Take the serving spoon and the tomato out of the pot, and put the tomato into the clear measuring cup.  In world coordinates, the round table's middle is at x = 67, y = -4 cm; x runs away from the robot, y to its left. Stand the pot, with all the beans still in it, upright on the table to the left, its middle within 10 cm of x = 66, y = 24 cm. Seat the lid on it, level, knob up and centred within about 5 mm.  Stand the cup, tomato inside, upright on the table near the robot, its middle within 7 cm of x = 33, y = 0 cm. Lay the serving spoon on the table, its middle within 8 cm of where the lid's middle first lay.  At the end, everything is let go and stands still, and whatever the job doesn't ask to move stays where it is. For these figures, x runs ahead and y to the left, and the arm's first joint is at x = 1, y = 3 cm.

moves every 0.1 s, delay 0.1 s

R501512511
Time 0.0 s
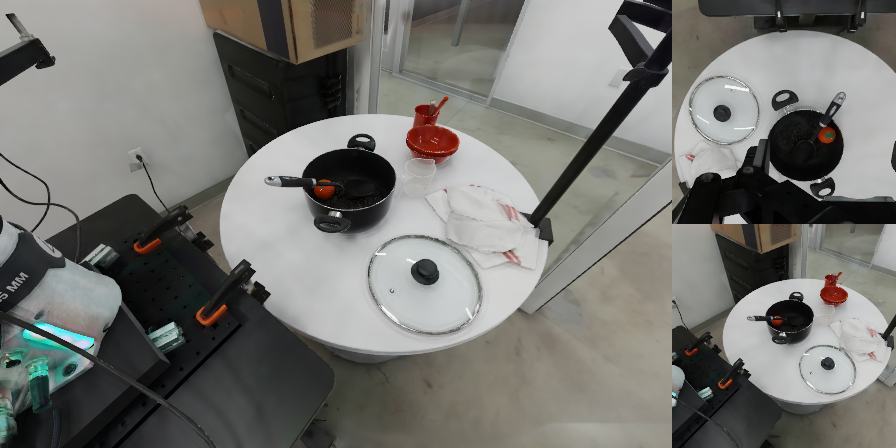C548 R471486347498600492424504565088e388426268

R503524522
R505543540501500499491
R507558554501501499491
R507568563501501499487
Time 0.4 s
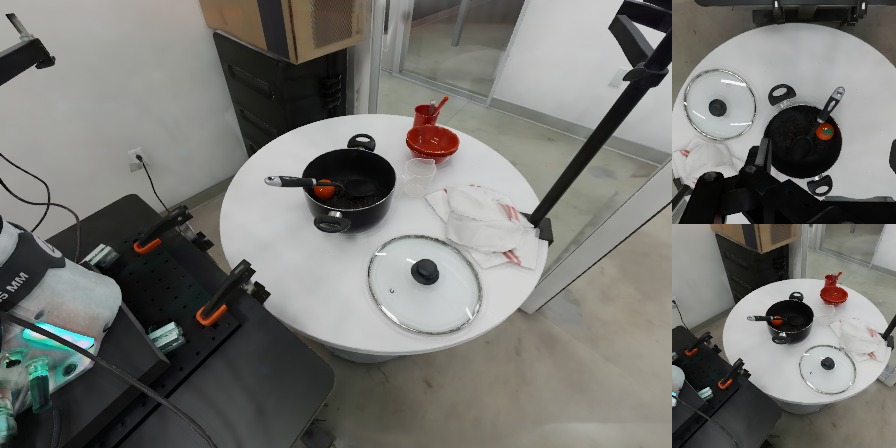C548 R472495355500600493423504564078e391424272

R507572567500502499494
R508572568501502499490
R509571568501502499494
R510570568501502499490
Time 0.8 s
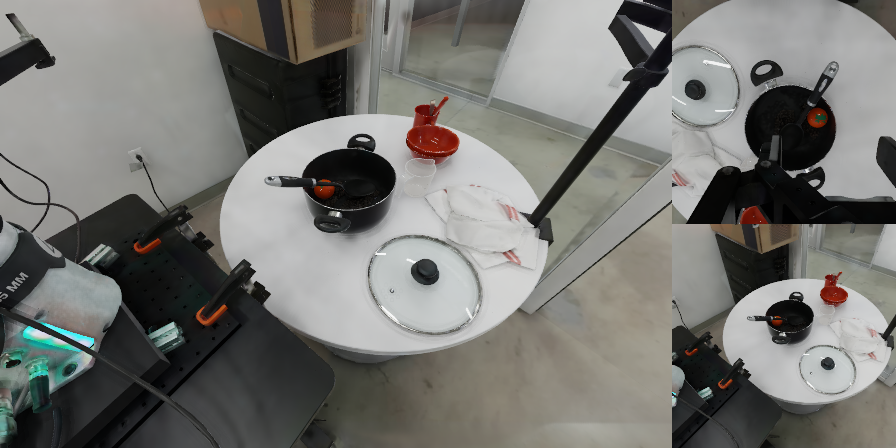C548 R474516373502600494423505563067e401422285

R510569568501502499494
R511568570501502499490
R513567572501502499494
R514571568501502499490
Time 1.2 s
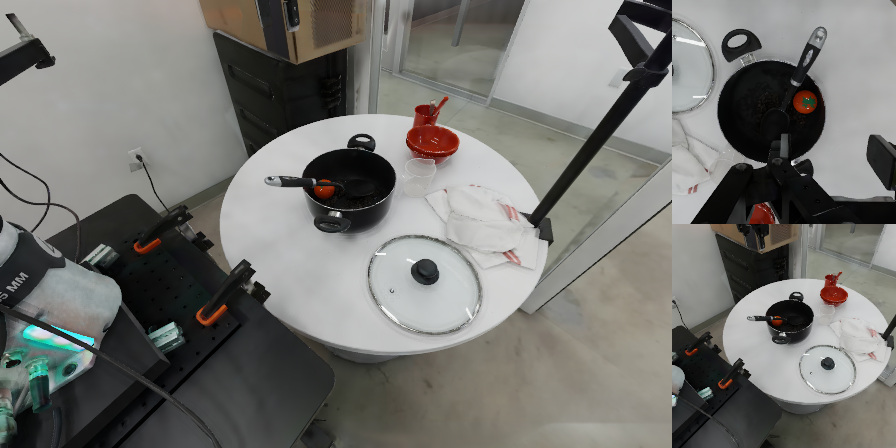C548 R475535389502600496423504563057e412423299

R515575565500502498494
R514582553500501498495
R512587544
R510592530
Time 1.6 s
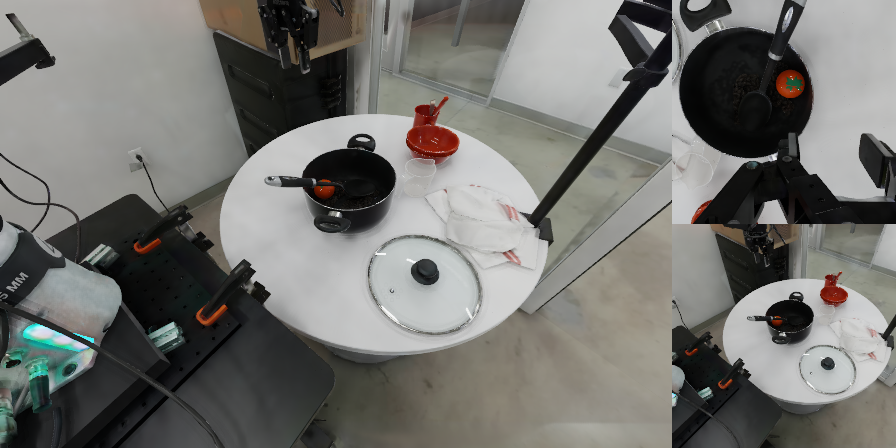C548 R477560405503600497423504563048e425432319

R509594520
R508592514
R509590511
R509575510
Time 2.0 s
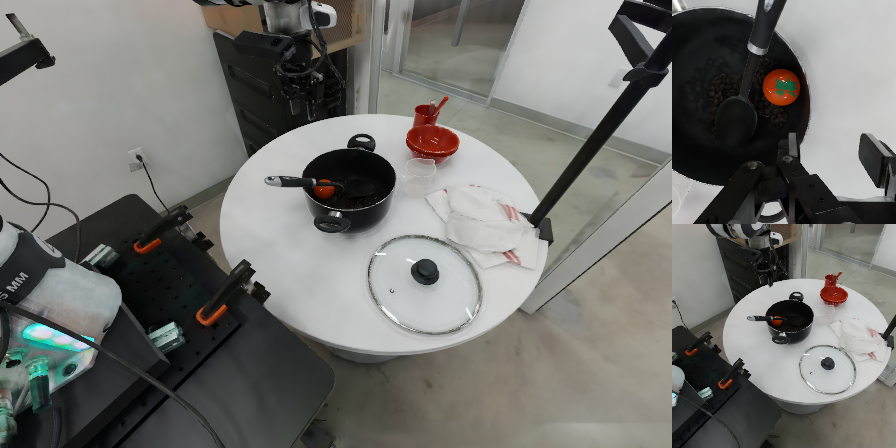C548 R477588408502600497423504563048e435443333

R509562510
R509537510
R509518510500502497500
R509504509500502497500
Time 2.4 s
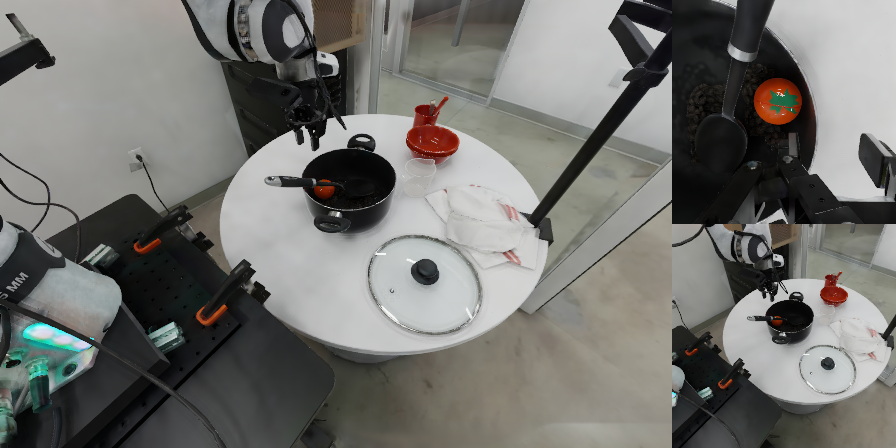C548 R477603408502600496423504564048e439452341

R508498508501501497500
R507497507
R506498505
R505499503
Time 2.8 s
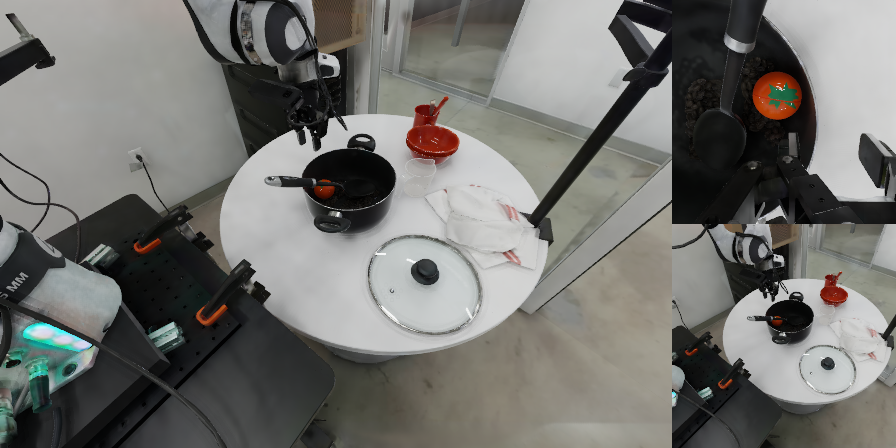C548 R479603410503600497423504564048e439454342

R503500502
hold
hold
hold
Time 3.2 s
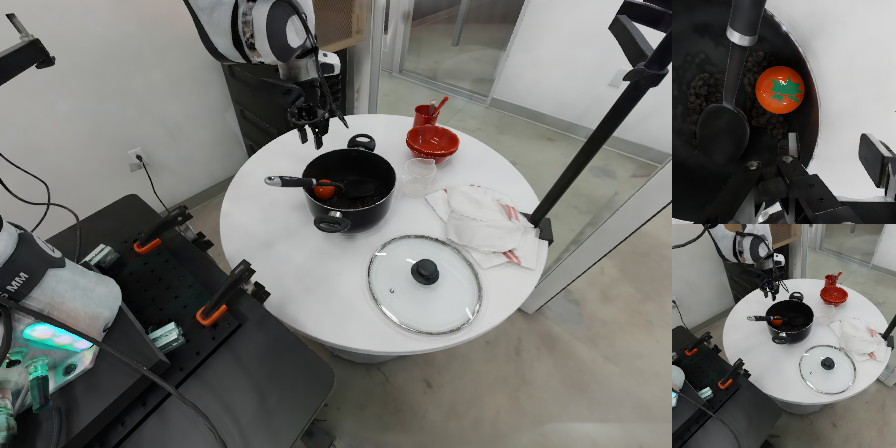C548 R479603410504600497424505564048e439454342

hold
R501515500
R502528500
R502538501
R503544501
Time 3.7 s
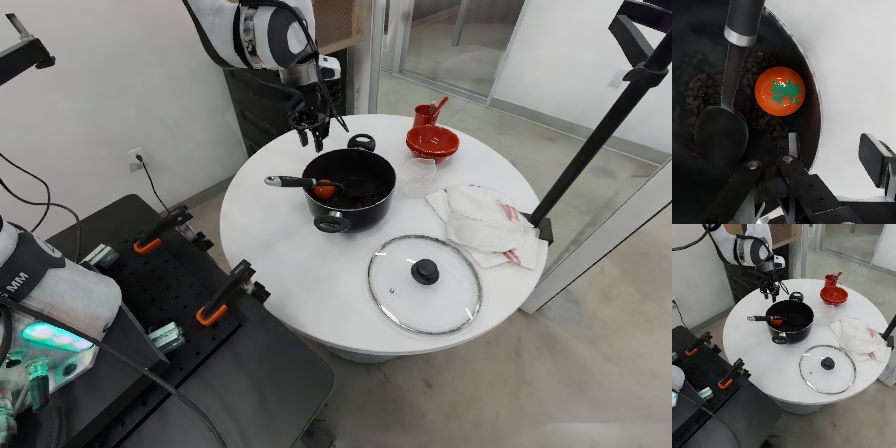C548 R479608410504600497424505564048e440457344

R503539502
R503532503
R503523504
R503516505
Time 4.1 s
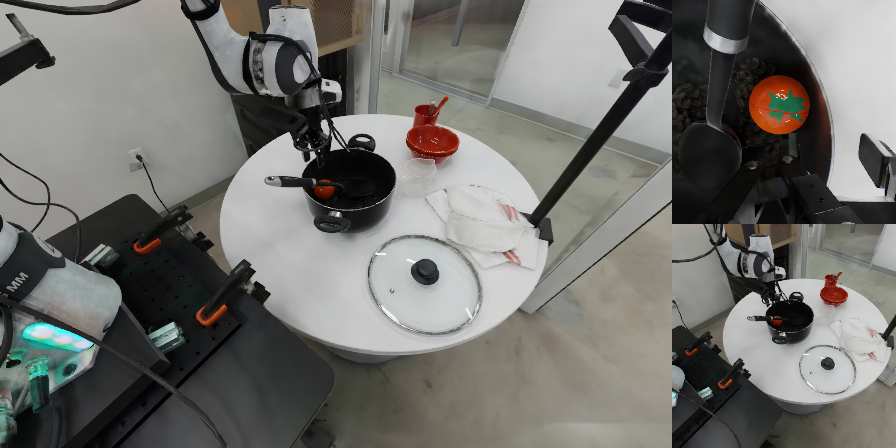C548 R480619409504600497424505564048e443464348

R503509504
R502504503
R501500502500500500460
R501499501500500500460
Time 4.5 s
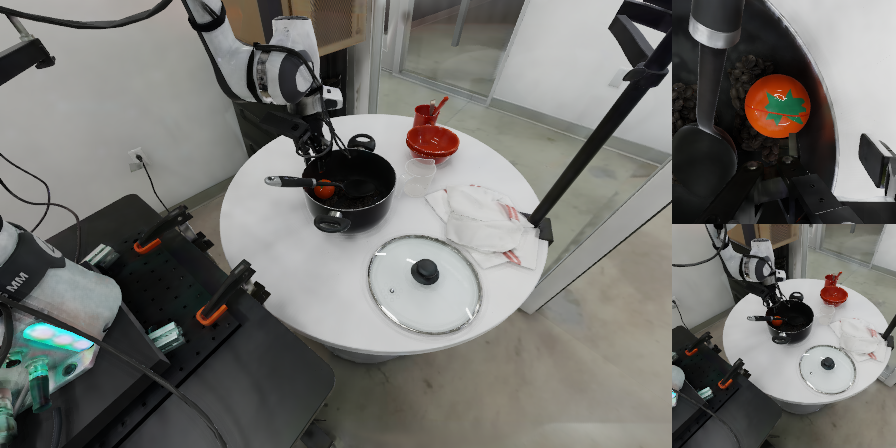C548 R480621410504600497424505564045e443467349

R501499501500500500460
R500499500500500500466
R500499500500500500476
R500499500499500500486
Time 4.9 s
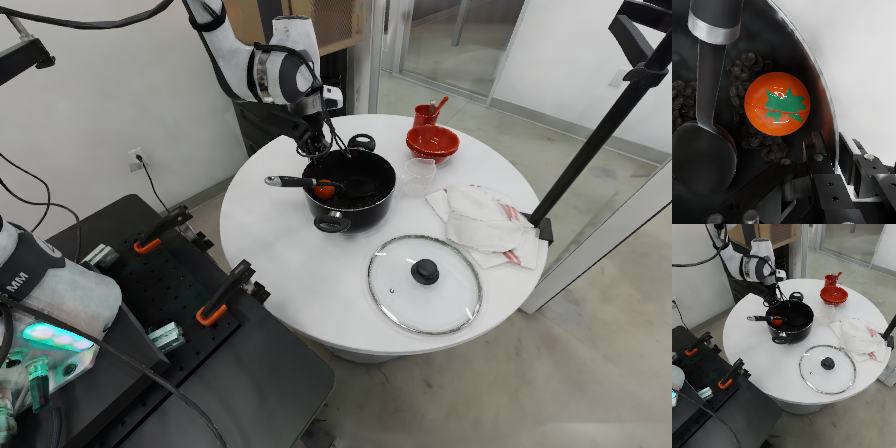C548 R480621410504600497424505564004e443467349

hold
hold
R499489501
R498479503
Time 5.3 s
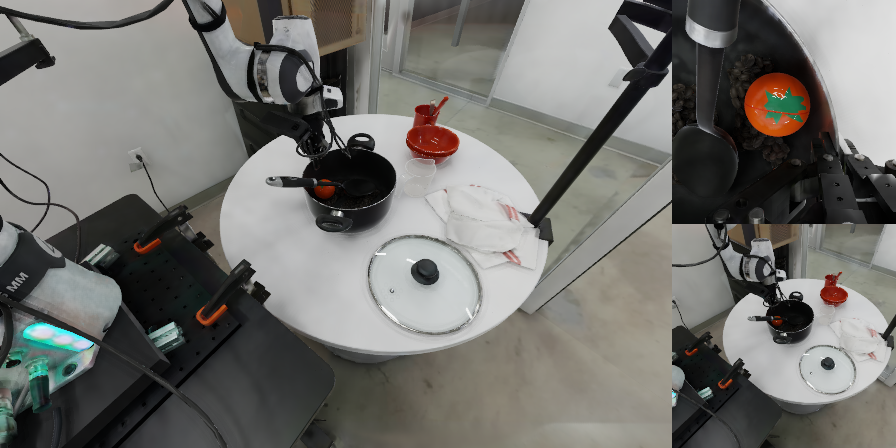C548 R480621411504600497424505564004e443467349

R488472518
R479465534
R481466531
R486469523
R494474509
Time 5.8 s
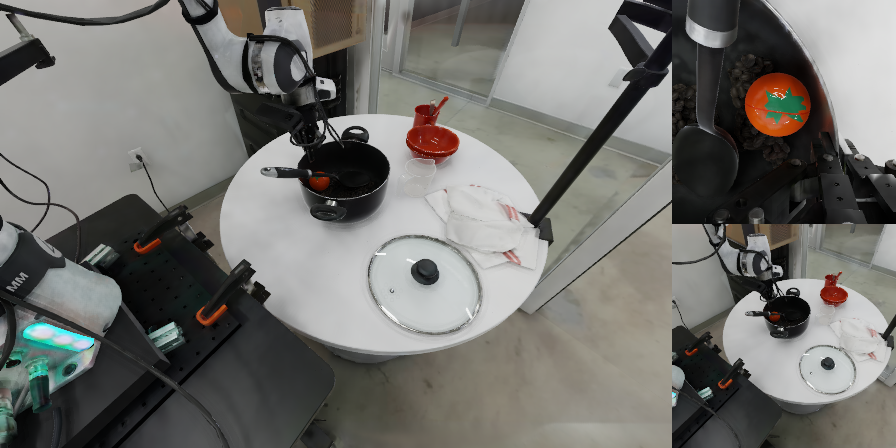C548 R475618419505600497423506563004e440467351

R501478499
R503480495
R503482497
R500485498
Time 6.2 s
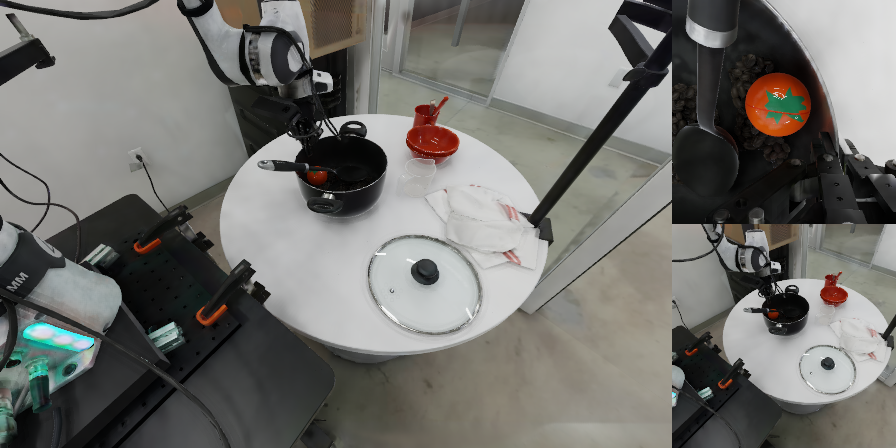C548 R476615419505600496424506564004e439466351

R496491499
R494497498
R493502498
R496504498
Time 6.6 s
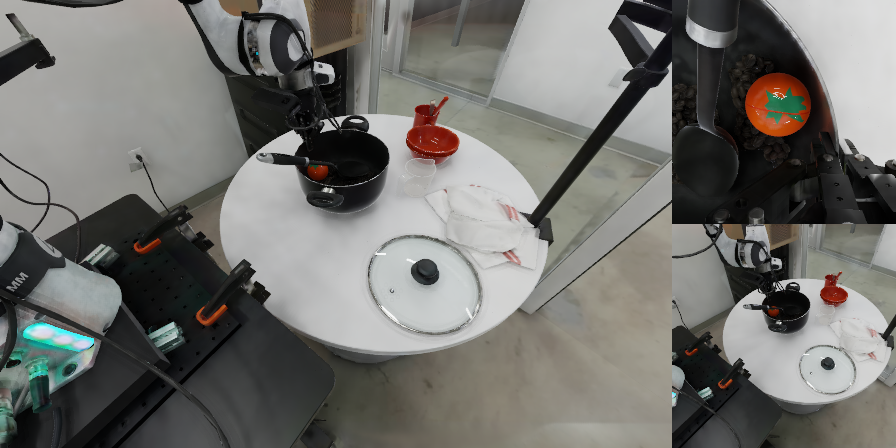C548 R475612419504600496424506565004e439463349

R499503500
R502502502
R503501503
R503501503
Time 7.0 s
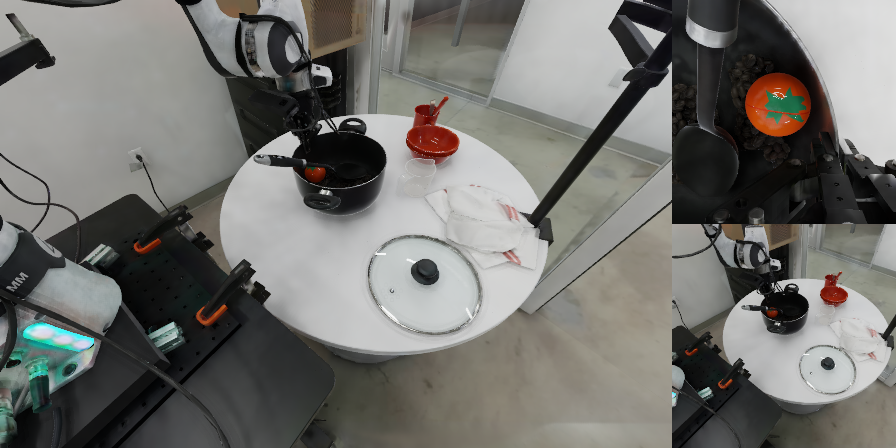C548 R474612418504600495424506565004e439463349

R503501503
R503501504
R502501504
R501501504
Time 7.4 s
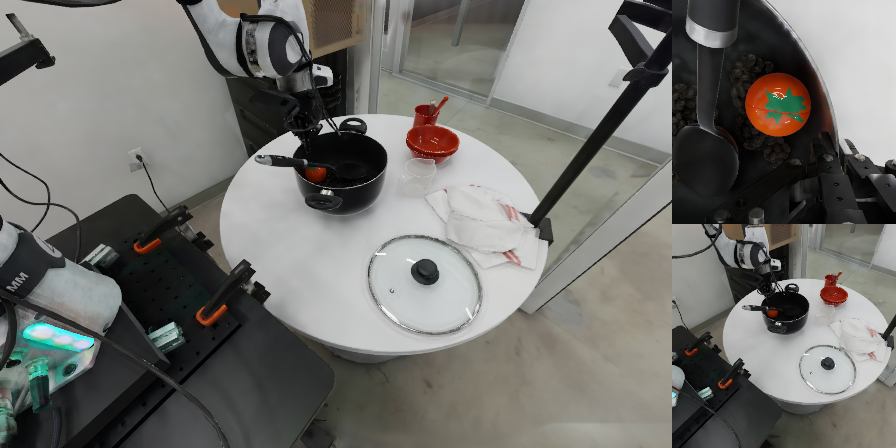C548 R475612418504600496424506564004e439463349

R501501503
R501501502
R501501502
R500502501
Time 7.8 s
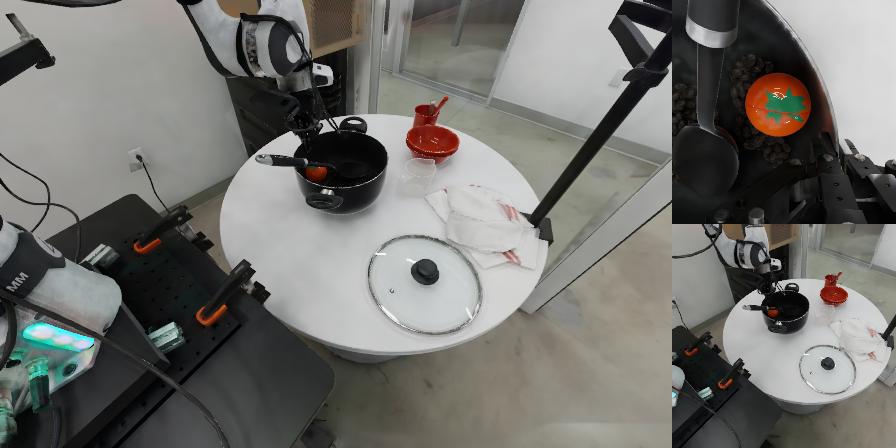C548 R475612419504600496424506564004e438463350

R500502501
R500502500
R492502513
R485502525
R476502540
R469503549
R466503553
R466504554498503500497
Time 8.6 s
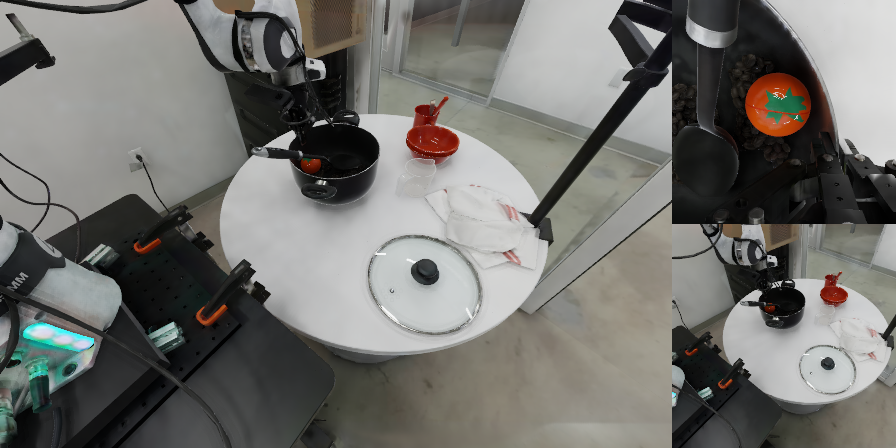C548 R468612432504600498422504562004e435467353

R468504554498504500497
R471505553498504500497
R473506552497504499497
R474508552497504499497
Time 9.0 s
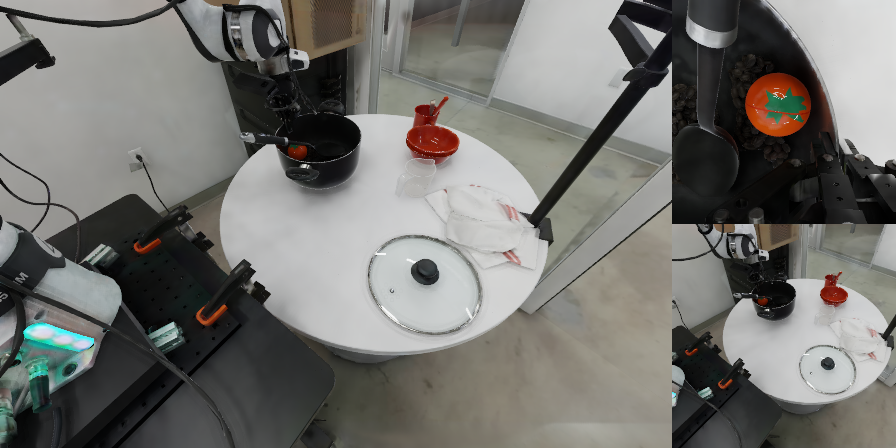C548 R458611446503600499422503562004e431473358

R477511547497503499497
R479514542498503499497
R485518532498503499497
R491521523497504499497
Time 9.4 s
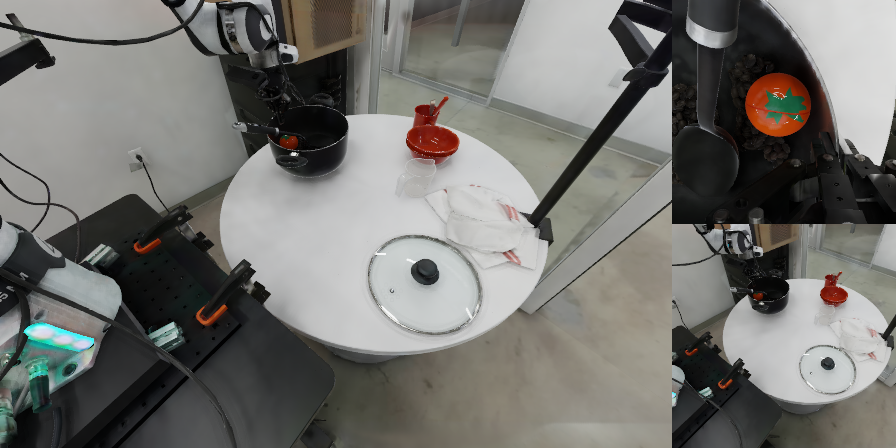C548 R449613460503600499422503562004e426483363

R497522514497504499497
R500521508497504498497
R502517504498504498497
R502514501497504498497
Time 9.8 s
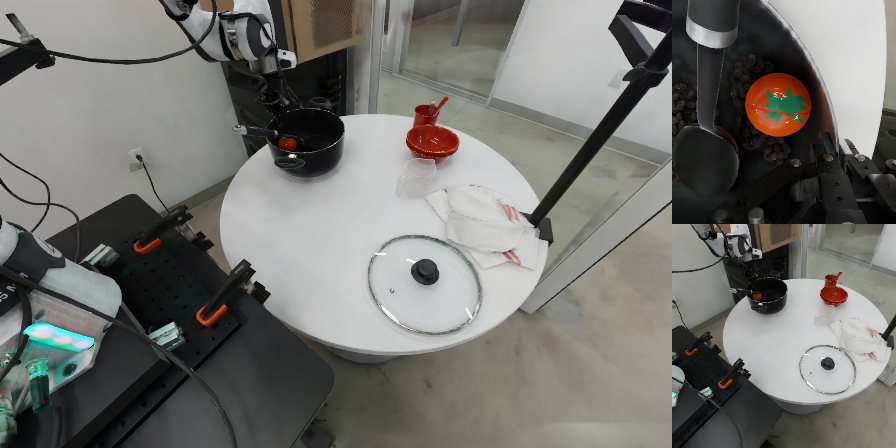C548 R448619464503600499422503562004e425491365

R501508500497503498497
R501505499497503498497
R501504498498503498497
R500504498498503498497
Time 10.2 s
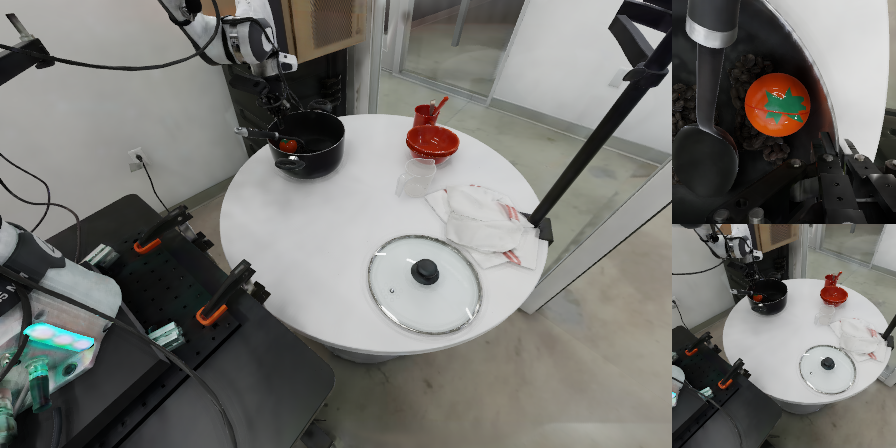C548 R448620465503600499422503563004e425493366

R500505497498503498497
R500505497498503498497
R500504497497503498540
R501504497498502498540
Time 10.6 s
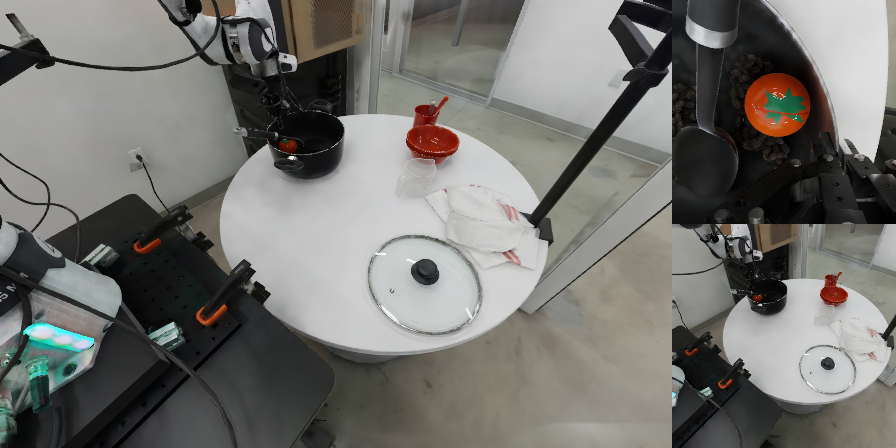C548 R448620464503600498423504564006e425493366

R502503498498501499538
R501506497499500500528
R501508496499500500519
R500508497500499500509
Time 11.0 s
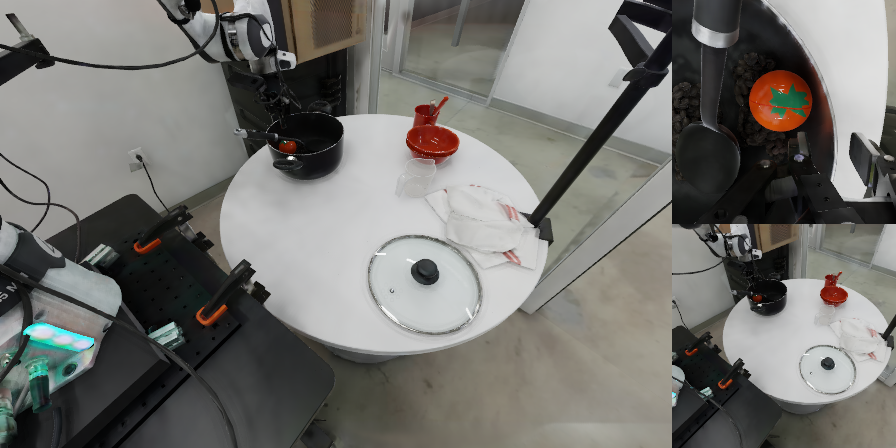C548 R449619464504600496424506565044e424494366

R500506498
R499503500
R499500502
R500499503
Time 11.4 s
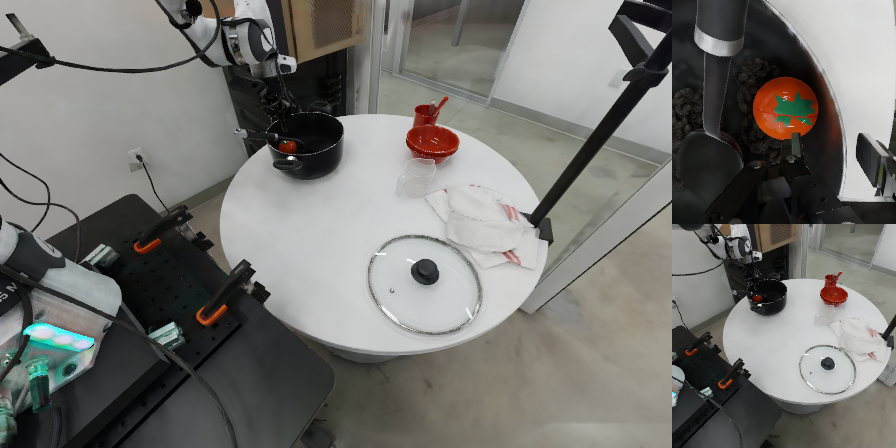C548 R449621463504600495424507565044e424495366

R500499503
R500499502
hold
hold
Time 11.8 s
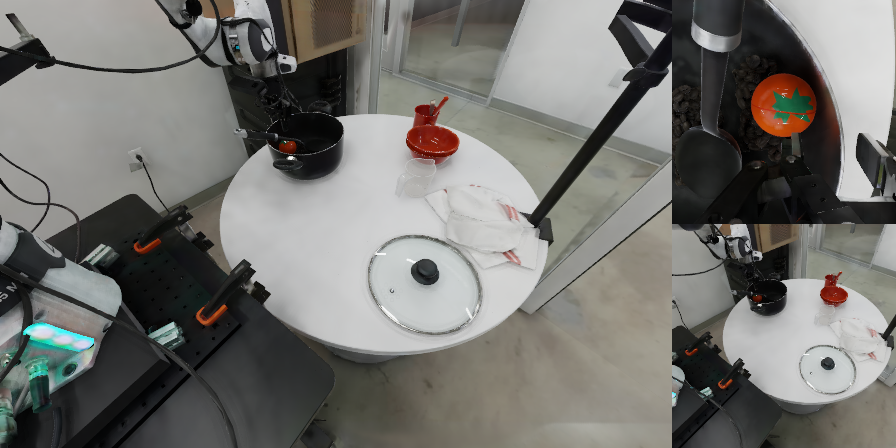C548 R449621464505600496424506565044e424495366

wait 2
R499490499
R498479499
R498462490499502502500
R498448479497503504500
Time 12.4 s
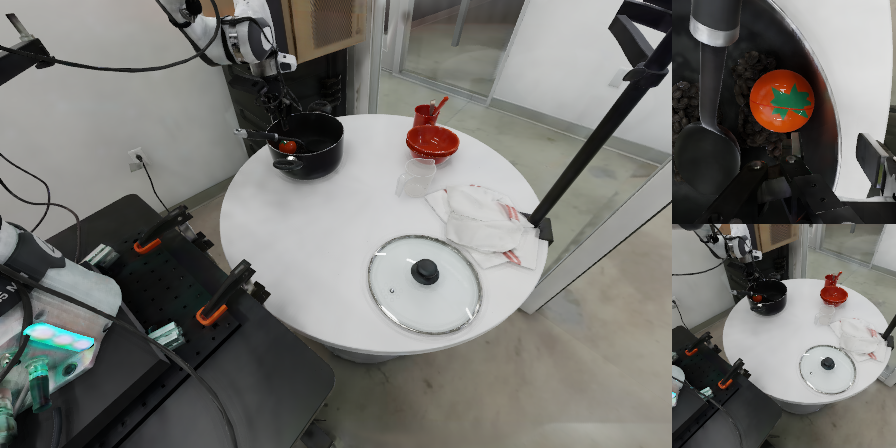C548 R449618465505600498424505565044e425492365

R496441460491513513509
R494440444485522522509
R493442431482528529514
R494445426481531530507
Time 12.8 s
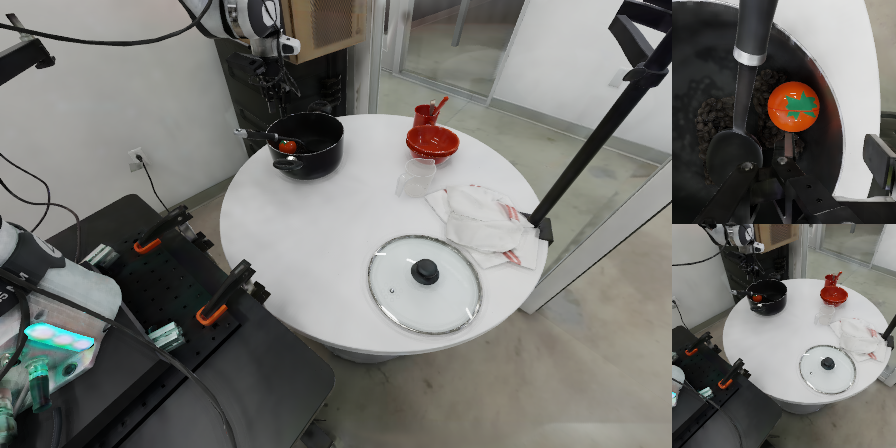C548 R450604456489599489434501575056e430481361

R492454432483527527508
R488462441485523522500
R484474460490515515500
R481482476493509509500
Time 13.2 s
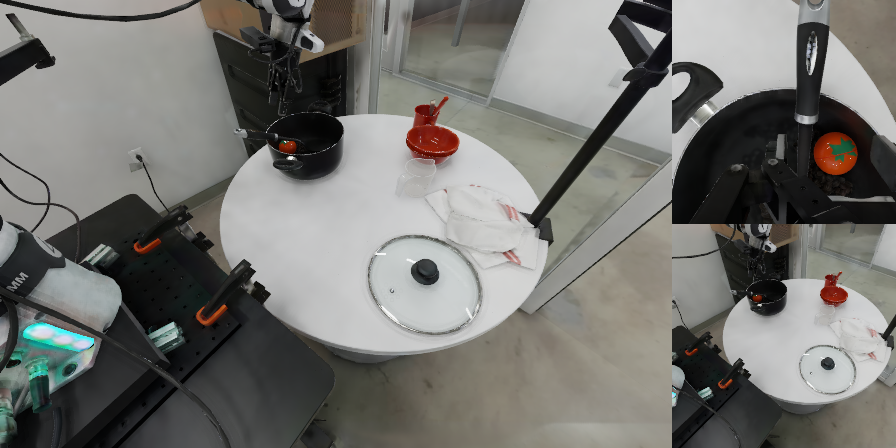C548 R453594440464592483453498588064e438473355

R480488486495505505500
R481490491496504503500
R484490492497503503500
R487490492497503502500
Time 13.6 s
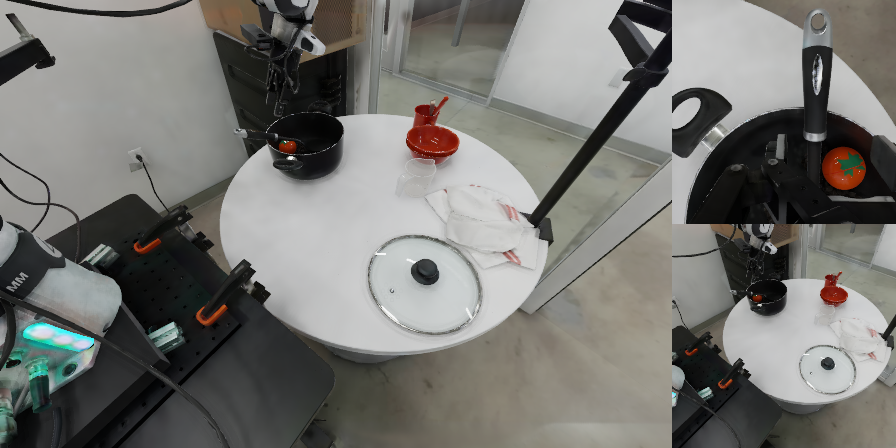C548 R450593439461590482455499589064e439471354

R491490493497502502500
R494492495
R497496497
hold
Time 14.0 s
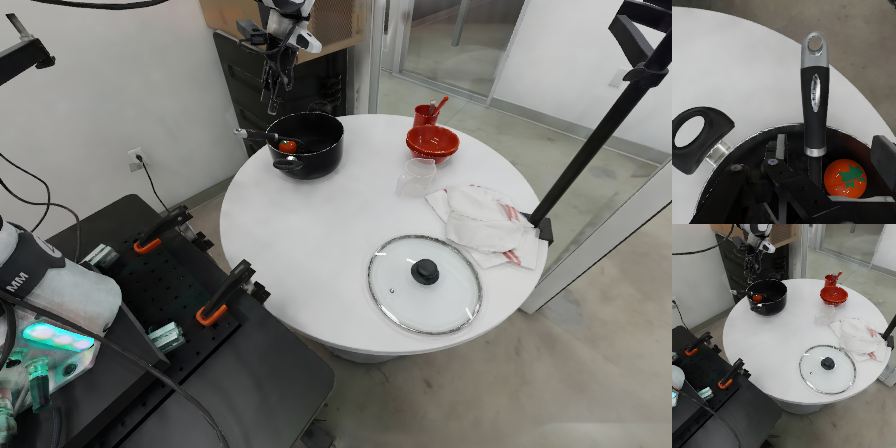C548 R448590437459589480457500590064e439469353

R501502500
R501503501
R502502501
R502502502
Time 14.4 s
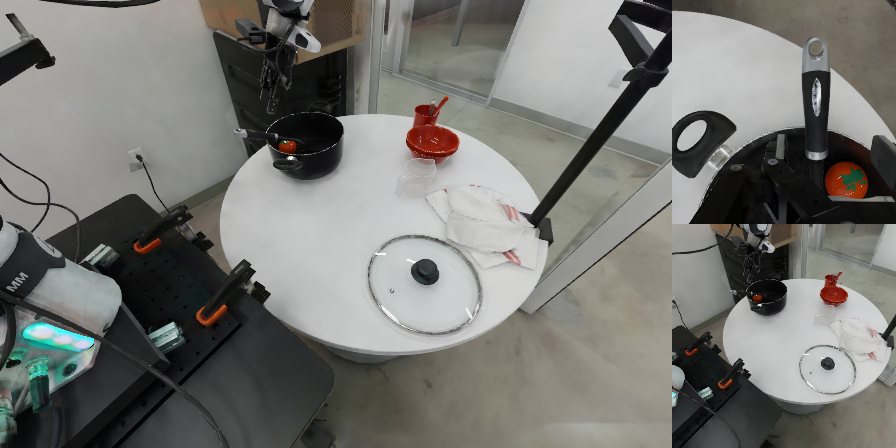C548 R448590436459589480457501590064e438469353

R502502502
R502502502
R502502502
R502502502
R502502502
R495516500501497500500
R489530499501494500500
R483542496501494500500
R481549495502495499500
R485545495502496499500
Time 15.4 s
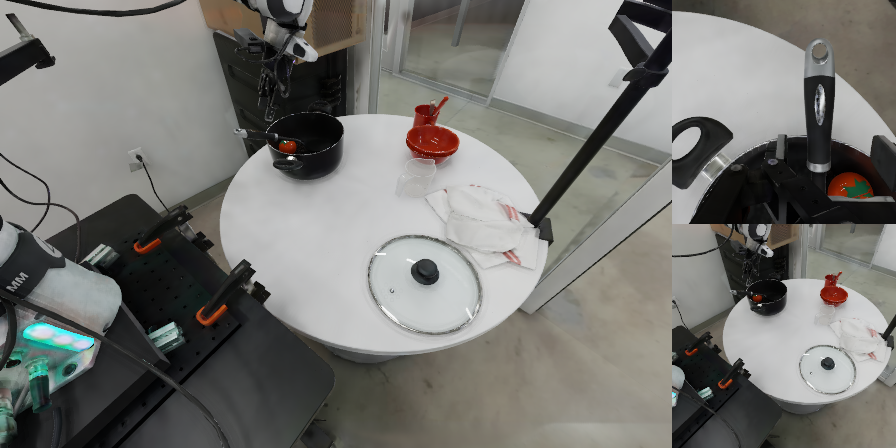C548 R443598435459588478455501589064e438472355

R489537494502496499500
R493525496502496499500
R497518498503497499500
R499510499503497499500
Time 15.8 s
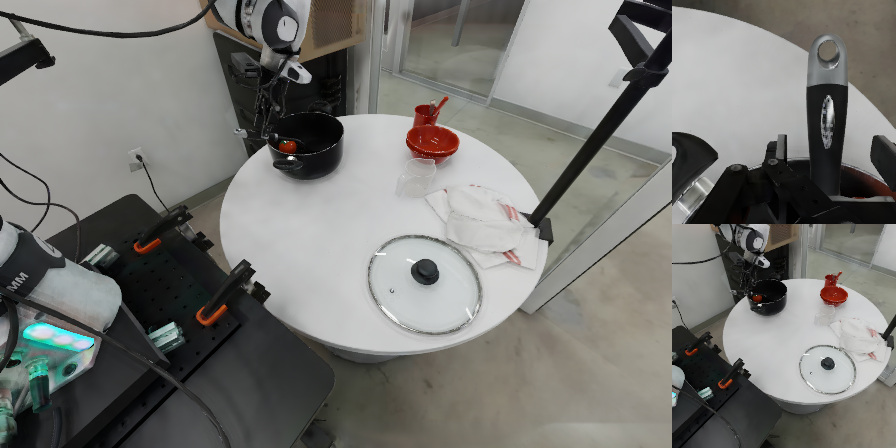C548 R439608433459588477455502589064e437477357

R501506500503497499500
R501504500503497499460
R501503500503497499460
R501503500503497499460
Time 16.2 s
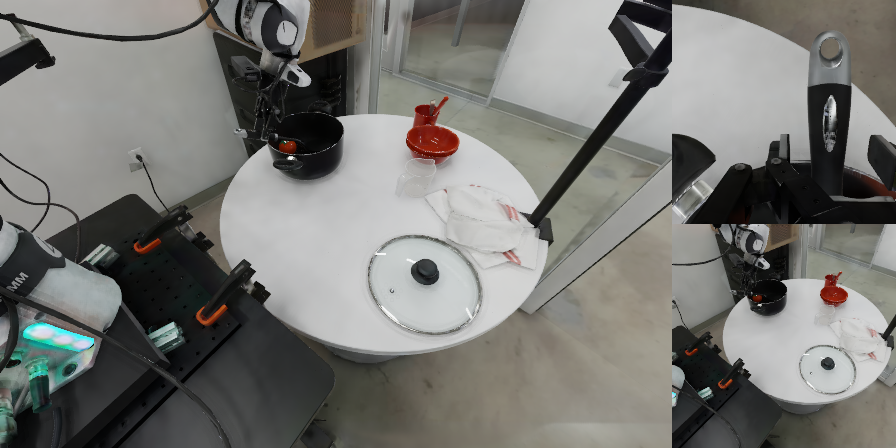C548 R439609433459588477455502589050e437477357

R501503500503497499460
R500502499502498499461
R500501499501498499471
R500501499501499499472
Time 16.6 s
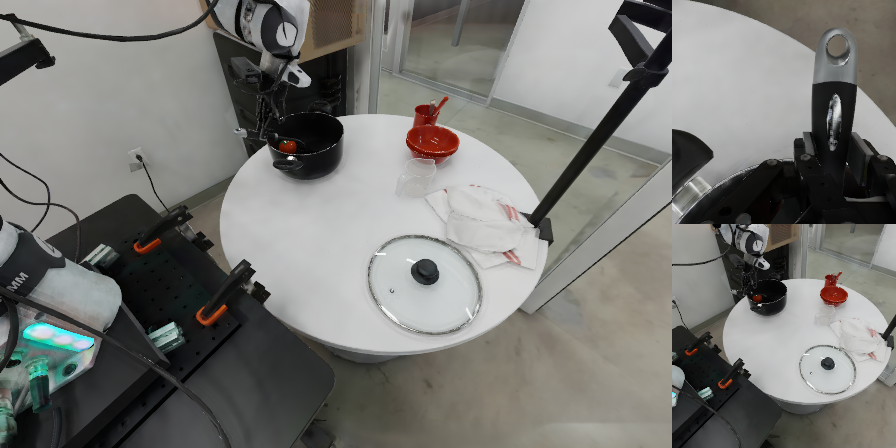C548 R440609434459589478453500588028e437477357

R500500499501499499472
R496492497502499496472
R492483495503499494490
R484463490506500488490
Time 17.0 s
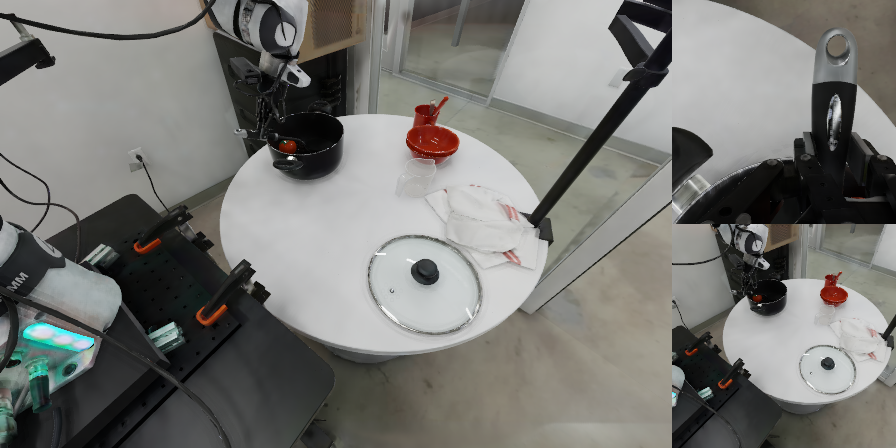C548 R439609434462590480452499588028e436473356

R477443485508500484490
R476426475510502478490
R478415466512503473490
R503433452511499476490
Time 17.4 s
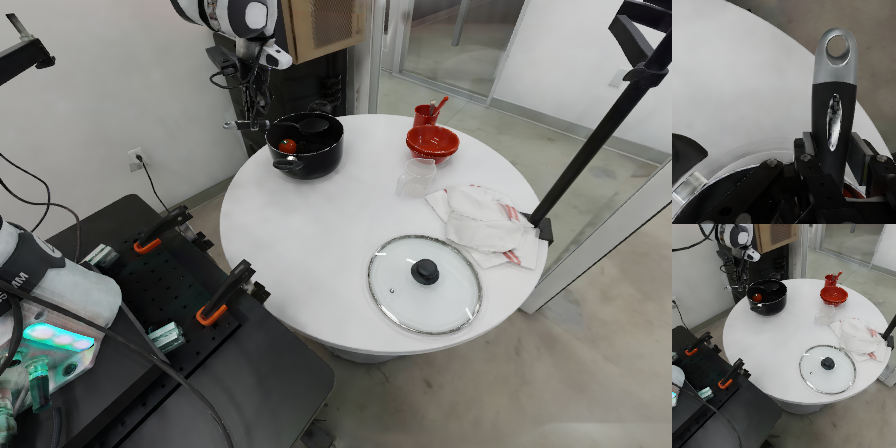C548 R433596434480597491450498586028e428458350

R526454441509496482490
R551486438506494488490
R568509442504493492490
R574523449503492495490
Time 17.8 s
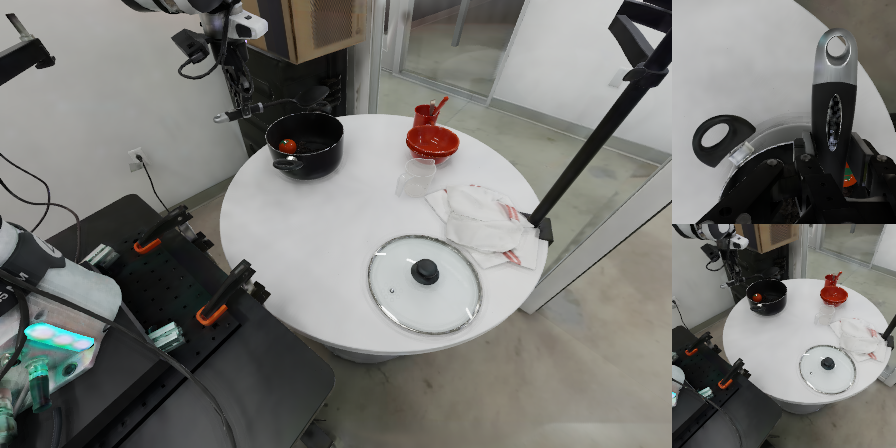C548 R442587419497600499443499582028e422443339

R573529456503491496490
R570530461503490496490
R569531465503489496490
R568533467503489496490
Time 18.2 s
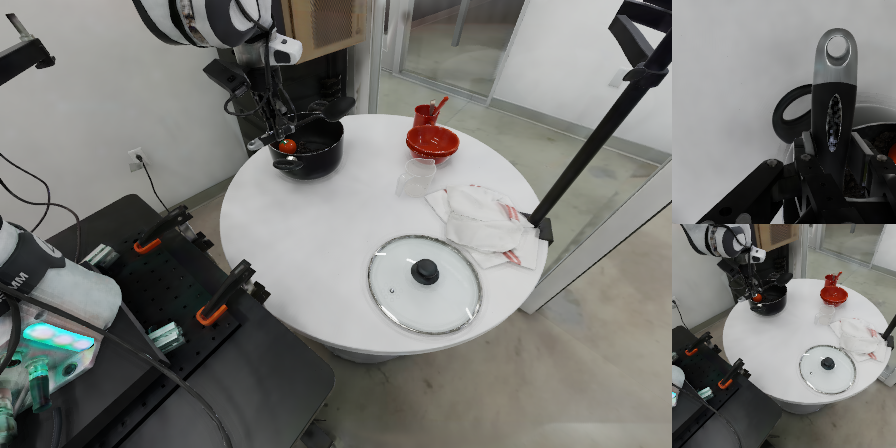C548 R463596404501600502435499576028e430444336

R569534468503489496490
R567540470504489496490
R564547472504488496490
R553558479503491497490
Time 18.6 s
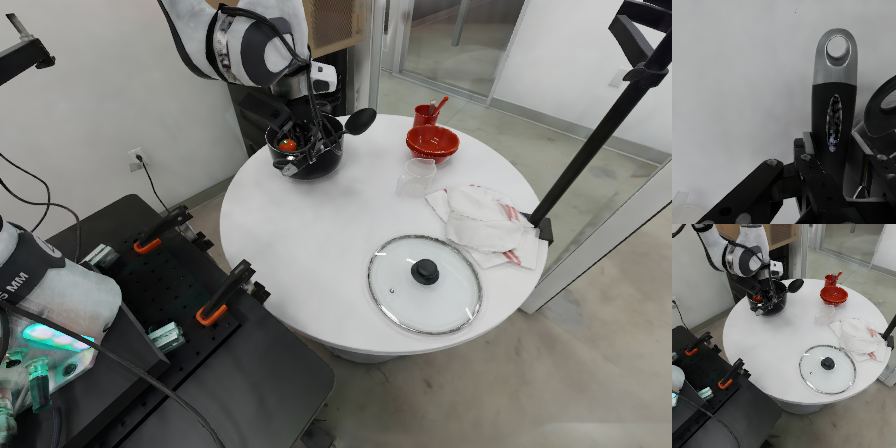C548 R482605393506600506427500568028e441450336

R542567487502495498490
R529567499
R520564507
R515553511
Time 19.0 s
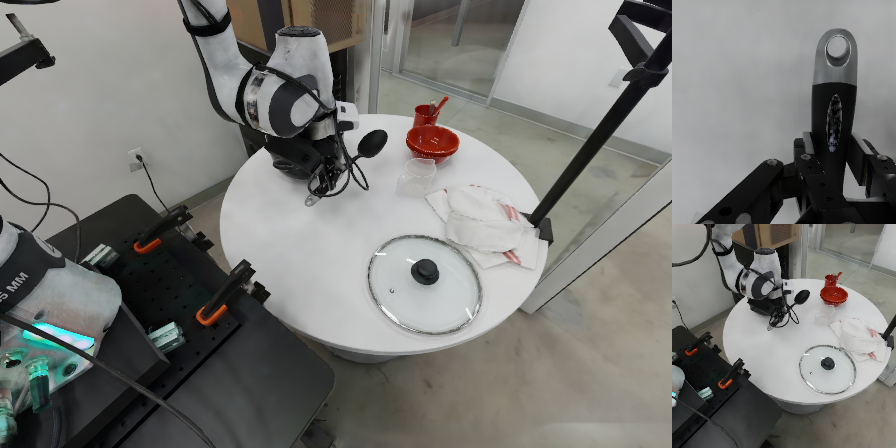C548 R489622386507599508424500565028e451462339

R513544512
R513533511
R513526510
R513521509
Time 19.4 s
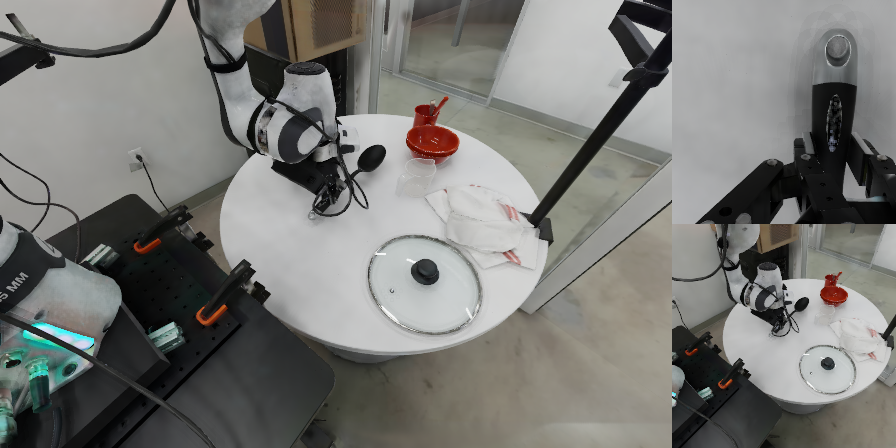C548 R490633387506599508424499565028e455471342

R512517508
R512513507
R511509506
R511507506
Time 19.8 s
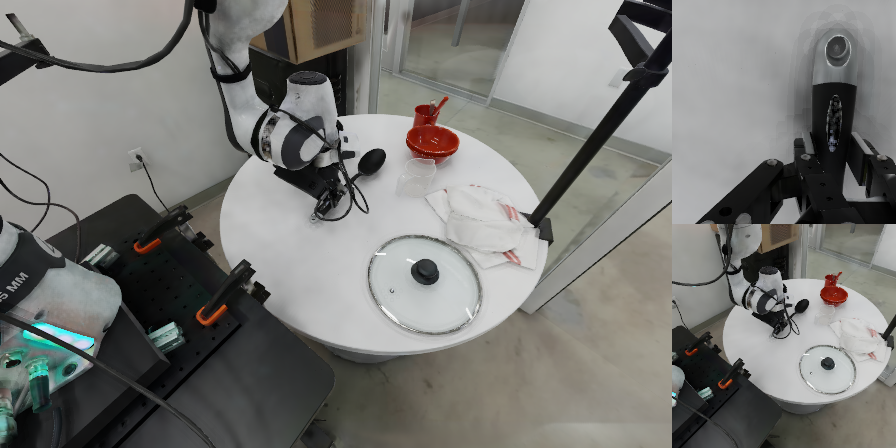C548 R490636388506599508424499565028e456474343

R511506505
R510505505
R510505505
R509505504499500500538
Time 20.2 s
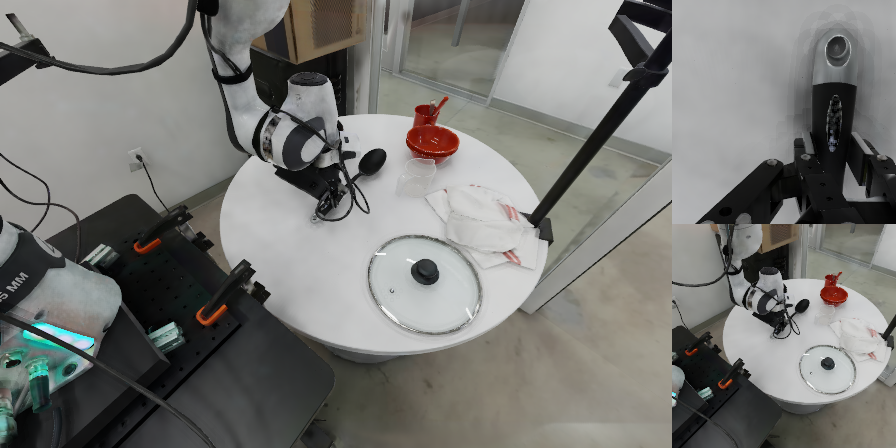C548 R491636388507599509424500565028e456475343

R506504502499500500538
R503503500499500501538
R500502498499500501529
R498501498499500501519
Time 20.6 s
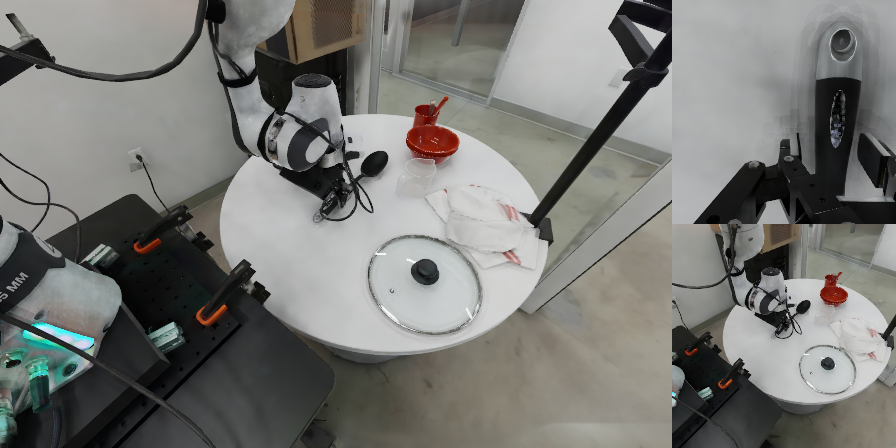C548 R493637390508599509424500565052e456477344

R498500498499500501510
R498499498
R499499499
hold
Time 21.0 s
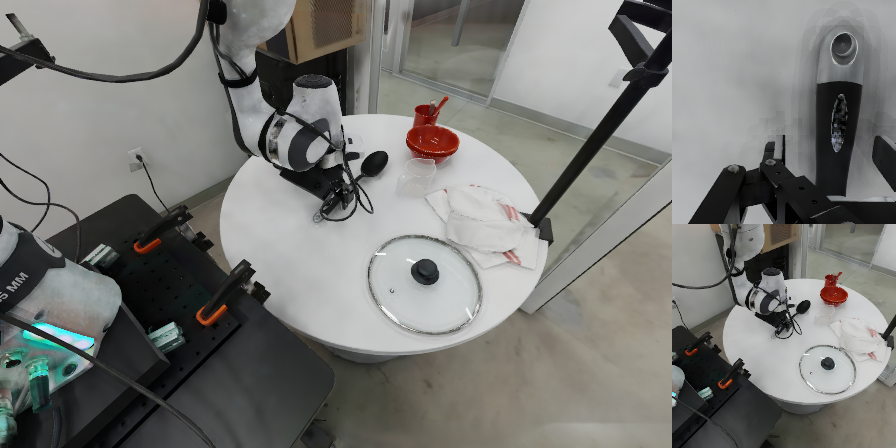C548 R493637389507599508424500565066e456476344

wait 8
R499488499
R498478498
R505461501
R511446502
R529443509497500500494
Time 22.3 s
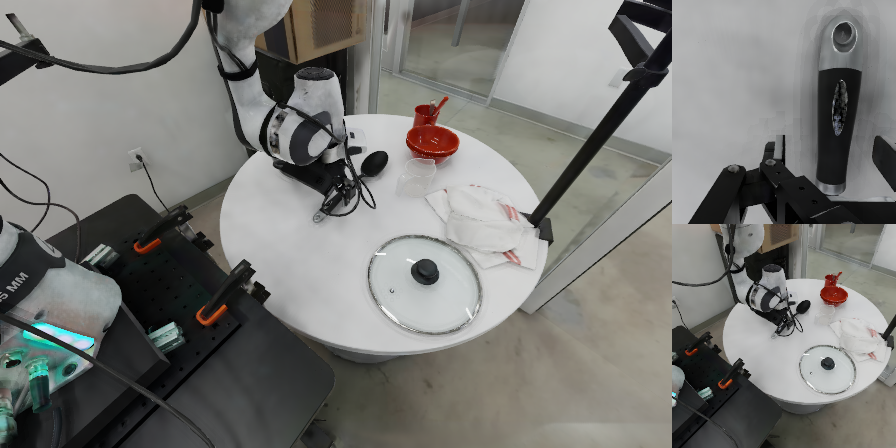C548 R496631390508599508424500565066e456472342

R545446515494500500494
R558456522493500500490
R566467529493500499495
R571477533494500499492
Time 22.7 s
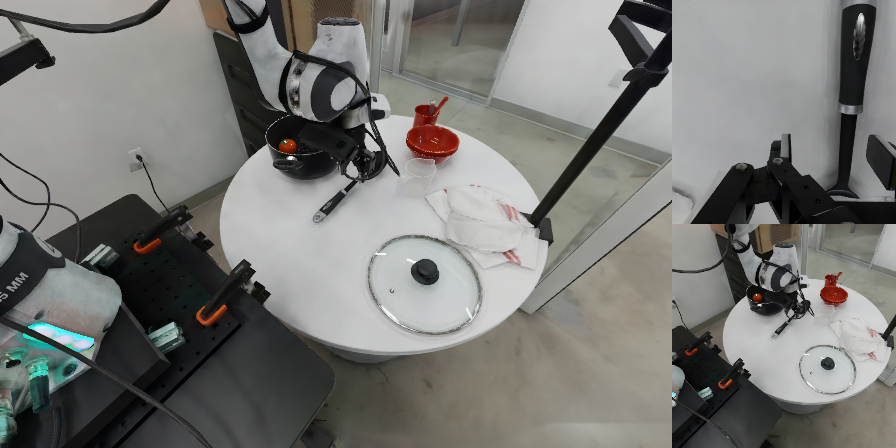C548 R511614395507600502424504565054e455465338

R573484535494500499500
R572491536494500499492
R571496537494499498500
R560502534495499498495
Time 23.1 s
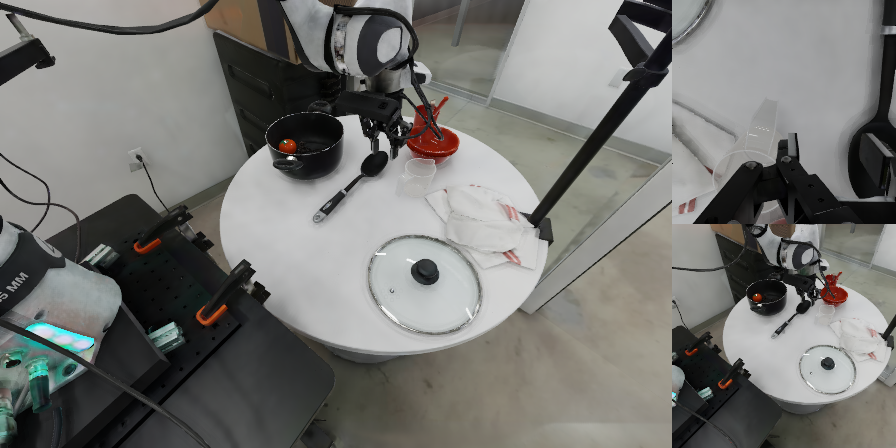C548 R531605402508600495425509565046e458470338

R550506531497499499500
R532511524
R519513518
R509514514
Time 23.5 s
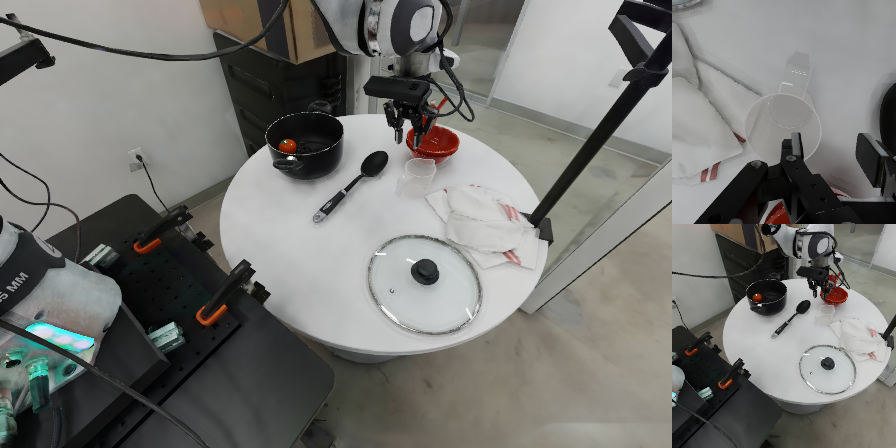C548 R542603407508599492425512565044e461480340

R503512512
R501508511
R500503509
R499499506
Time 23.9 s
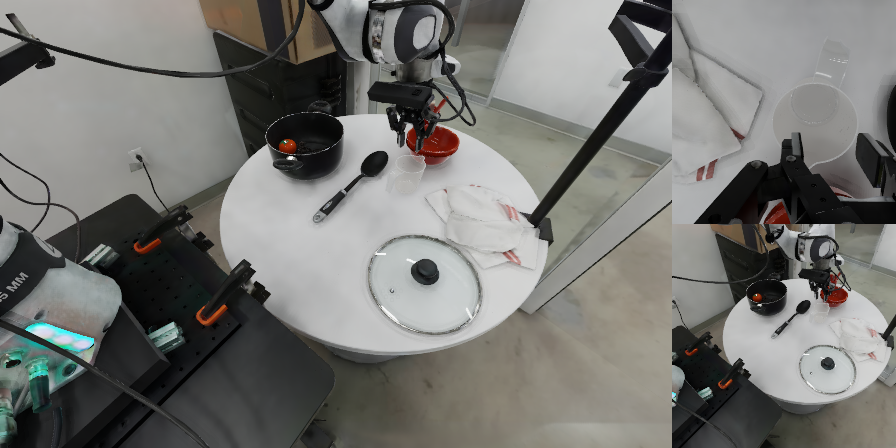C548 R544607409509599492424512564044e462485341

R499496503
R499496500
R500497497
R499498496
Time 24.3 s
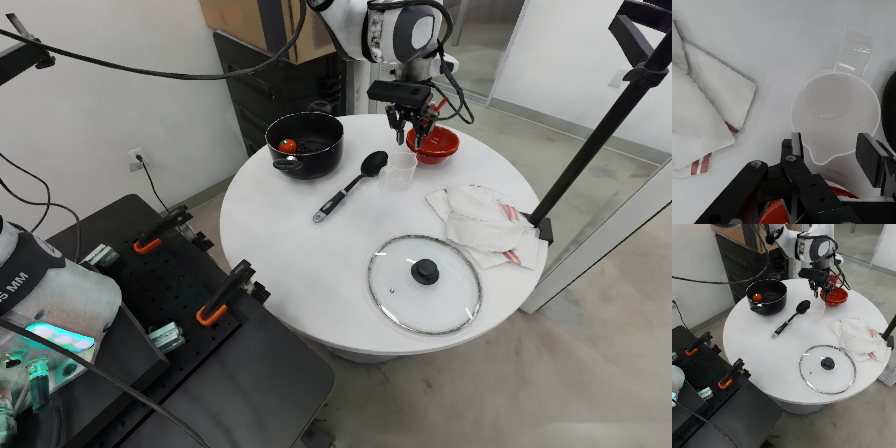C548 R544606411509599493424511564044e462486342

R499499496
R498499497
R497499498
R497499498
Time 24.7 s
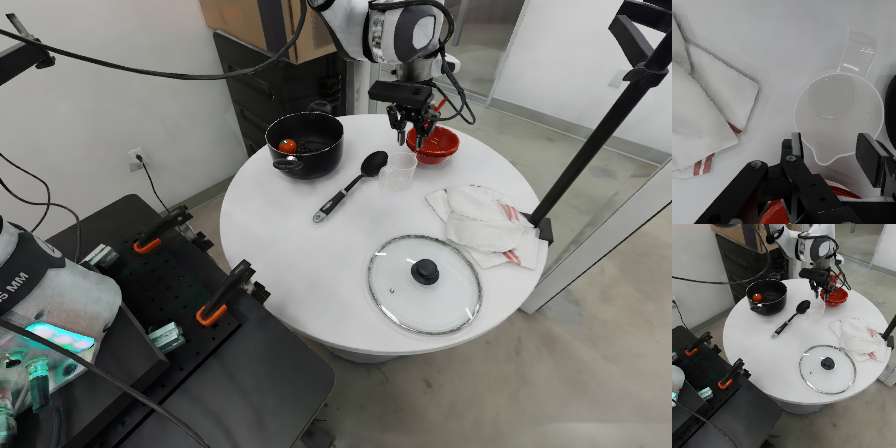C548 R544607410509599492424512564044e462486342

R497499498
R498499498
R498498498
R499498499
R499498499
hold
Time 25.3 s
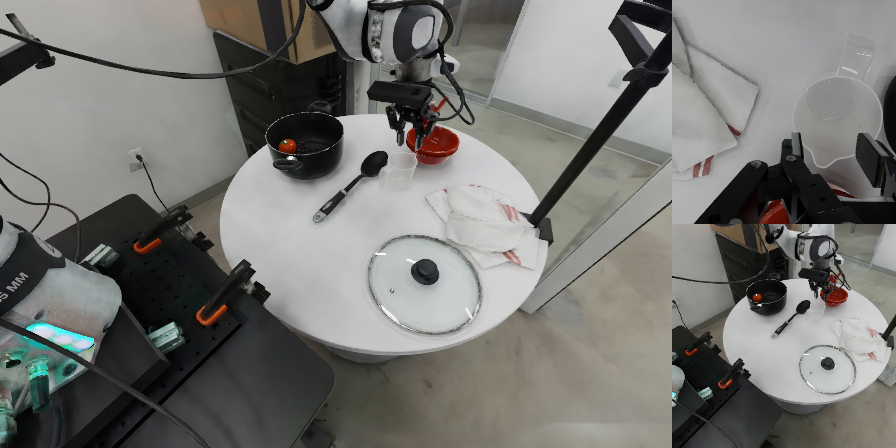C548 R544606410509599492424512564044e462486342

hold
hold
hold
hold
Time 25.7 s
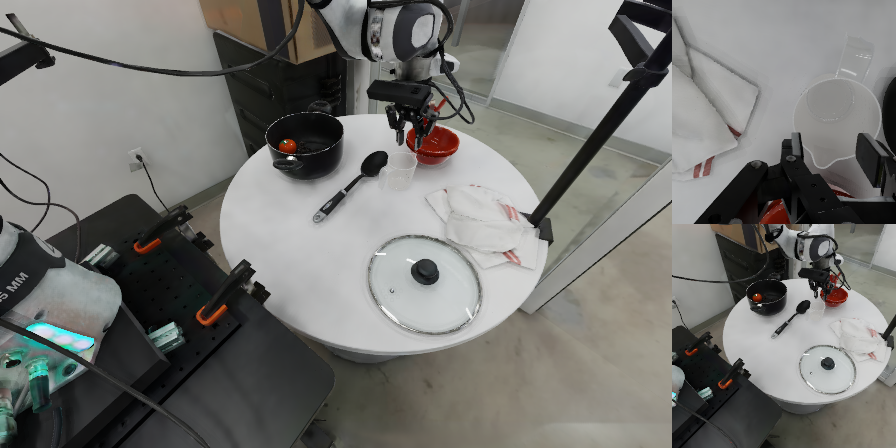C548 R543606409508599492424512564044e461485342

hold
R490502510
R480504518
R471515525
R466525529
R476534521
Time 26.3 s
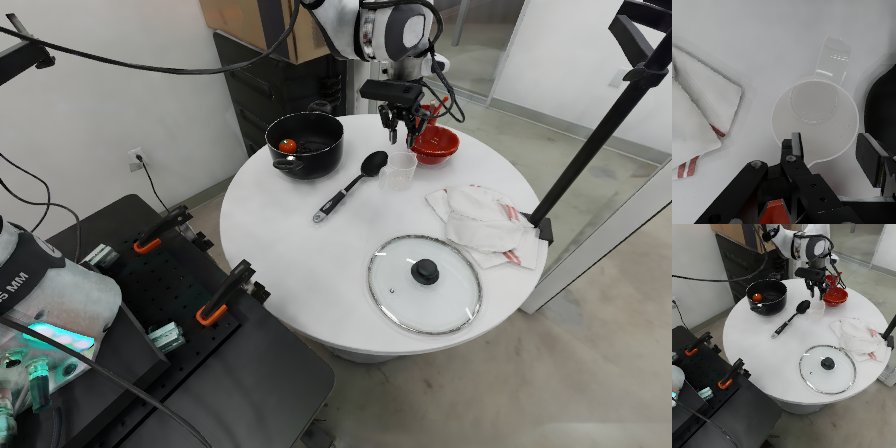C548 R536608415508599492423511562044e460486344

R490541513501502498500
R502541505501503498500
R510537501501503498500
R513529503501503497500
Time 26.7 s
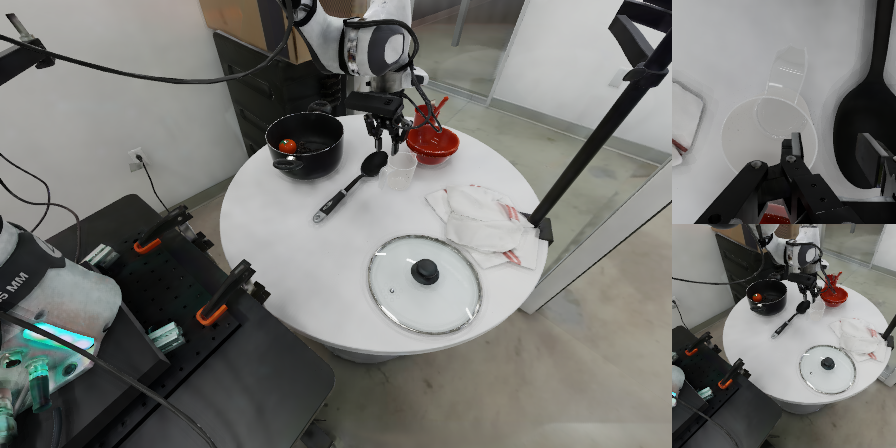C548 R531616416507599491422511562044e458489347

R513523507502503497500
R511516509502503498500
R510511509502503498500
R509508509502503498460
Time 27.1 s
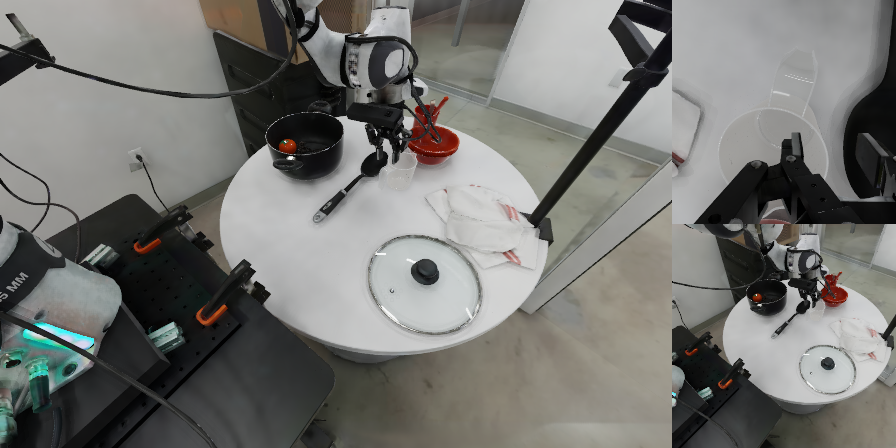C548 R532621415508599491423512562044e459493347

R509507508502503498460
R508507507502503498460
R508508507502503498470
R507507507501502499480
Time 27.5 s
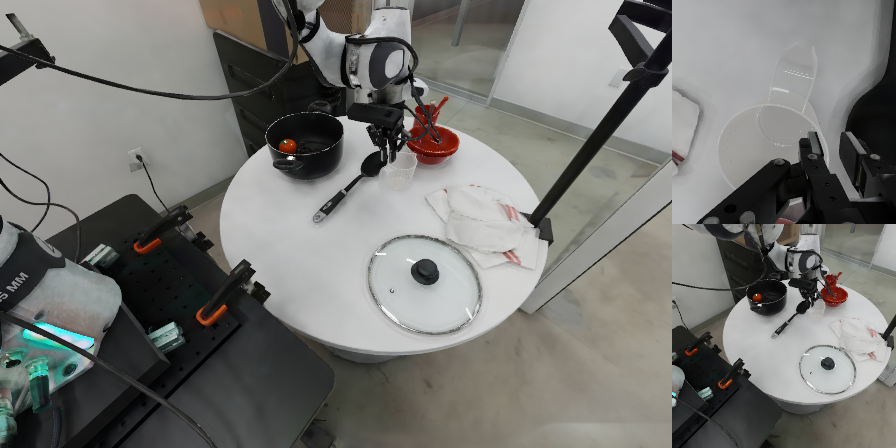C548 R532622416508599491423512563010e459495347

R507505506501501499490
R505503504
R502503501
R499493500
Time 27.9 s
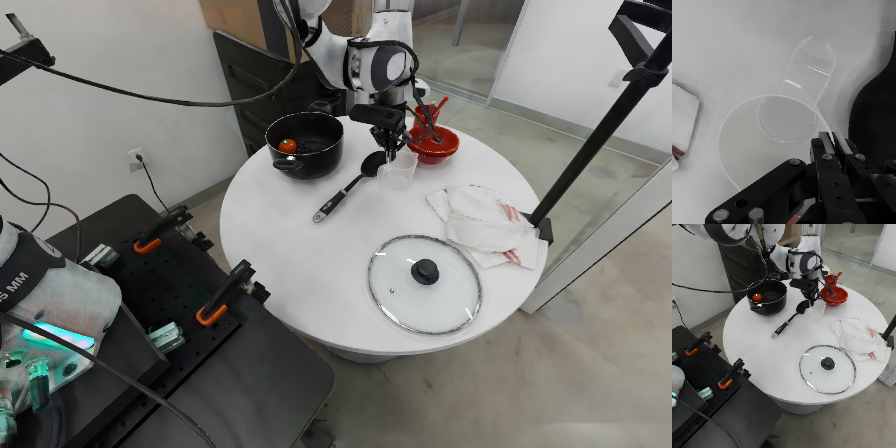C548 R535622418510599492424512564004e459497347

R498483498
R490465492
R484447486
R483449485
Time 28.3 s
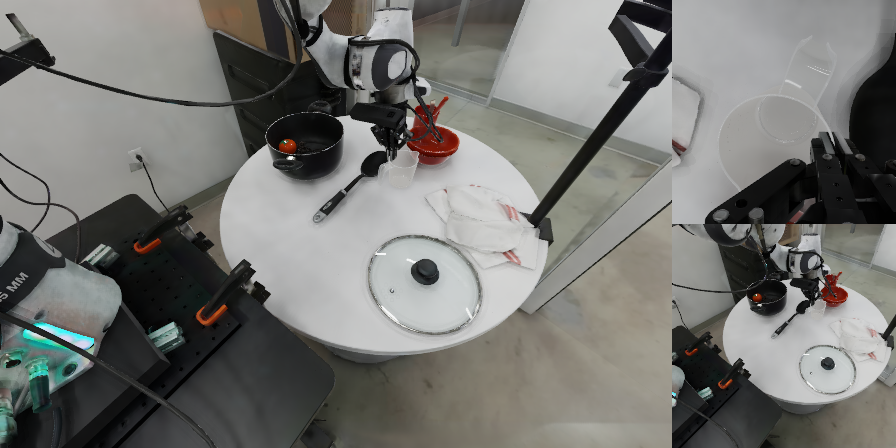C548 R535620418510599493425512565004e459495347

R482458485
R483471486
R483483487
R485488488
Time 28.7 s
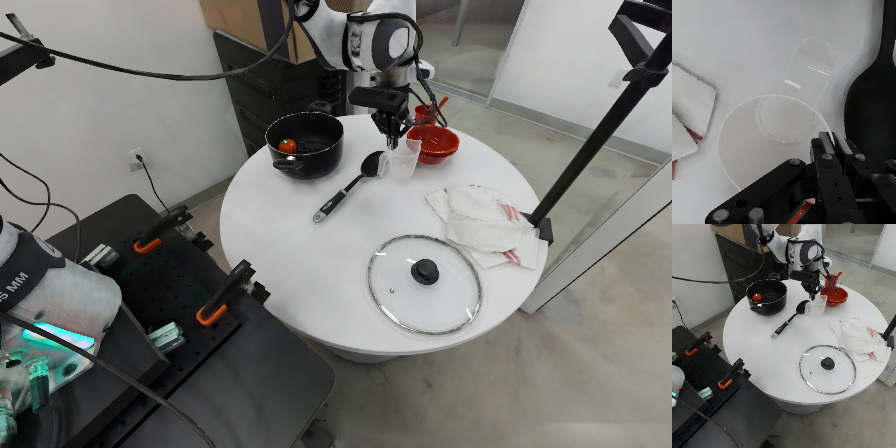C548 R534612417510599493425512565004e458487346

R487489491
R489489492
R490492491
R490498490
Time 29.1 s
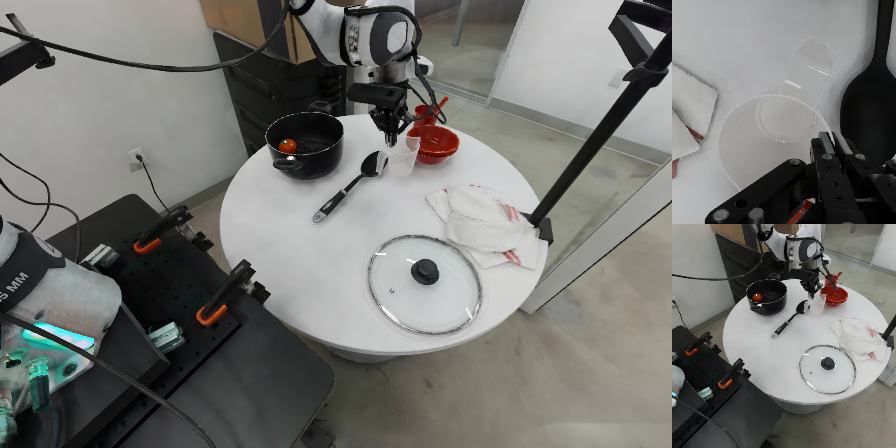C548 R533608417510599493424512564004e457483346

R492504490
R494508493
R497508496
R500505500
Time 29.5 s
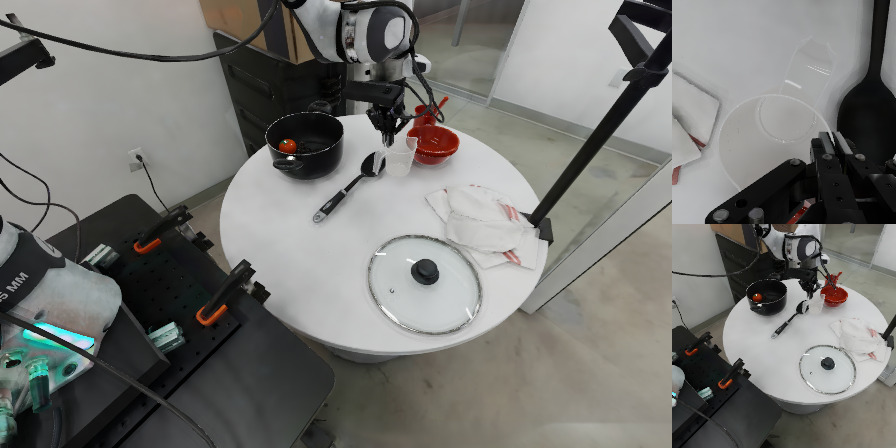C548 R530609414509599492424512564004e457480345

R502502502
R504500503
R504500503
R503500503
R503500503
R503501503
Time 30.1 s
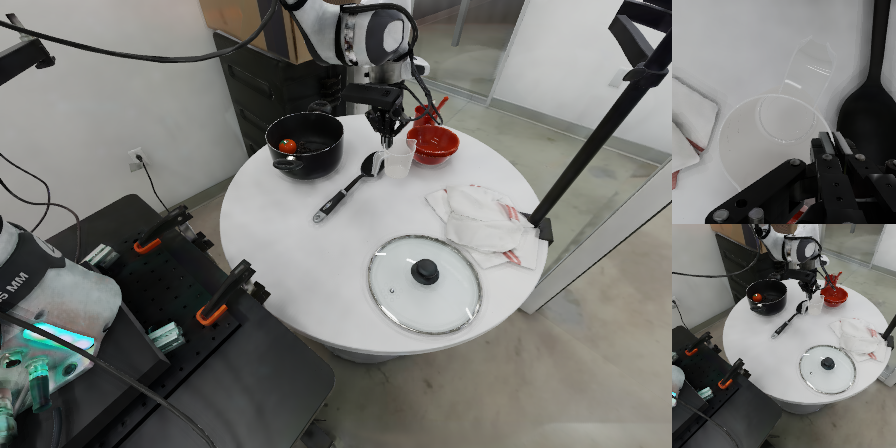C548 R530609414509599492424512564004e457480345

R503501502
R502502501
R501503500
R501504500
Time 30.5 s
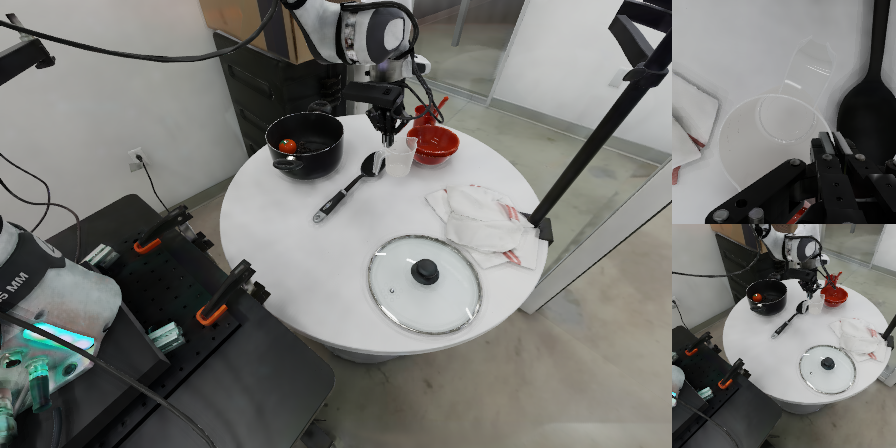C548 R531608415509599492424512564004e457481345

R500503499
hold
R488501488500505500496
R475500477500509500496
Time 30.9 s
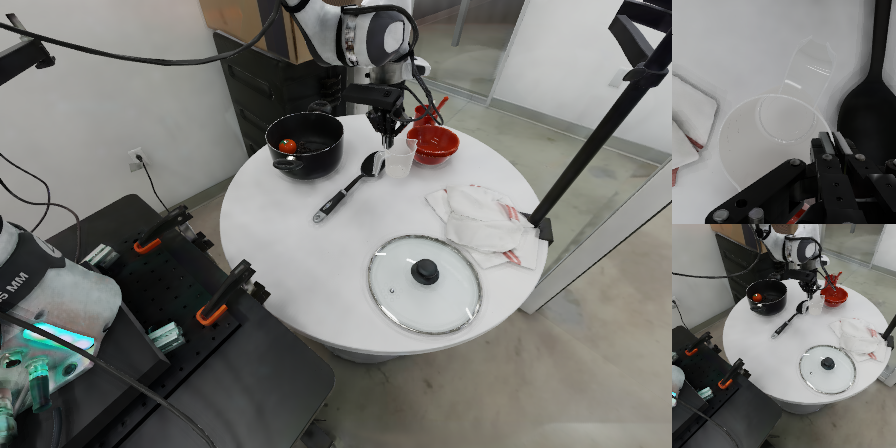C548 R531609415509599492425512565004e457480345

R456501460500515500496
R440498446500519500496
R428494436500522500496
R422489429500524500496
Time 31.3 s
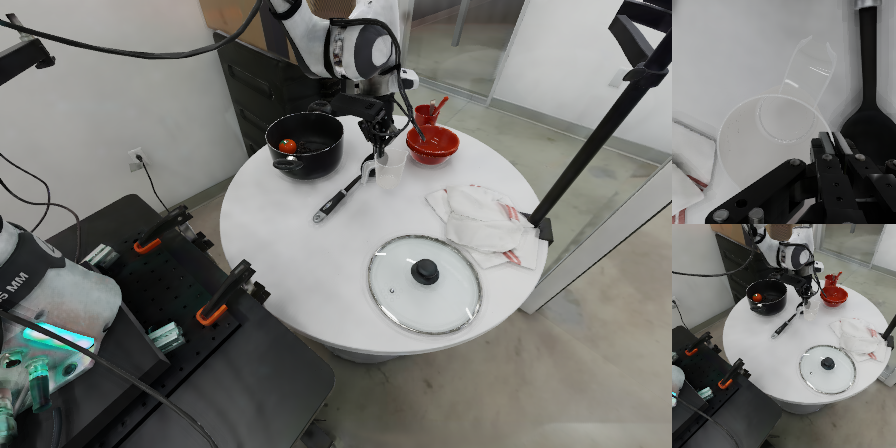C548 R520614406508599490436513576004e453474345

R419486426501525500496
R418485424501525500496
R418485424501526501496
R419486424501526501496
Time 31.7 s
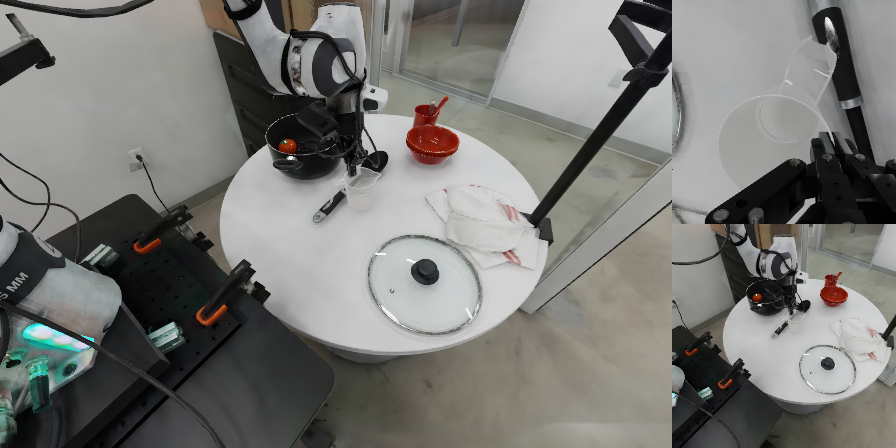C548 R500615389506599488456514589004e446462344

R421487426502526500496
R423489428502526500496
R432493436502524499496
R442496444501521499496
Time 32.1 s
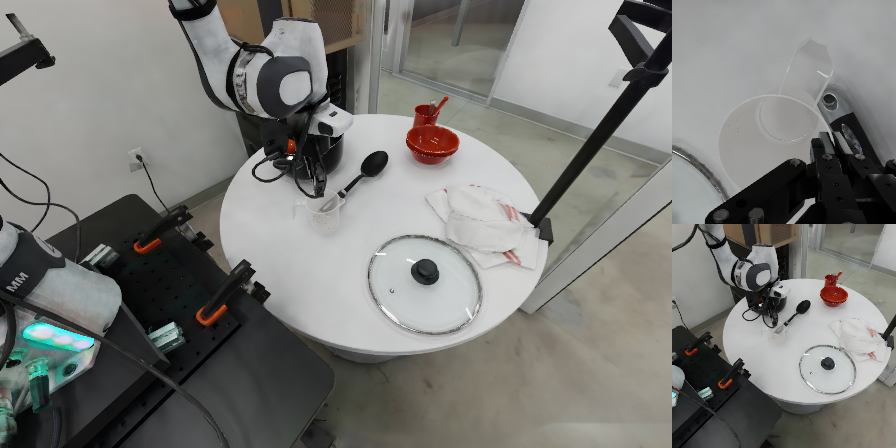C548 R479617371502599487479513597004e439454342

R458501457501514499496
R470506467501509499496
R482507477501505499496
R488510485502503500496
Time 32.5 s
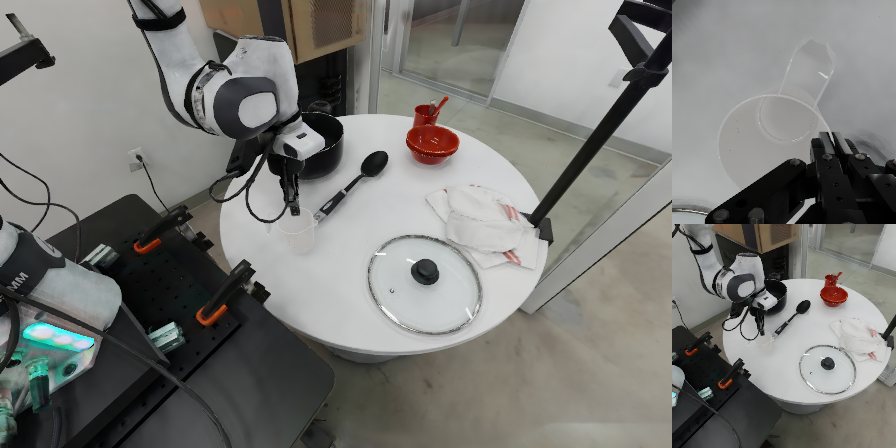C548 R470619362501599486490514599004e436453343

R491510490
R493510492
R494507493
R496503494
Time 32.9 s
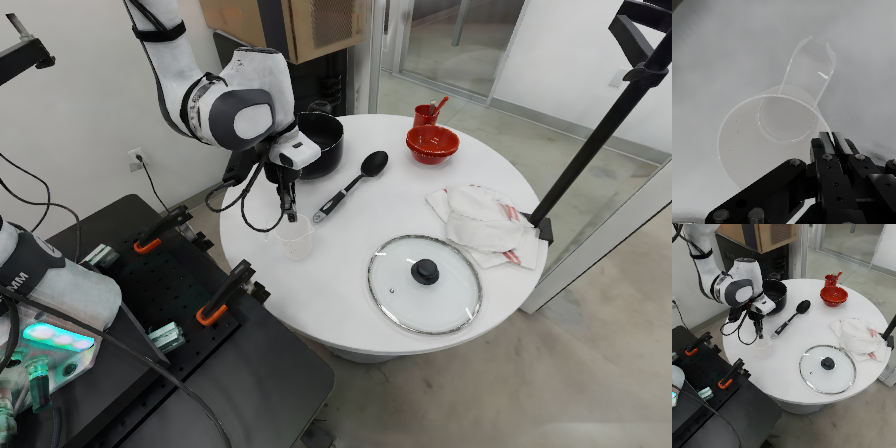C548 R469622361501599487490513599004e437455344

R496501495
R496500495
R496500495
R496500495
R496500495501501500538
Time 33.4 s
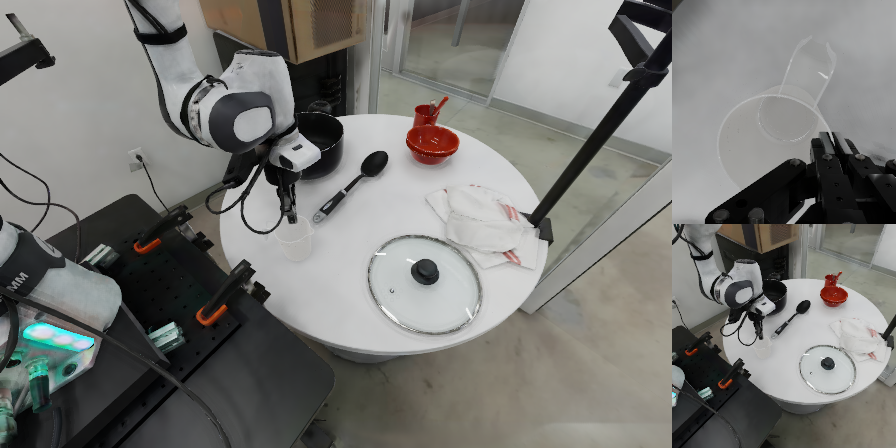C548 R469623361501599487491513599004e438455344

R496500496501501500538
R496500495501501500535
R496499495501501500526
R497498495500500500516
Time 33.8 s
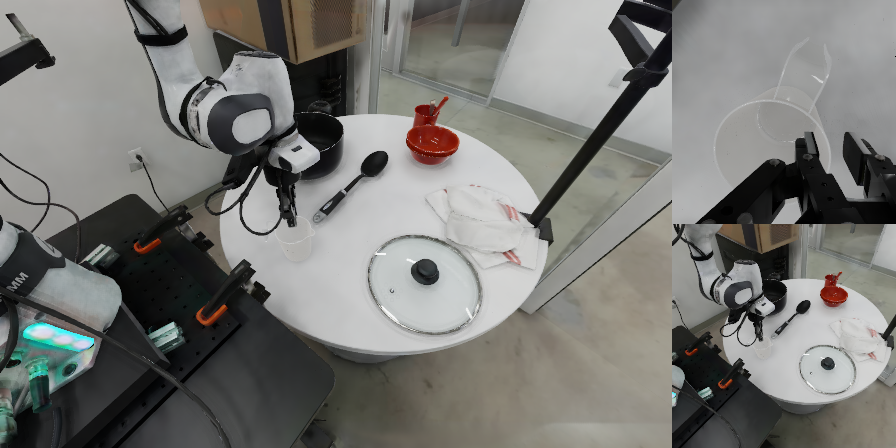C548 R468623361501599488492512599036e438455344

R498498496500500500507
R499497499
R500497500
R500497501
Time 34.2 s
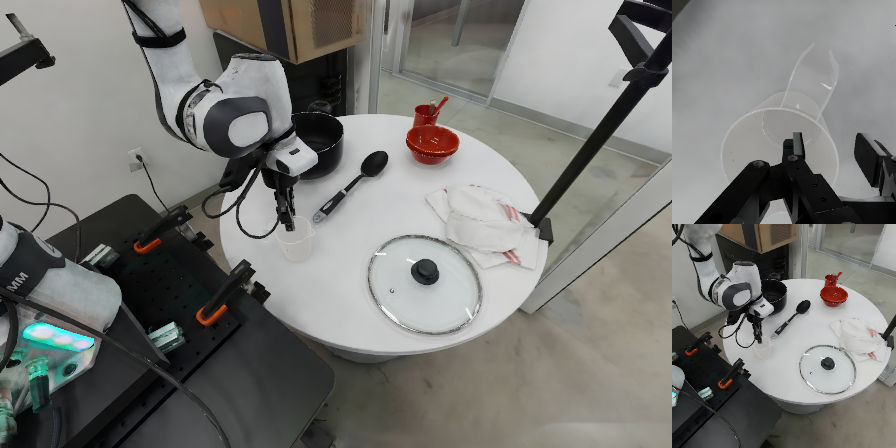C548 R468623360501599488493512599042e438455344

R500497501
R500497501
R500497501
R500497500
R500498500
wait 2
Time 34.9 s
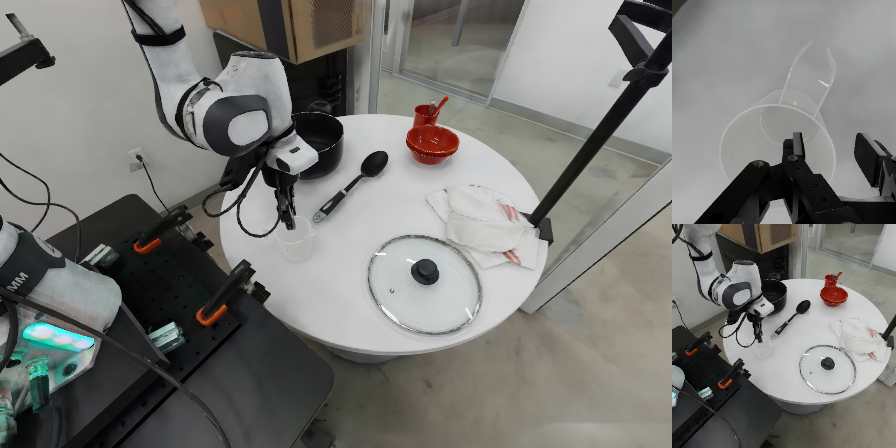C548 R468622360501599488492512599042e437454343

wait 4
R499489500
R499478502
R499457511
R499439519
R497440542501506503506
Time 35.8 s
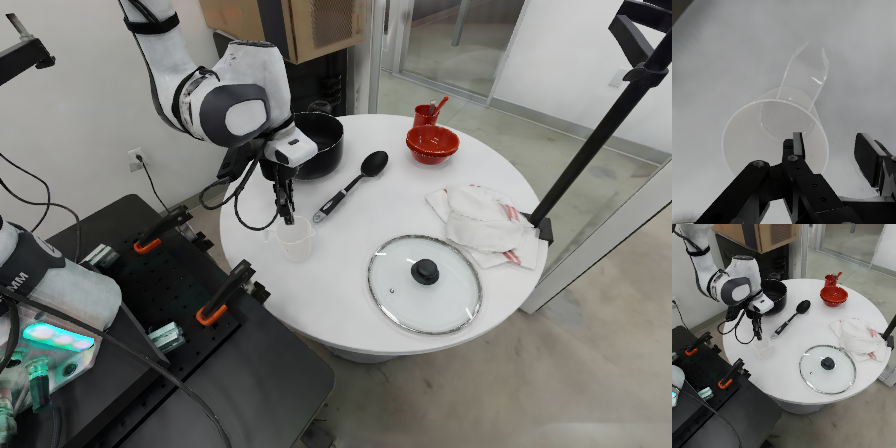C548 R468615363501599488491512599042e434449340

R493447562504512506506
R492468577505517508510
R494488587505519508506
R496504591504520509510
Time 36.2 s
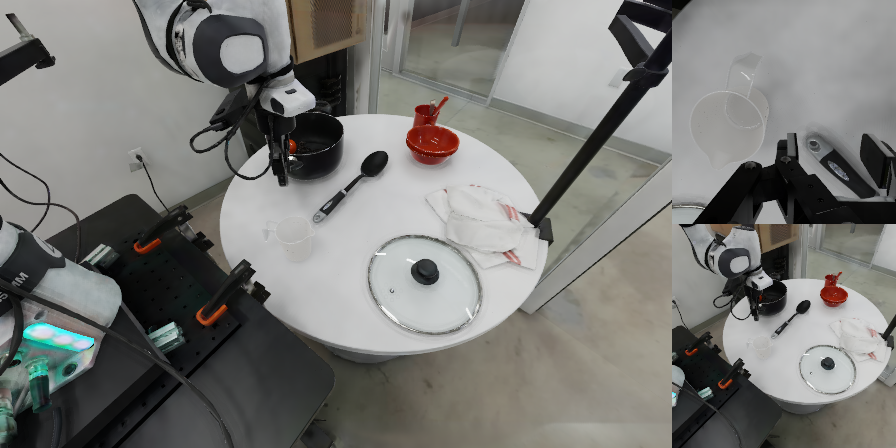C548 R465600382494600494501506600055e429442335

R498514593503521509506
R501520595503521509510
R502523596503521509506
R502523598503521510510
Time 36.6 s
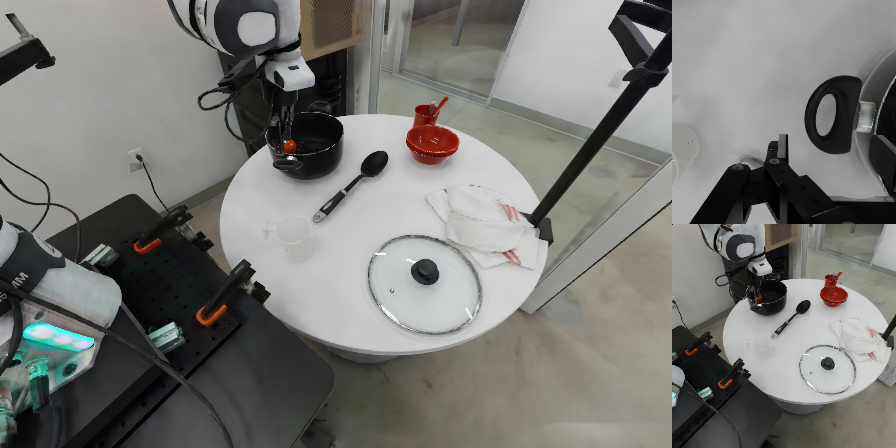C548 R462599408485599501518501598067e430448341

R502523599503522510506
R503522597503521510509
R503522595503521509505
R504522580502518508506
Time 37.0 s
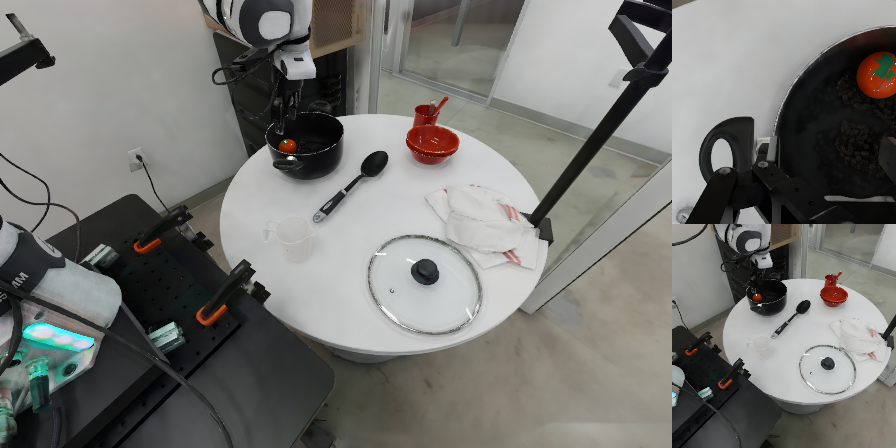C548 R460600435477597510535499594077e433459350

R505522567501515507500
R506520544500511505500
R506518527499508503500
R506516515499506501500
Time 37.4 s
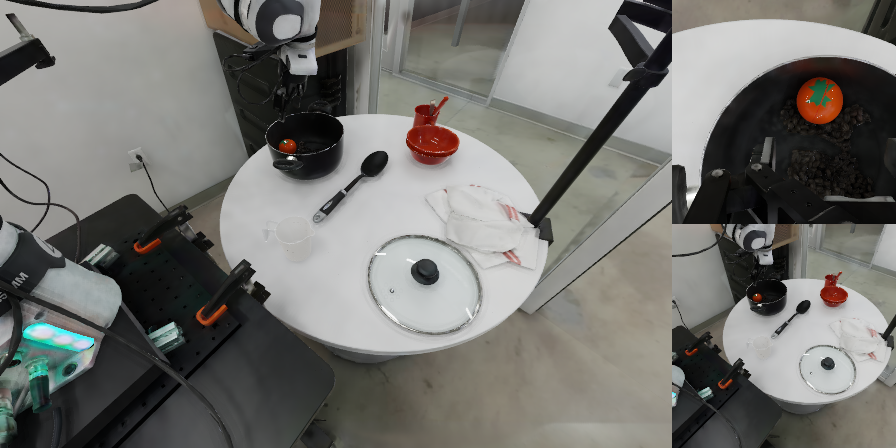C548 R460602449473595515543499590080e435469355

R505514509498505501500
R504512506498505501500
R504511505498504501500
R504510504499503500500
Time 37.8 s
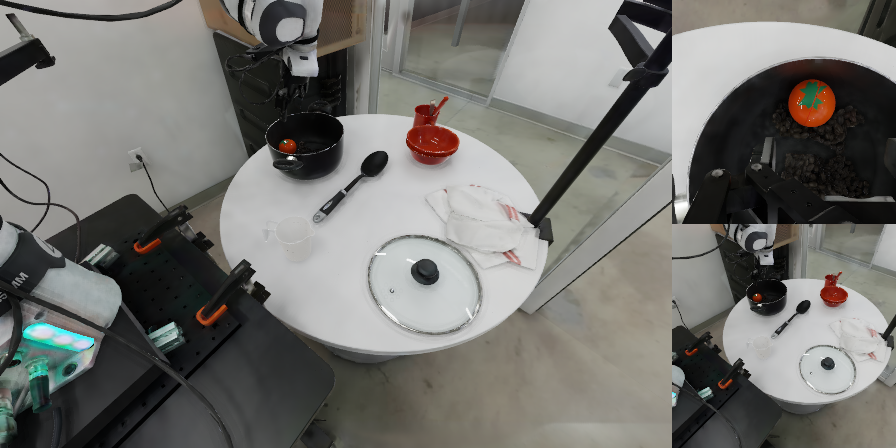C548 R460604451472595515546499589080e435472356

R504508503
R503505502
R503501501
R502499500
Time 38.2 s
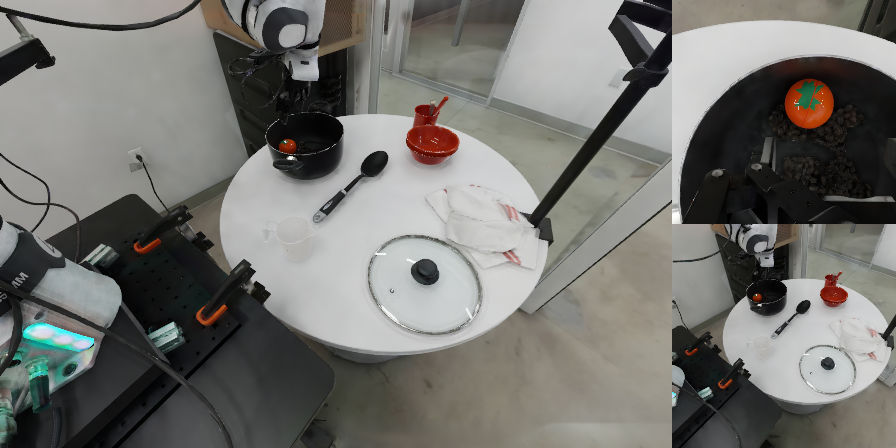C548 R461606452472595515548500588080e435474357

R502497498
R501498498
R500498497
R499498498
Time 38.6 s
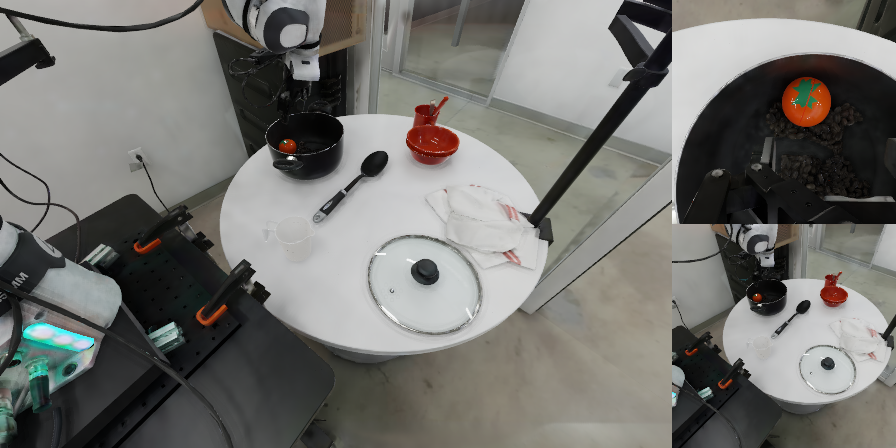C548 R462606452473595515547500588080e436475357

R499498498
R499498498
R499498498
R499498498
R494512500
R490526502
R485547505
R482565509
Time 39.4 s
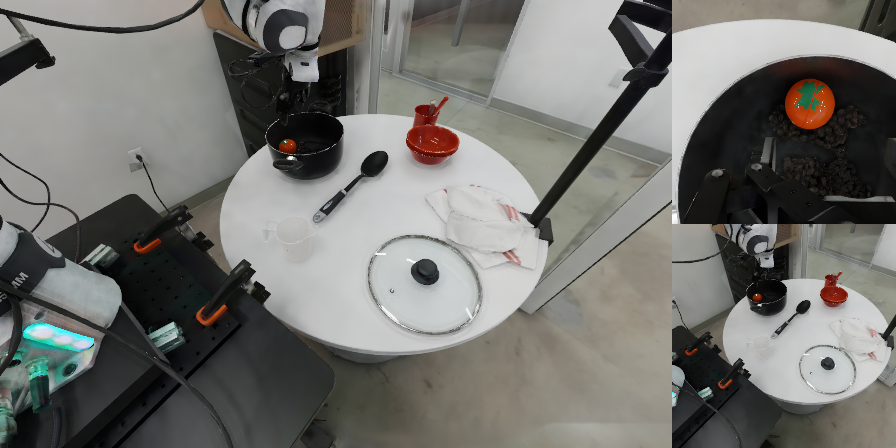C548 R459609451472595514547501588080e436477358

R485569513
R487566516
R492553518
R496541518
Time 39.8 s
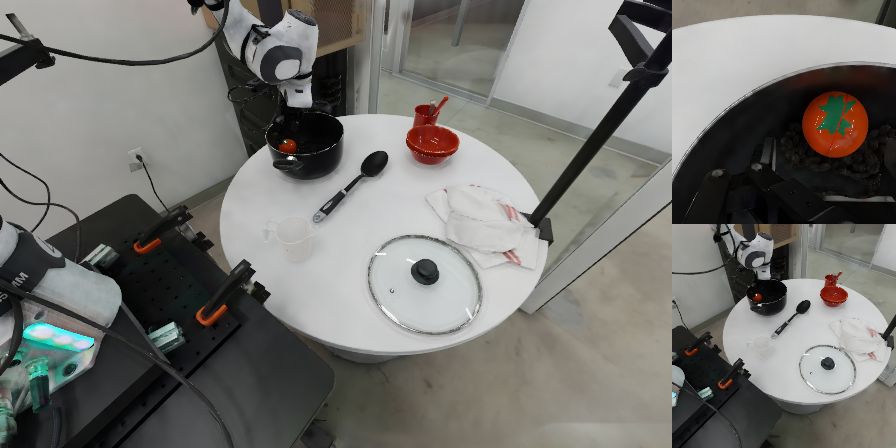C548 R453626451471595512546503589080e435487361

R499529517
R500523515
R502517513
R502513511
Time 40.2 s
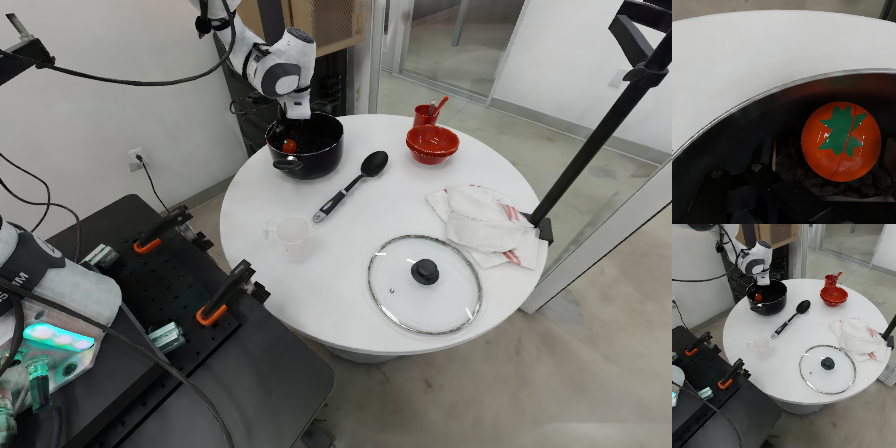C548 R452632453471595513547502588080e435494362

R502510510
R502508509
R501508508501501499460
R501508508501501499460
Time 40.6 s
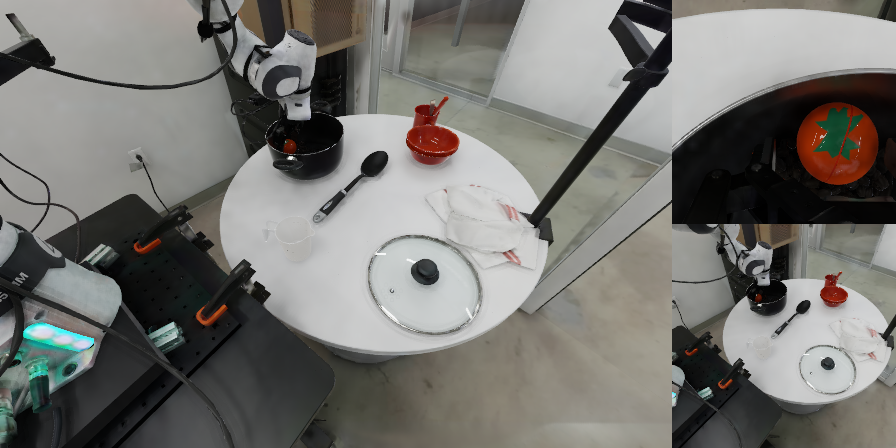C548 R453633454472595513547502588076e435495363

R501508506501501499460
R501507504501500499460
R501505502501500499460
R501505500500500499460
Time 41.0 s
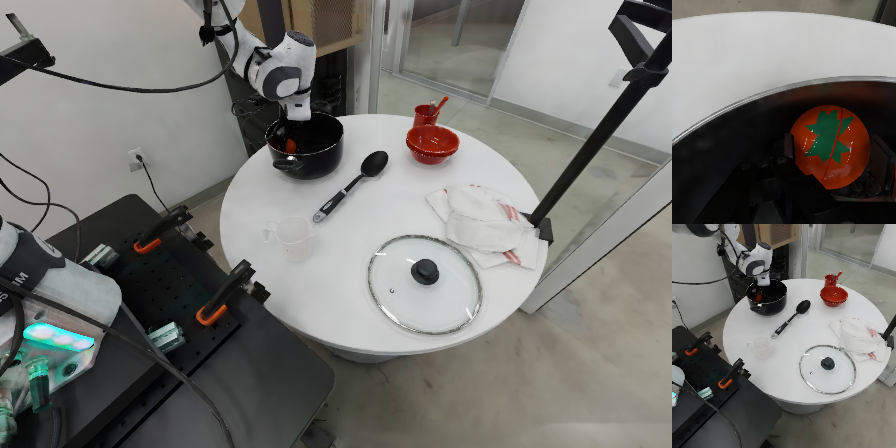C548 R452633456472595514547500588054e434497363

R504495497500500499460
R507484494500500499460
R513463491
R517441487
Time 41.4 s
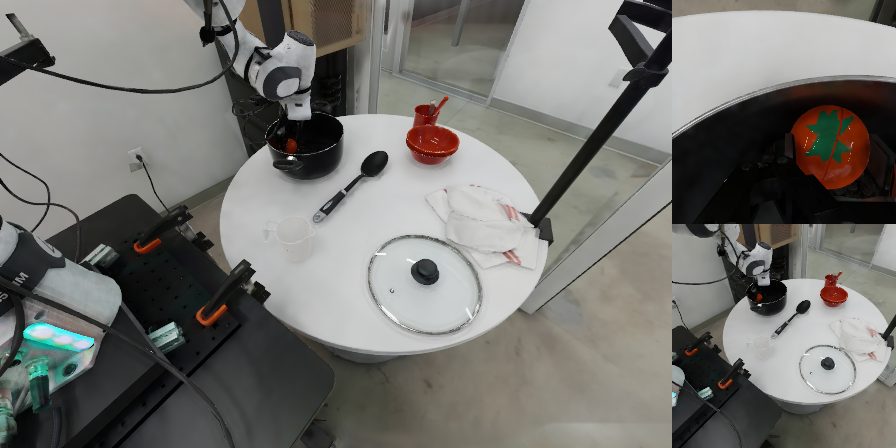C548 R454633457473595515547499588053e435495362

R520418482
R521403476
R519399461497499503490
R517401449496499504490
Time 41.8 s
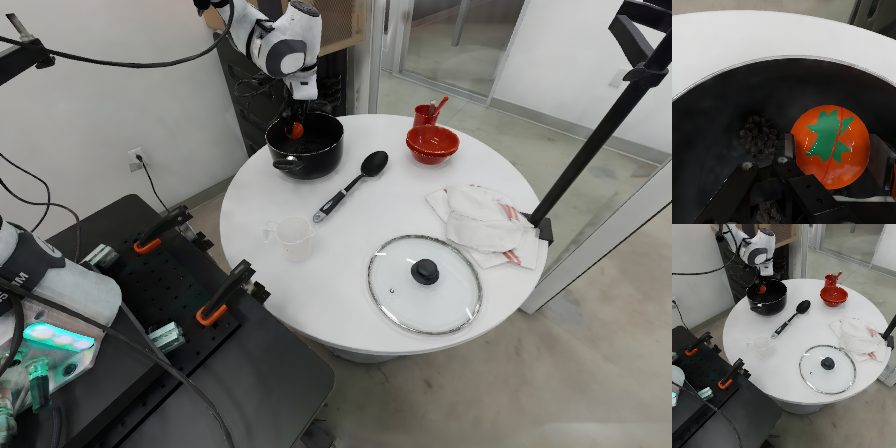C548 R461616458476595518548496587053e435485360

R512422425496488500490
R507442406497477497490
R500469391497470495490
R495486383497468494490
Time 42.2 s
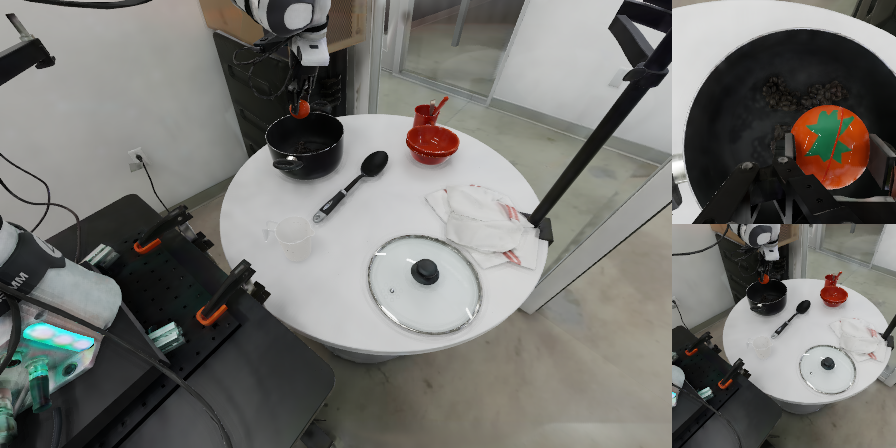C548 R469597446477596515540496591053e436466352

R493496383498468492490
R492499384499468492490
R491499386499467492490
R492497388500467492490
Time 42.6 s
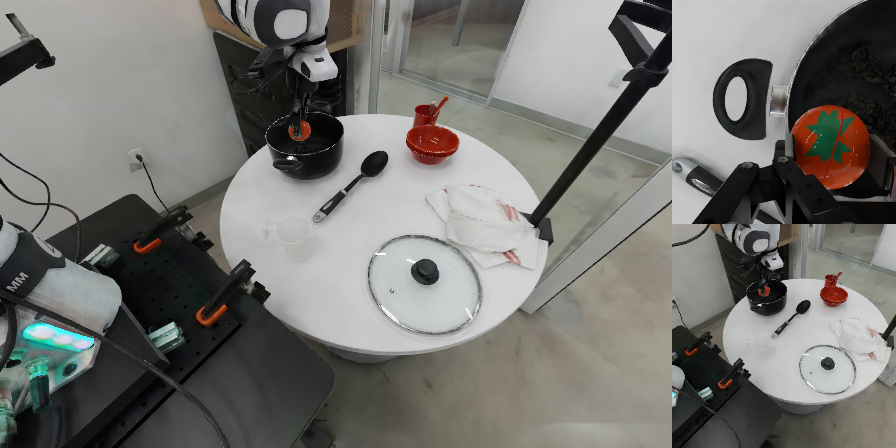C548 R471600415482598506509496600053e437453343

R493495389500467492490
R493494390500467492490
R493494391500467492490
R492495392501467492490
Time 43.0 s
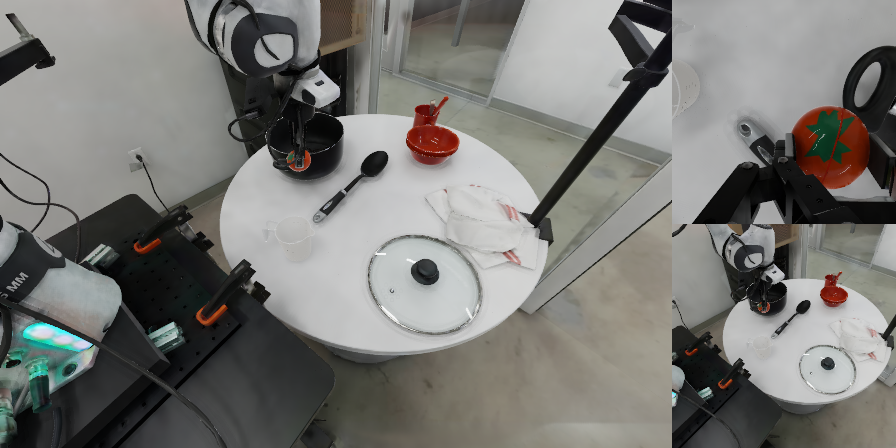C548 R472604388490599501479497598053e438446335

R492496396501466492490
R492497400500465491490
R491499418500473494490
R490501435500482497490
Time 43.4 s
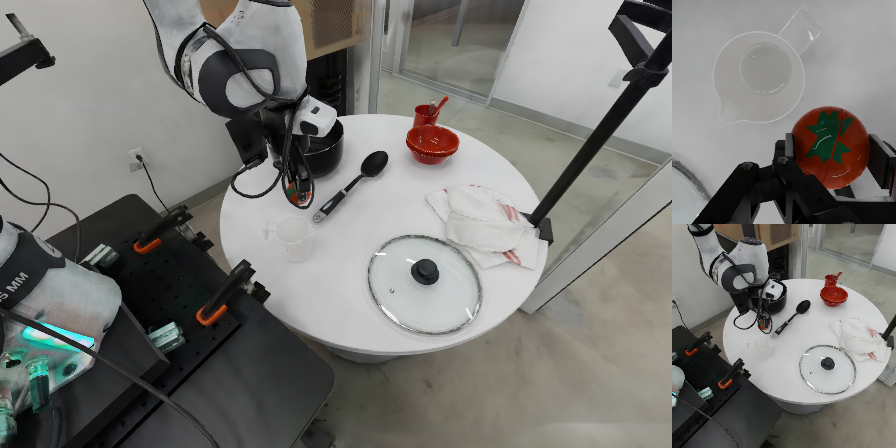C548 R473607362499600500451500587053e440443329

R489497458500489499490
R491494474500492500490
R490492484500494500490
R490492488500495500490
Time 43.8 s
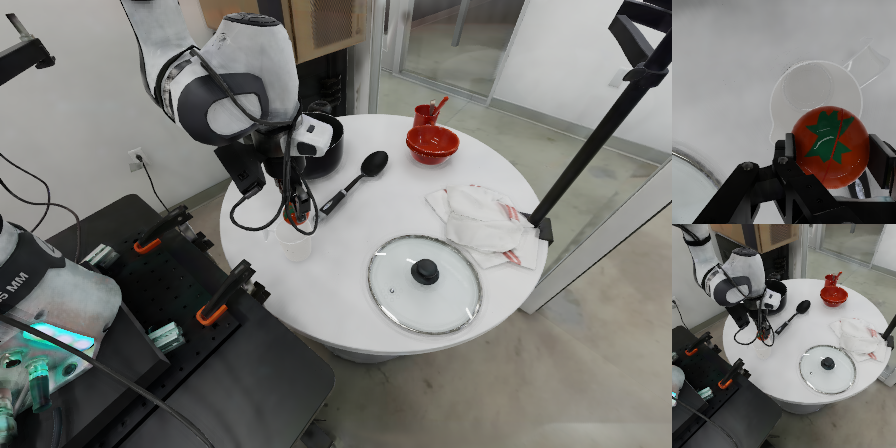C548 R473609354500600500446500584053e442443327

R490492488500495500490
R490492488500495501490
R491492488500496501490
R494492491
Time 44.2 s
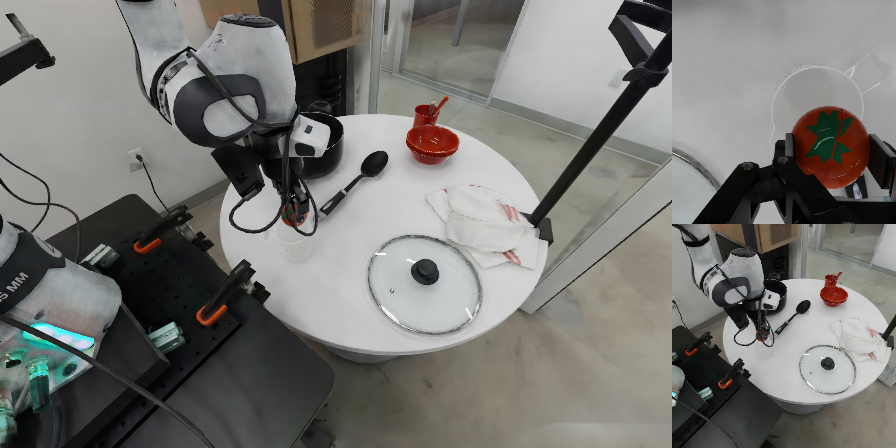C548 R471608353500600499444501583053e442442326

R497493495
R499495499
R499498501
hold
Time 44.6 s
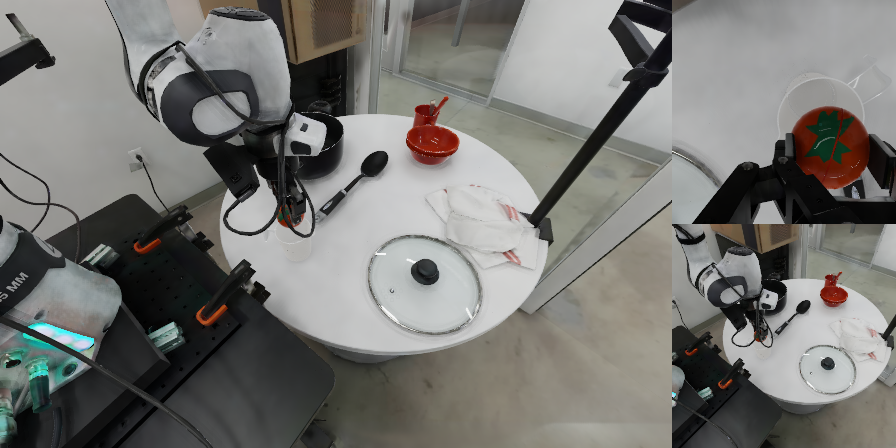C548 R470606351500600500443500582053e441440324

R500502501
R500503501
R501503500
R501503500
R501503500
R500503501
R500503501
R500503501
R500513501
R500523501
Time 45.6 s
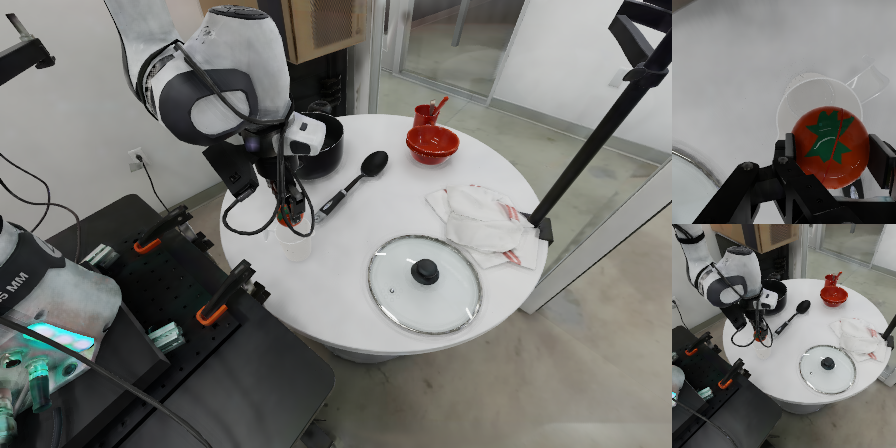C548 R470606351500600500443500582053e442441324

R501529502
R503533502
R504530503
R504526503
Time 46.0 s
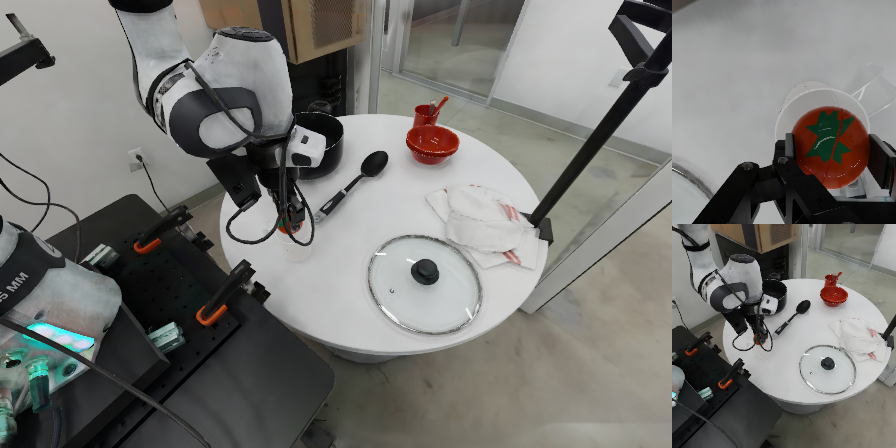C548 R469612351498600499443500582053e445445327

R504520504
R504515504
R505509504
R505505503
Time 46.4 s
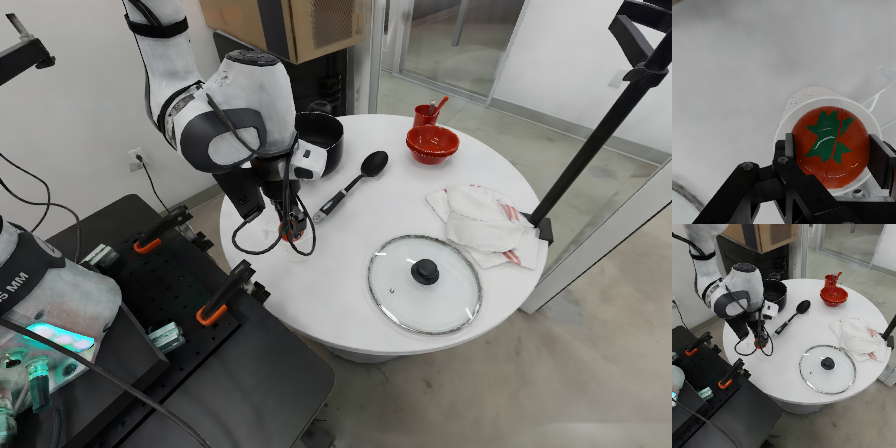C548 R469619351498600498443500582053e449450331

R505502503
R504500503
R504500503
R503500503
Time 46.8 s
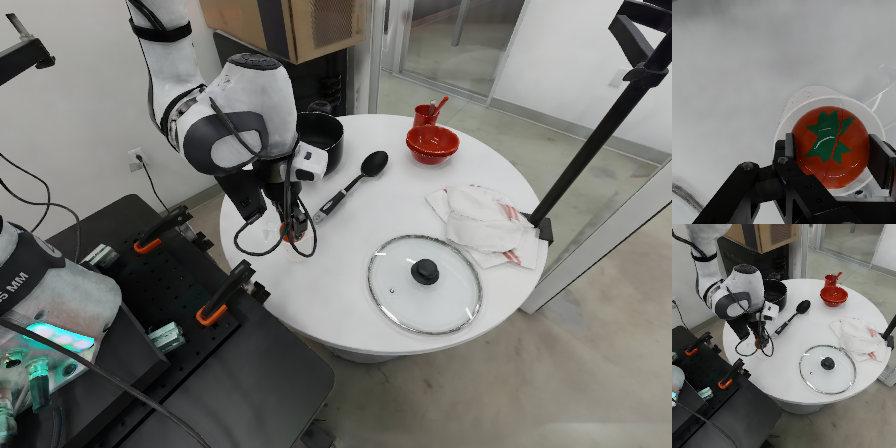C548 R470619351498600499443500582053e449451331

R502500502501500498514
R501501500501500499508
R500501500500500499508
hold
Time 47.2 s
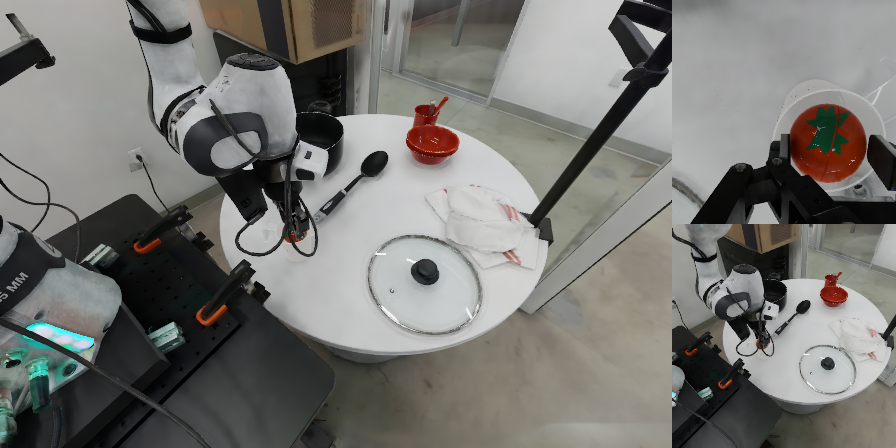C548 R471619352500600500443500582061e449452331

hold
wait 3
R500488499
R502476498
R524466491
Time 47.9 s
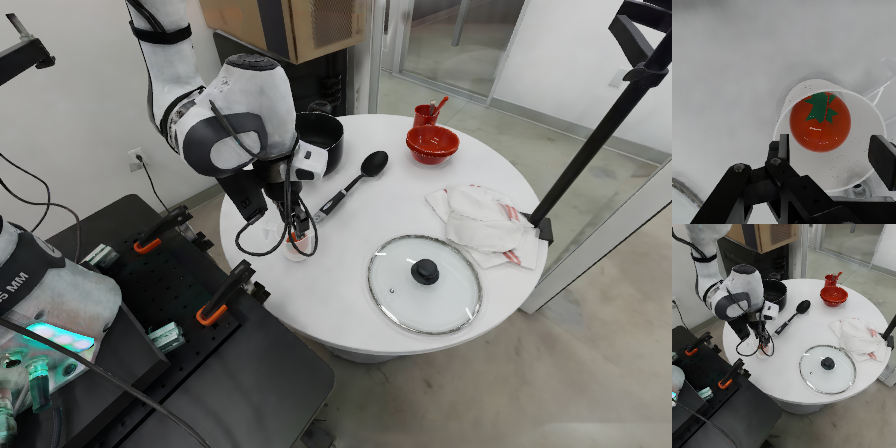C548 R470619352500600500442500582061e449451331

R545457483500500500500
R569462474499498501509
R585470468499497502509
R594481465499497502512
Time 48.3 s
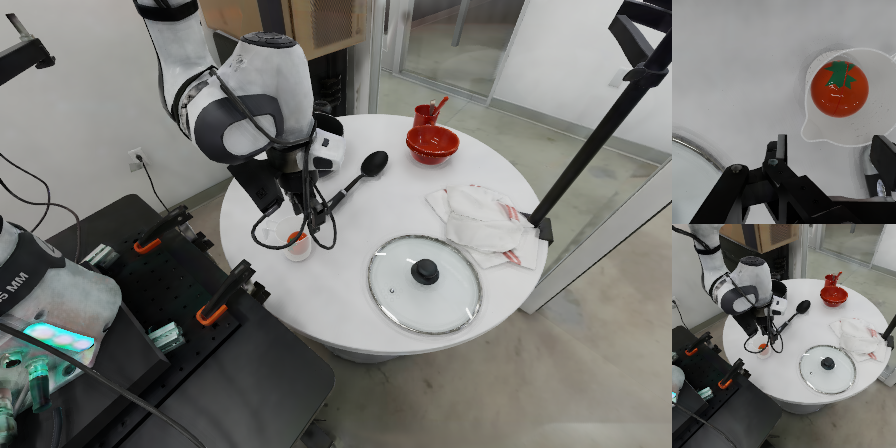C548 R486610348502600501442500581070e450446323

R596490465499496502505
R594495469499496502509
R592500473499496502505
R590503477499496503509
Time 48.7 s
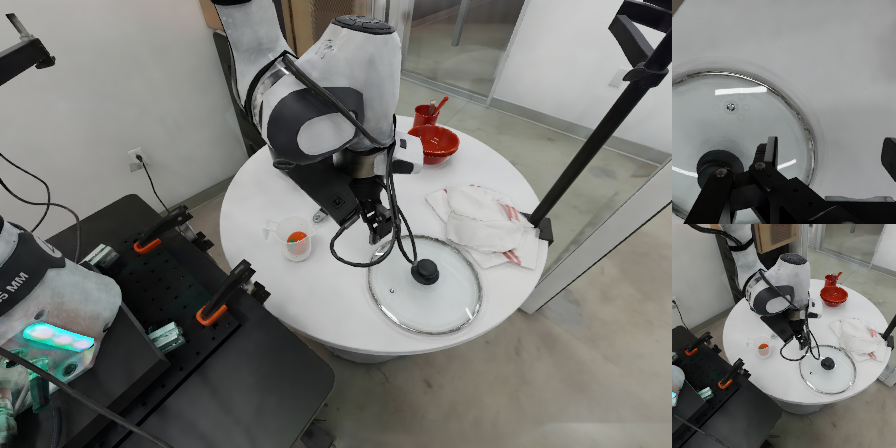C548 R514607336502600500440501580080e458448312

R588504479500495503505
R576505484500496503506
R564504488500496503500
R540504495500497503500
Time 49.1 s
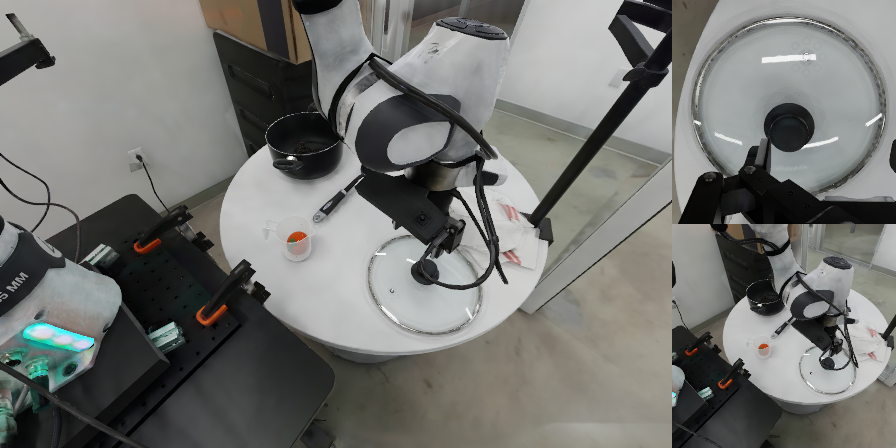C548 R535607330502600499439502579087e465453307

R522502501501498503500
R509500504501498502500
R503498504
R502496502
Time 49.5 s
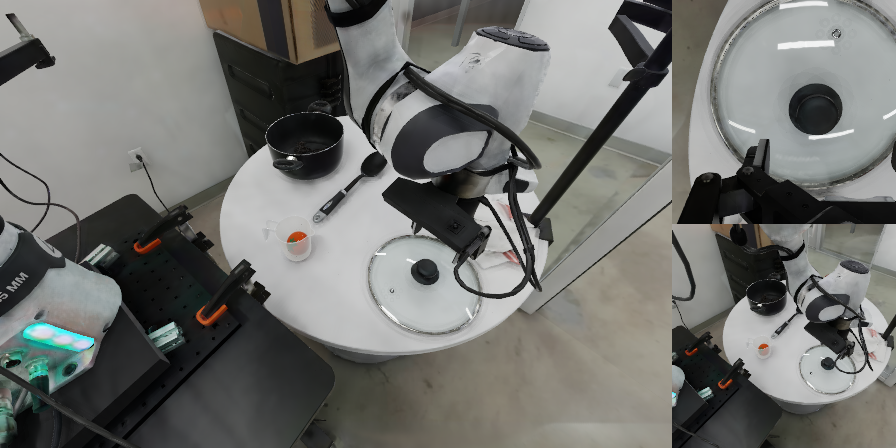C548 R542609329502600500438501578088e469457306

R503495501
R503495499
R502496499
R500498499
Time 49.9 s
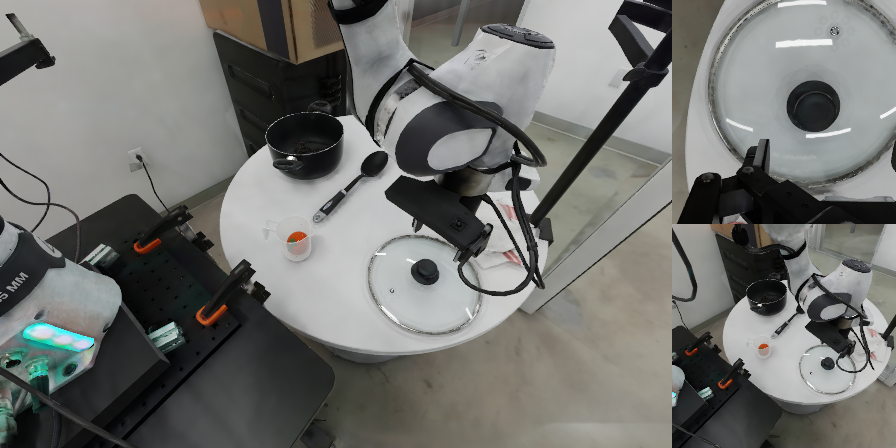C548 R543608329501600500437500577088e469457305

hold
R498499500
hold
hold
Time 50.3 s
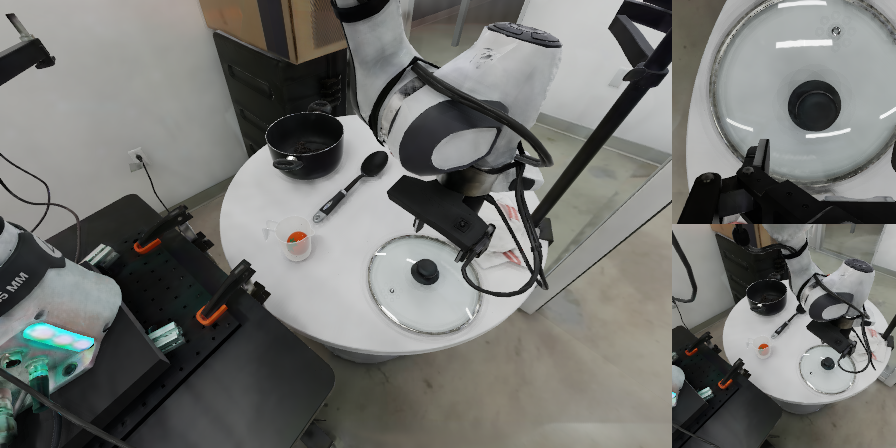C548 R543608329500600500437500577088e469458305

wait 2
R499514500
R499529500
R499542500
R502552501
R507549502
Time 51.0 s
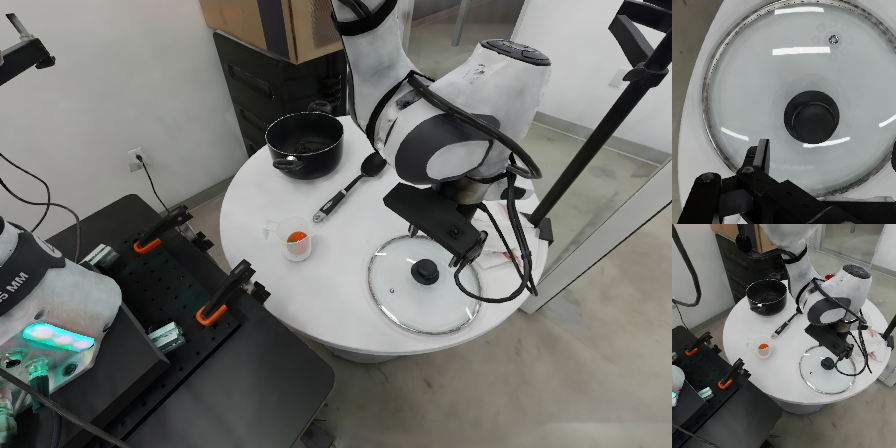C548 R540615329498600500436499577088e471462306

R510544503
R511534503
R512526503
R511517502500500497500
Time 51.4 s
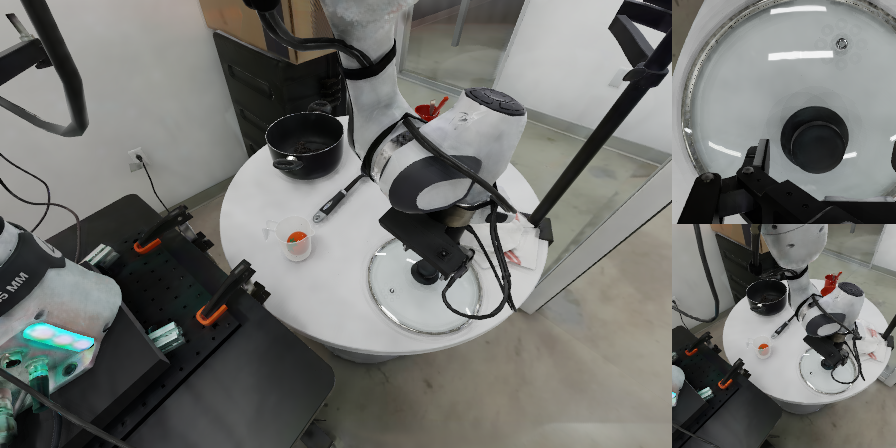C548 R540625329497600500437498577088e475469307

R510511502
R509507502500500497500
R508505501
R507505501500501497460
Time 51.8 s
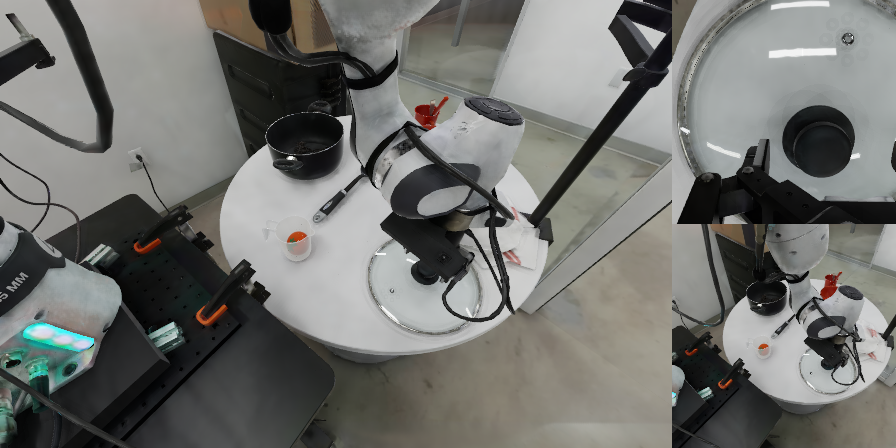C548 R541627329498600500436498577088e476471307

R506505501500501498460
R504505500500500498460
R503504499499500499460
R501502499499500499460
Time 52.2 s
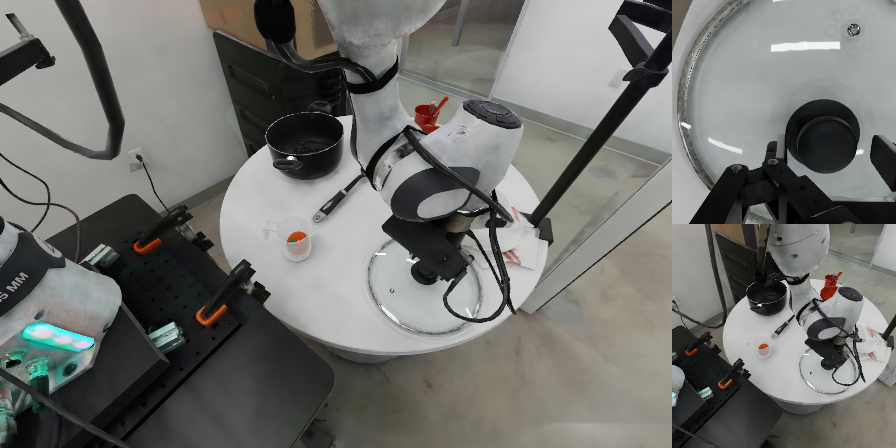C548 R542628329500600501436499577053e477472307

R501500499499501500460
R500498500500501500460
R500498500500501500460
R500489500500501500460
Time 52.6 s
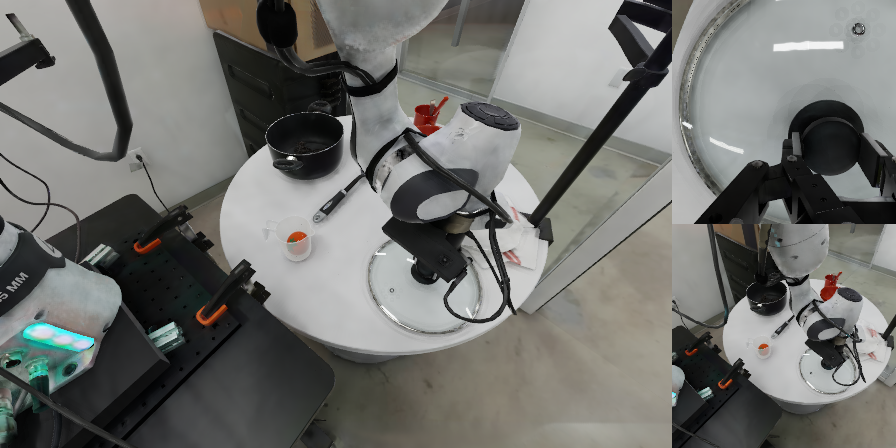C548 R542628329500600500436500577043e477472308

R500479500
R499457501
R498435502
R488417513
R476406523499500501490
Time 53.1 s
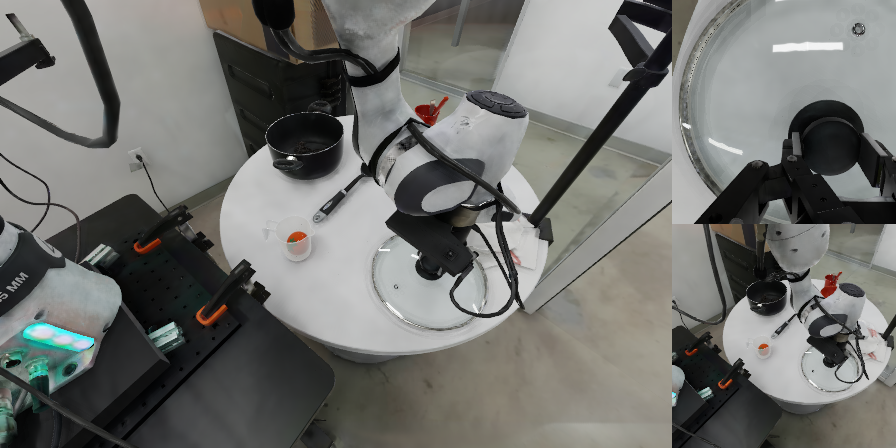C548 R545620331502600500436501577043e473467308

R459417540
R446433554499498502490
R438452561498498502490
R436466563498497501490
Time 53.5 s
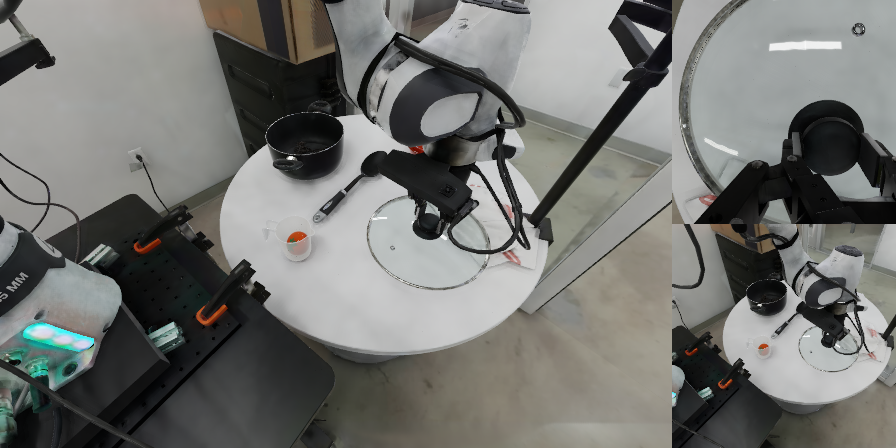C548 R537602347503600500435501576043e464455313

R439473562498497501490
R444475559498498500490
R448474558498498499490
R451472557
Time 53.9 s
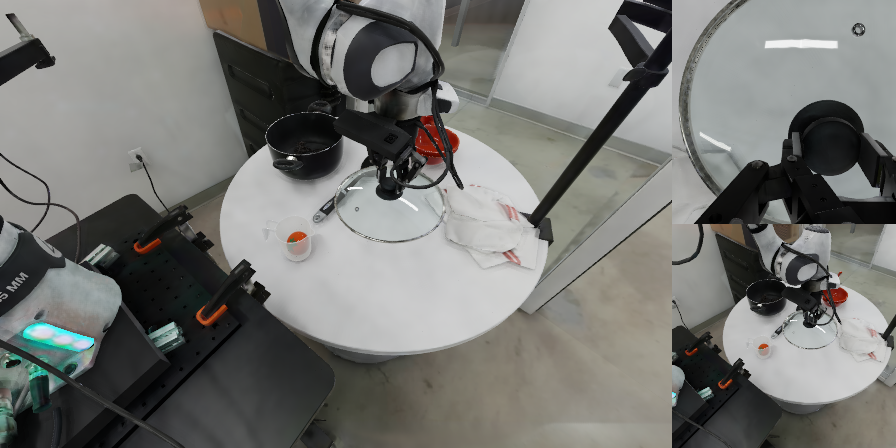C548 R521599370503600500432502573043e455450322

R451471558498498499490
R452471558497498499490
R454471559497498499490
R456472560497498499490
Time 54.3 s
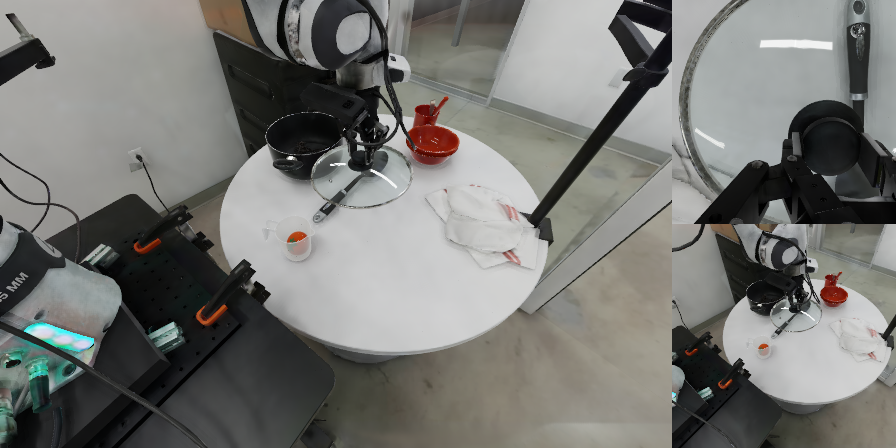C548 R506595390504600500429503571043e447449330

R458473561497498499490
R460474562497498499490
R461475564497498499490
R461478566498498499490
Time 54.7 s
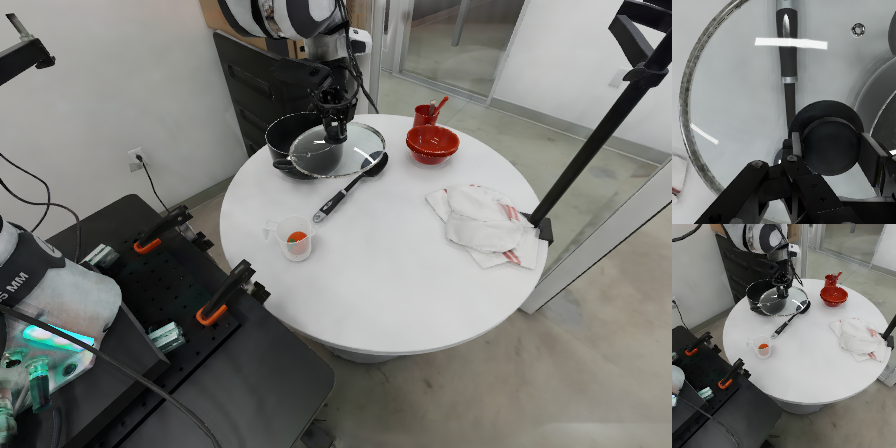C548 R494591408506600499427505569043e441449336

R461481567498498499490
R461483569498498499490
R462490568497497499490
R463497569497497499490
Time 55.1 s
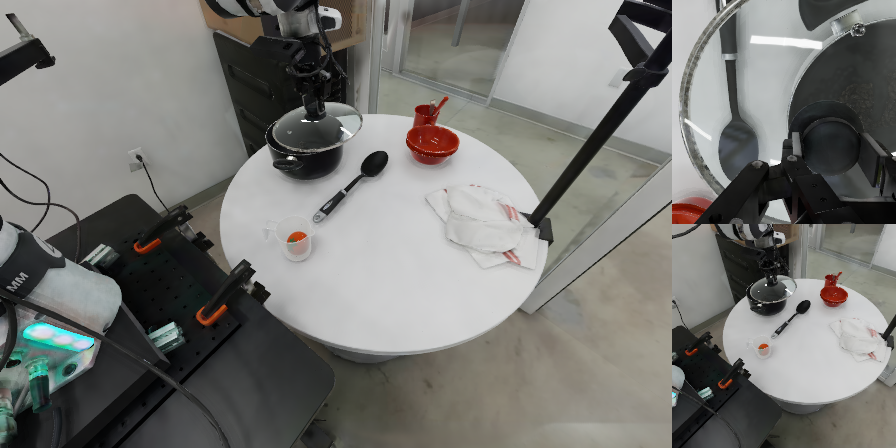C548 R479586431508600499425507566043e434453344

R474511553497499500490
R484523538
R497526520
R505523508
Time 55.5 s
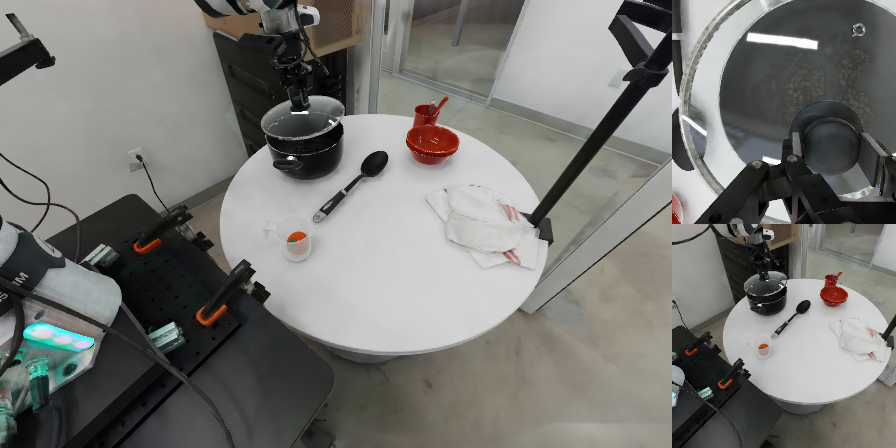C548 R470591444508600498423508564043e431461351

R508510503
R507498503
R506490504
R505486504
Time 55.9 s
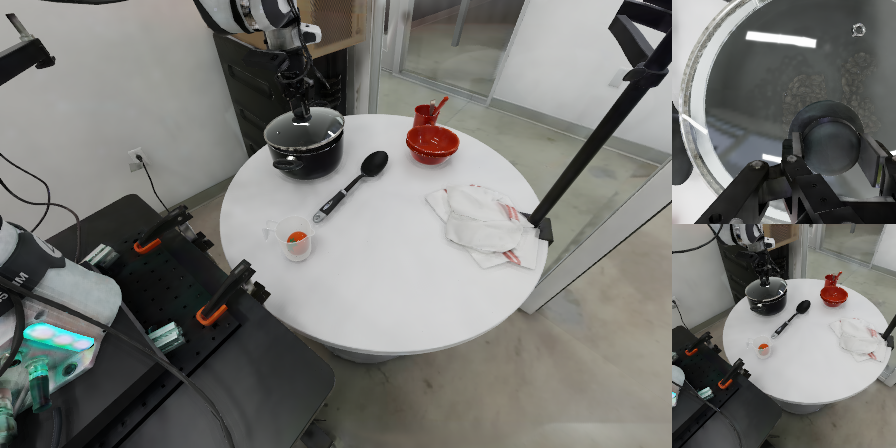C548 R470598444508600496424508564043e432467355

R504487502
R503489500
R500492497
R498494496
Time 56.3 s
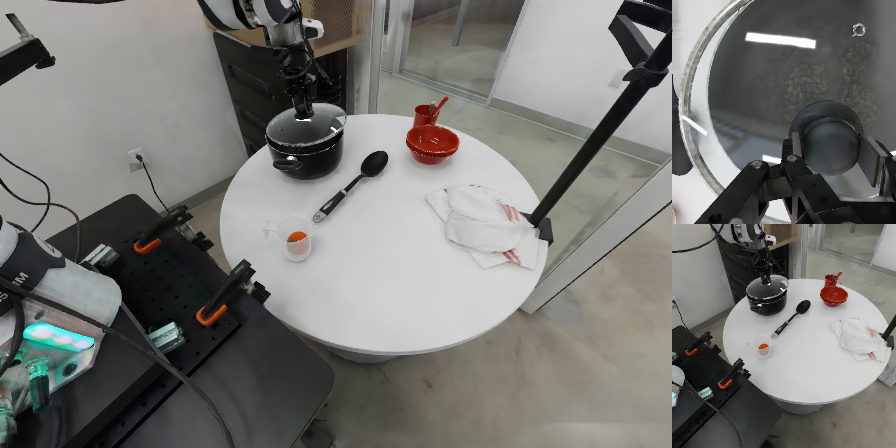C548 R473596446509600497424509565043e432467355

R496496497
R496497497
R497499498
R498500498
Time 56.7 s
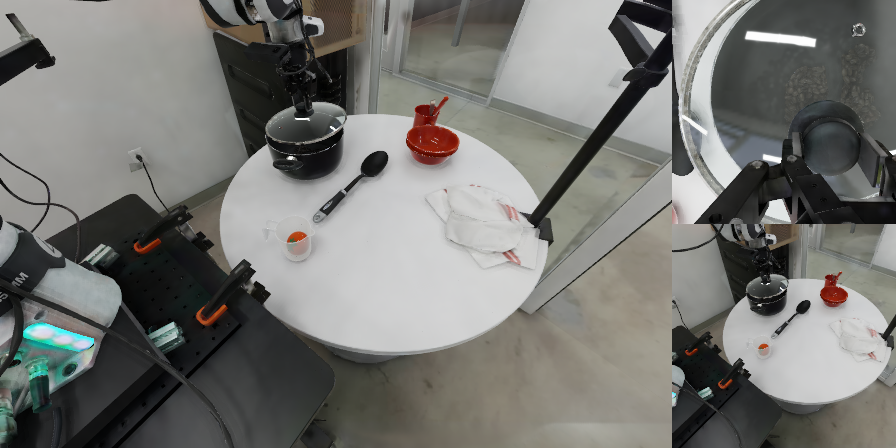C548 R472595446508600496424508565043e433466354

R499500497
R499501497
R500500497
hold
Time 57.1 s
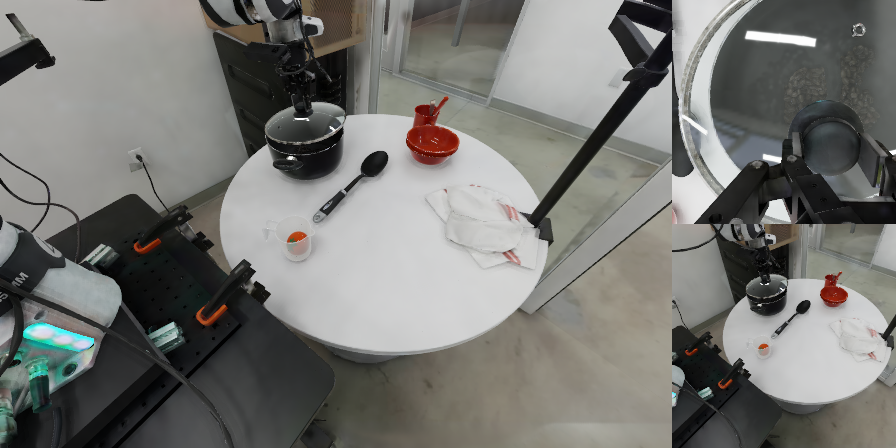C548 R472595445507600496424508565043e433466354

hold
hold
hold
hold
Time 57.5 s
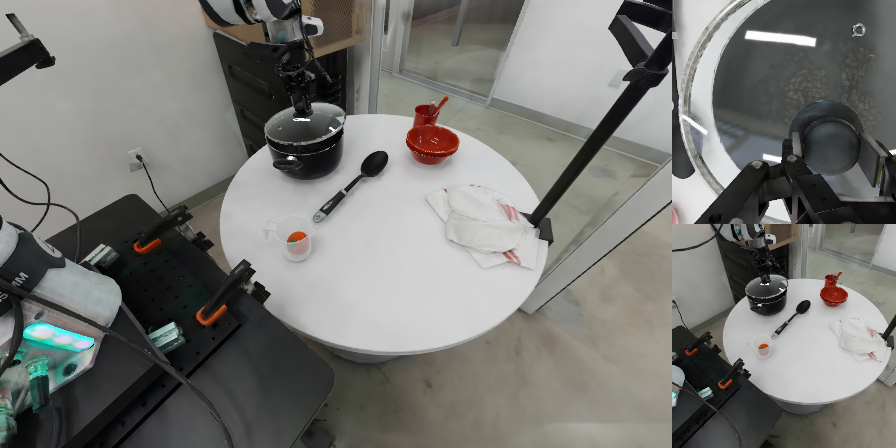C548 R472595445507600496424509565043e433465354

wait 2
R501507502
R501512502
R501515503
R502518504
R502517505
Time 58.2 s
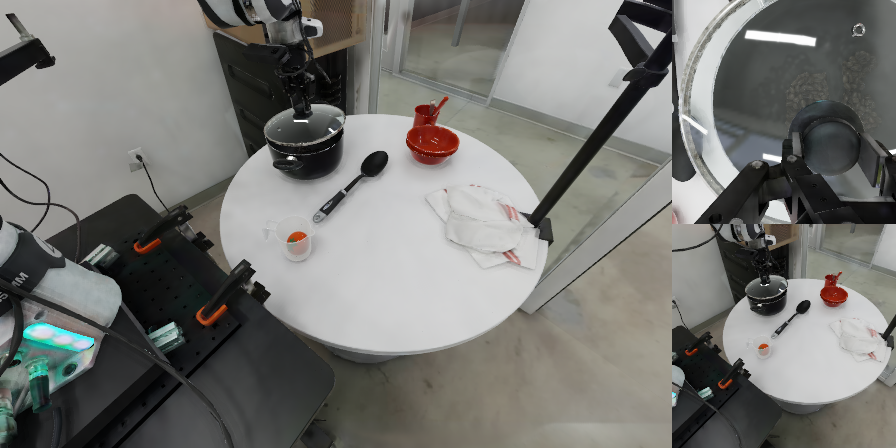C548 R471596444507600495424509565043e433466354

R503516506
R503512506
R504510507
R504508507
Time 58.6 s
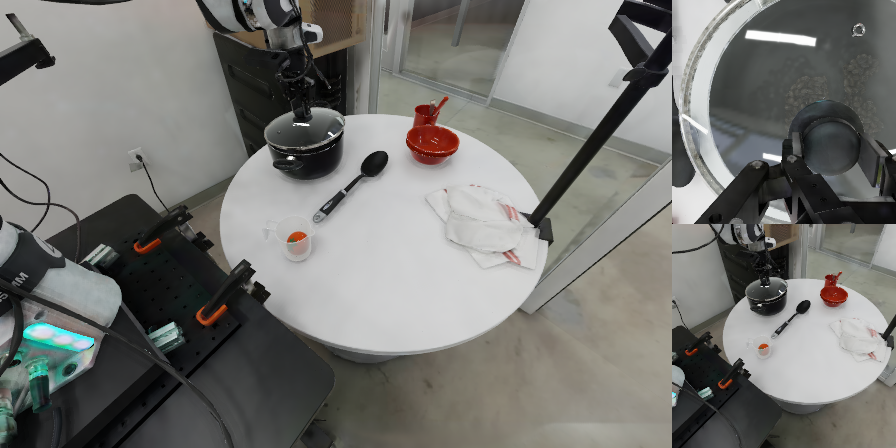C548 R471598444507600495424509565043e433467354

R504507507
R504507507
R504508507
R504507506
R504506506
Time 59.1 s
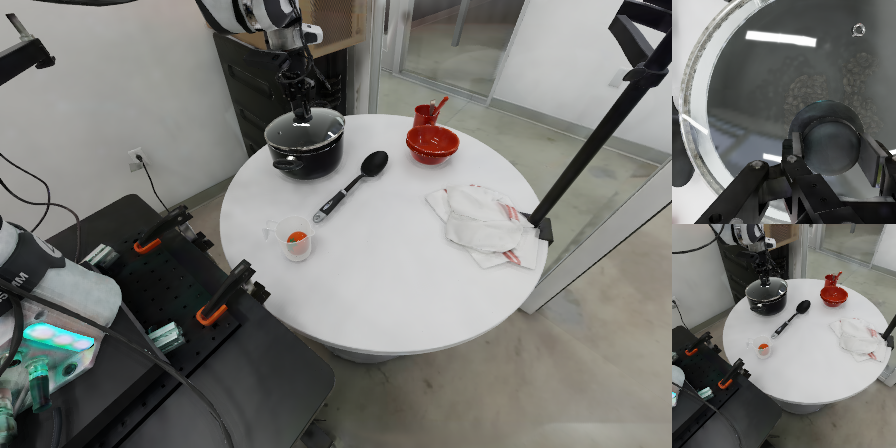C548 R471599444507600496424508565043e433467355

R504504505
R503501504
R502499502
hold
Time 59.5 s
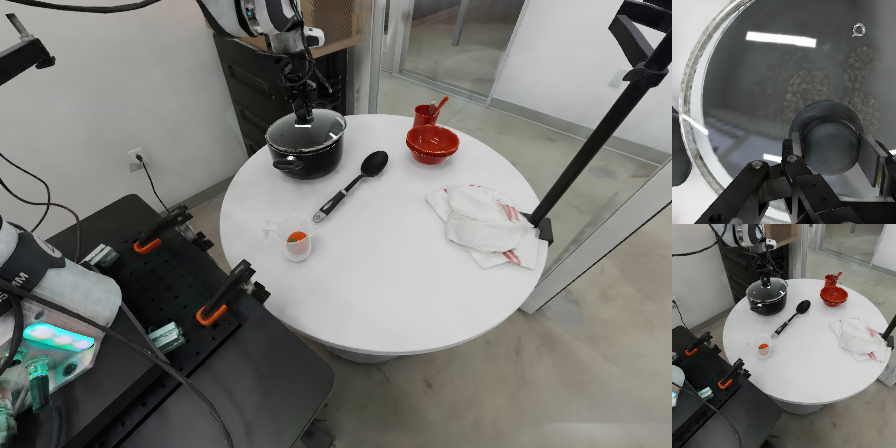C548 R472601446507600496424508565043e433469355

hold
R499499498
R498499498
R498499498
R498499498
R498499498
R499499498
R499499497
R499499497
R498500497
R496500497
R495500498
R494501499
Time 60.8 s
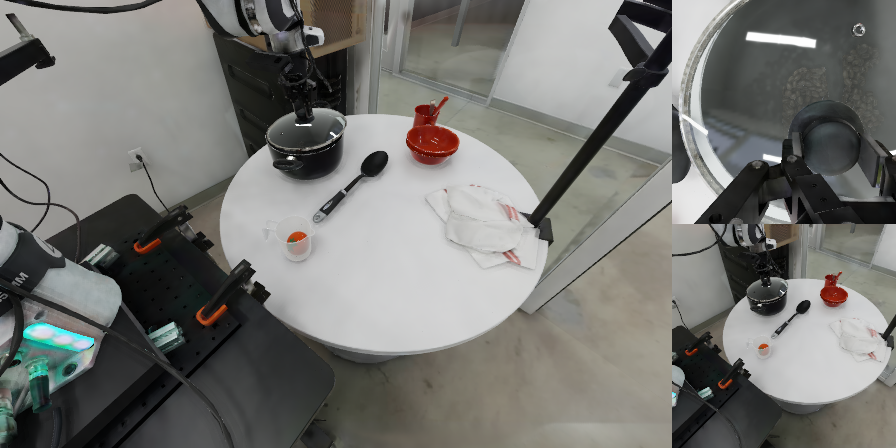C548 R472600446508600496424508565043e433469356

R494501499
R494501499
R495502499
R494503499
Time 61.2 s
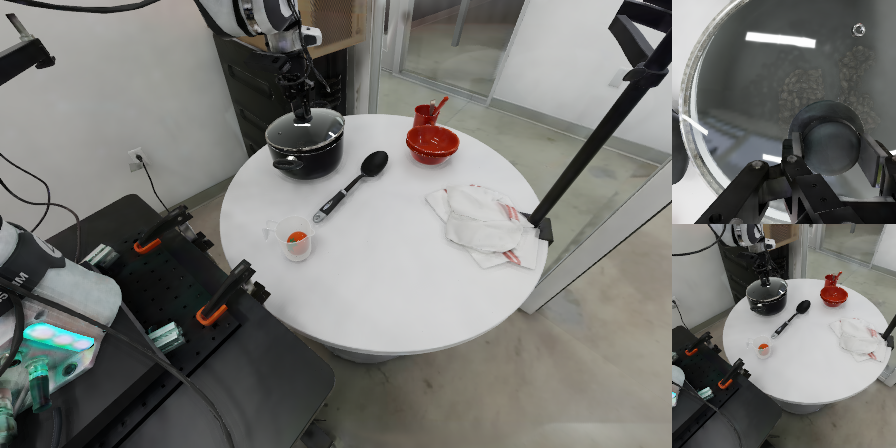C548 R471600446508600496424508565043e433469356

R493503499
R493504500
R493505500501500501490
R494506499
R495507499501500503490
R495508499502500504490
R495509499502500505490
R495510499502500506490
R496511499503500506490
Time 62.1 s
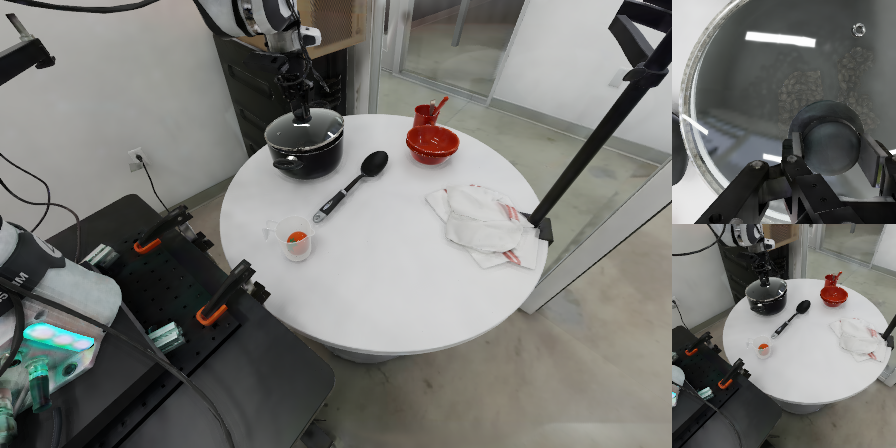C548 R470601446507600496425508565043e433469356

R496511499503499507490
R496510500503499507490
R496509500504498507490
R496508501503498506490
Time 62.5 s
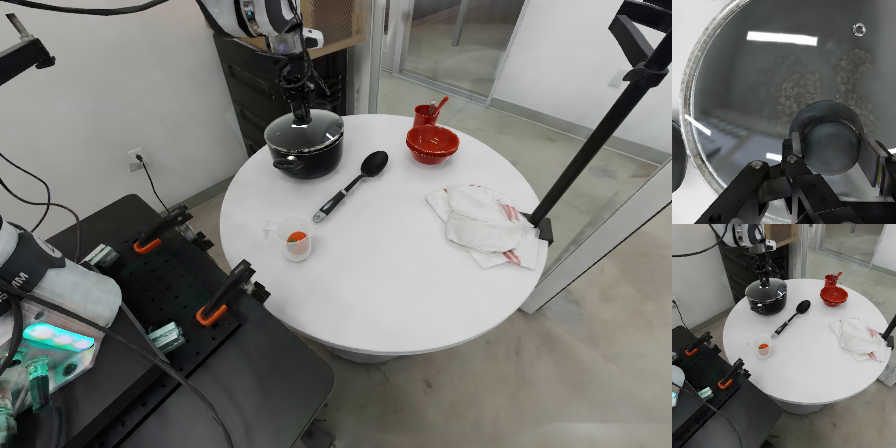C548 R470601446504600497425505566043e434470355

R495508501503498505490
R495507502503498505490
R495507502503498504490
R495506501502498504490
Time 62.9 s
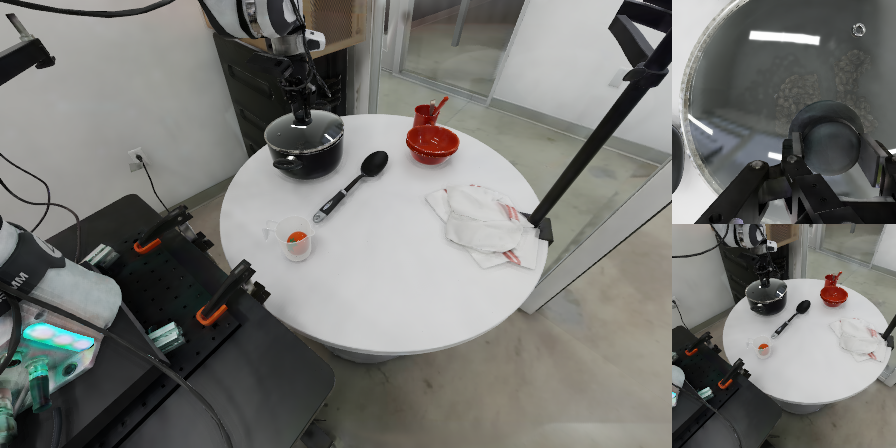C548 R470602446502600498425503566043e435470355

R495504501502499503490
R495503501
R495502501
R495501501
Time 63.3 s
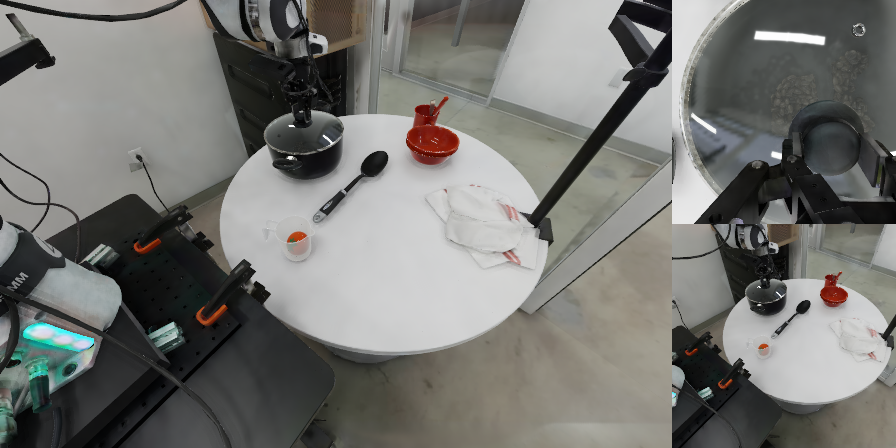C548 R470603446500600500424500565043e437470354

R496501501
R496501501
R497501500
hold
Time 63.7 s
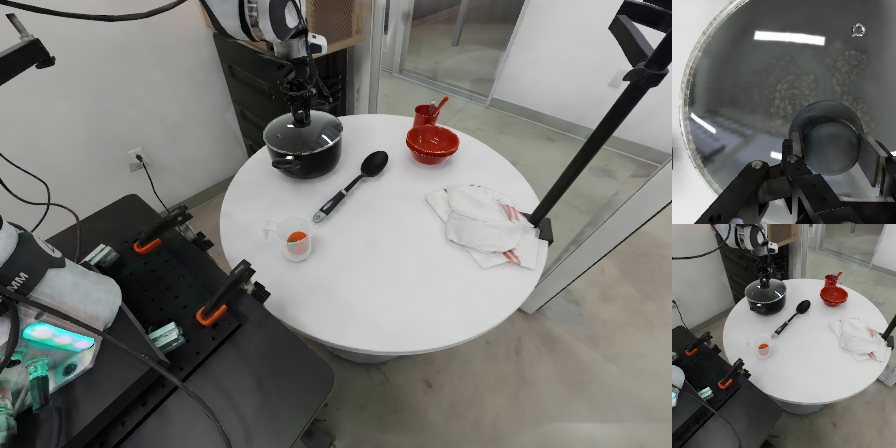C548 R469603446500600500424500565043e437470354

hold
hold
hold
R500501499500500499523
R500501499500500499523
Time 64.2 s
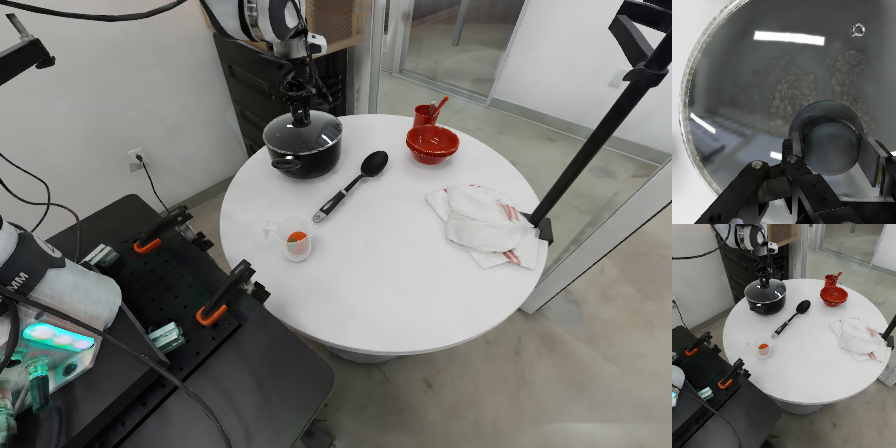C548 R469603446500600500424500565043e437470355

R500501499499500499523
R502500499499500499515
R506488499499501499506
R509477498
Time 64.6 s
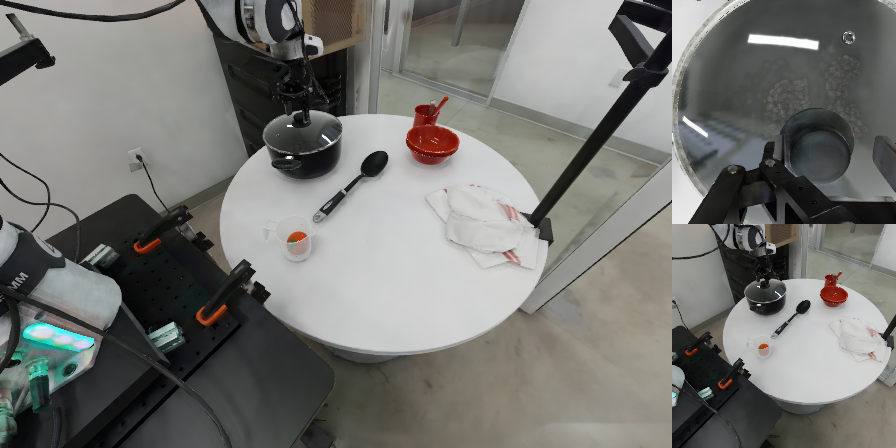C548 R467604447499600500423499564066e436470354

R515463486
R519452472
R528461446
R533474426
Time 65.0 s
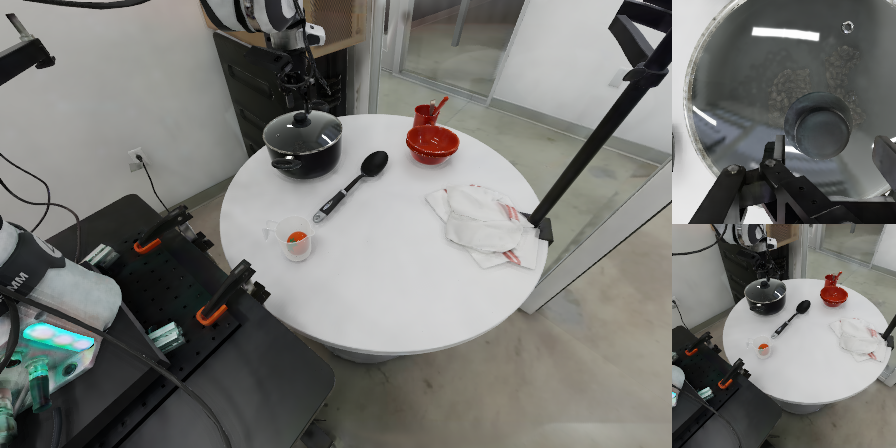C548 R471595445500600502424499565066e437464351

R537491413497499500500
R537502409
R535508410
R533508413
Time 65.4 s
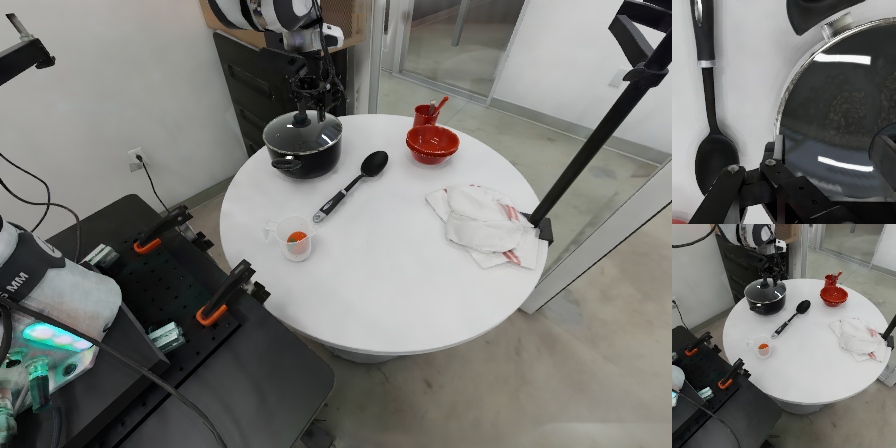C548 R481595424500600500425500566066e440456343

R531512417
R531515421
R525530437
R519543451
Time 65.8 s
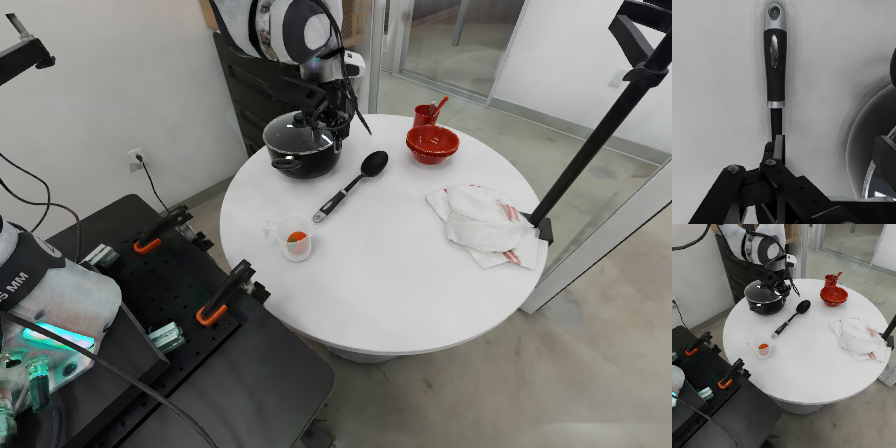C548 R491601400500600500425500566066e445452336

R511546473
R506547489
R505533499
R507519504
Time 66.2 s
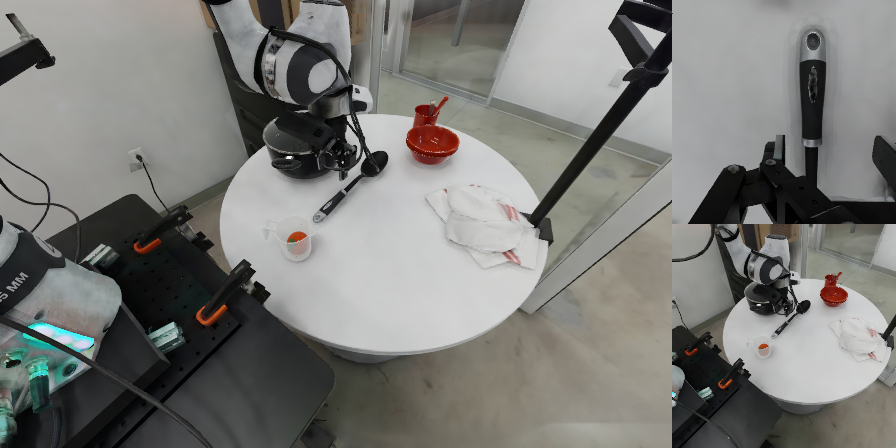C548 R492615389499600500425499566066e451457336

R510508506
R511502506
R511501505
R508502503
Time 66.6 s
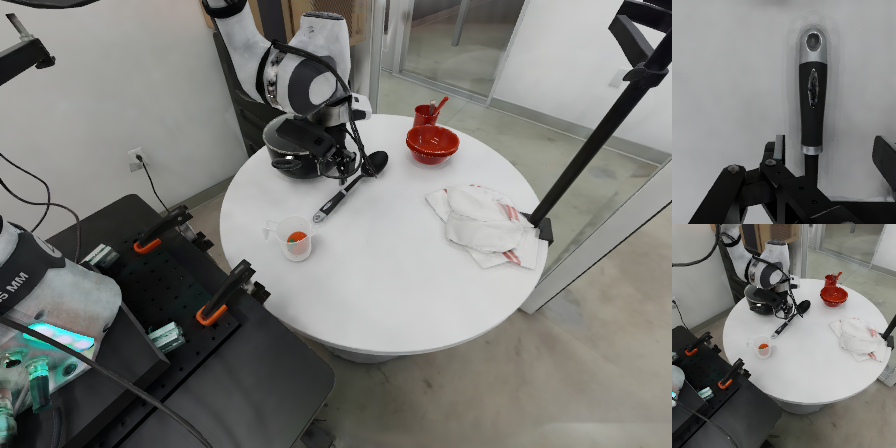C548 R493616391500600501425499566066e452459337

R505504500
R502504498
R500503498
hold
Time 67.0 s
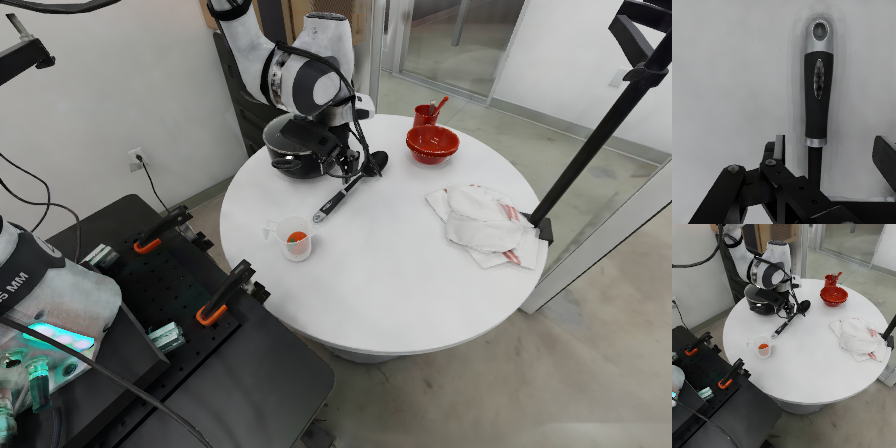C548 R495617391501600501424500565066e452460337

hold
R499498499
R500497499
R500498499
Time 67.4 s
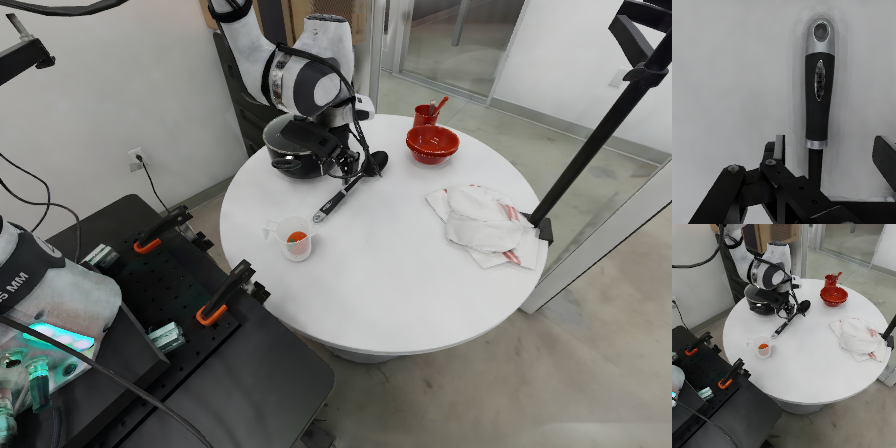C548 R494617391500600500423500564066e452461338

R500498499
R499498499
R499498499
R499498499
R499513500
R499529500
R499543500
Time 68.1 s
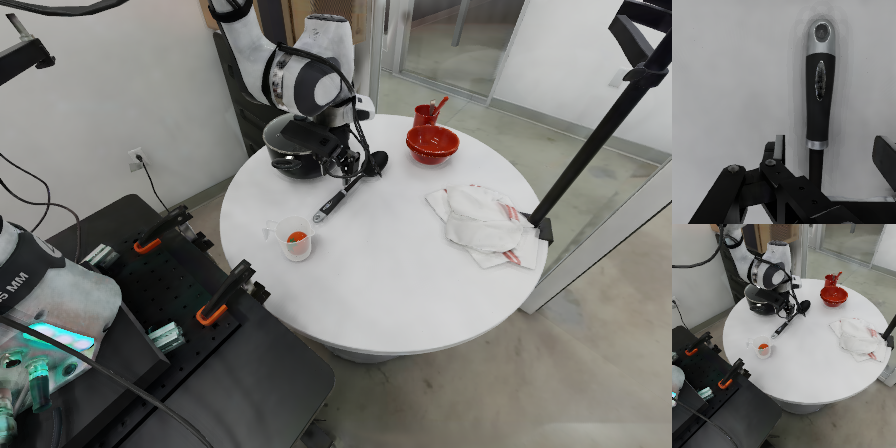C548 R494618390500600499424500564066e453463338

R500553502501502500500
R502552505
R504546507502502499500
R505536509502502498500
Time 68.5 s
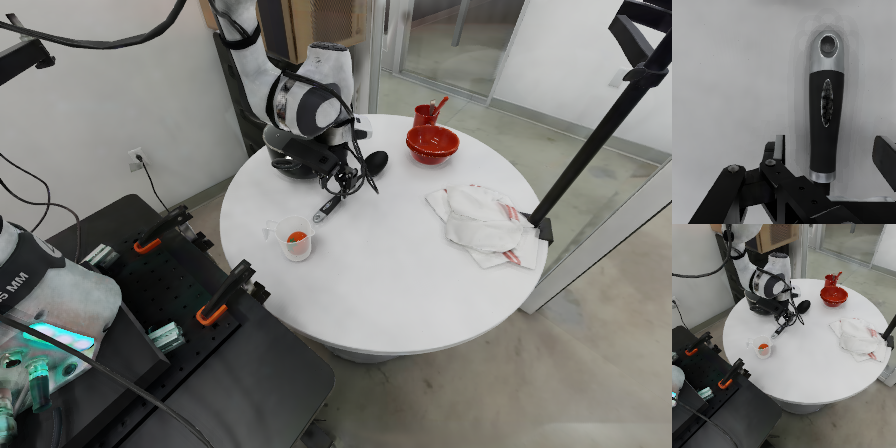C548 R493630389498600498424500565066e455470341

R505527510503502498500
R505518509503502498500
R504512508503502498500
R504508507503502498460
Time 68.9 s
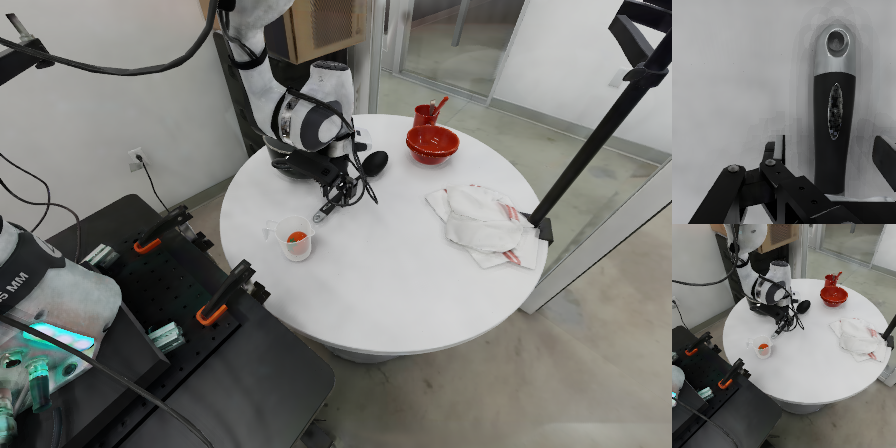C548 R493636390498600498423500564066e457475343

R503506506503502498460
R502506506502502498460
R502506505502502498460
R501506504502502499460
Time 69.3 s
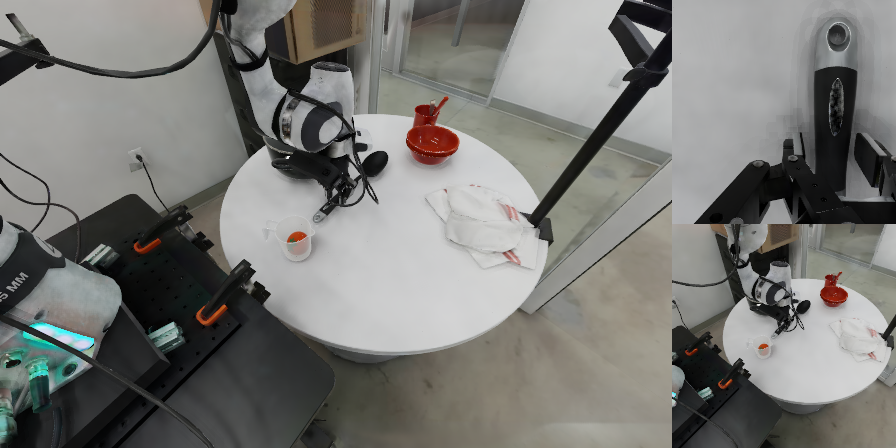C548 R494636390499600499424500565032e457476343

R501505503501501499468
R501504502501501500473
R501504502501501500473
R500493502501501500473
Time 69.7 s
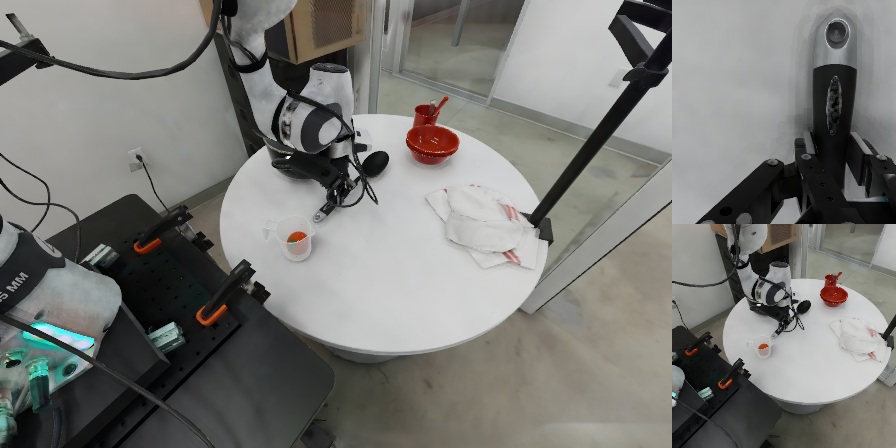C548 R494636391500600499424500565027e456475343

R500482502
R505460498
R508438493
R522434476500513500490
R531438456499525502490
R535455434499533503490
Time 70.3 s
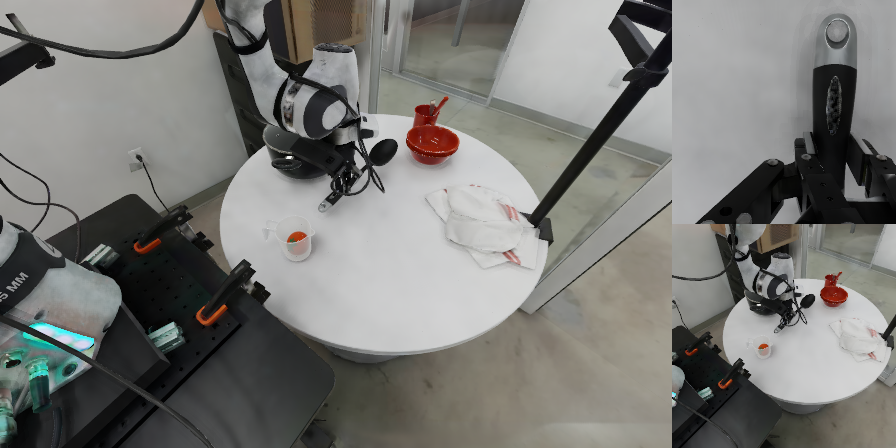C548 R502624390503600501431501572027e457469339

R534472421499535504490
R523483414499538504490
R513489413499540504490
R503489414500541503490
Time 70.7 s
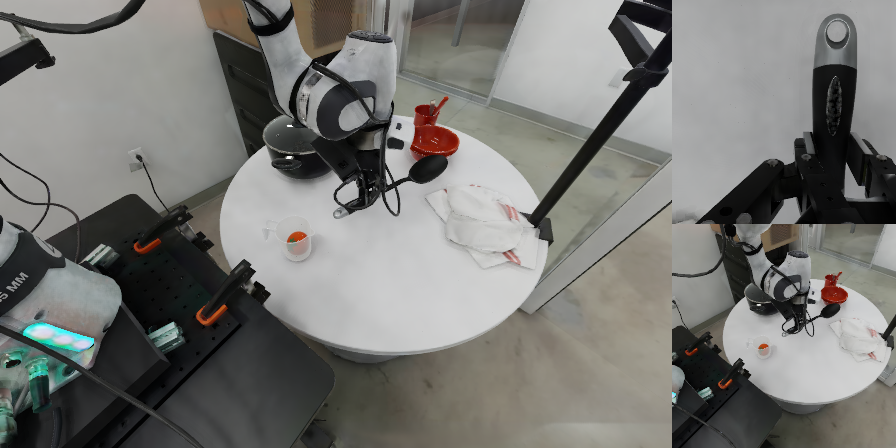C548 R515620367502600499463501593027e460462330

R497488415501541502490
R493495420501541501490
R492501425501540501490
R491514444501528501490
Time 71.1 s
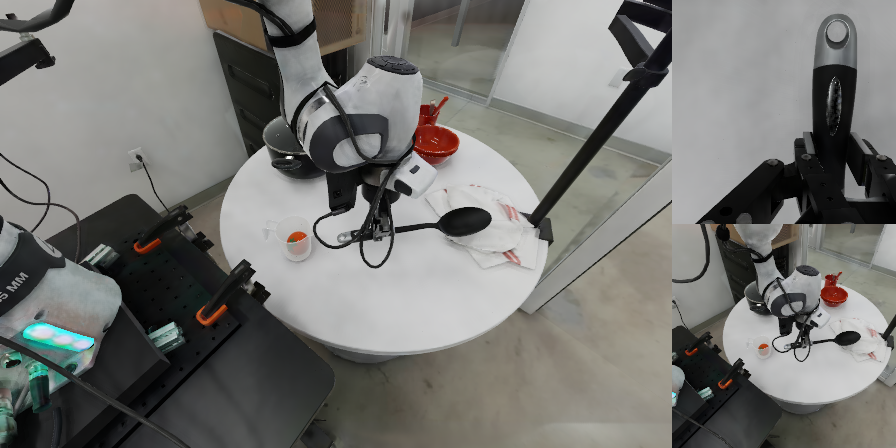C548 R517621342501600499504501600027e464461323

R491524460502516501490
R491530480502508501490
R491532493502504501490
R493528502502502502490
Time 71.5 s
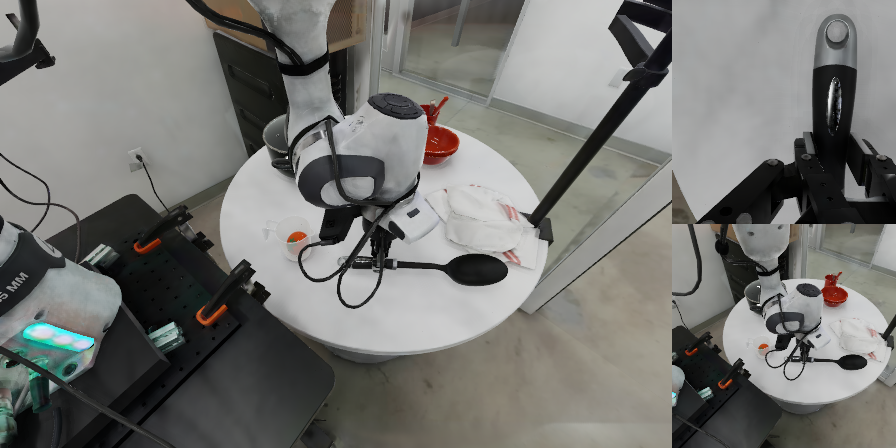C548 R516629330501600498517502599027e468465319

R496523506
R499516507
R500512506
R500506505
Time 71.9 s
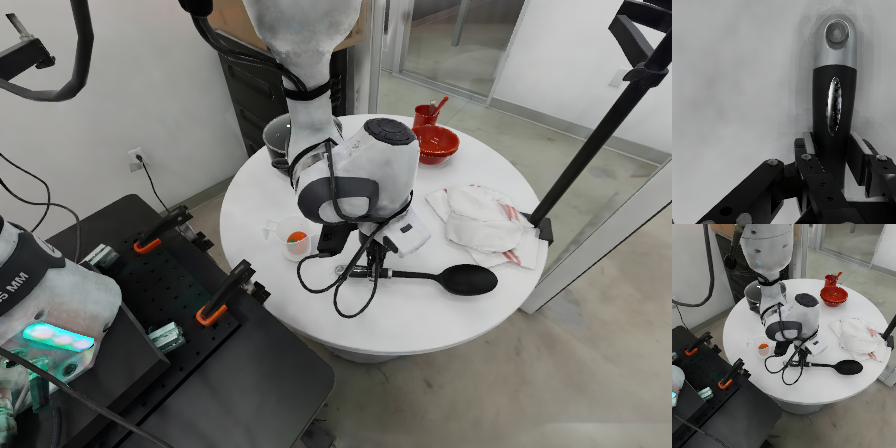C548 R515635331500600498517502599027e471470320

R499502504
R498500504
R498499504
R498499504
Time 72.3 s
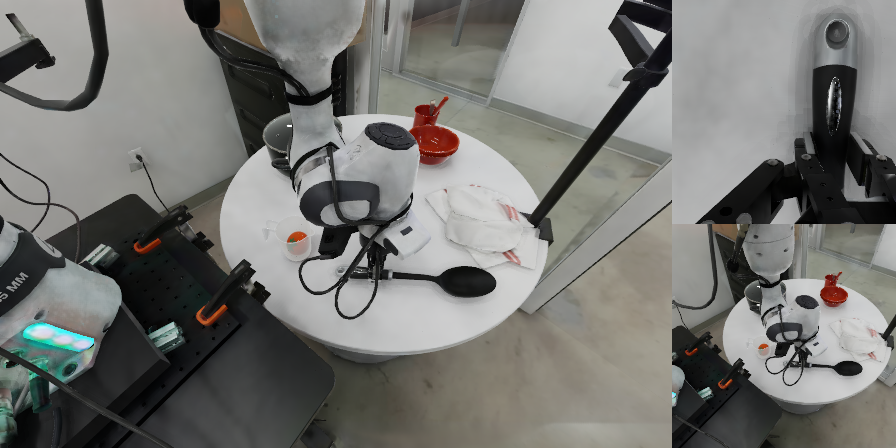C548 R515636331500600498517502599027e471471320

R498499504
R498499503502501501539
R498499502502500501539
R498499500501499500539
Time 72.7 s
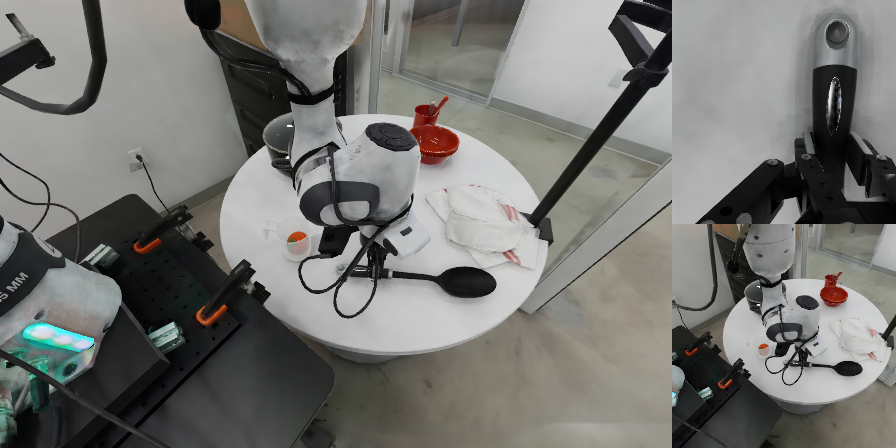C548 R515636332500600500519500598037e472471319

R498499499500499500529
R499499498500498500520
R498499498500498500510
R498499499
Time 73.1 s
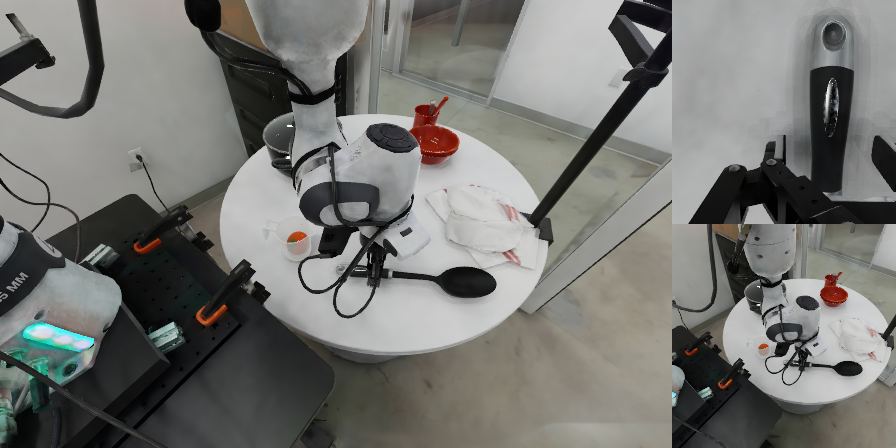C548 R515636332500600500519500598066e472471318

R498499499
R498499499
R498499499
R498499499
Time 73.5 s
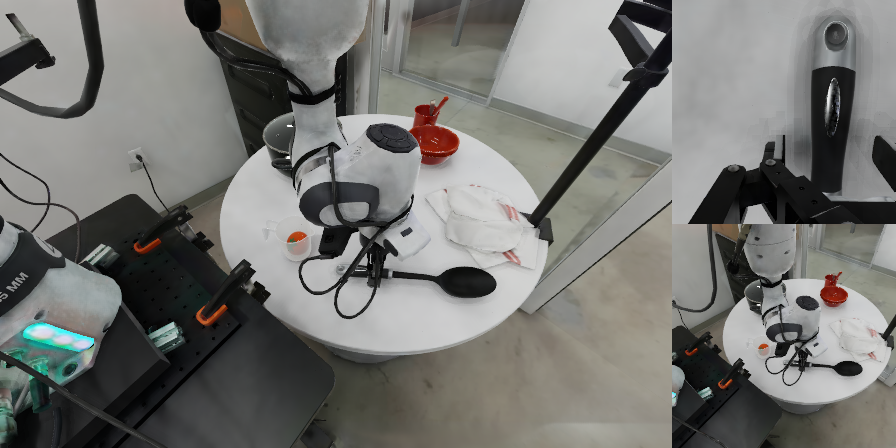C548 R515636332500600500518500598066e472471318

hold
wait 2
R500485500
R501471500
R500445500500500500512
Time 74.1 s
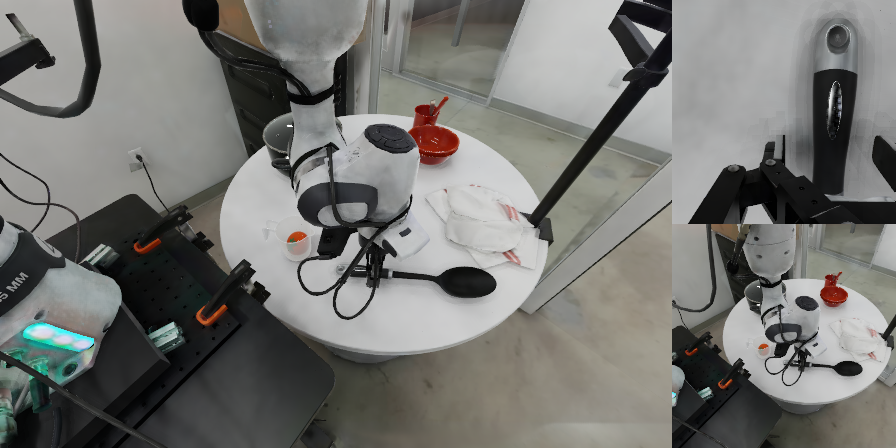C548 R515636332500600500518500598066e471470318

R499424499499500501512
R495420498499500502519
R493423496498500502510
R490446496498500502509
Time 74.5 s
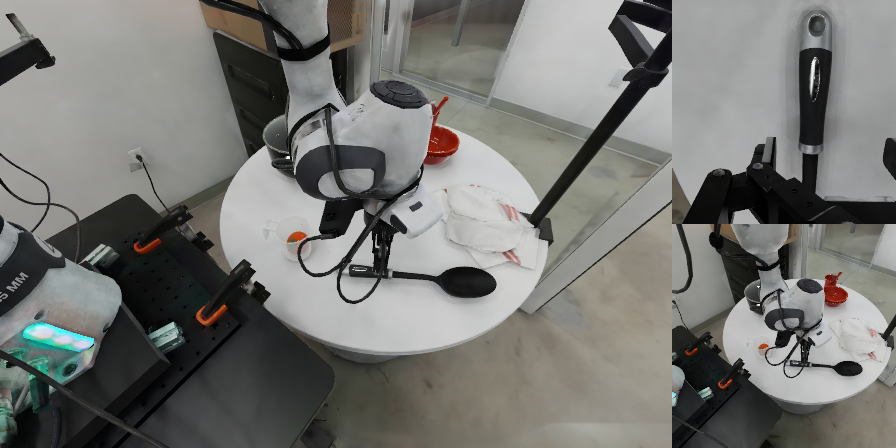C548 R518619333502600502517498598083e465458316

R488469496498501503500
R489487496498501503500
R492497495498501503500
R495500496498501502500
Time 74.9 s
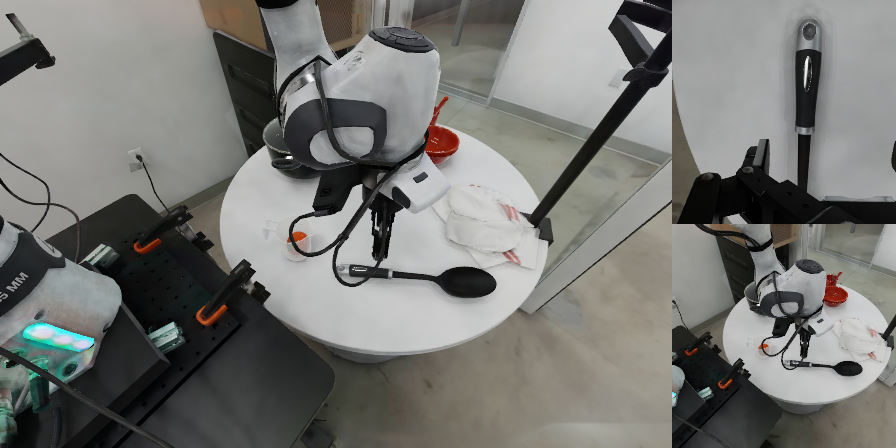C548 R516609333502600502517498599088e458449314

R497499497498501502500
R498499499
R499498500
R501498502
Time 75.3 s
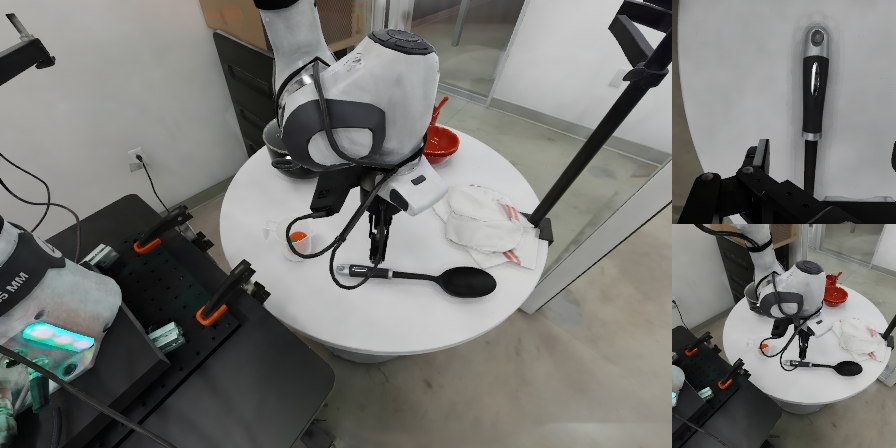C548 R515609332500600500517500599088e458449314

R502498502
R502498501
R502499501
hold
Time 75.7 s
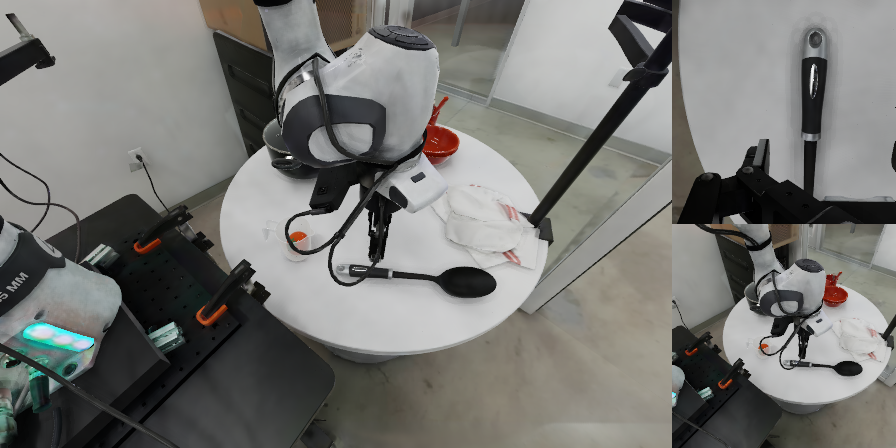C548 R515608332500600500518500598088e457448315

hold
hold
hold
hold
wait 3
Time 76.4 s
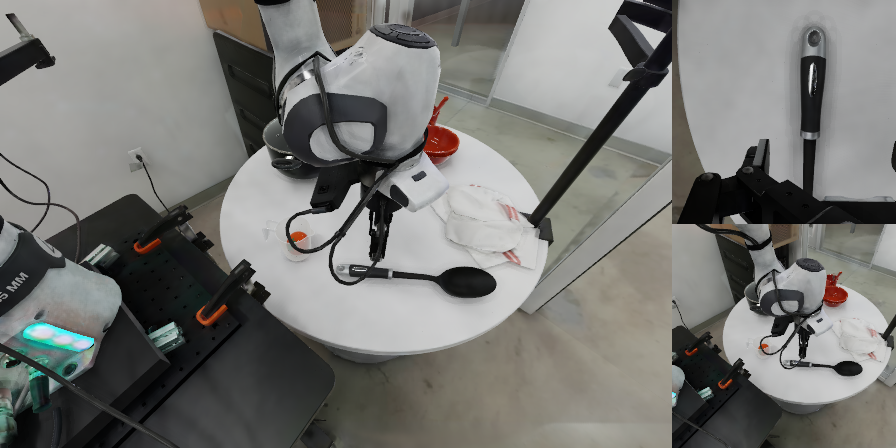C548 R515608332500600500518500598088e457448315

hold
hold
hold
hold
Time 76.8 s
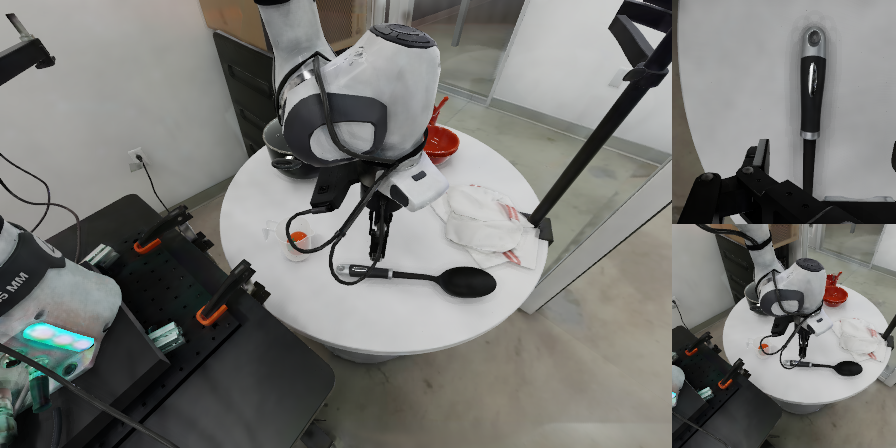C548 R515608332500600500518500598088e457448315

hold
hold
hold
hold
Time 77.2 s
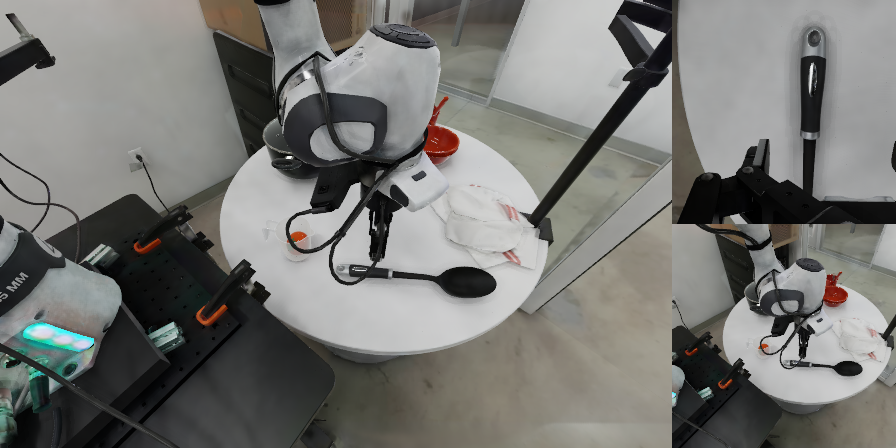C548 R515608332500600500518500598088e457448315

done
